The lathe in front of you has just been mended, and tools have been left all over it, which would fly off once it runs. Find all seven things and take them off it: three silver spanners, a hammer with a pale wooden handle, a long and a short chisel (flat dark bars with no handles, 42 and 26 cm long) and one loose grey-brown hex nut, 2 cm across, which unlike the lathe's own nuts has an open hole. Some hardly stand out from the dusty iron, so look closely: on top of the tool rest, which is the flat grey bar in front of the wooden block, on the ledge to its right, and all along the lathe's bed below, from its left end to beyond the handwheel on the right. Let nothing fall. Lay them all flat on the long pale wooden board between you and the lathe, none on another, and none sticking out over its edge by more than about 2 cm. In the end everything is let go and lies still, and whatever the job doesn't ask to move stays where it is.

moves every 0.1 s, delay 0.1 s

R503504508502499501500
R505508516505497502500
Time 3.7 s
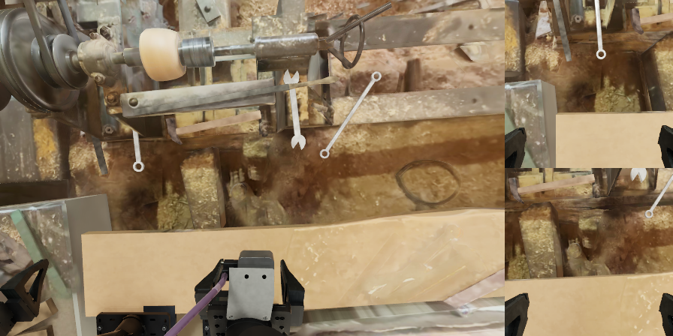C594 R495601207500589546600500500090 L398602206497588547600502502090

R515519534506496502494
R521525551506495502494
R527530565507494501487
R530531571508493501490
R532530571510493500485
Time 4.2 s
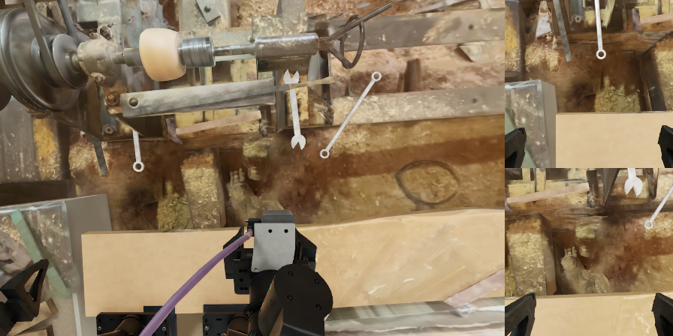C594 R504613223497589546600503501075 L398602206497588547600502502090

R533528571511493500490
R532525572514493500486
R532522574516494500491
R527519569517494500495
R522518564517494501500
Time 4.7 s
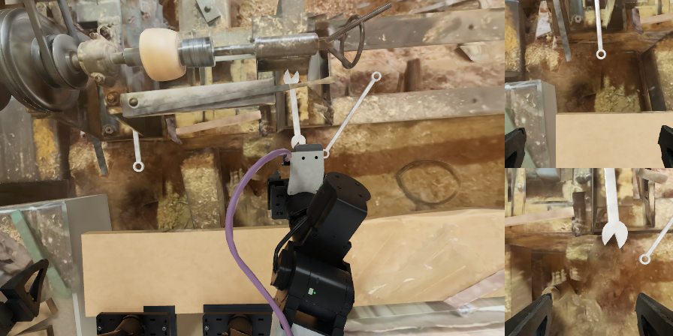C594 R516631246493586551600505505057 L398602206497588547600502502090

R513514552515494500500
R507509543513495500500
R503499530511496500500
R501492521509496500500
R500489515507497500500
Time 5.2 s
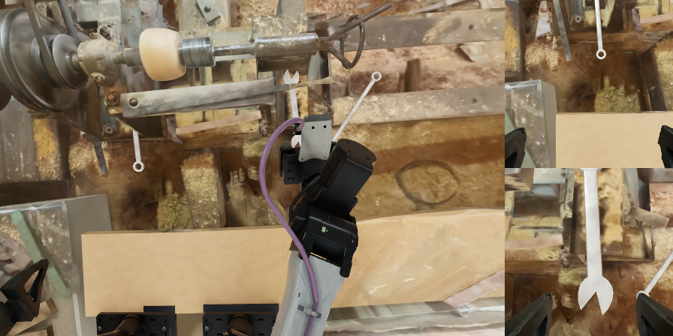C594 R519639258491581558599506508057 L398602206497588547600502502090

R499490512506497500500
R499492510505497500500
R499493509504498500500
R499494508503498500500
R500497505
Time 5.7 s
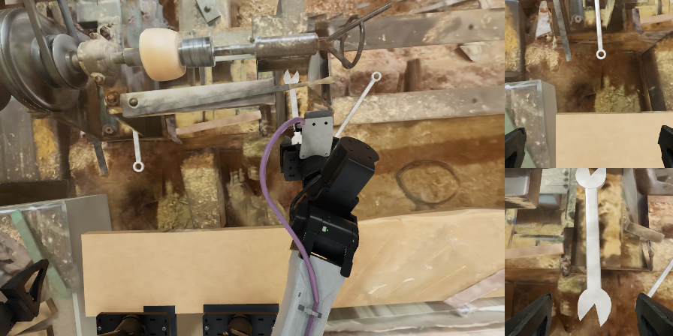C594 R519637260490578561599505510057 L398602206497588547600502502090

R500500502
R499502500
hold
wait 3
R499509508
R498515514
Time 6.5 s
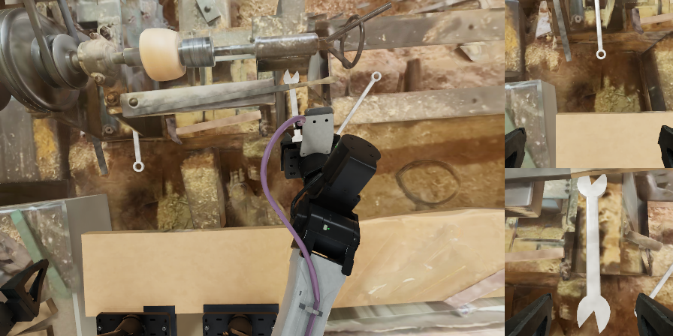C594 R519637261489578562599505511057 L398602206497588547600502502090

R499517516
R497516516
R496511515502500499500
R498506515
R499504511
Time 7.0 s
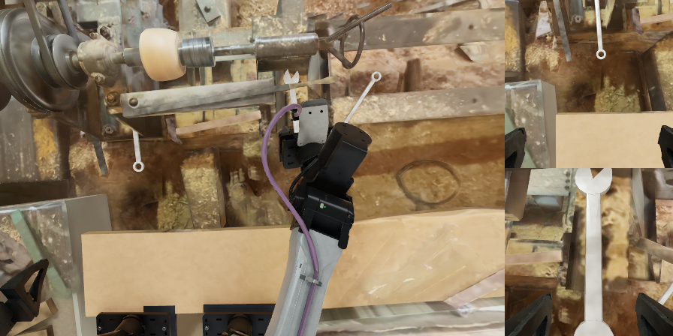C594 R518644266488578561599506513057 L398602206497588547600502502090

R500504509
R500504509
R500504509
R499504508
R499504507
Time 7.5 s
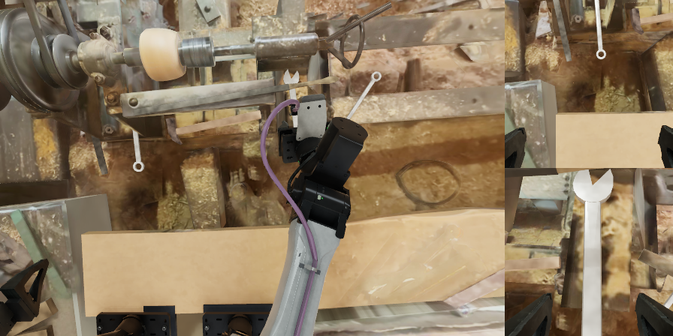C594 R518646269487577562599505513057 L398602206497588547600502502090

R499504507
R500503506
R500502504
R501501503
R501500502
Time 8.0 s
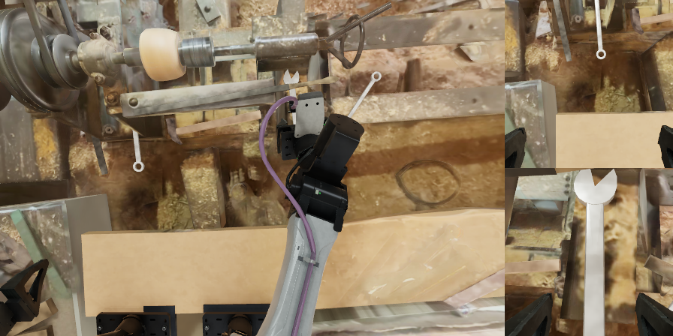C594 R518648270487577562599505514057 L398602206497588547600502502090

R501500502
R501500502
hold
hold
hold
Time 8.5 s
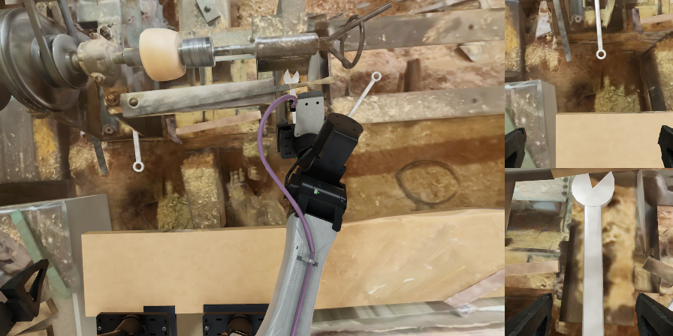C594 R518647271489577562599505512057 L398602206497588547600502502090

R500500500499501500460
R500500500500500500460
R499500500500500500462
R499500499500500500468
R500500499500500500468
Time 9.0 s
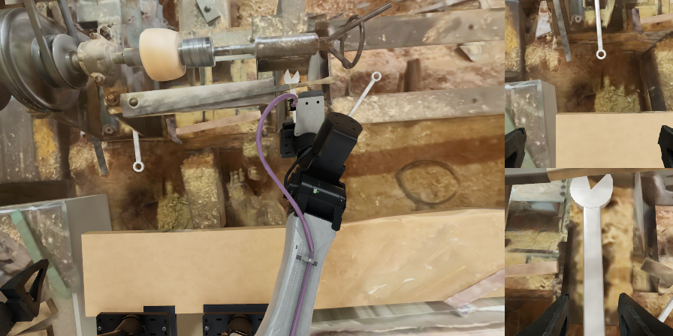C594 R518647271489577562599504511033 L398602206497588547600502502090

R500500499500500500468
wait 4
R500491497
R500481495501500500490
R501477487502500500490
R502473479
R503472461
R505472447503499499490
R507473437504499499490
R506473437506499498490
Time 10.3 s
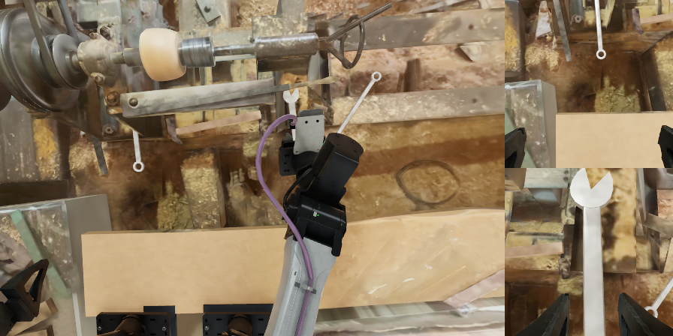C594 R519645255490580559599506509033 L398602206497588547600502502090

R494477445507496498490
R482481451507492498490
R465487456507486499490
R452492456507482499490
R443496457507479499490
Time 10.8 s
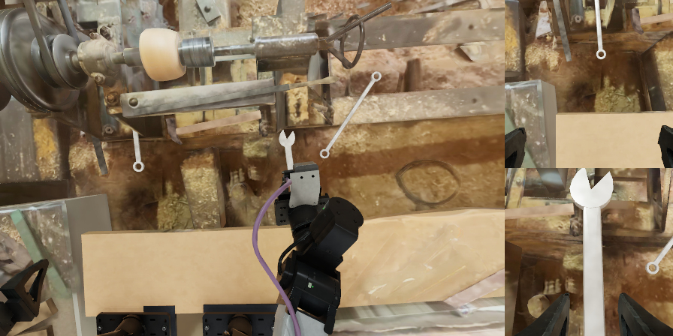C594 R512644233487579560599505514033 L398602206497588547600502502090

R436497459507477499490
R431497464507475500490
R430499465507475500490
R430501466506476501490
R430503465505477501490
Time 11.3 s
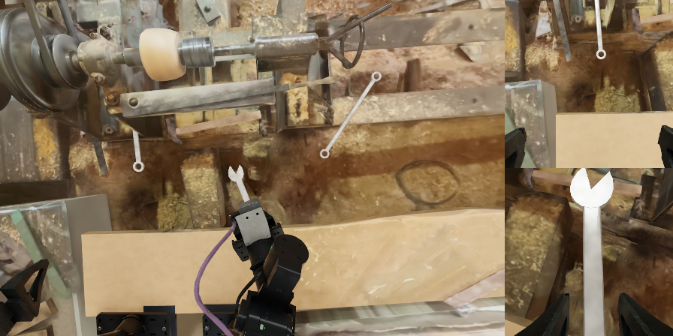C594 R487647216472578556591503542033 L398602206497588547600502502090

R432504466505478502490
R433504467504480502490
R436505468504483502490
R439506470503486502490
R444507473503489502490
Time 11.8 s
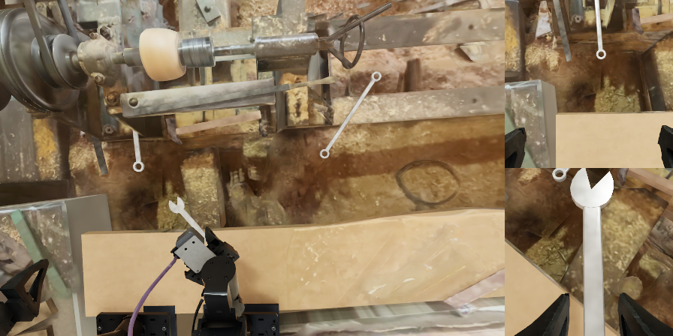C594 R460650202456577546575503566033 L398602206497588547600502502090

R446507475503491502490
R447507477503492502490
R447506479504493502490
R446507481504495503490
R445510481504496503490
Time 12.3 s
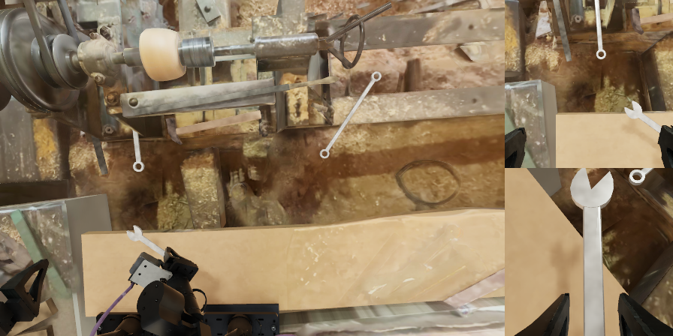C594 R434656186446577534556503583033 L398602206497588547600502502090

R448512483503498503490
R451510486504499504490
R459507493505501506490
R464505497505502506490
R472503503505502507490
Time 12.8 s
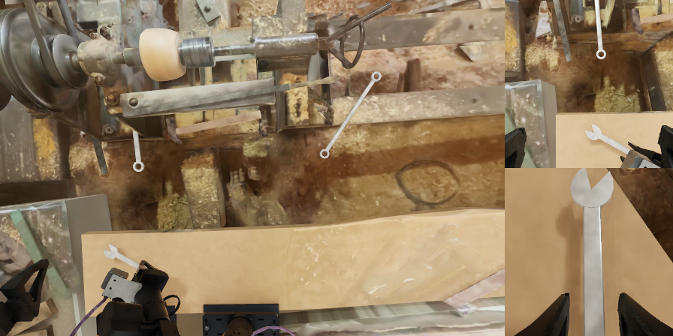C594 R416666175445579528548503588033 L398602206497588547600502502090

R478503504505502507490
R483501506505502507490
R487501506504502506490
R493504504503502504490
R498506503502502502490
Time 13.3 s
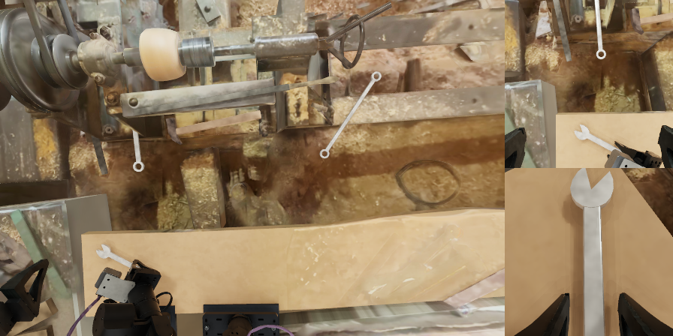C594 R411670175443577529548503588033 L398602206497588547600502502090

R500503502
R499499502
R499496503502501502490
R499496503502501502490
R499497502
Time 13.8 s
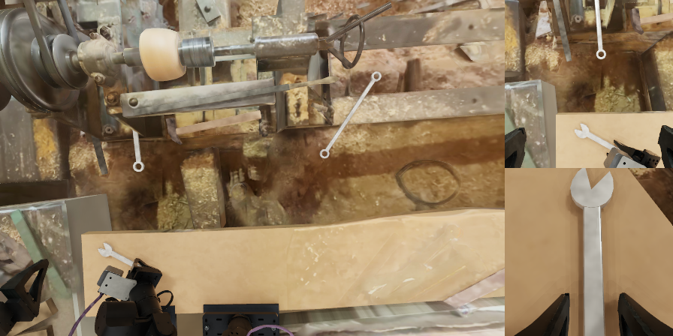C594 R411671175443577530549502587033 L398602206497588547600502502090

R499497502
R499497502
R500498501
R500498501
R500498501
R499498501
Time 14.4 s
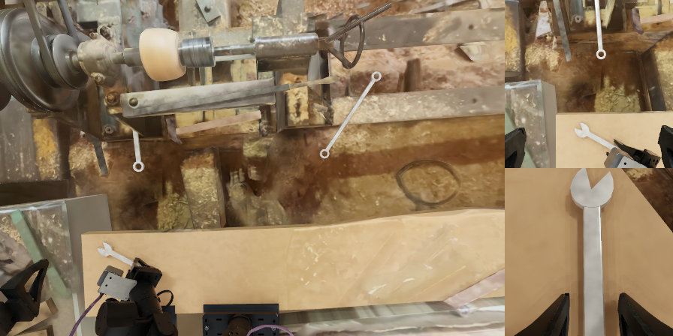C594 R411671175443576531549502587033 L398602206497588547600502502090

R499498500
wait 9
R500503500
R500505500
R500505500500500500522
R501506500500500499522
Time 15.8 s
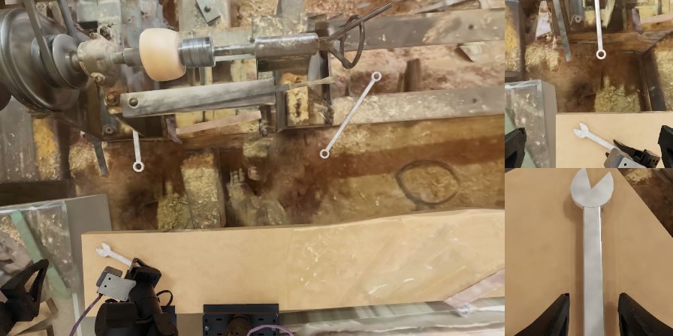C594 R410670175442575532549502587034 L398602206497588547600502502090

R502506500500500499520
R504508498
R505510497498499496500
R506511497498499496500
R506502497498499496500
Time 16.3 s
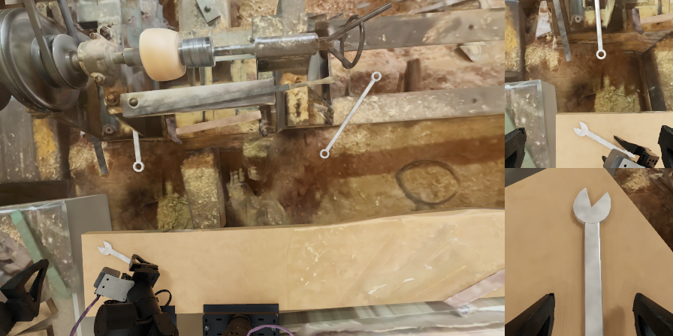C594 R409669176440573533549502587054 L398602206497588547600502502090

R506492498498500496500
R507481500498501497500
R506471503
R513474510500504500500
R523484513499507498500
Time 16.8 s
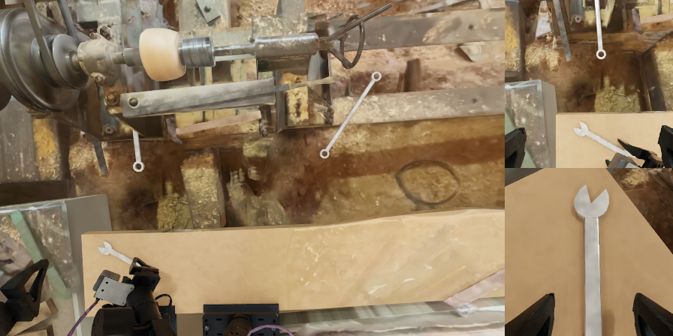C594 R411664175441574533550502586054 L398602206497588547600502502090

R540496521497512497500
R552503524496515496500
R562509526495517496500
R563511525495516496500
R561511524495515497500
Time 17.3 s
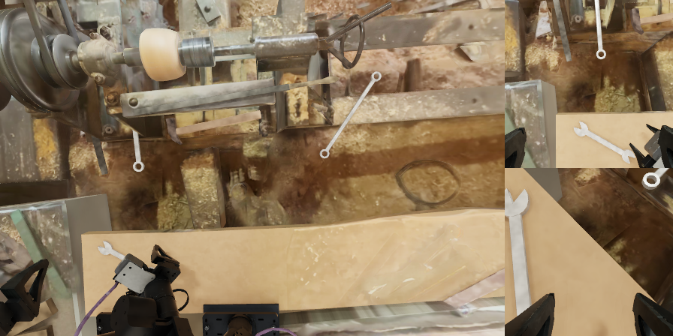C594 R431663189453576545571502570054 L398602206497588547600502502090

R558511523495514498500
R556510522496514499500
R554509522496513500500
R553509523496513500500
R553510524496513500500
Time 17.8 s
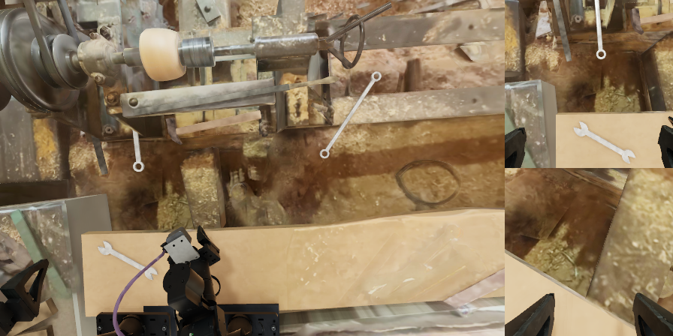C594 R457667201470579553588503547054 L398602206497588547600502502090

R552508527497513501500
R552501534499513502500
R553496541502514502500
R554495543503515502500
R556498542502515501500
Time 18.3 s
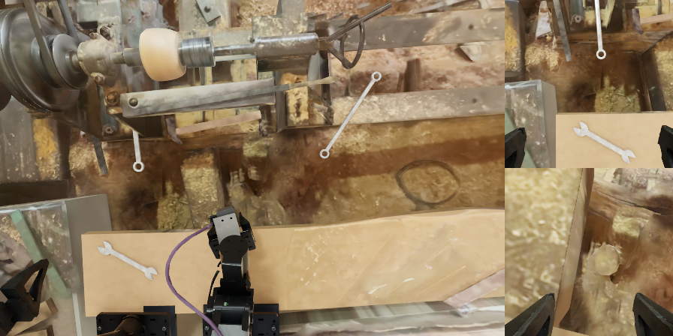C594 R482672211485583553598505521054 L398602206497588547600502502090

R557499541501516502500
R559499541501517502500
R560499540501517502500
R561500539500518502500
R562502538499519503500
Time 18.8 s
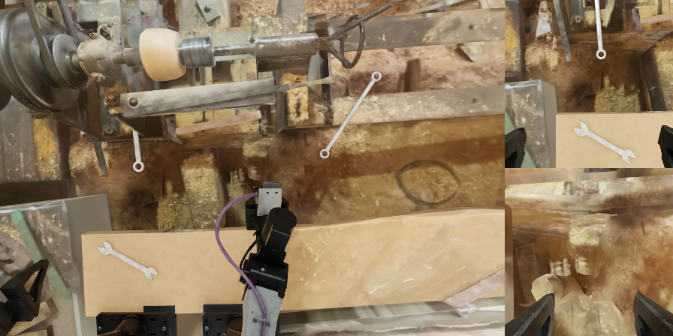C594 R506674227498583555600505496054 L398602206497588547600502502090

R563504535497520503500
R563507531496521504500
R561510528495521505500
R559514527494521506500
R556518526494521507500
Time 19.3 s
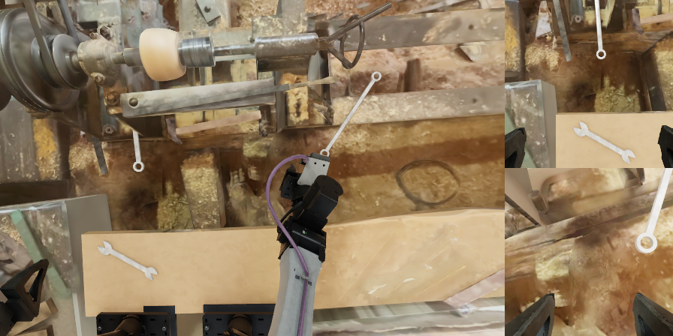C594 R530676244510584554595507471054 L398602206497588547600502502090

R554522525494521508500
R546526520494520507500
R540528516494519507500
R527527510495515506500
R520525507496511505500
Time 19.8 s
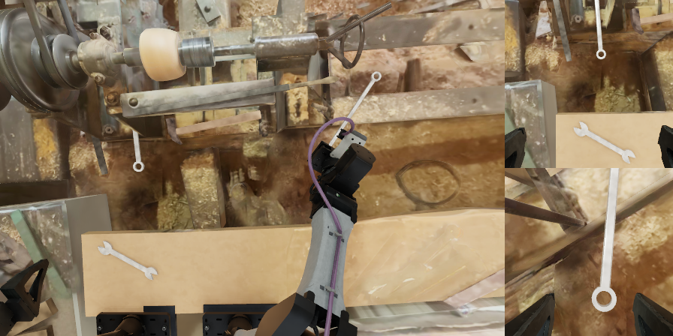C594 R547683256517586549587511452054 L398602206497588547600502502090

R512517501496507504500
R508510497497505503500
R506504495498504502500
R506502496498503502500
R506502496498502501500
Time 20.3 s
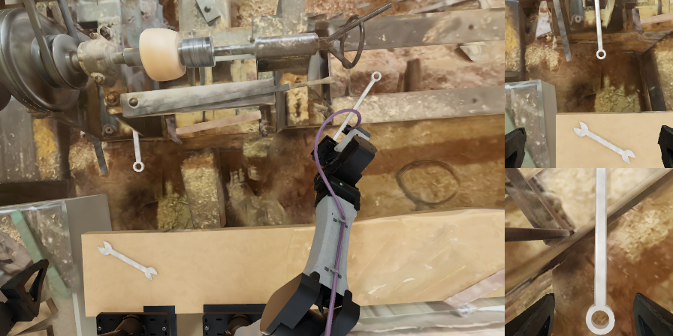C594 R550688258518587546583512446054 L398602206497588547600502502090

R506502496
R505502497
R503504497
R500504498
R499503499
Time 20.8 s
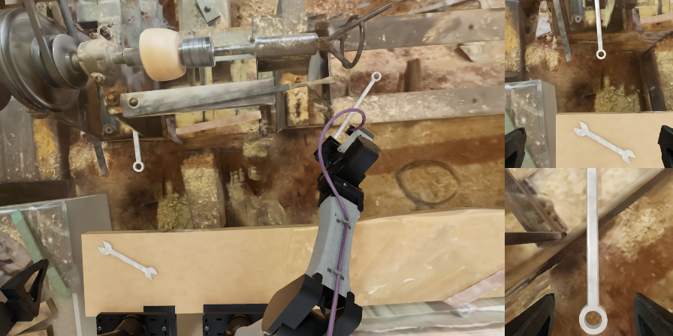C594 R551688257518588545582512444054 L398602206497588547600502502090

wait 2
R500499502
hold
R503508508
R506516513
R506519514
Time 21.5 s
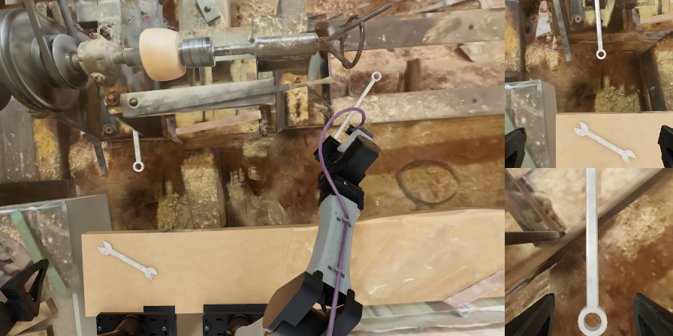C594 R553690259518588545582512444054 L398602206497588547600502502090

R503520510
R502515508
R502510509
R501506507
R500506505500501501500
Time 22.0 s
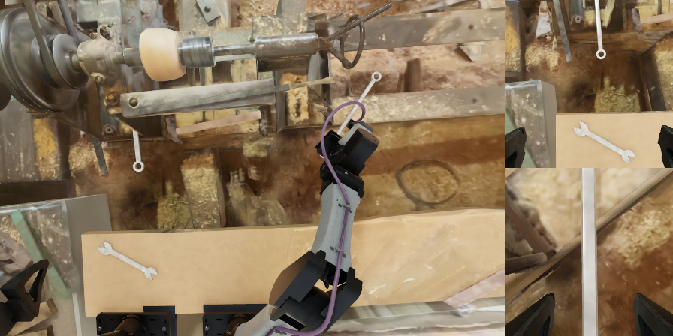C594 R555697262518588544582512444054 L398602206497588547600502502090

R500507504
R500509504
R499508503
R498508502
R499508503
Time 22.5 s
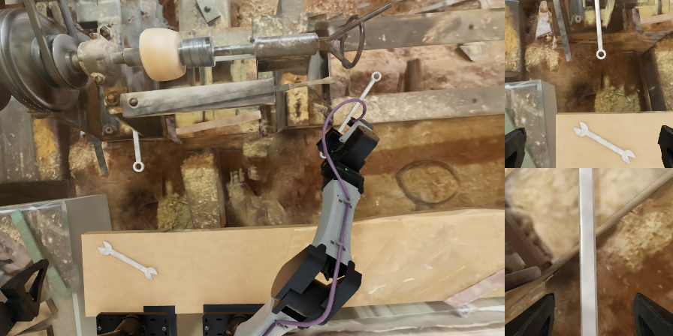C594 R555699264518588544581512443054 L398602206497588547600502502090

R499505503
R498504502
R497502500
R498501500
R498501500
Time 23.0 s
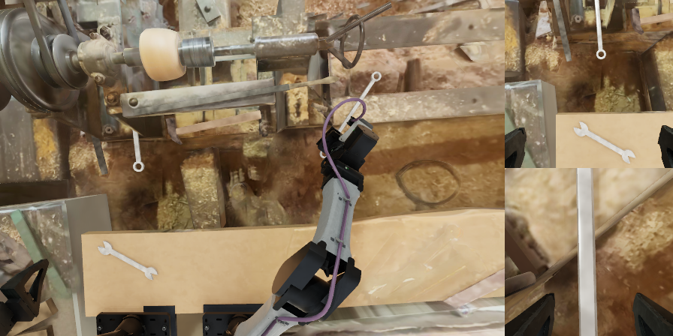C594 R556700264518588544581512443054 L398602206497588547600502502090

R498501500
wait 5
R499501500500499500460
R499501500500499500460
R499501500500499500465
R499501500500499500472
R499501500500500500472
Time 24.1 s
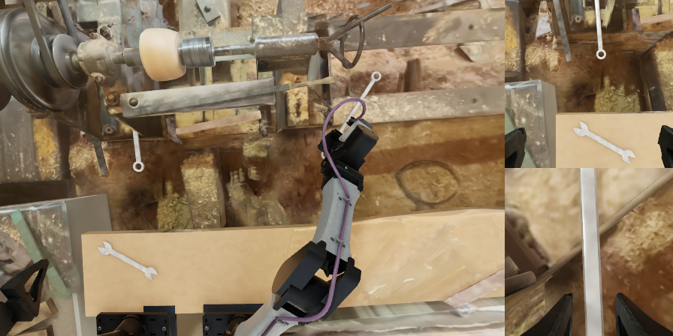C594 R556700264518588544581512443029 L398602206497588547600502502090

R499501500500500500472
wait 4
R502486502502500499490
R504472505504500498490
R506459497504504497490
R508445489505507497490
R510435471505512496490
R516426460507517495490
R521423453508520494490
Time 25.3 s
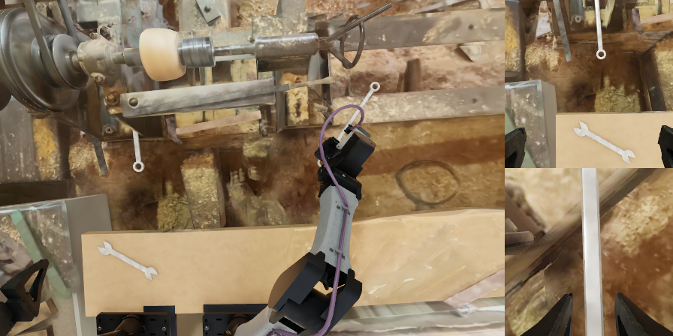C594 R551695253518591538577511438029 L398602206497588547600502502090

R530422450510523492490
R532426447510525491490
R529432444509525491490
R526438441508524492490
R524442438507523492490
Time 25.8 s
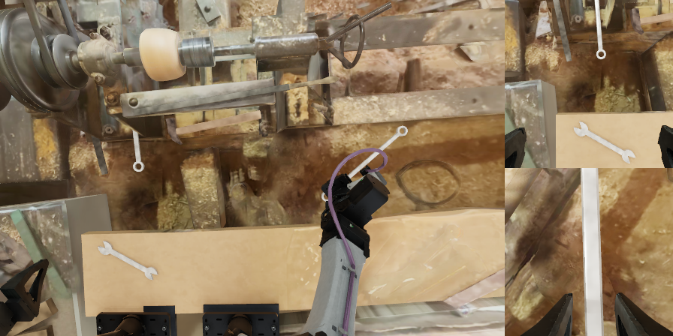C594 R556678227529590531558510419029 L398602206497588547600502502090

R523446433506523492490
R522450429505523492490
R519460433504523493490
R517468437503522493490
R514483450502519494490
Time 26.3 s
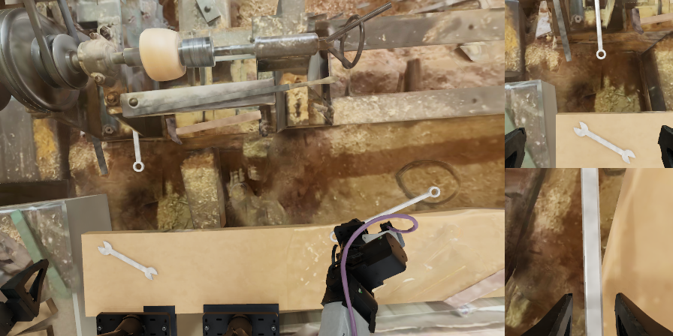C594 R561668200539589523533509406029 L398602206497588547600502502090

R512493460501516494490
R511499475502511494490
R513500486503508492490
R516498495504506491490
R518497499504505490490
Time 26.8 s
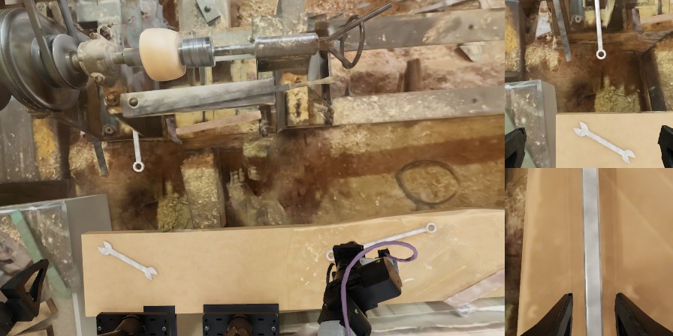C594 R560673188539591515522506403029 L398602206497588547600502502090

R515500499503504492490
R512501497503504494490
R509499497502503495490
R507498495501503497490
R506496495501503497490
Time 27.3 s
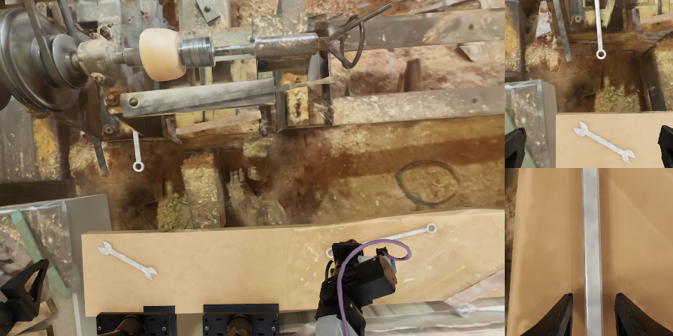C594 R561676188542589516521507402029 L398602206497588547600502502090

R506496495501503498490
R506496495501503498490
R506496495501503497490
R506496495501503497490
R506496495501503498490
R505497495500503498490
R504497496
R502497499
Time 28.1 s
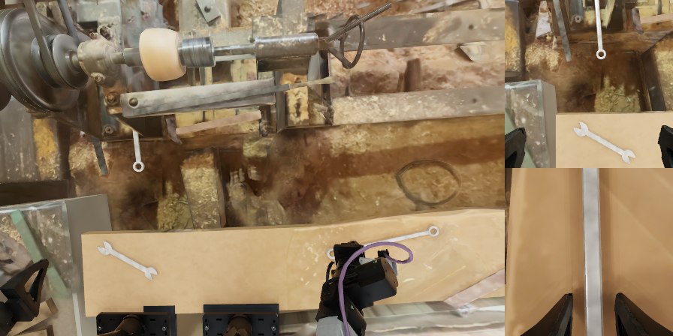C594 R562676187543589515519508402029 L398602206497588547600502502090

R502497500
R502497500
R501497501
R501497501
R501497501
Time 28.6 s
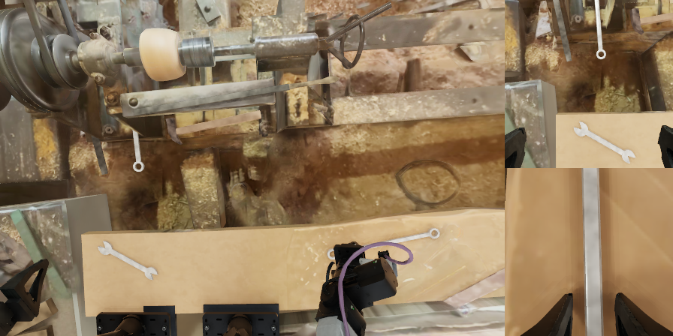C594 R562676187543589514518507402029 L398602206497588547600502502090

R501497502
R501497502
R501497502
R501497502
R501497501
R501497501
R501497501
R501497501
R501498501
R500498501
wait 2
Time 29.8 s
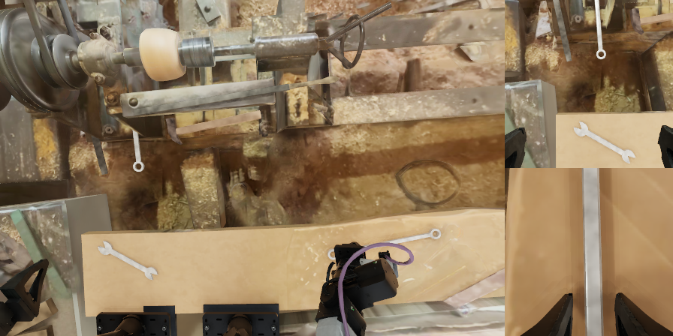C594 R562675187544589514518507402028 L398602206497588547600502502090

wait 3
R500503500
R500505500
R500505501501500500522
R500505501501499500522
R500505501501499500520
R497507499
R495509497
R494509497498499503500
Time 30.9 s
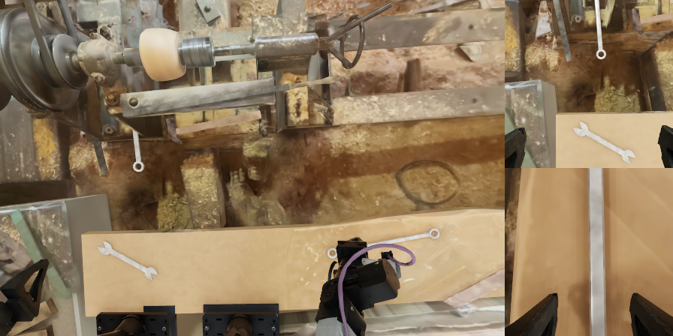C594 R564674188547587516518509402049 L398602206497588547600502502090

R494497497498500503500
R494484497498500503500
R492473502
R492462509500500501500
R485459523502500501500
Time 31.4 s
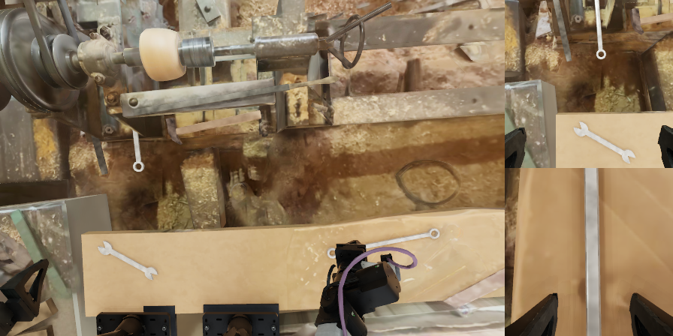C594 R562670187545588515518508402049 L398602206497588547600502502090

R474462534502500502500
R463464544502501503500
R459464548503504503500
R459463550503506503495
R460463549504507503495
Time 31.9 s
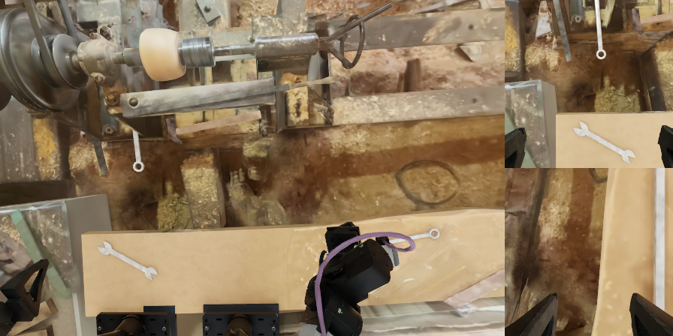C594 R549653208544586524524514404048 L398602206497588547600502502090

R461464549504508502495
R461469547502508503500
R461476547501508503500
R463480546500508503500
R464481545500508503495
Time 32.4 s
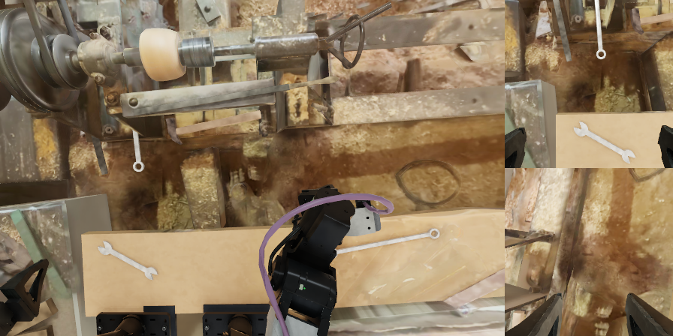C594 R532636232544584533523525406043 L398602206497588547600502502090

R465480545500508502495
R467480545501507501495
R468483543501507501500
R470486541501507501500
R472488540501507501500
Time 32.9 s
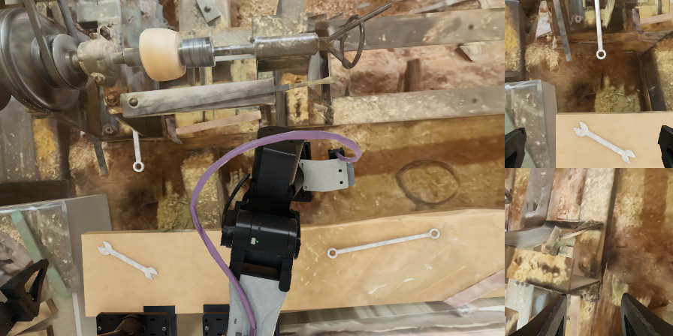C594 R518624256543581539519534408037 L398602206497588547600502502090

R474492539502507500500
R476495537502506500500
R482503533503506500500
R488510530504506500500
R497519523502506499500
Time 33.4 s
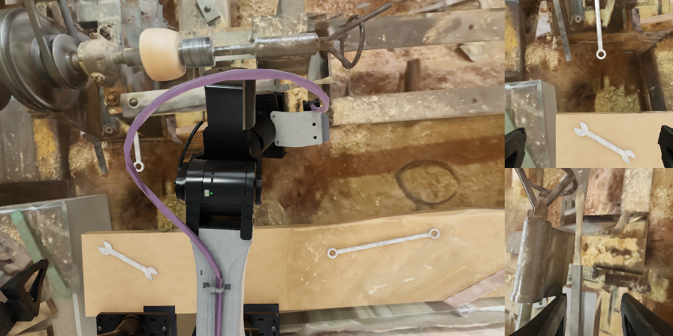C594 R508618273544577547515545412037 L398602206497588547600502502090

R503523522501505499500
R504519515500504499500
R503513510500503499500
R503508505500503498500
R502505504
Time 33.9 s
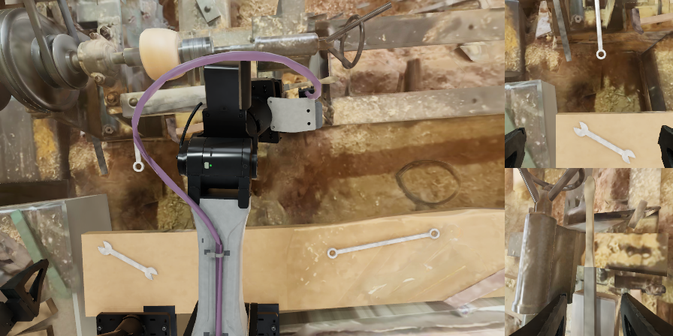C594 R508623278544577546513546412037 L398602206497588547600502502090

R503505503
R502506503
R501506503
R500506502
R499505500
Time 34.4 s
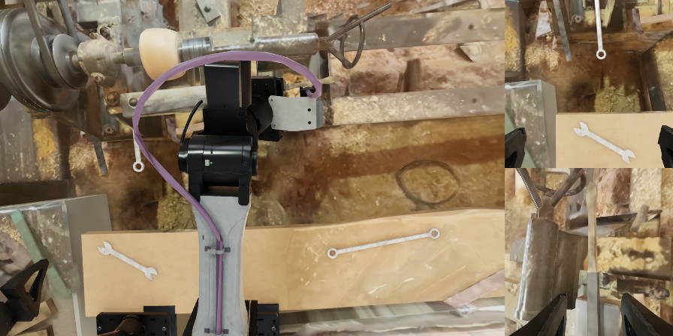C594 R509624279547575546511546412037 L398602206497588547600502502090

R498502499
R498500499
hold
hold
hold
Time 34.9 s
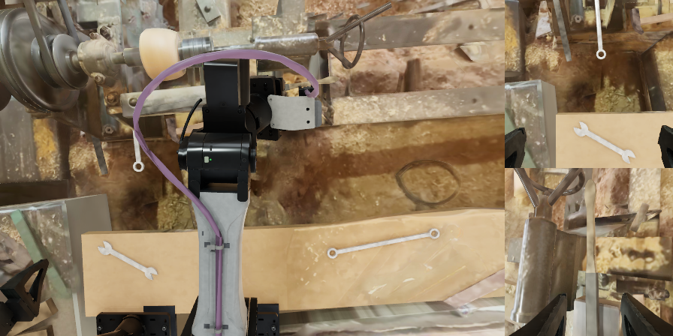C594 R509624279547575546512546412037 L398602206497588547600502502090

hold
R504509505
R507516510
R508519512499499501500
R510521513
R509515513
R510509512
R509503510
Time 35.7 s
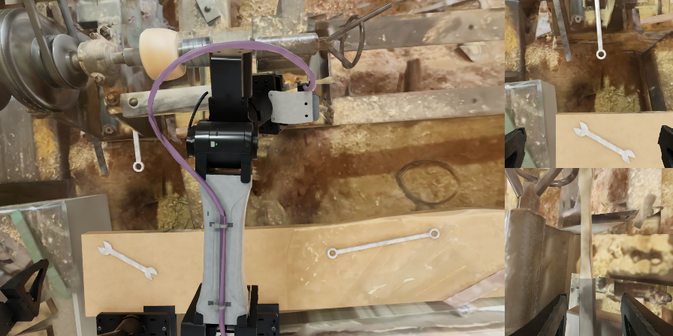C594 R510631282547576544512544411037 L398602206497588547600502502090

R508504508
R507505508
R507507509
R507507508
R507507507
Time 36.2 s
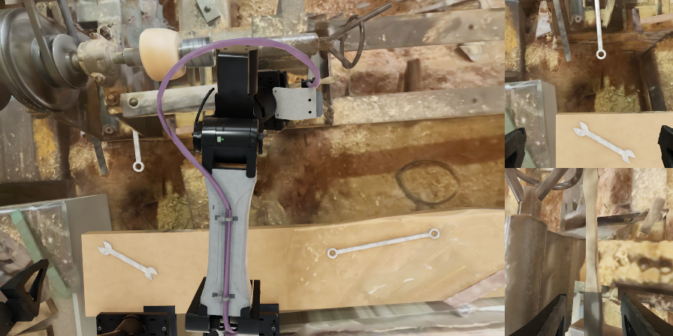C594 R511633284548576544512545411037 L398602206497588547600502502090

R507506507
R506504507
R505504506
R504503505
R503503504
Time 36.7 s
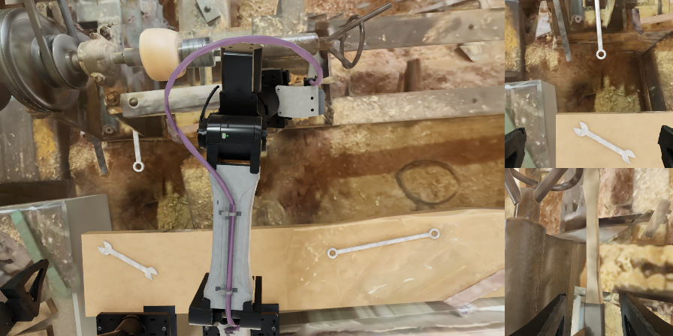C594 R512634285548576545512545411037 L398602206497588547600502502090

R503503504
R503503504
R503503503
R501502502
hold
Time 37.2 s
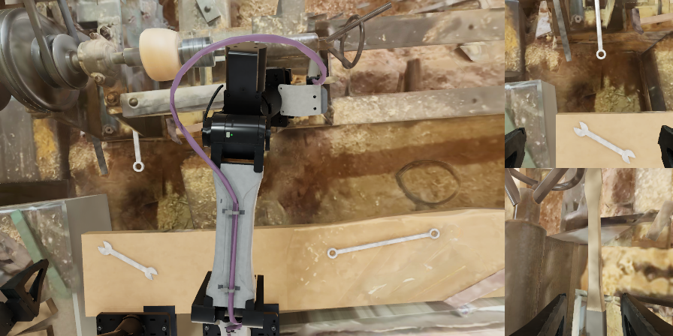C594 R513635286546576545512545412037 L398602206497588547600502502090

hold
hold
R499500500500500500464
R500500500500500500464
R500500500500500499485
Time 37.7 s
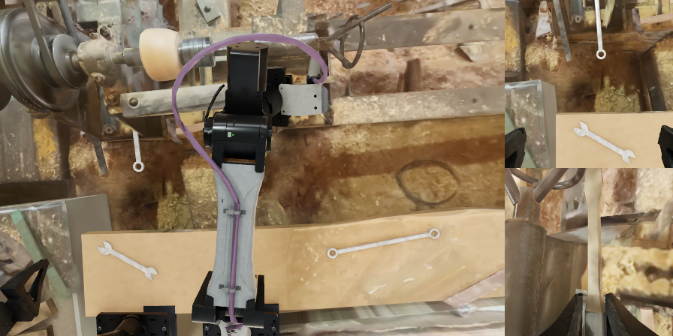C594 R513635286546576546513545412013 L398602206497588547600502502090

R500499500500500499488
R500499500500500499488
R500499500500500499488
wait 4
R501494498
R501489496
R501483494
R501476491
R501471491
R500469492
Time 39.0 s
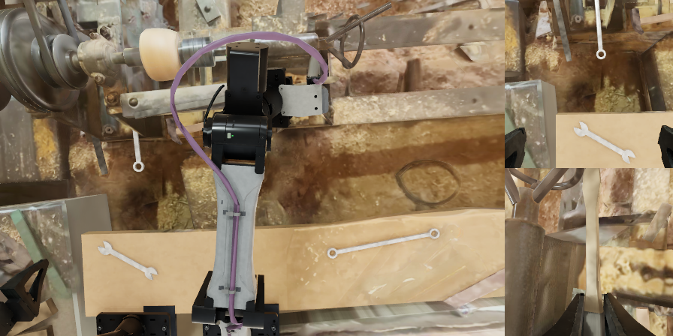C594 R513633284546577544514543411013 L398602206497588547600502502090

R500475494503501501490
R500485495
R499490495
R499489496
R499489496
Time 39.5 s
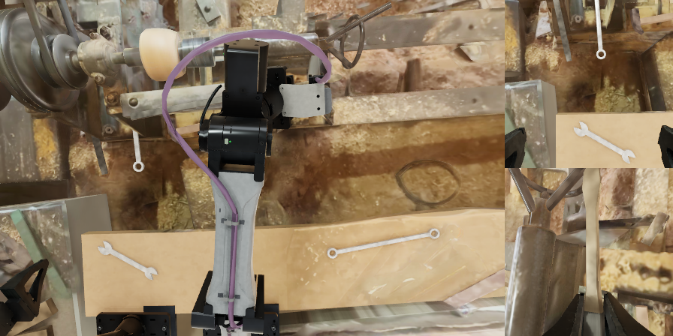C594 R513629284546576545514544411013 L398602206497588547600502502090

R499489497
R499489497
R499489498
R500489498
R500489499
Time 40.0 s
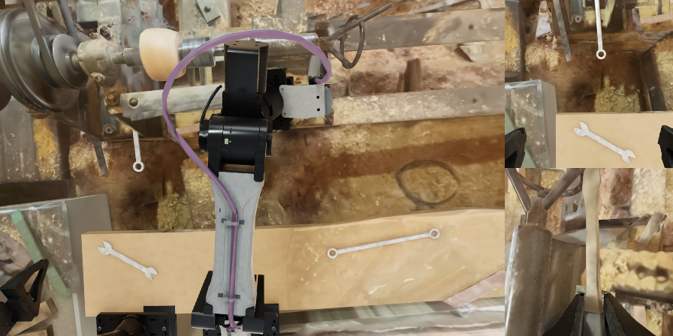C594 R513630283546577544514543411013 L398602206497588547600502502090

R499489499
R500489499
R500491500
R500495500
hold
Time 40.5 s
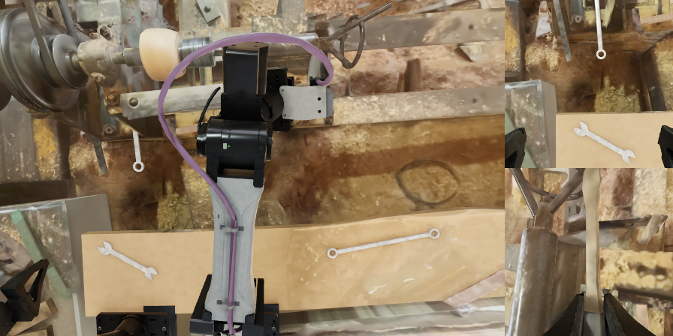C594 R513626283546576546513545412013 L398602206497588547600502502090

R500502501
R500502501
R500502501
R501502501
R500502501
R500502501
R500502501
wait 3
R500501499
R500501497
R500499489499500500490
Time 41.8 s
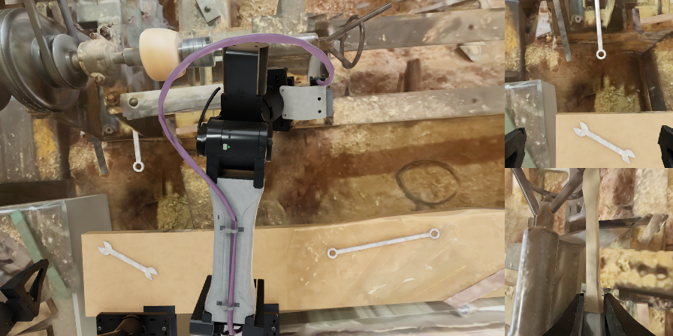C594 R513628283546577545513544411013 L398602206497588547600502502090

R501492483
R501487470500501499490
R501485461500502499490
R501493453498502498490
R502502449496503498490
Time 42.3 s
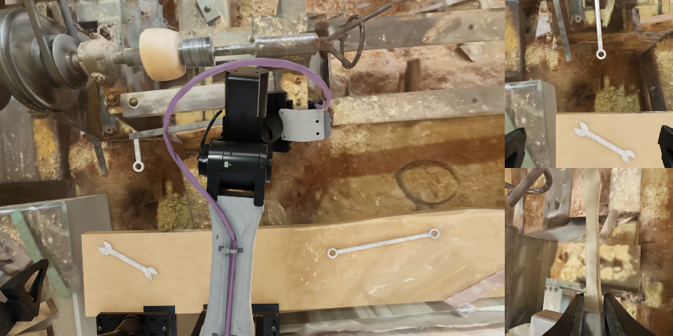C594 R513630269546580539512538408013 L398602206497588547600502502090

R503512446494504498490
R505517444493504497490
R505520441492504497490
R506521439492504497490
R506522438492504497490
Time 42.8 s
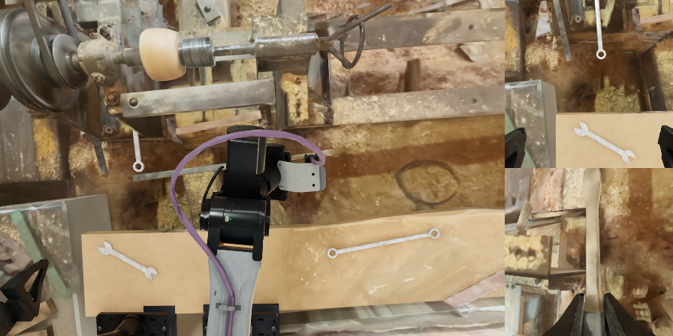C594 R513638244546584528509527404013 L398602206497588547600502502090

R506525437492503497490
R505529436491503497490
R505532436490503497490
R505535437490503497490
R505537436489503497490
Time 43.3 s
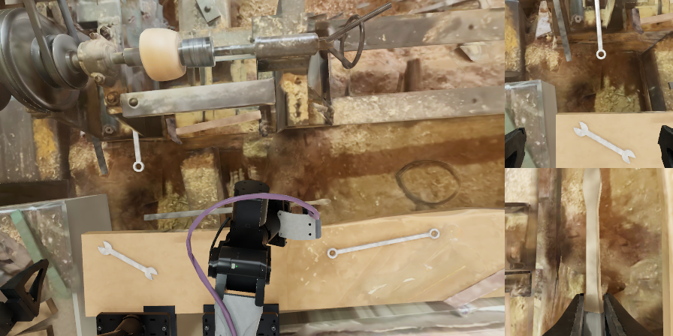C594 R514650217547586517505516401013 L398602206497588547600502502090

R505537440489503497490
R504536445489503497490
R504533457490502497490
R504531465491502498490
R504526476493501498490
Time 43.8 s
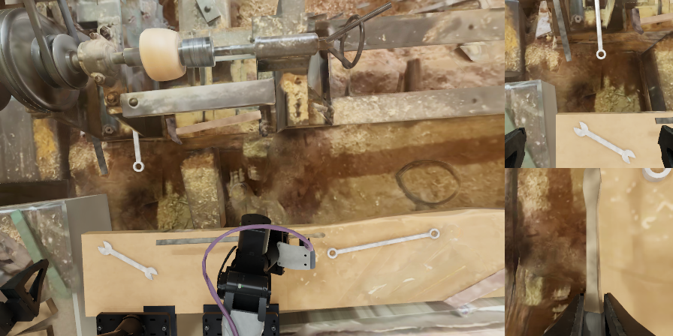C594 R514665197548588506502506400013 L398602206497588547600502502090

R504524482494501498490
R503521486494500498490
R503521487493500498490
R503520487492500498490
R502518487491499498490
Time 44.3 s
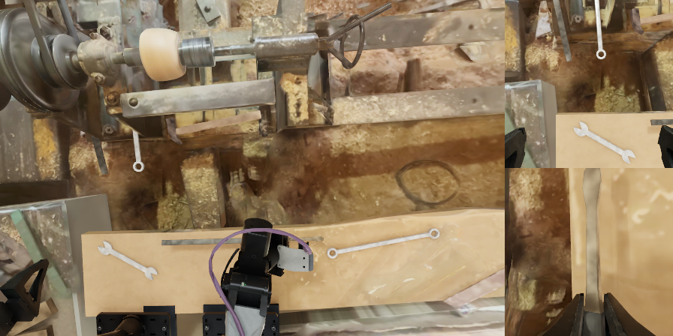C594 R515670195548587507500508400013 L398602206497588547600502502090

R502514487491499498490
R502511486491499498490
R502509485491499498490
R502509484490499498490
R501509484490499498490
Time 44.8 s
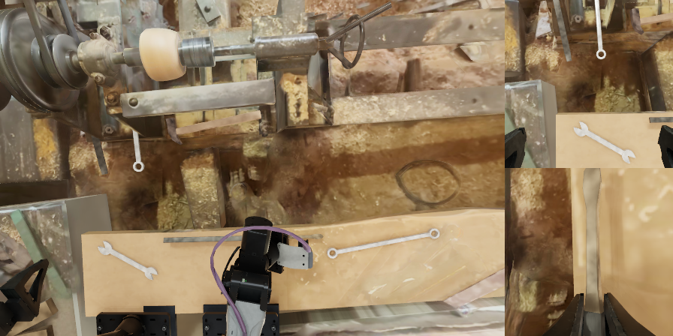C594 R515672196549587508500509400013 L398602206497588547600502502090

R501509484490499498490
R501508485491500499490
R500505488493499499490
R500502493496499500490
R500501496
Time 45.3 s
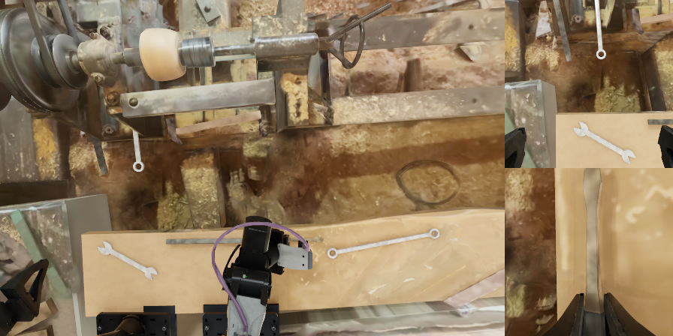C594 R515674193550586503500503400013 L398602206497588547600502502090

R499500498
hold
hold
hold
hold
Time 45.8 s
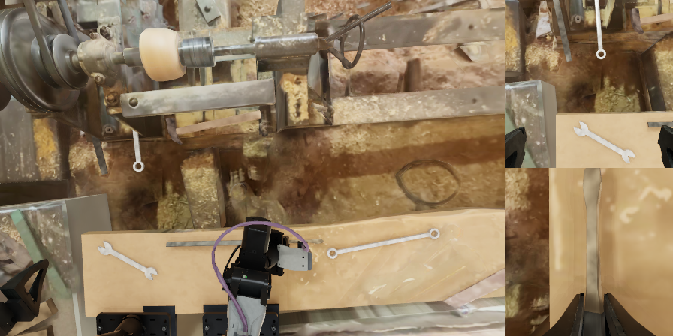C594 R515674192550587501501501400013 L398602206497588547600502502090

hold
R500502501
R500505501
R500505501500500500522
R500504501500500500522
R500503502501500500518
R500502502
R500502502
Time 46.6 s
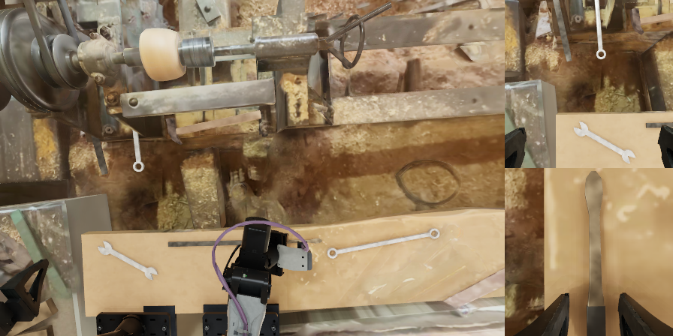C594 R515675192550587501501500400033 L398602206497588547600502502090

R500502501
R500491501
R500480500
R498469503501494499500
R497458509502488498500
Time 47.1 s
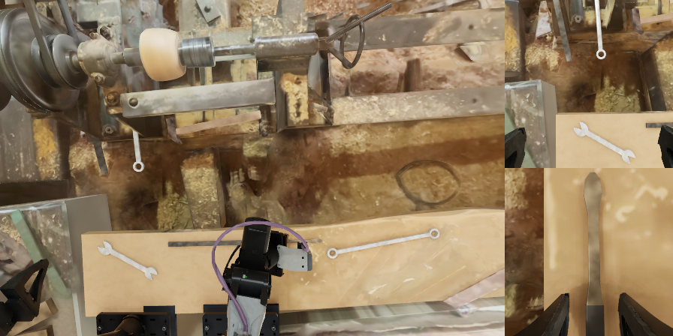C594 R515672191550587501502500400033 L398602206497588547600502502090

R491460518503479496500
R486466523502473495500
R478474530501469494500
R475476536501468493500
R470479543503468493506
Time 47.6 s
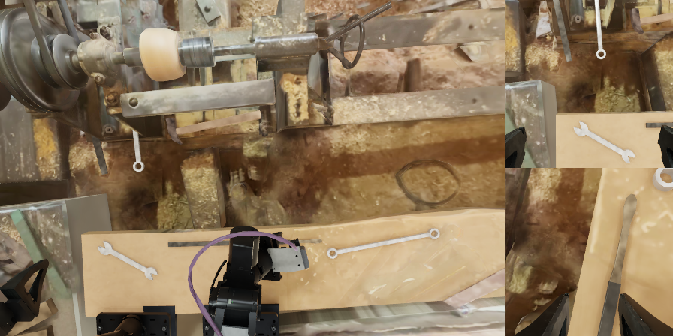C594 R509662198550585517533500406033 L398602206497588547600502502090

R467479551507469493506
R464482555509470493505
R461486557509471494500
R458490558509471495500
R456491560510471496500
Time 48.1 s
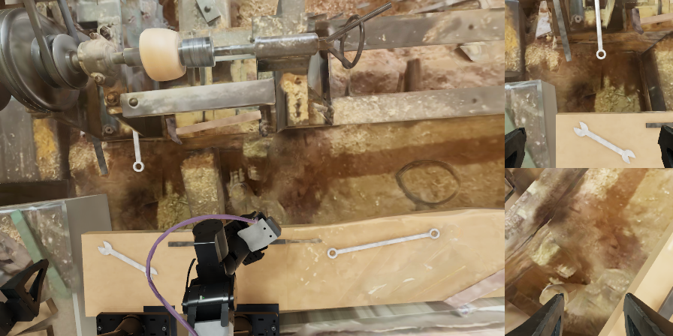C594 R494661213544581539567499426040 L398602206497588547600502502090

R452493561511471497506
R447494562511471499505
R443496562511471500505
R441497562512471502500
R439498561512470503500
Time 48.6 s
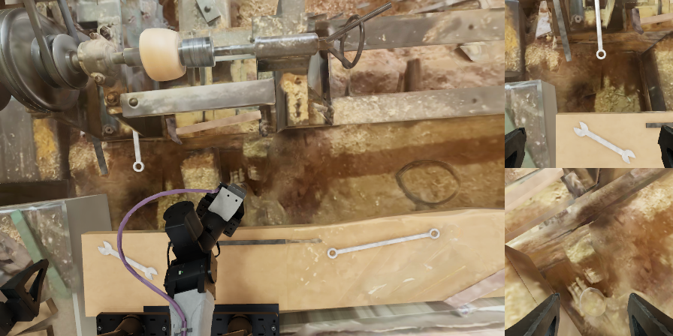C594 R477665230531578555589498454047 L398602206497588547600502502090

R438499559511470503500
R435499559511470504500
R433499558512469505500
R432501556511469505500
R432503555511469505500
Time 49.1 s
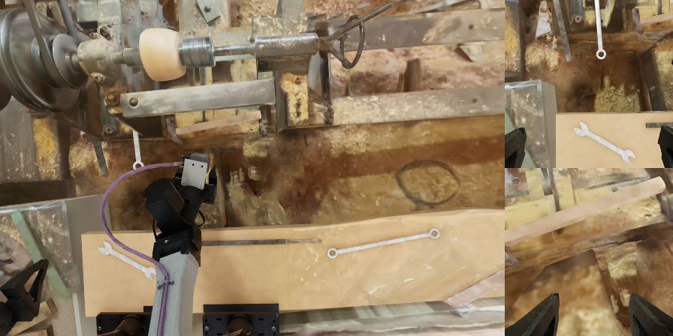C594 R457672247509575565599501486047 L398602206497588547600502502090

R435503552510472505500
R439503547509474506500
R450500539508479506500
R459499533507484505500
R471494522507489505500
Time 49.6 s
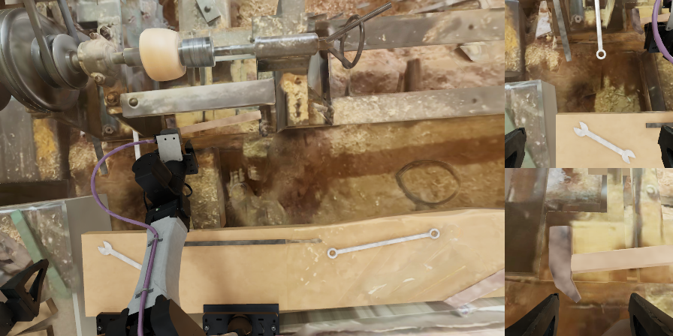C594 R441679261489573567599503513047 L398602206497588547600502502090

R478491515506492504500
R483489510505494504500
R485489510505496504500
R486489510505496504500
R486489510505497504500
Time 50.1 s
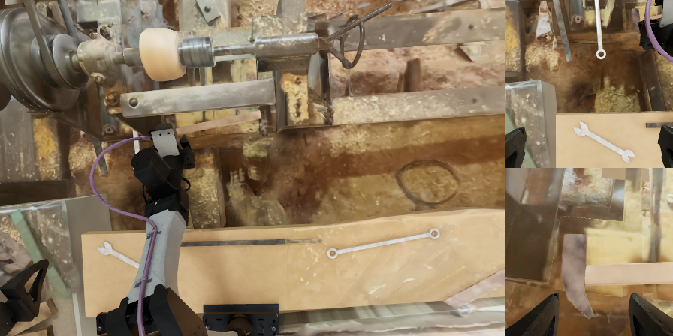C594 R438679263486572568599503517047 L398602206497588547600502502090

R488490509505497504500
R491494506503498503500
R496498503
hold
hold
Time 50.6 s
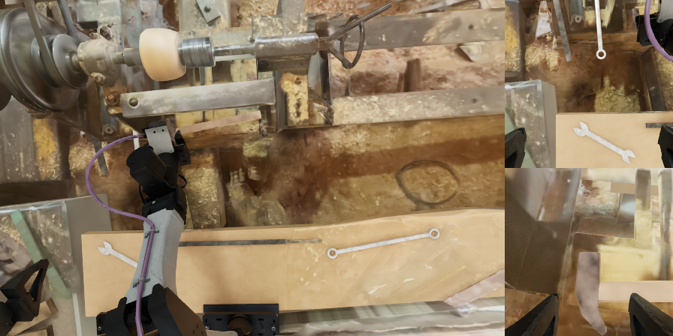C594 R435677265482569570598506520047 L398602206497588547600502502090

hold
hold
R497509509
R494516517
R495515515
R496516513
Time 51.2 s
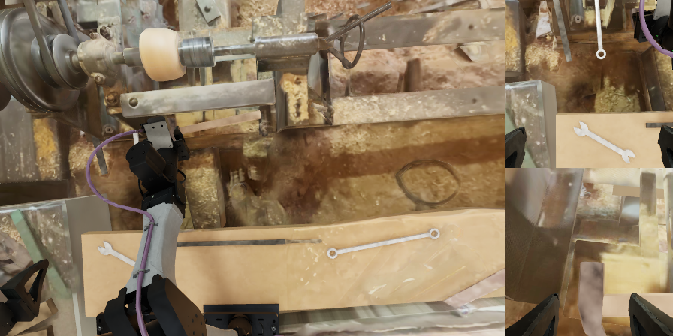C594 R433680269482569570598506520048 L398602206497588547600502502090

R497513512
R496510514
R498512510
R500512507
R500511506
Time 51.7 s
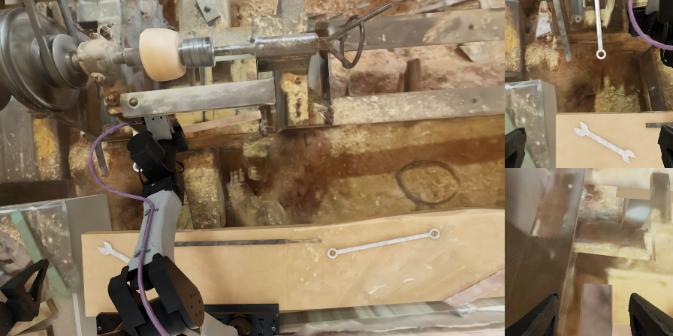C594 R431684275481568571598506520048 L398602206497588547600502502090

R501508503
R502508502
R502509502
R502509503
R503511502
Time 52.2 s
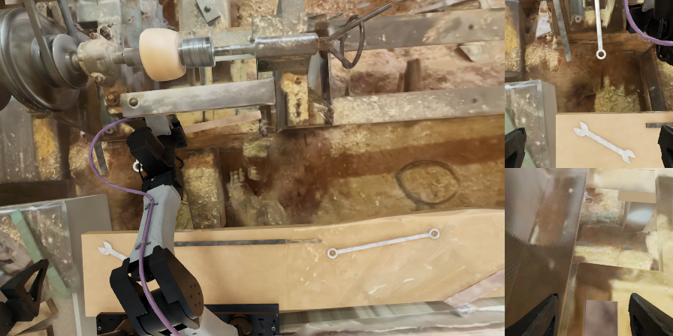C594 R430686277481567572598507520048 L398602206497588547600502502090

R503511502
R504509500
R504507499
R505505497
R504505497
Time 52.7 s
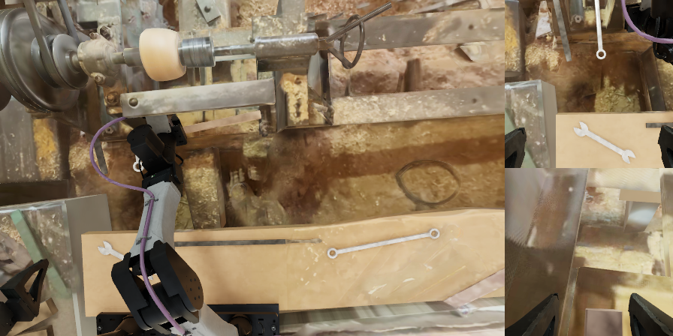C594 R429687278481567571598507520048 L398602206497588547600502502090

R504505497
R504505497
R504504498
R502503498
R501502499
hold
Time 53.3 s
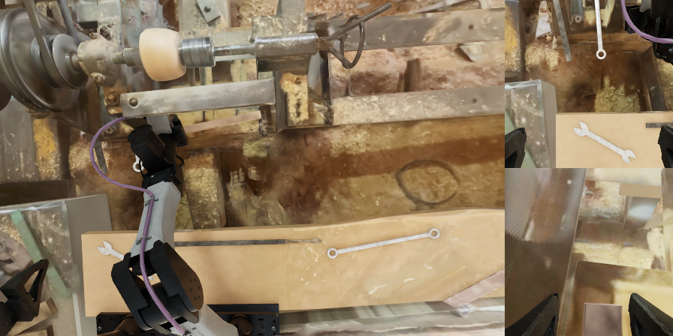C594 R430688277482569570598506520048 L398602206497588547600502502090

hold
hold
R500500501501499500460
R500500501501499500460
R499499500501499501472
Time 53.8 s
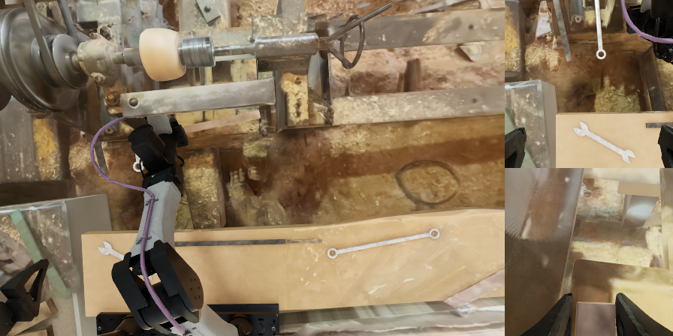C594 R430689277482569570598505520027 L398602206497588547600502502090

R499499500501499501475
R499499500501499501475
R499499500501499501475
hold
hold
hold
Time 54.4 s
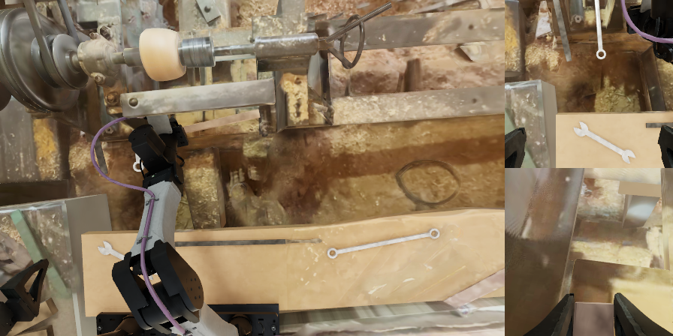C594 R430689277482569570598505520027 L398602206497588547600502502090

hold
hold
hold
hold
R499496499500500499490
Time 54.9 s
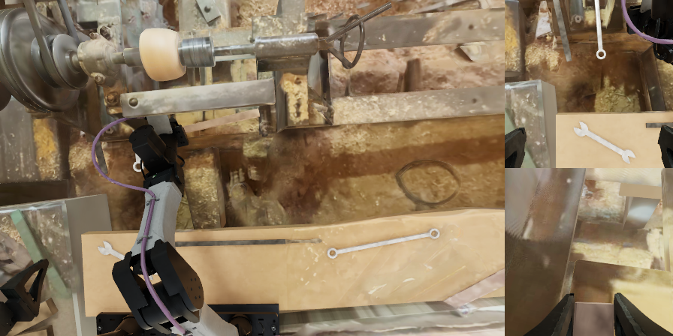C594 R430688277481568570598505521027 L398602206497588547600502502090

R499492497500500497490
R498487496501500496490
R499482494502500494490
R501482495502500494490
R501483496501500494490
R500483498501500495490
R500483498501501495490
R500483498501501495490
R500483498501501495490
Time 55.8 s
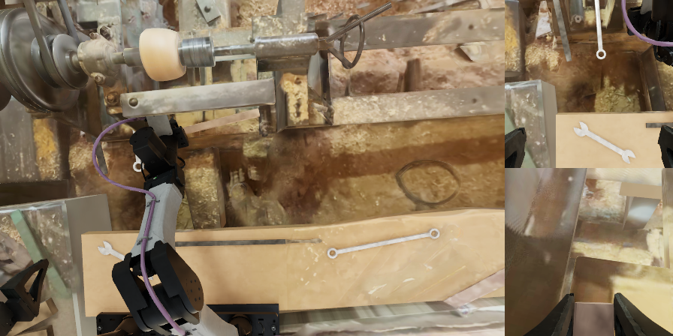C594 R430688276481569570598505522026 L398602206497588547600502502090

R500483500501501495490
R500484503503501497490
R502483507504501498490
R503483510506502499490
R503483511506502500490
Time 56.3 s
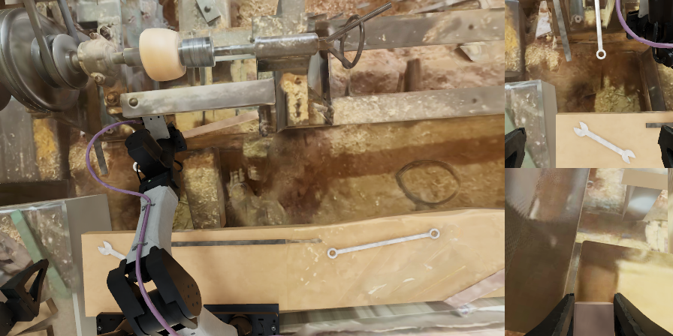C594 R430688273484572567597501522026 L398602206497588547600502502090

R501485511506501500490
R500488509505501501490
R499491508504500501490
R499493507503500502490
R499495505
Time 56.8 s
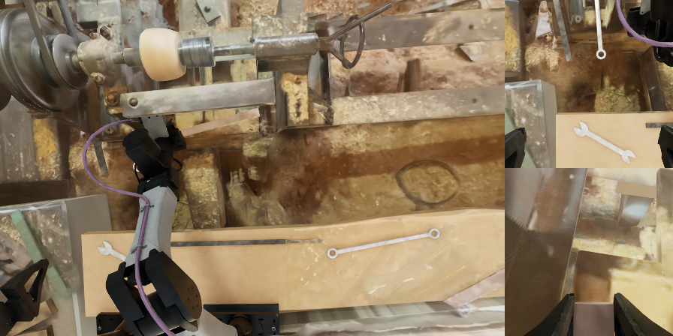C594 R430686275485570570598500522026 L398602206497588547600502502090

R498496504
R498497503
R498498502
R498498501
R498499501
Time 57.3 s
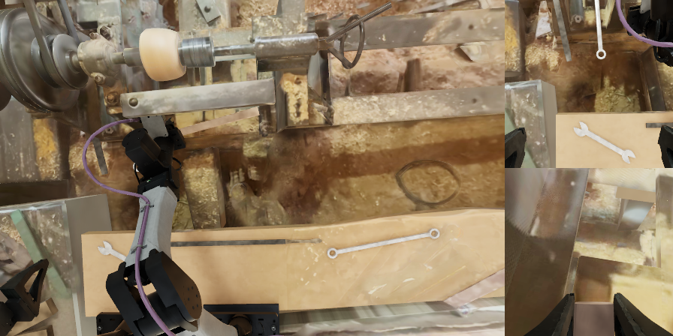C594 R430685275484569571598500522026 L398602206497588547600502502090

R498499501
R498499501
R498499501
R498499501
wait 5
R500500493500500499490
R499498487501499498490
R498494480501499498490
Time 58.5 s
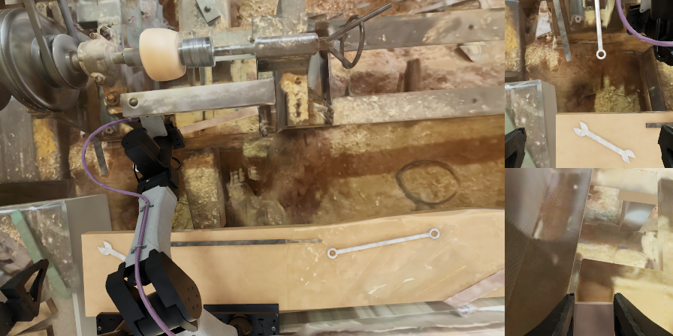C594 R429684276483568571597501522026 L398602206497588547600502502090

R498491475501498497490
R494488475501498496490
R492485477501499496490
R494484478501500496490
R497486477500501496490
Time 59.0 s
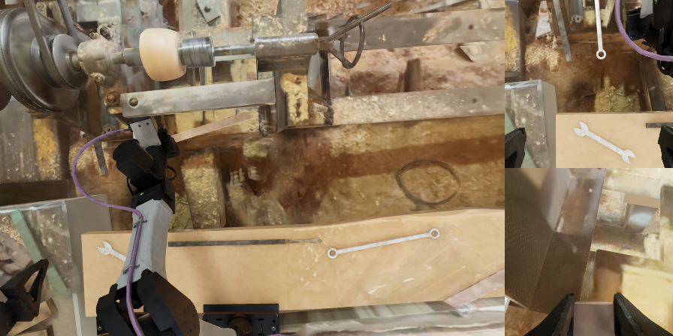C594 R425676269480566572597500526026 L398602206497588547600502502090

R501490475498502496490
R504493473497503496490
R506496466496503496490
R508497461495503496490
R512499457495503495490
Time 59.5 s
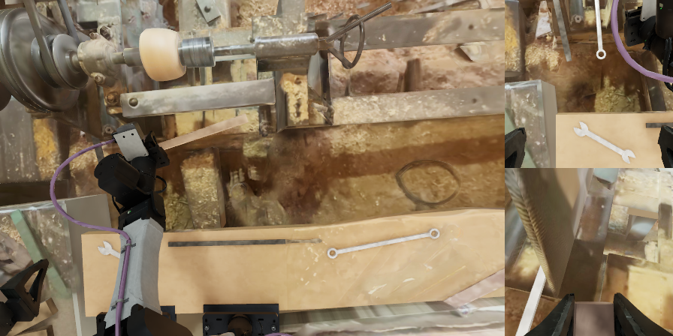C594 R423666261479564574596500527026 L398602206497588547600502502090

R515500456495503495490
R529504455496504496490
R540508454495505496490
R555510451496506496490
R563508452497507497490
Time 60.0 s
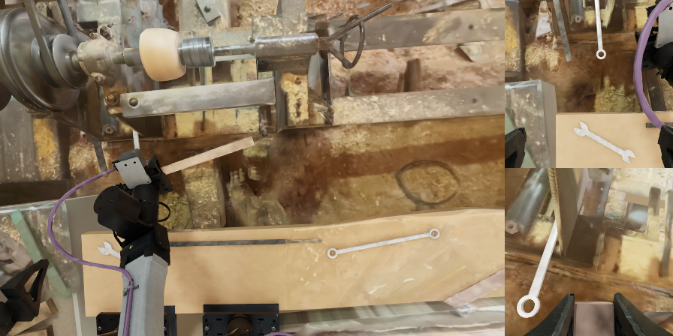C594 R429661246480566572596499528026 L398602206497588547600502502090

R570506453498507497490
R569505453498505498490
R565506452497503498490
R562508450496501498490
R561511449495501498490
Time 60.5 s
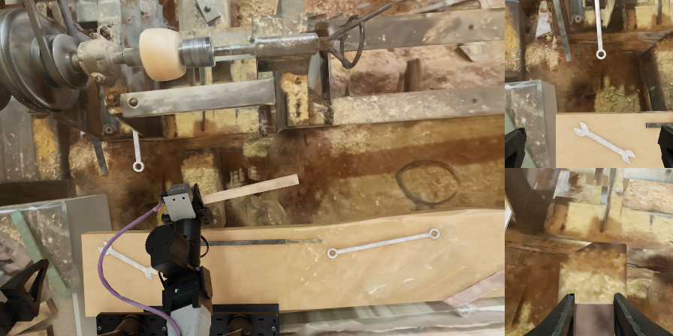C594 R460656228488564576599500516026 L398602206497588547600502502090

R560516446493500497490
R556521445491499497490
R552524444490498498490
R546526446489496499490
R540527448488495500490
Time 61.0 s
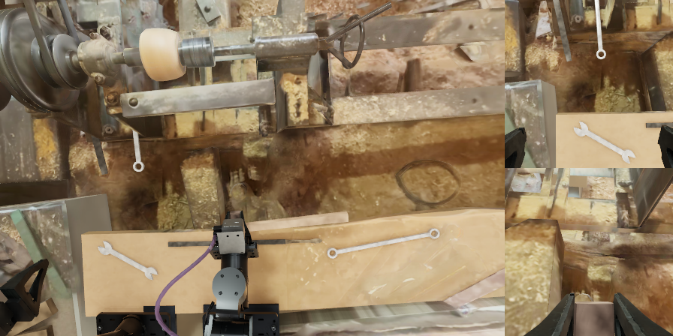C594 R488652212498561579600497505026 L398602206497588547600502502090

R532527451488493502490
R526527453489491503490
R522527454490491505490
R520524457492490506490
R520519461494490507490
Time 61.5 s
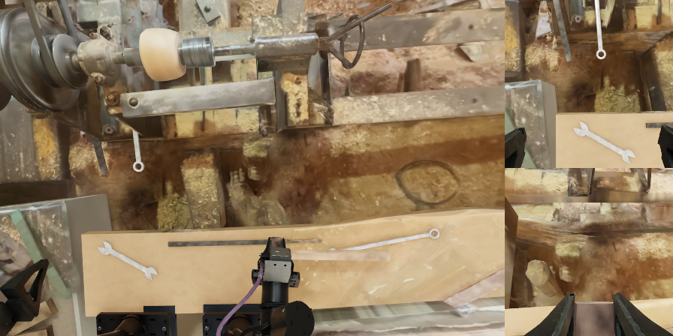C594 R511656195506567574600494496026 L398602206497588547600502502090

R523514465497490507490
R525511469500491507490
R525511472502491506490
R515517479503493507490
R507521485504494508490
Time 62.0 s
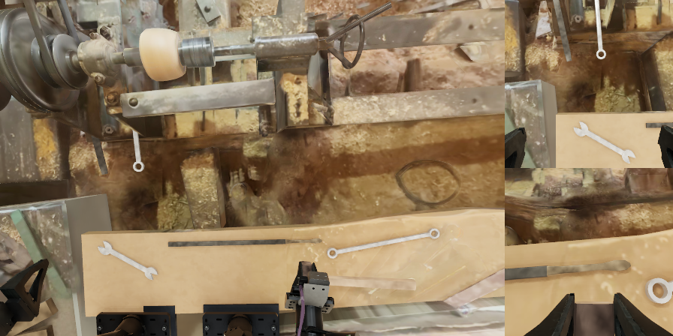C594 R530661180508573568600496493026 L398602206497588547600502502090

R495524494505495509490
R491524501506495509490
R489520505507496507490
R487518507507496507490
R484516506507497508490
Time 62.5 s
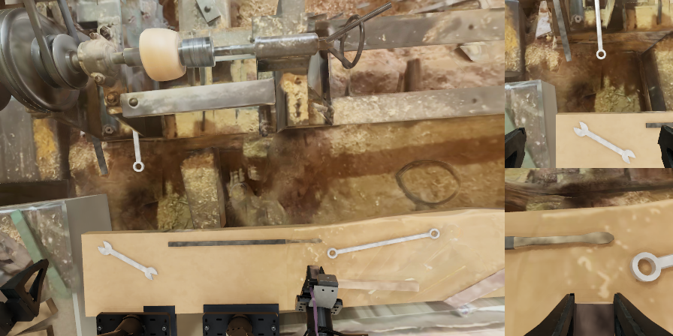C594 R534668177507574566600495495026 L398602206497588547600502502090

R480516506507497510490
R476514505507497511490
R475512505507498512490
R475510505506498512490
R475510505506498512490
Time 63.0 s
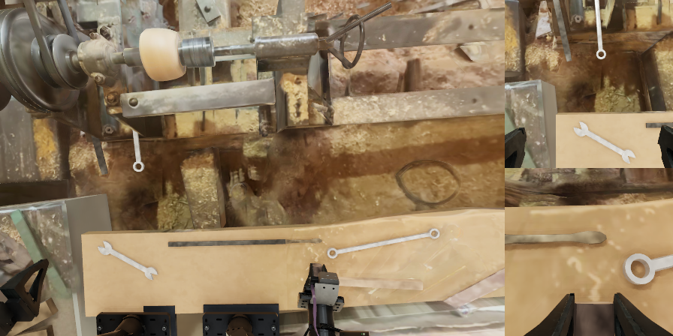C594 R535669177509574567600493495026 L398602206497588547600502502090

R475510504506498512490
R474510504506498513490
R476508504506498512490
R483503504505498509490
R490499503504499505490
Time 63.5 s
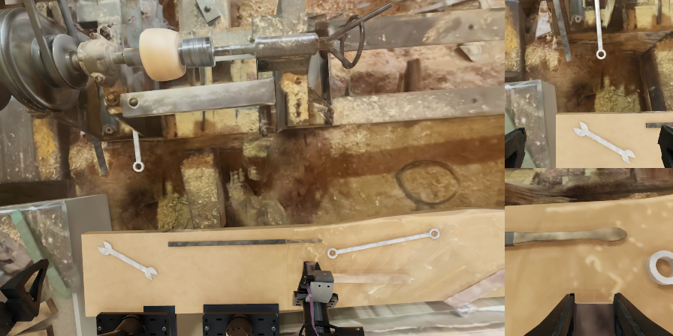C594 R530672178502572569600501496026 L398602206497588547600502502090

R494499502502499503490
R495500501
R496501500
R497501499
R497501499
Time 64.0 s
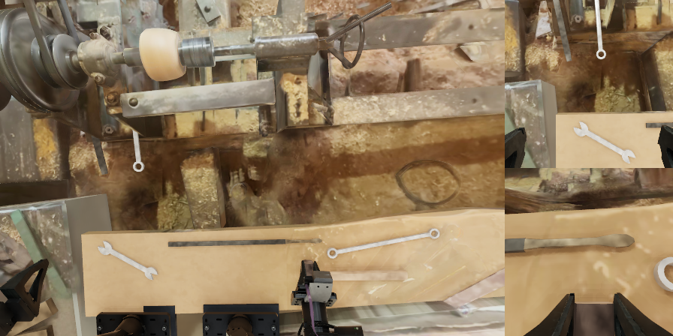C594 R530671178501570571600502497026 L398602206497588547600502502090

R497501499
R498501500
R498501500
R498501500
R498501500
R498501499
hold
R498501499
hold
R499503500 L501509505501500500500
R499506500 L502518510502499500500
R499506500500501501522 L503534519504499499500
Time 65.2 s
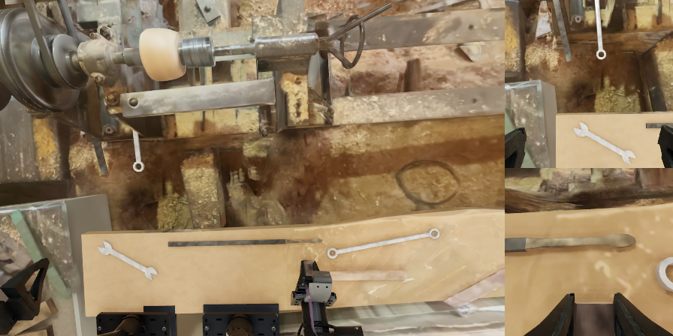C594 R529672178500570571600502498026 L398605206498589546600501502090

R498505499500501502522 L504541527507498500500
R497495499499501502520 L504545535510498500492
R498487498 L504544540512497500492
R501471498 L502543544514496500488
R506457498499501500500 L502544546514496500492
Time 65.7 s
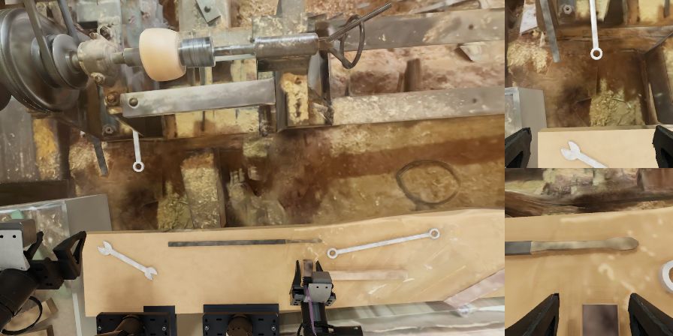C594 R529669179499569572600503498047 L401627214500588548600499502079

R512448501499500500500 L501547547512496500488
R514447503500499503500 L502548547512496500492
R513453505498500504500 L501547547512496501487
R512459507497500504500 L502547546512496501491
R508469506496501505500 L502546547512496501488
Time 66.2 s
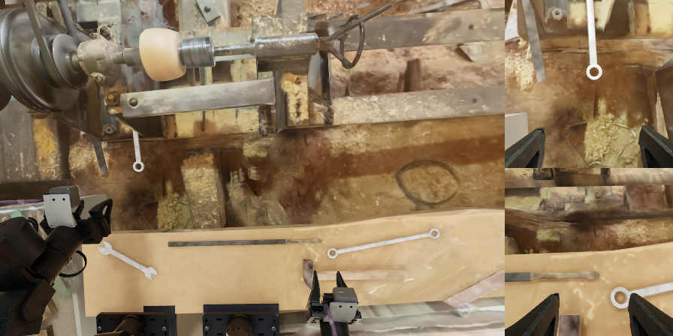C594 R538647182502567574600499499047 L403651226500586552600498504059

R506474505495503505500 L502547547512496500492
R502487501494503505500 L502547547513497500495
R500497498494503504500 L503548546513497501500
R500504496494503503500 L503543544513497501500
R502505496495503501500 L502537543512497501500
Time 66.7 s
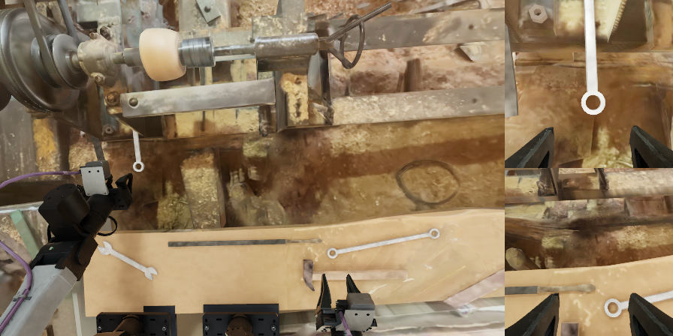C594 R538639184499567574600504499047 L405676239499583556600497506051

R503504496495502500500 L499524538512497501500
R504504496495502499500 L498512537511498501500
R503504497495501499500 L498500529510498501500
R503502498497501499500 L499495521508499501500
R503500499 L499495512505499501500
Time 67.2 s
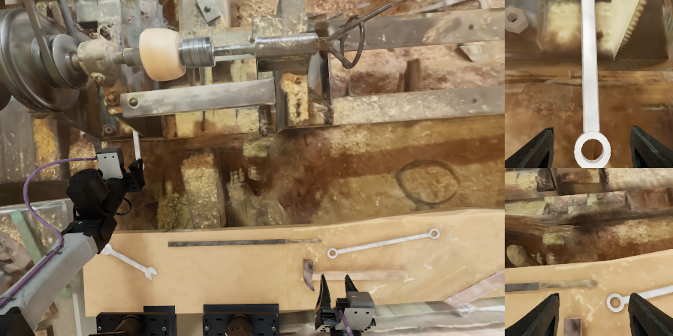C594 R538640183499570571600504497047 L404684248498578562600498507051

R503500499 L500498508503499500500
R502499500 L500499507
L500499506
L500500505
L500501502
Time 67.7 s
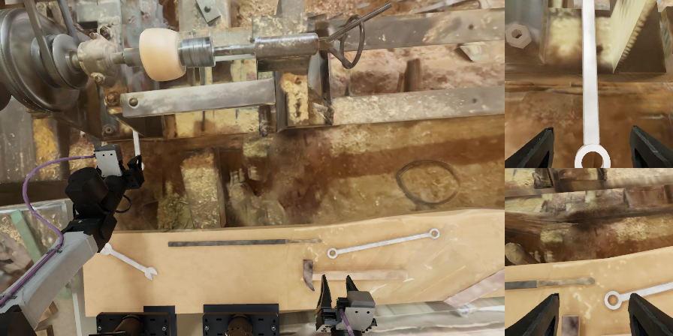C594 R539640183500571571600504497047 L404683250497577564600497507051

hold
hold
hold
hold
L499507508
L499514515
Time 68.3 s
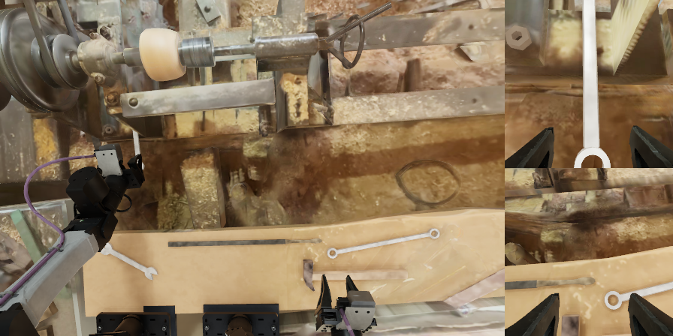C594 R539640183500571571600504497047 L404684250497577564600497508051

L499514514
L499514511500500501500
L499511510
L499509511
L499509510
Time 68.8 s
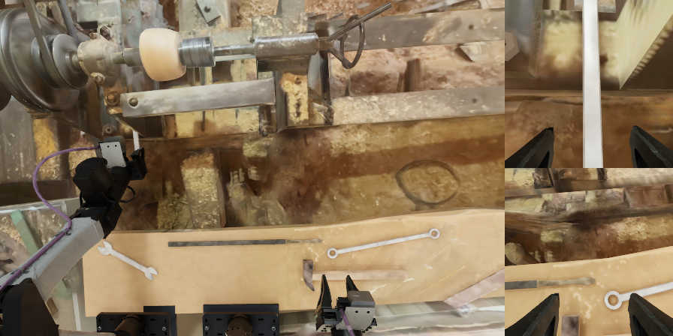C594 R539640183500571571600504497047 L404690255496577564600498508051

L499508507
L500507507
L500507505
L500507505
L500505504
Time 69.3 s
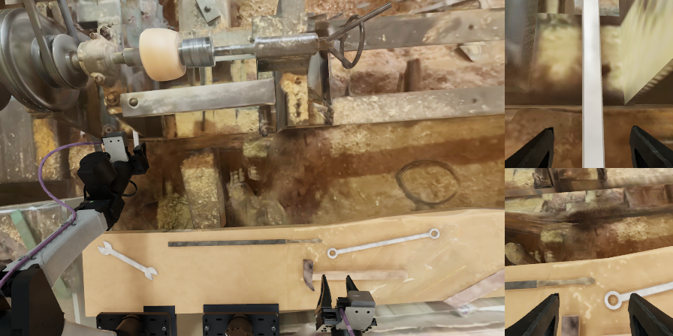C594 R539640183500571571600504497047 L404693259496576564600498508051

L499505503
L499505503
L500504502
L500504500
L500502499
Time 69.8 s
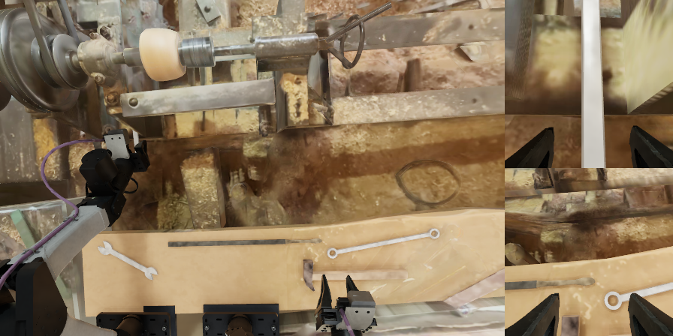C594 R539640183500570571600504497047 L404694260496576564600498508051

hold
L500502499
L500502499
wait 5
L500500500501500500460
L500500500501500500460
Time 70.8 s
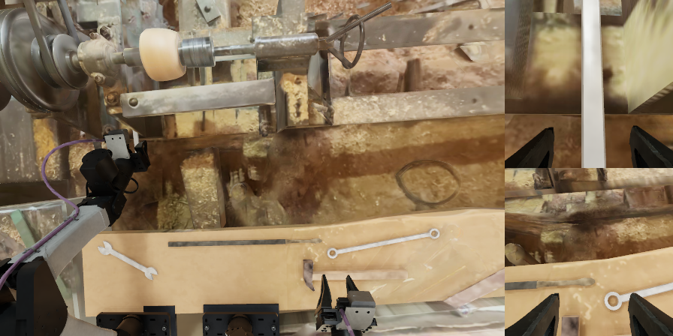C594 R539640183500570571600504497047 L404695260496576564600498508032

L500500499500500500468
L499500499500500500469
L499500499500500500469
L500500499500500500469
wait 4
L499487503502500500490
L499474506504500500490
L497458503505500500490
L494441499506500500490
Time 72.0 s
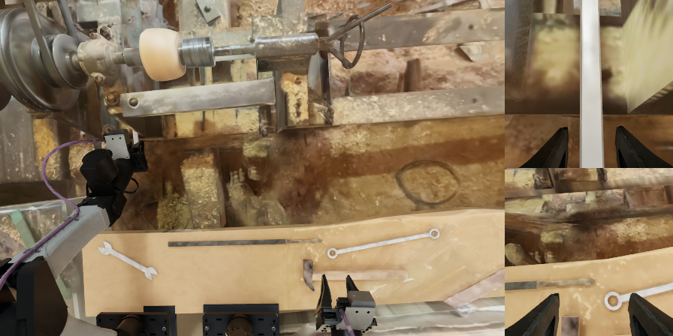C594 R539640183500570571600504497047 L404694259496577564600498508031

L489428486507500500490
L484422478509501500490
L478428463508502500490
L478439453506504500490
L483450446504507500490
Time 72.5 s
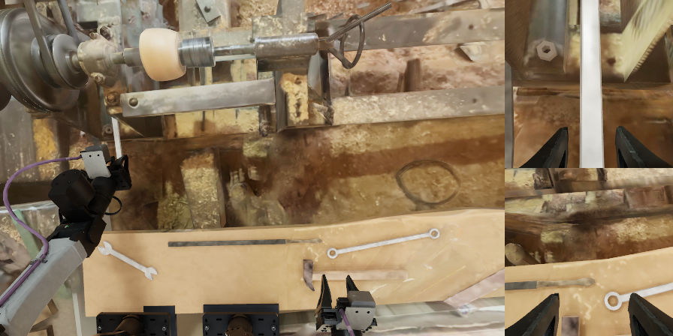C594 R539640183500570571600504497047 L398674245495576565600498510031

L489455444503510500490
L497458443503514499490
L503461442503518499490
L515468443503524499490
L526475443502529499490
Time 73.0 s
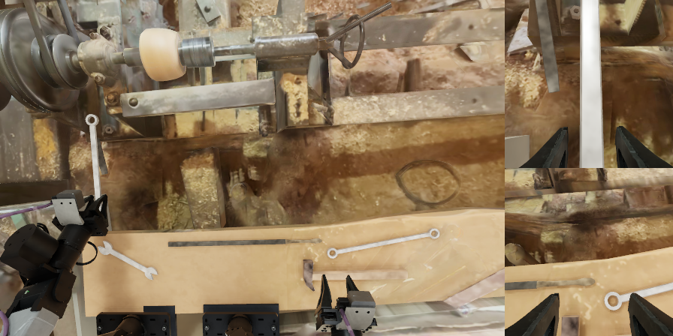C594 R539640183500570571600504497047 L393662219501576565600498500032

L539483447501533498490
L547488450500536497490
L553492455500538497490
L556494458501538496490
L558495460501538496490
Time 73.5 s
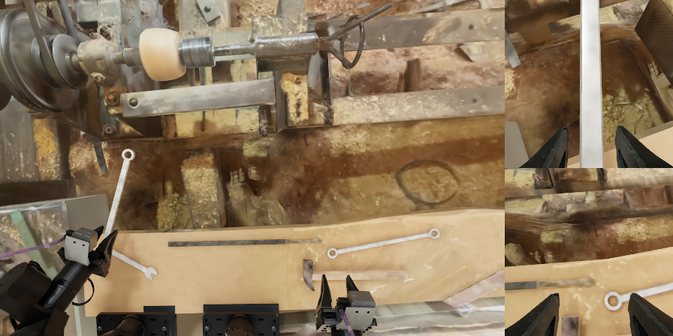C594 R539640183500570571600504497047 L405659200523578558594498465032

L560495461501538495490
L562495462502538495490
L561495462502536494490
L560495462501535494490
L559495464501534494490
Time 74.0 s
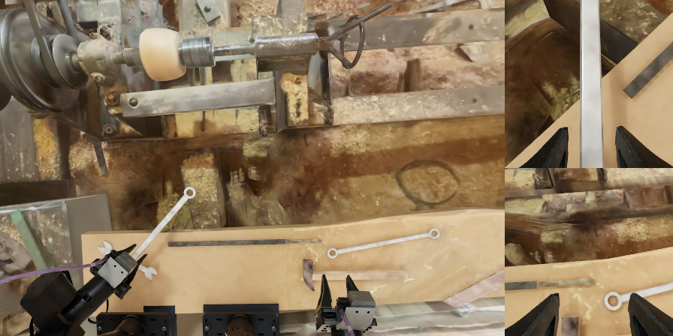C594 R539640183500570571600504497047 L423661188543579543573498431032

L557495465500532493490
L555496465500530493490
L553495466499529493490
L552495467499527493490
L549496472499525494490
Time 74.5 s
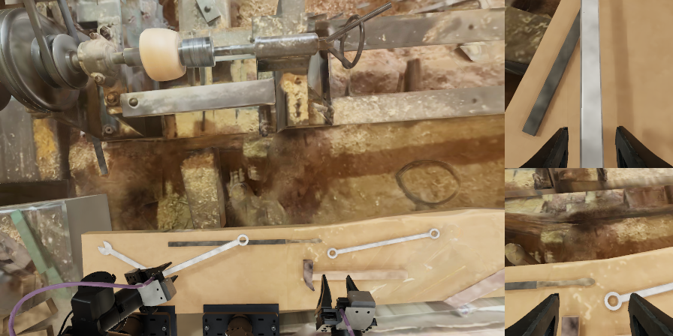C594 R539640183500570571600504497047 L443663175557580519536497407031

L547498474499522494490
L540501480499518495490
L535502485500514495490
L527504492501509494490
L521505496501506494490
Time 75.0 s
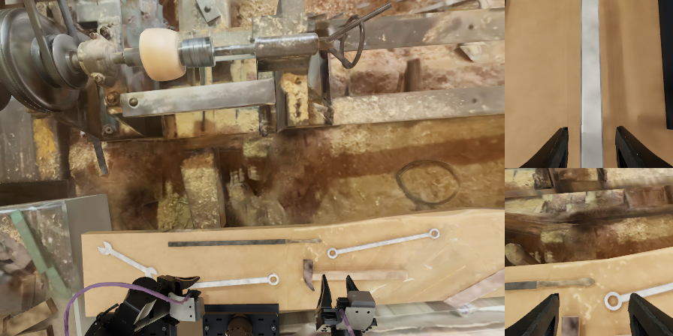C594 R539640183500570571600504497047 L458668164559580498505493400031

L515505499501503494490
L513503502502502494490
L509501501501501495490
L506501500500501497490
L505498499500501497490
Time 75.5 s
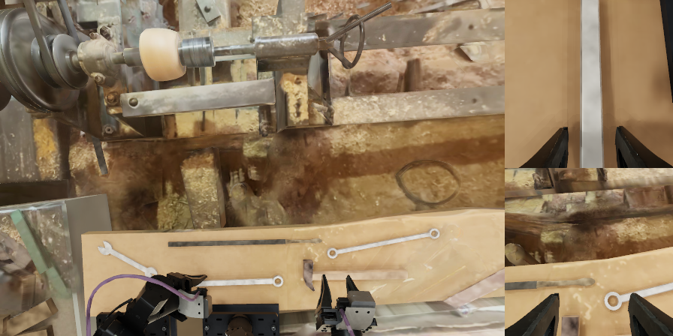C594 R539640183500570571600504497047 L460673163559581497503494400031

L505496499500501496490
L504495498499501496490
L504495497499501497490
L504494497498501497490
L504494497498501497490
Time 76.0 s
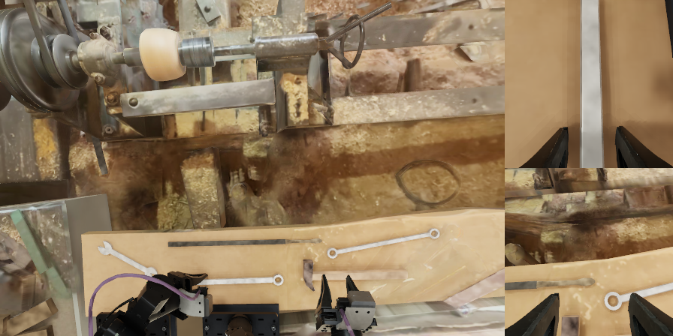C594 R539640183500570571600504497047 L460673164559580498503495400031

L504494497498501497490
L504495497498501497490
L504495497498501497490
L504495498499501497490
L503496499
L502497500
L502498500
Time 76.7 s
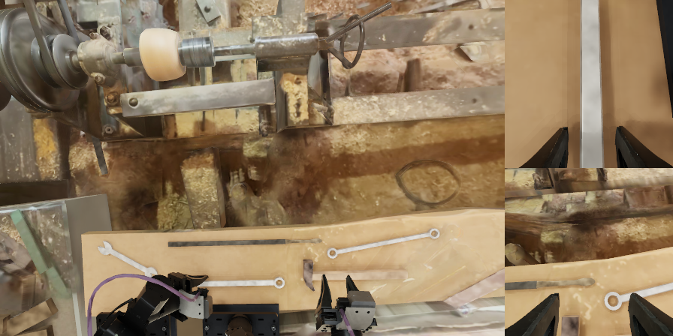C594 R539640183500570571600504497047 L461672163561579496502493400031

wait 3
L501502501
L500504501
L500504502501500500522
L500504501500500500522
L500504501500500501520
L496507500
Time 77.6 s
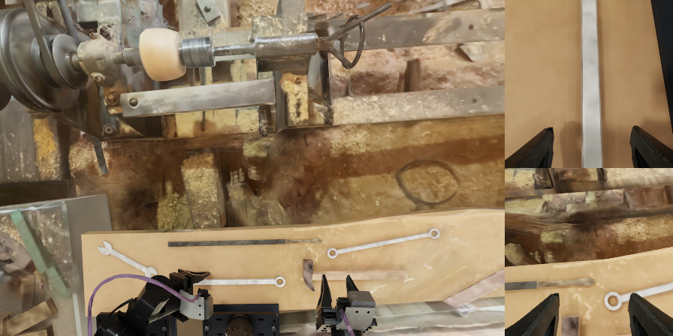C594 R539640183500570571600504497047 L462671163564577496501494400052

L494508500500499504500
L494508500500499504500
L494499500500499504500
L494490500500499504500
L493479503500497503500
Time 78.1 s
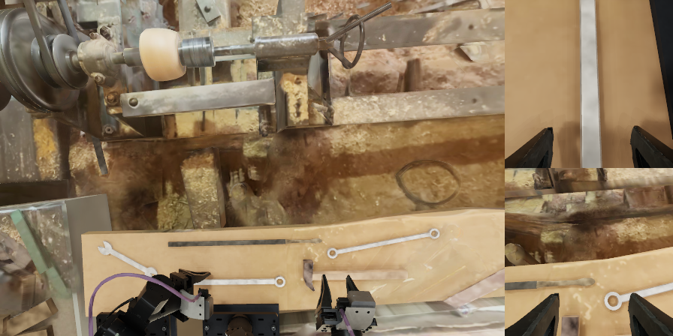C594 R539640183500570571600504497047 L462671163564577495501493400052

L491472505500496503500
L481477510499492504500
L472485514497488505500
L461492522495483504500
L457494527495480503500
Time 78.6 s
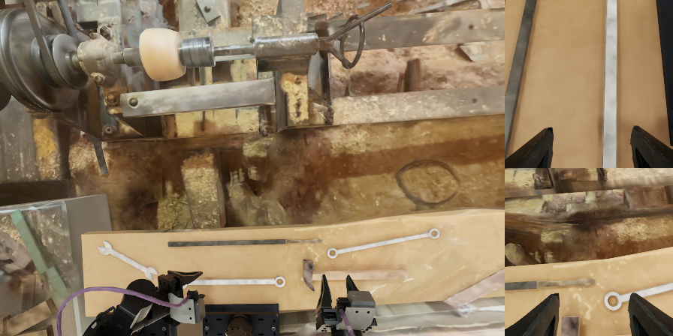C594 R539640183500570571600504497047 L457660170564577506515495401052

L455494531497479501500
L456495532498480500500
L455497533498479500500
L455498535498479500500
L455499537499478499495
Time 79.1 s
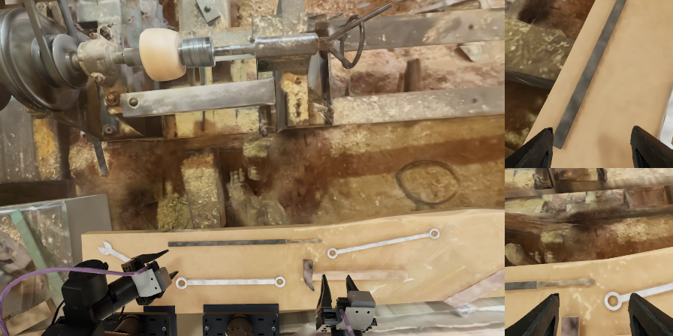C594 R539640183500570571600504497047 L438659186558577526549493413052

L455500539500477499495
L454501542501476499500
L452501546502475500500
L450503549502473501500
L448505551502472501500
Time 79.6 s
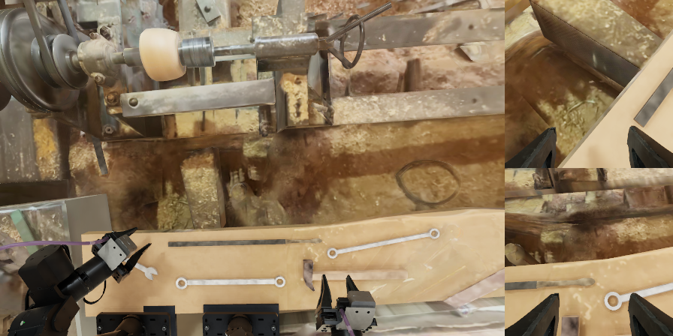C594 R539640183500570571600504497047 L422660201549577541572491431048

L446508552501471502500
L443510553501470503500
L442512554502470504495
L441514554502469504495
L442517554502468505500
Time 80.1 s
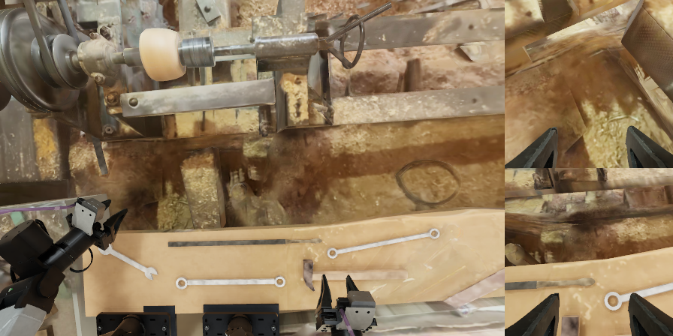C594 R539640183500570571600504497047 L402666221531578555592490462043

L442518554502467505500
L444519551502466505500
L445520549503465505500
L452520540504466505500
L459520533504467505500
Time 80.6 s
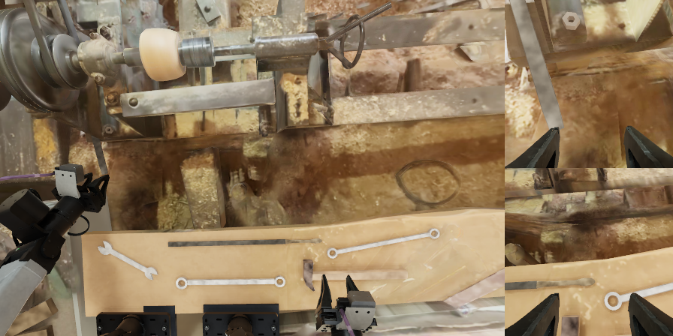C594 R539640183500570571600504497047 L384676240507578562600493497043

L468518524504472505500
L475515522504478505500
L481508515504485505500
L484502510503489504500
L488498505503493504500
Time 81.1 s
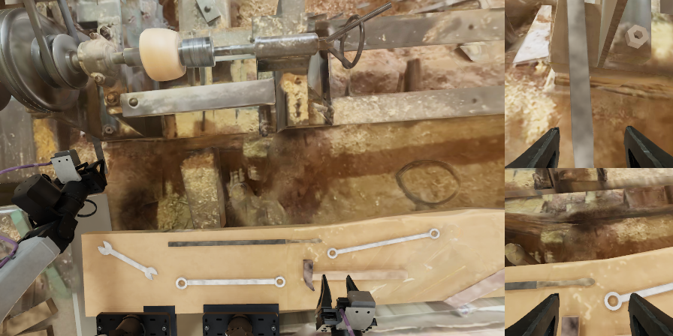C594 R539640183500570571600504497047 L378682246492577563598495518043

L491498504502495503500
L492500502501496503500
L493501501500496503500
L495501500500497502500
L497501500
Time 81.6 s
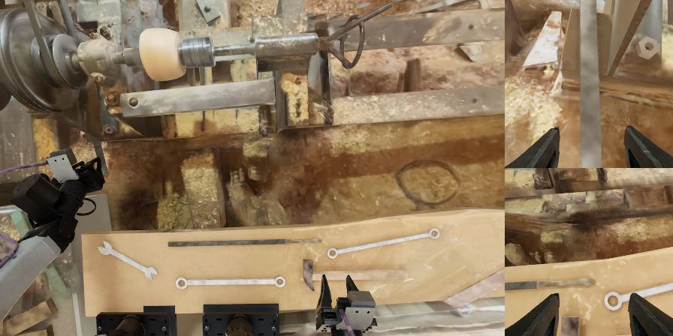C594 R539640183500570571600504497047 L376681247487576564597497523043

L498501500
hold
hold
hold
hold
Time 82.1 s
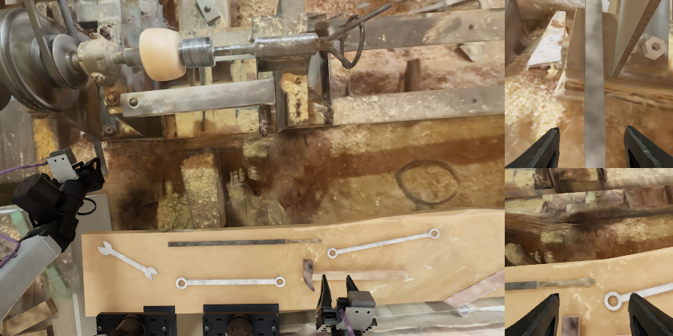C594 R539640183500570571600504497047 L375682247486576564597498524043

hold
L500508508
L499516514
L499516513
L500516511500501500500
L499512511
L498509512
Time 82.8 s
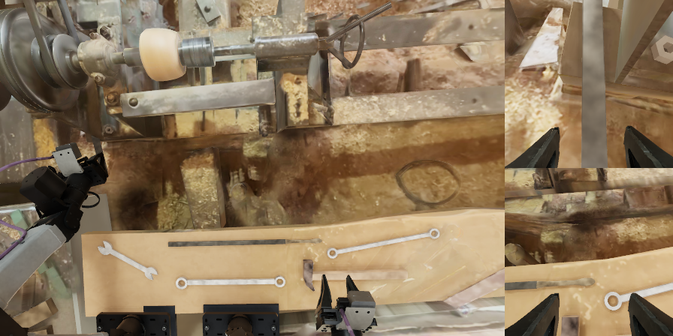C594 R539640183500570571600504497047 L375688251487576563597498523043

L499509510
L501508507
L501507507
L500507506
L500507506
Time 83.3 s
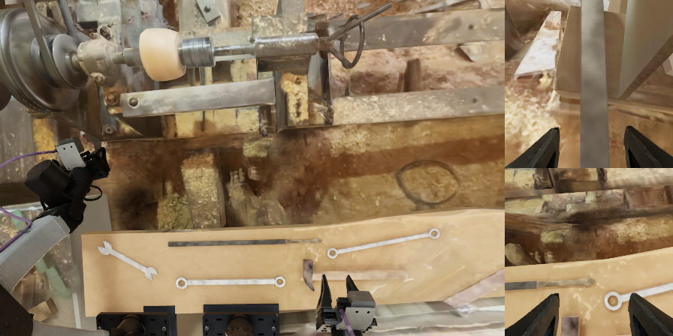C594 R539640183500570571600504497047 L374691255487576564597498523043

L500506504
L500506504
L500506503
L500504503
L501503501
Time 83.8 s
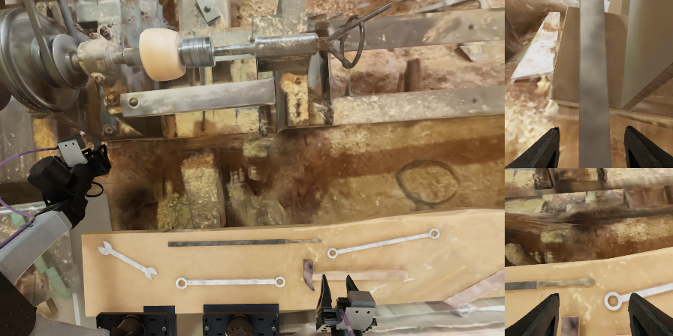C594 R539640183500570571600504497047 L374693257487576564597498522043

L501502500
L501502499
L501502499
L501502499
L501502499
L501502499
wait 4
L500500499500501500460
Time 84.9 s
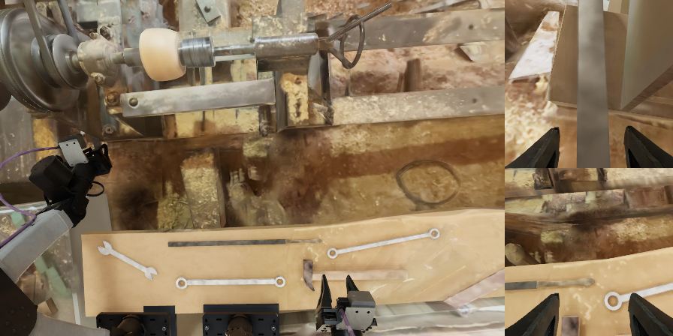C594 R539640183500570571600504497047 L374693257487576564597498522043

L500500499500501500460
L500500499500500500478
L500500499500500500480
L499500499500500500480
L500500499500500500480
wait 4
L499489501501500501490
L498476503502500501490
L497460497503499501490
L496445490504499501490
L495432476505498501490
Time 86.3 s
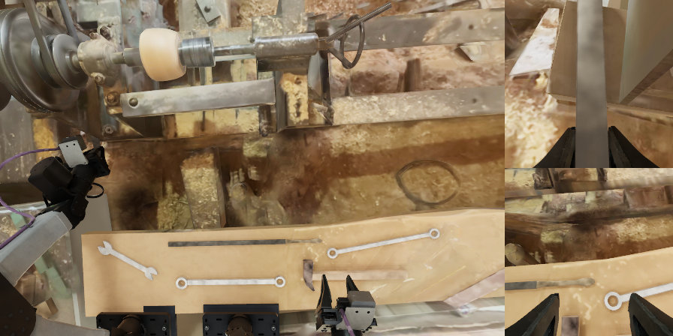C594 R539640183500570571600504497047 L375691253488578562597497523021

L493425468507498502490
L492427458507499502490
L495434452506501501490
L504444448505506500490
L512450446504511500490
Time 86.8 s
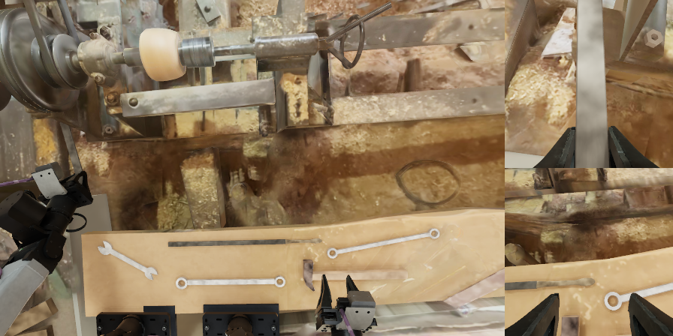C594 R539640183500570571600504497047 L374670233485577562596498527021

L522455447504517500490
L528458449503521500490
L537464453503527500490
L543471455502531499490
L550479459501534498490
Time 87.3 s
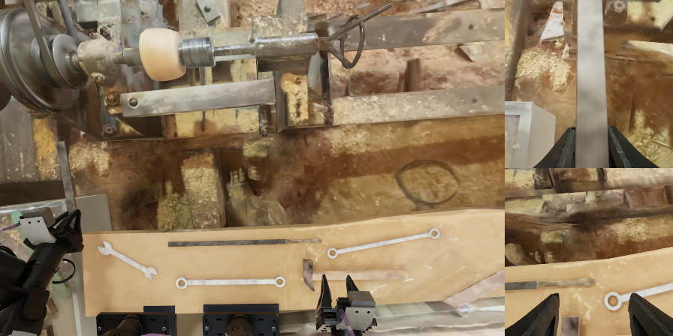C594 R539640183500570571600504497047 L382657211496576565600498508021

L555485462501536497490
L558489466501538497490
L560491468501538497490
L560492471502539497490
L561493473503539496490
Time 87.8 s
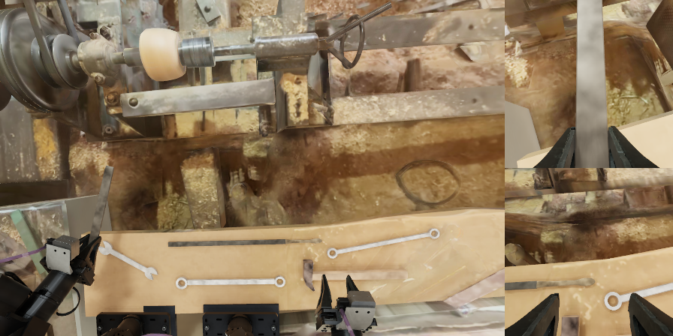C594 R539640183500570571600504497047 L399655198521579558595498469021

L564494476503539495490
L564495477503538495490
L563495478503538495490
L560496479503536494490
L559497480502535494490
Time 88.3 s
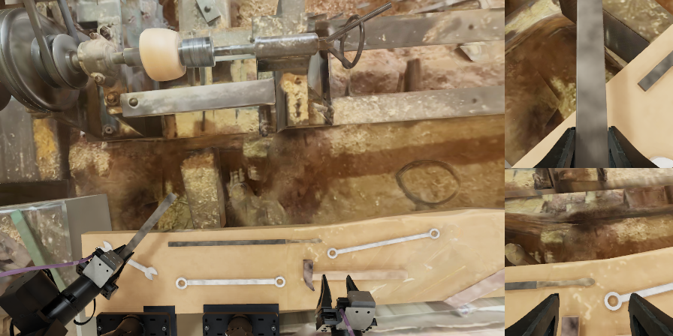C594 R539640183500570571600504497047 L417657190542580542574497433021

L558499480501534493490
L557501480500533493490
L556502481500532493490
L554502483501531493490
L553503485502530493490
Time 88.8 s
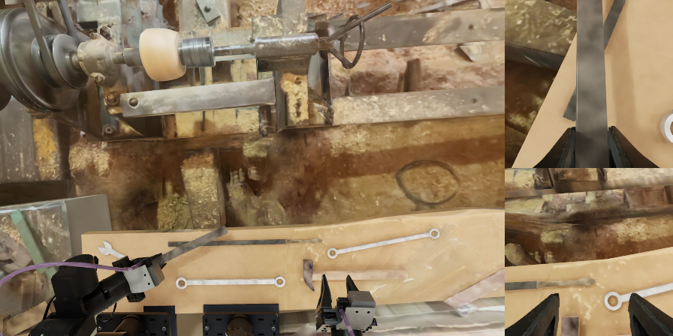C594 R539640183500570571600504497047 L439662182555582515534494406021

L546504488502526493490
L542504492502523492490
L532504496502517492490
L527504499502513492490
L520501501503508491490
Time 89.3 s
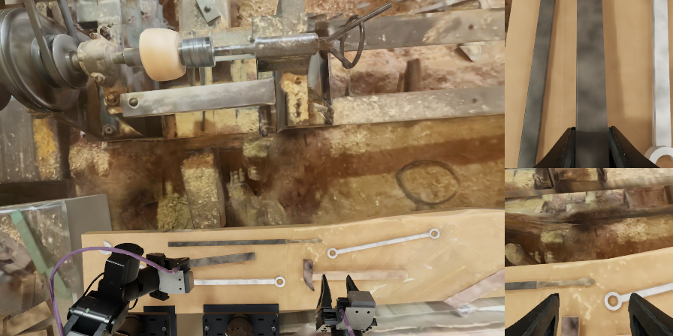C594 R539640183500570571600504497047 L450669178556583499509492401021

L517500501502506491490
L512500498501504492490
L510500495499504494490
L509498493498503494490
L507497493498503495490
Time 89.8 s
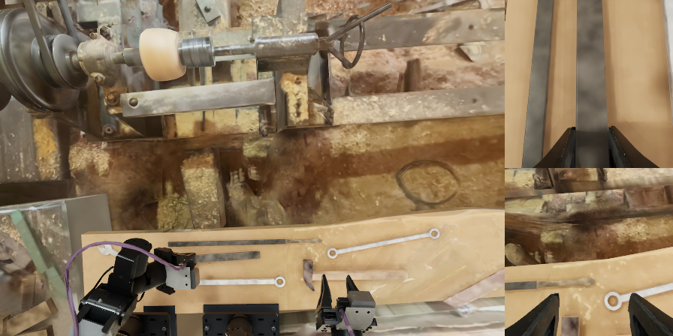C594 R539640183500570571600504497047 L452673180559581499505496400021

L506496492497503496490
L505495492497503496490
L505495492497503496490
L505495492497503496490
L505495492497502496490
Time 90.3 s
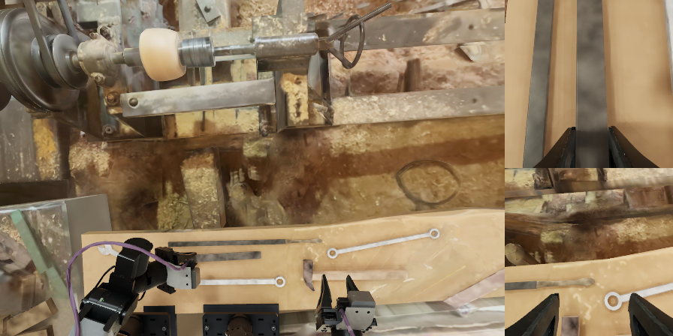C594 R539640183500570571600504497047 L453673180559581499504496400021

L505495493497502496490
L505495495498501497490
L504496498
L502497500
L501497502
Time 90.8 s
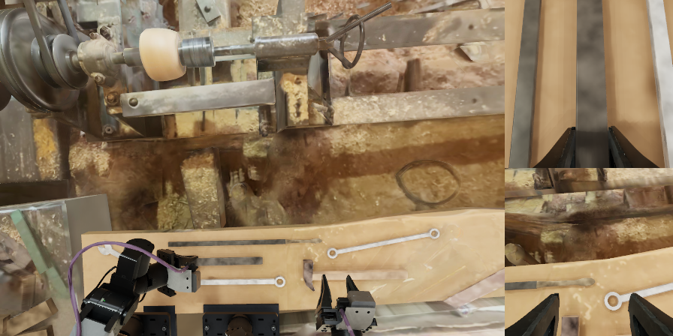C594 R539640183500570571600504497047 L454673177561579496502493400021

L500497502
L500498503
L500498503
L500499502
L500499502
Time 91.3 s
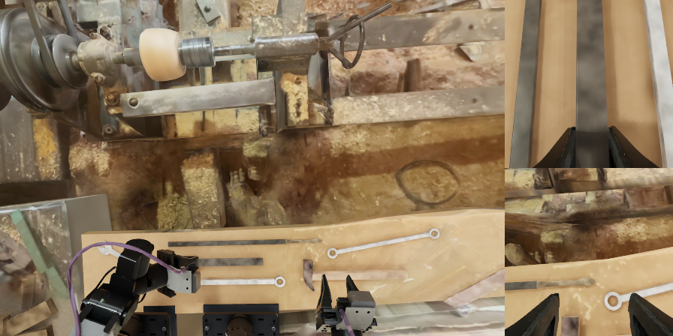C594 R539640183500570571600504497047 L454672178561579496502493400021

L500499502
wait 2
L500503501
L500505501
L500505501500500500522
L499505500500500500522
L499506499499500500519
L497508498
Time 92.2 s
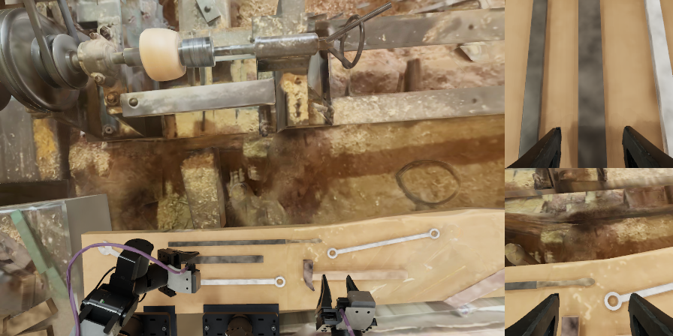C594 R539640183500570571600504497047 L455671179564577497501495400041

L496509497498500503500
L495510496498500504500
L495498496498500504500
L495486498499500504500
L493473502500497503500
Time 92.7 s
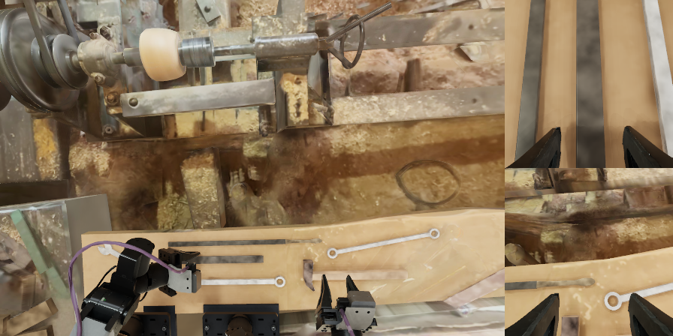C594 R539640183500570571600504497047 L455671177564577495501492400041

L492464507502495502500
L484468514501488501500
L477475519499482500500
L470483526498475498500
L469485532499472496500
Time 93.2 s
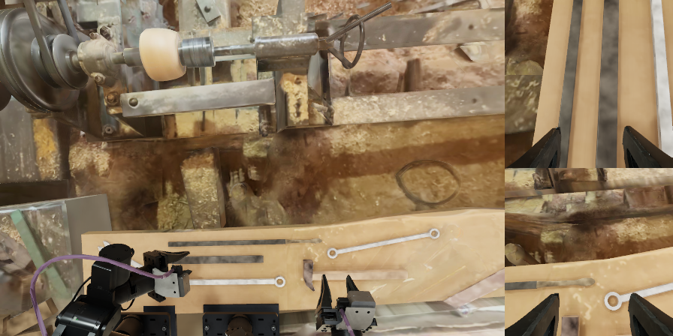C594 R539640183500570571600504497047 L450659185565576509517497402041

L469488537501471495500
L470490539503470494500
L470494542505470494500
L469498543506470494500
L468501545507470494500
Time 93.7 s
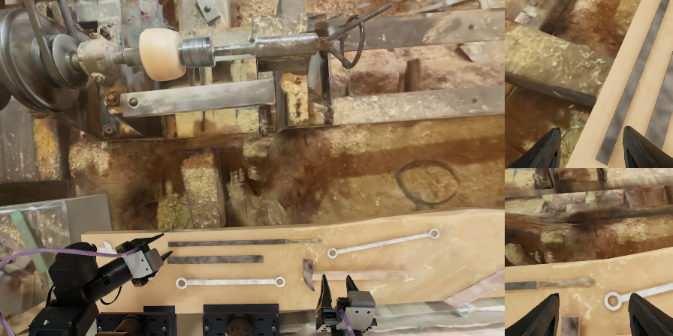C594 R539640183500570571600504497047 L438657197562572532550496413041

L467504547508469495500
L465507549508469497495
L463507551509469498495
L460507554510469500500
L458507554511468500500
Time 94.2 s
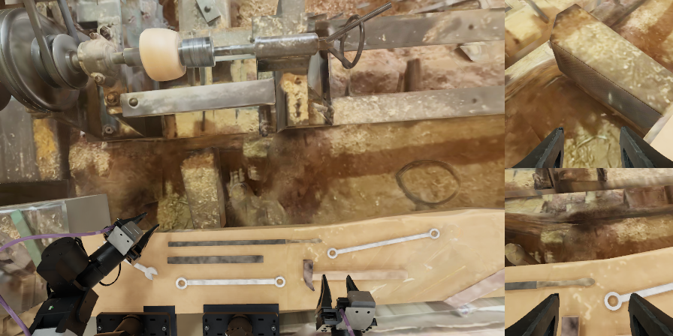C594 R539640183500570571600504497047 L426662213549566557578495438037

L456507555511468501500
L455506556512467502500
L453505558513466503500
L451502562515465504500
L450498565517464505500
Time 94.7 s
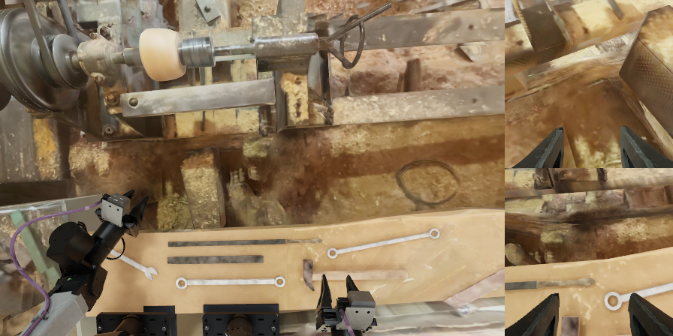C594 R539640183500570571600504497047 L414673228526565571595496468037

L451497564517464505500
L453496559517463506500
L456497554516463506500
L460497547515464506500
L462497541514466506500
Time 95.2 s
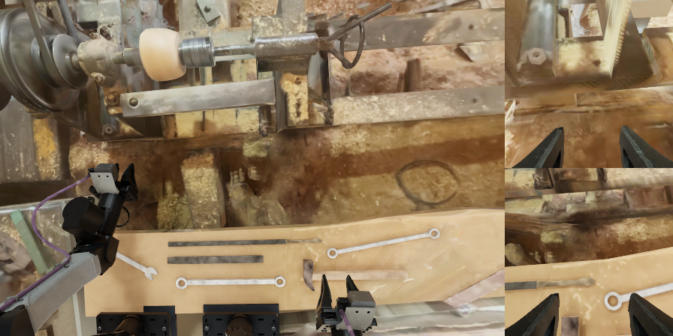C594 R539640183500570571600504497047 L401680248494557582600503505037

L467496533512471505500
L471496528510476505500
L478494517508483504500
L484493510507488503500
L489493504505492502500
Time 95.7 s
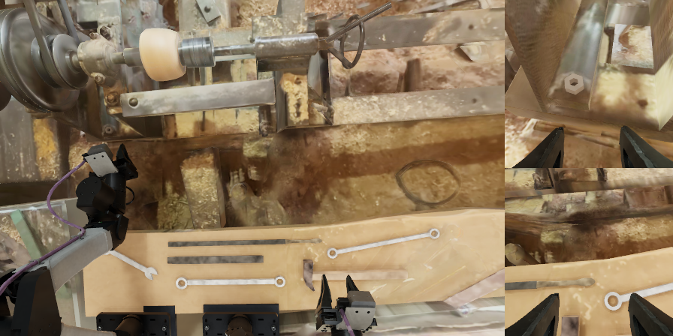C594 R539640183500570571600504497047 L394682257474551582596506527037

L491493503505493502500
L492494503504494502500
L492494503504494502500
L494495503503496502500
L496495503503497502500
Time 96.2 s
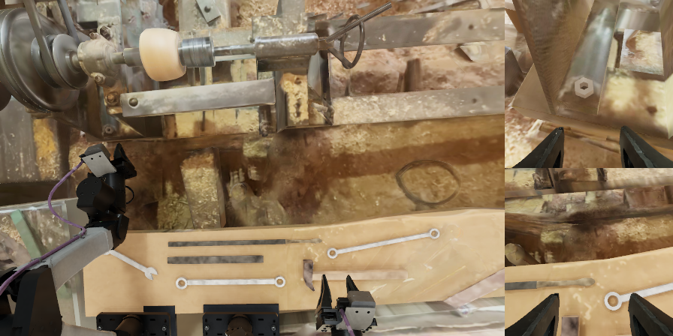C594 R539640183500570571600504497047 L392681257470549582595507531037

L498497502
hold
hold
hold
hold
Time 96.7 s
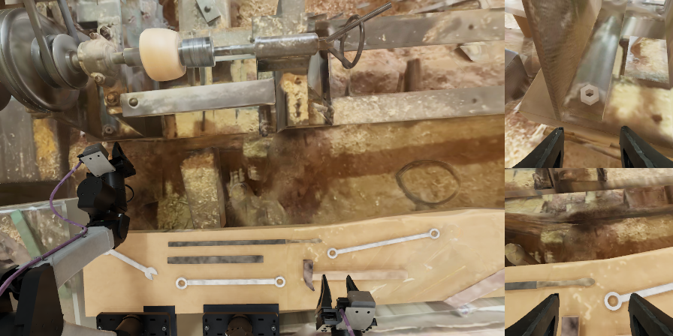C594 R539640183500570571600504497047 L391680258468547582594507533037

L497505509
L494510517
L494510515
L495513512
L493513509497501500500
L493512509497501500500
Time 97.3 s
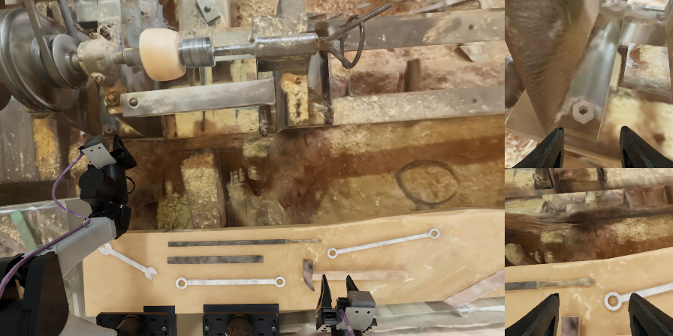C594 R539640183500570571600504497047 L391682264467545583594507533037

L492513507496501500495
L494512505496501500495
L494513505496501500500
L495512504496501500500
L495512503496501500500
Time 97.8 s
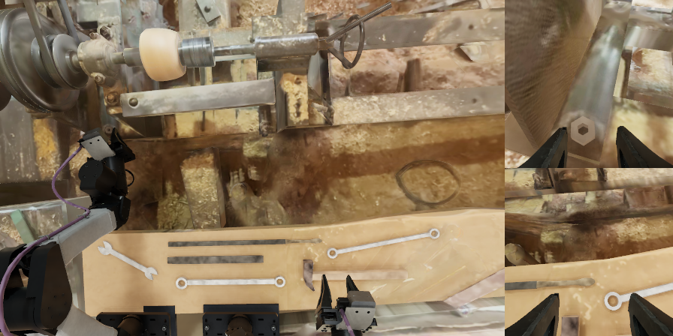C594 R539640183500570571600504497047 L389684269467544583594506534033

L495511501496501500500
L495511501496502500500
L495511501496502500500
L496509500496502500500
L497508499496502500500
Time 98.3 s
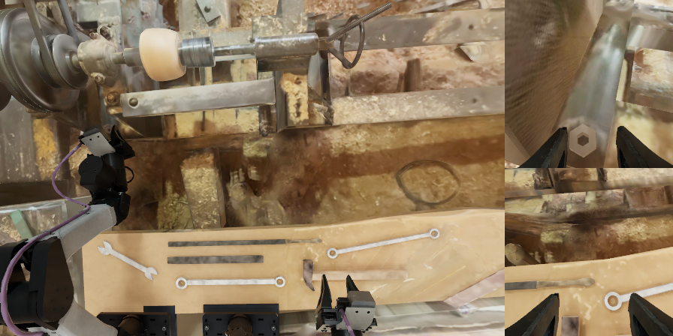C594 R539640183500570571600504497047 L388685271467545583594506534033

L498507497496502500500
L498507497497501500500
L498507497497501501500
L497506497497501501500
L498506497497501500500
L498504498
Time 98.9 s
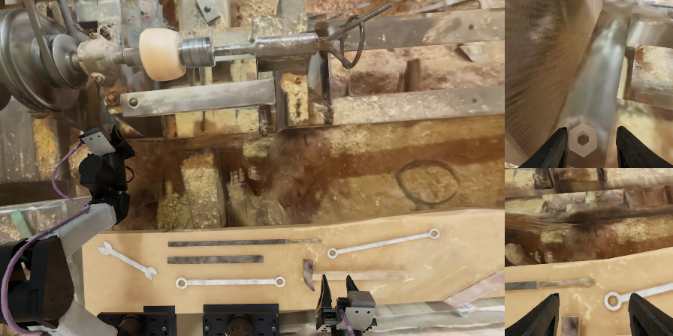C594 R539640183500570571600504497047 L387687270467546582594507534033

L499503499
hold
hold
hold
hold
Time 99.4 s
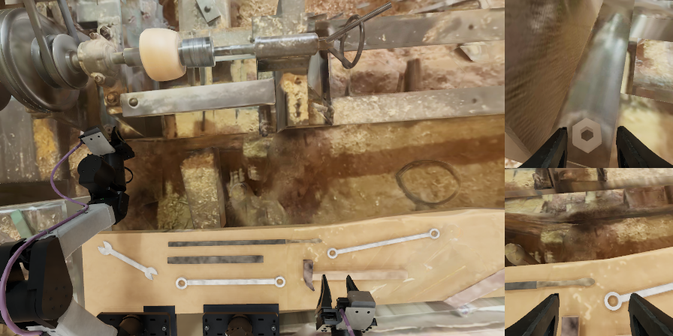C594 R539640183500570571600504497047 L387687270468547582594507533033

L500499500500500500467
L500499500500500500467
L500499500500500500483
L500499500500500500482
L500499500500500500482
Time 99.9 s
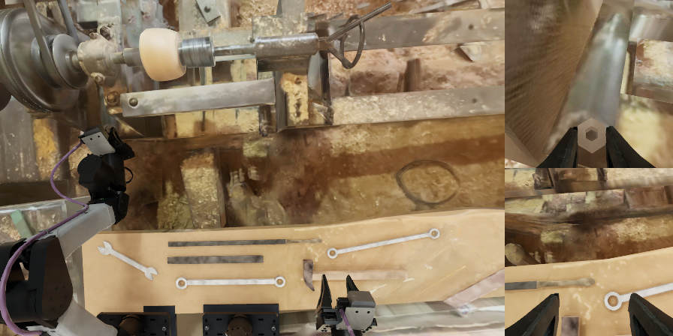C594 R539640183500570571600504497047 L387687270468547582594507533018

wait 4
L501492498
L503485495
L508477483500498500490
L512470473499497500490
L518462460501495499490
L524457453503493499490
L526460444503491499490
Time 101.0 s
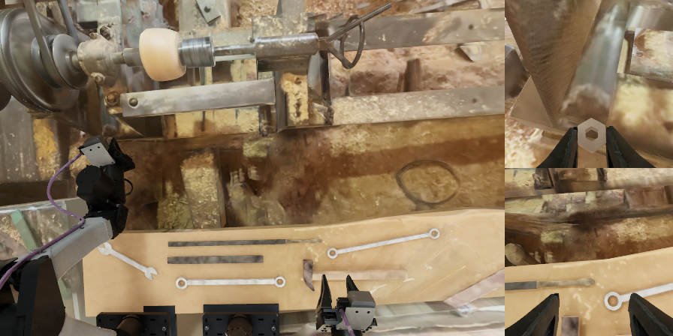C594 R539640183500570571600504497047 L392681257467552579594509534018

L525463440502489498490
L521467437502487498490
L518470435502486498490
L516474434501485498490
L514479433500485498490
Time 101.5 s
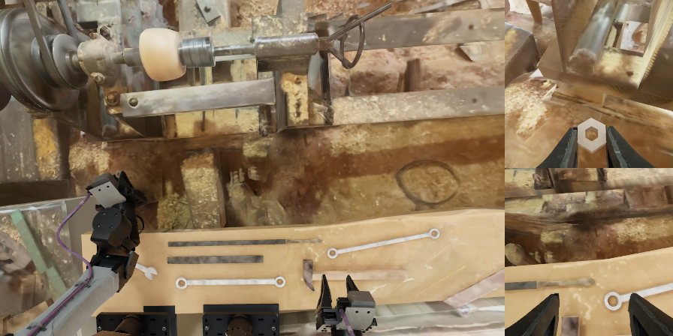C594 R539640183500570571600504497047 L405668233462553576591507540018

L511484436499485498490
L507489436497485499490
L503495440496485499490
L500498441495485500490
L497501443494485501490
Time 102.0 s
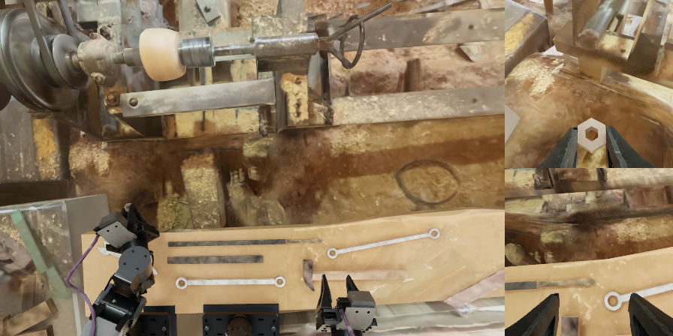C594 R539640183500570571600504497047 L415661214459555573588503548018

L495502445494486501490
L493503449494486501490
L493502454495487500490
L493504461495487499490
L493506465495488499490
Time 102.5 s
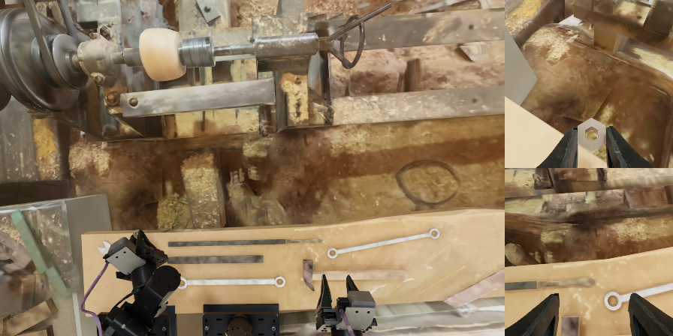C594 R539640183500570571600504497047 L419663198455563563583504555018

L492509474497490499490
L492514479497492500490
L492515486498494501490
L493515489499496501490
L494512491
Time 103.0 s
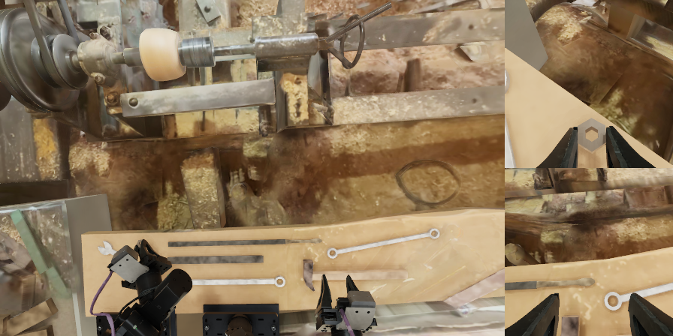C594 R539640183500570571600504497047 L418668192451566557578505562018

L495509493
L496505495
L495503495
L495502495
L494502494
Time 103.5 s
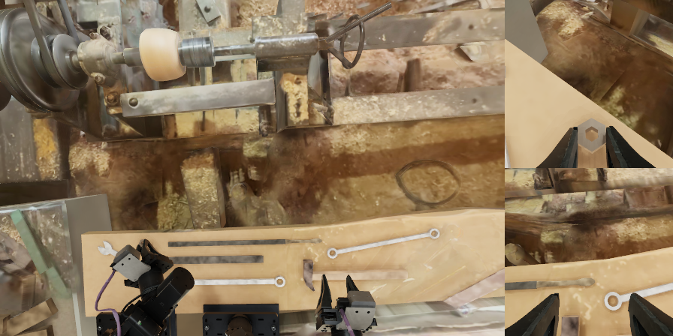C594 R539640183500570571600504497047 L419670192452567557578503563018

L494502493
L493501493499499503490
L494501494499499503490
L495499496
L496499497
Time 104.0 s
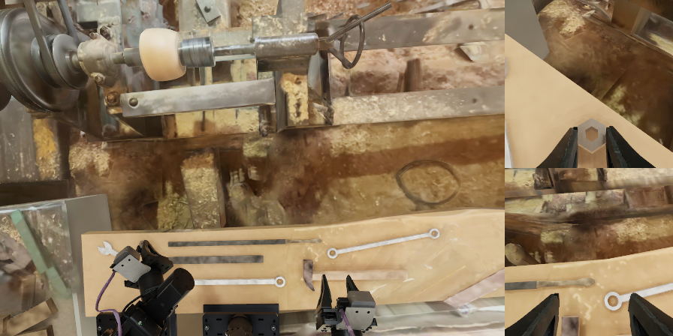C594 R539640183500570571600504497047 L418671191451567556578503563018

L496499498
L497499500
L498499501
L499499501
hold
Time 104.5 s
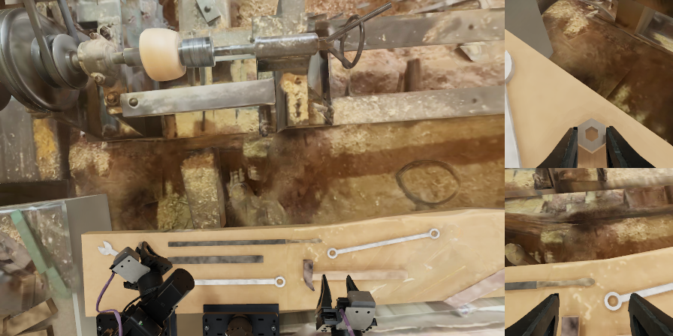C594 R539640183500570571600504497047 L417671190450566556577505563018

hold
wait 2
L500502500
L500505501
L500504501500500500522
L501503501501500499522
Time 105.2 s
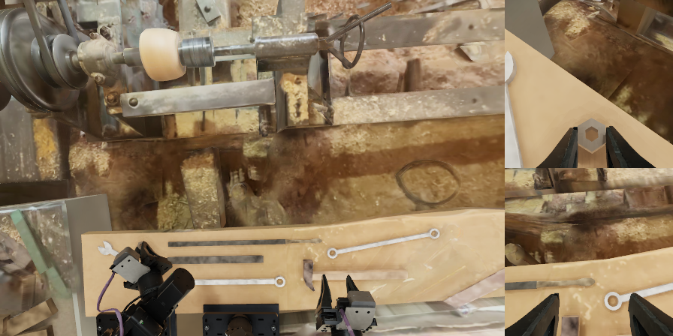C594 R539640183500570571600504497047 L417672189449566555577507563020

L503500502502501498519
L502500502
L502500502
L503499502
L503491502
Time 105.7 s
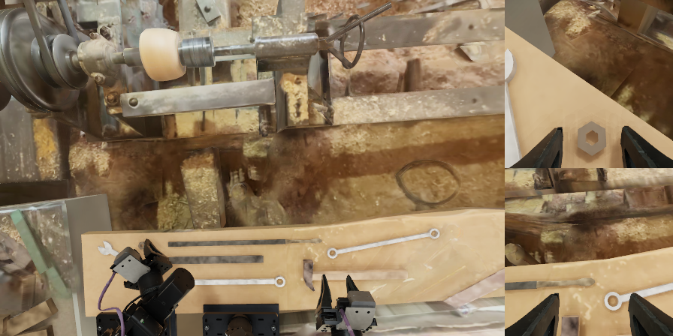C594 R539640183500570571600504497047 L417672190449566556577506563039

L502483502
L502470500
L502461498
L503456493498499502500
L503457487497498504500
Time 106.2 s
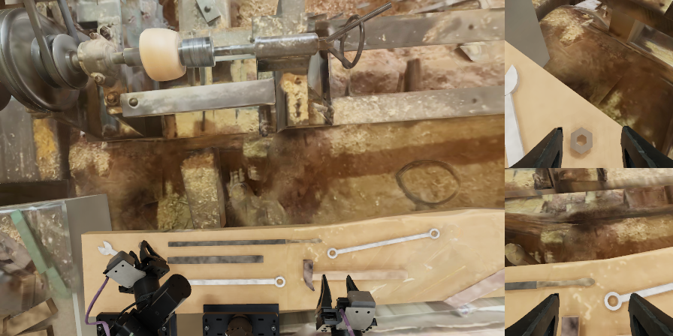C594 R539640183500570571600504497047 L419661191453565559578500563039

L503458482496497505500
L502457480497496505500
L499457481497497503500
L496457483497497502500
L492463485496498502500
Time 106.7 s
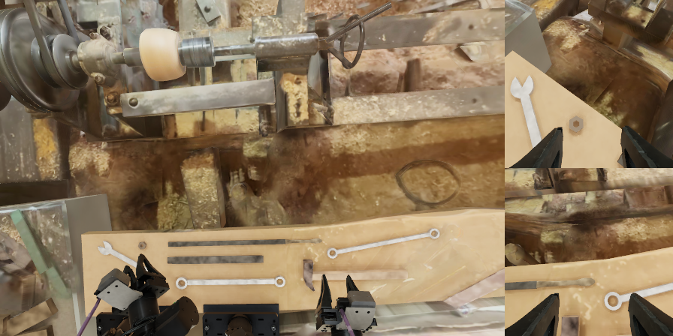C594 R539640183500570571600504497047 L424644188452565559578501563039

L492469486496499503500
L492482488496499503500
L494491491496499503500
L495495493497499502500
L498496495
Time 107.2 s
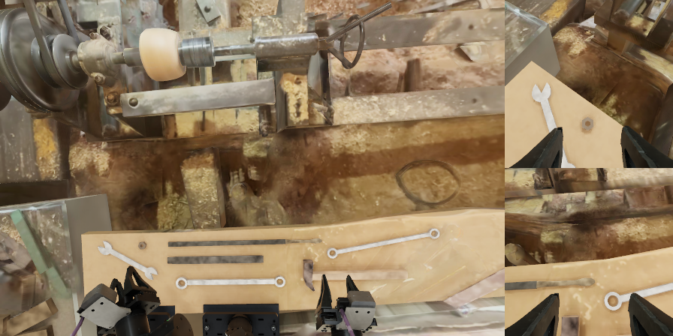C594 R539640183500570571600504497047 L423637185450565557578504563039

L499496496
L500497497
L500497498
L500499498
hold
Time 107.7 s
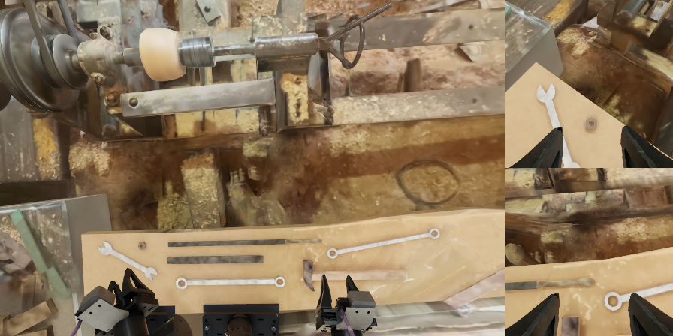C594 R539640183500570571600504497047 L422636185449565557578505563039

hold
hold
hold
hold
hold
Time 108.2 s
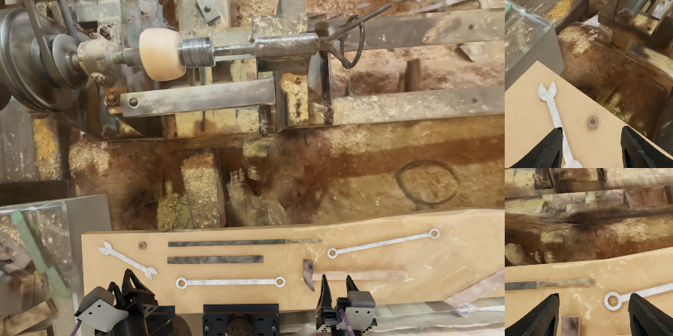C594 R539640183500570571600504497047 L422636184450566556577505563039

hold
hold
hold
hold
hold
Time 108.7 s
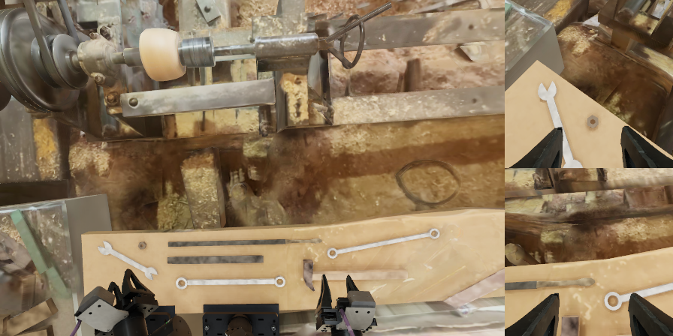C594 R539640183500570571600504497047 L422636184450566556577505563039

hold
hold
hold
hold
hold
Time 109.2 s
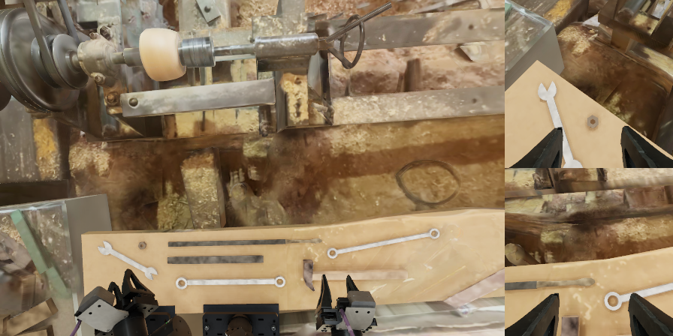C594 R539640183500570571600504497047 L422636184450566556577505563039

done
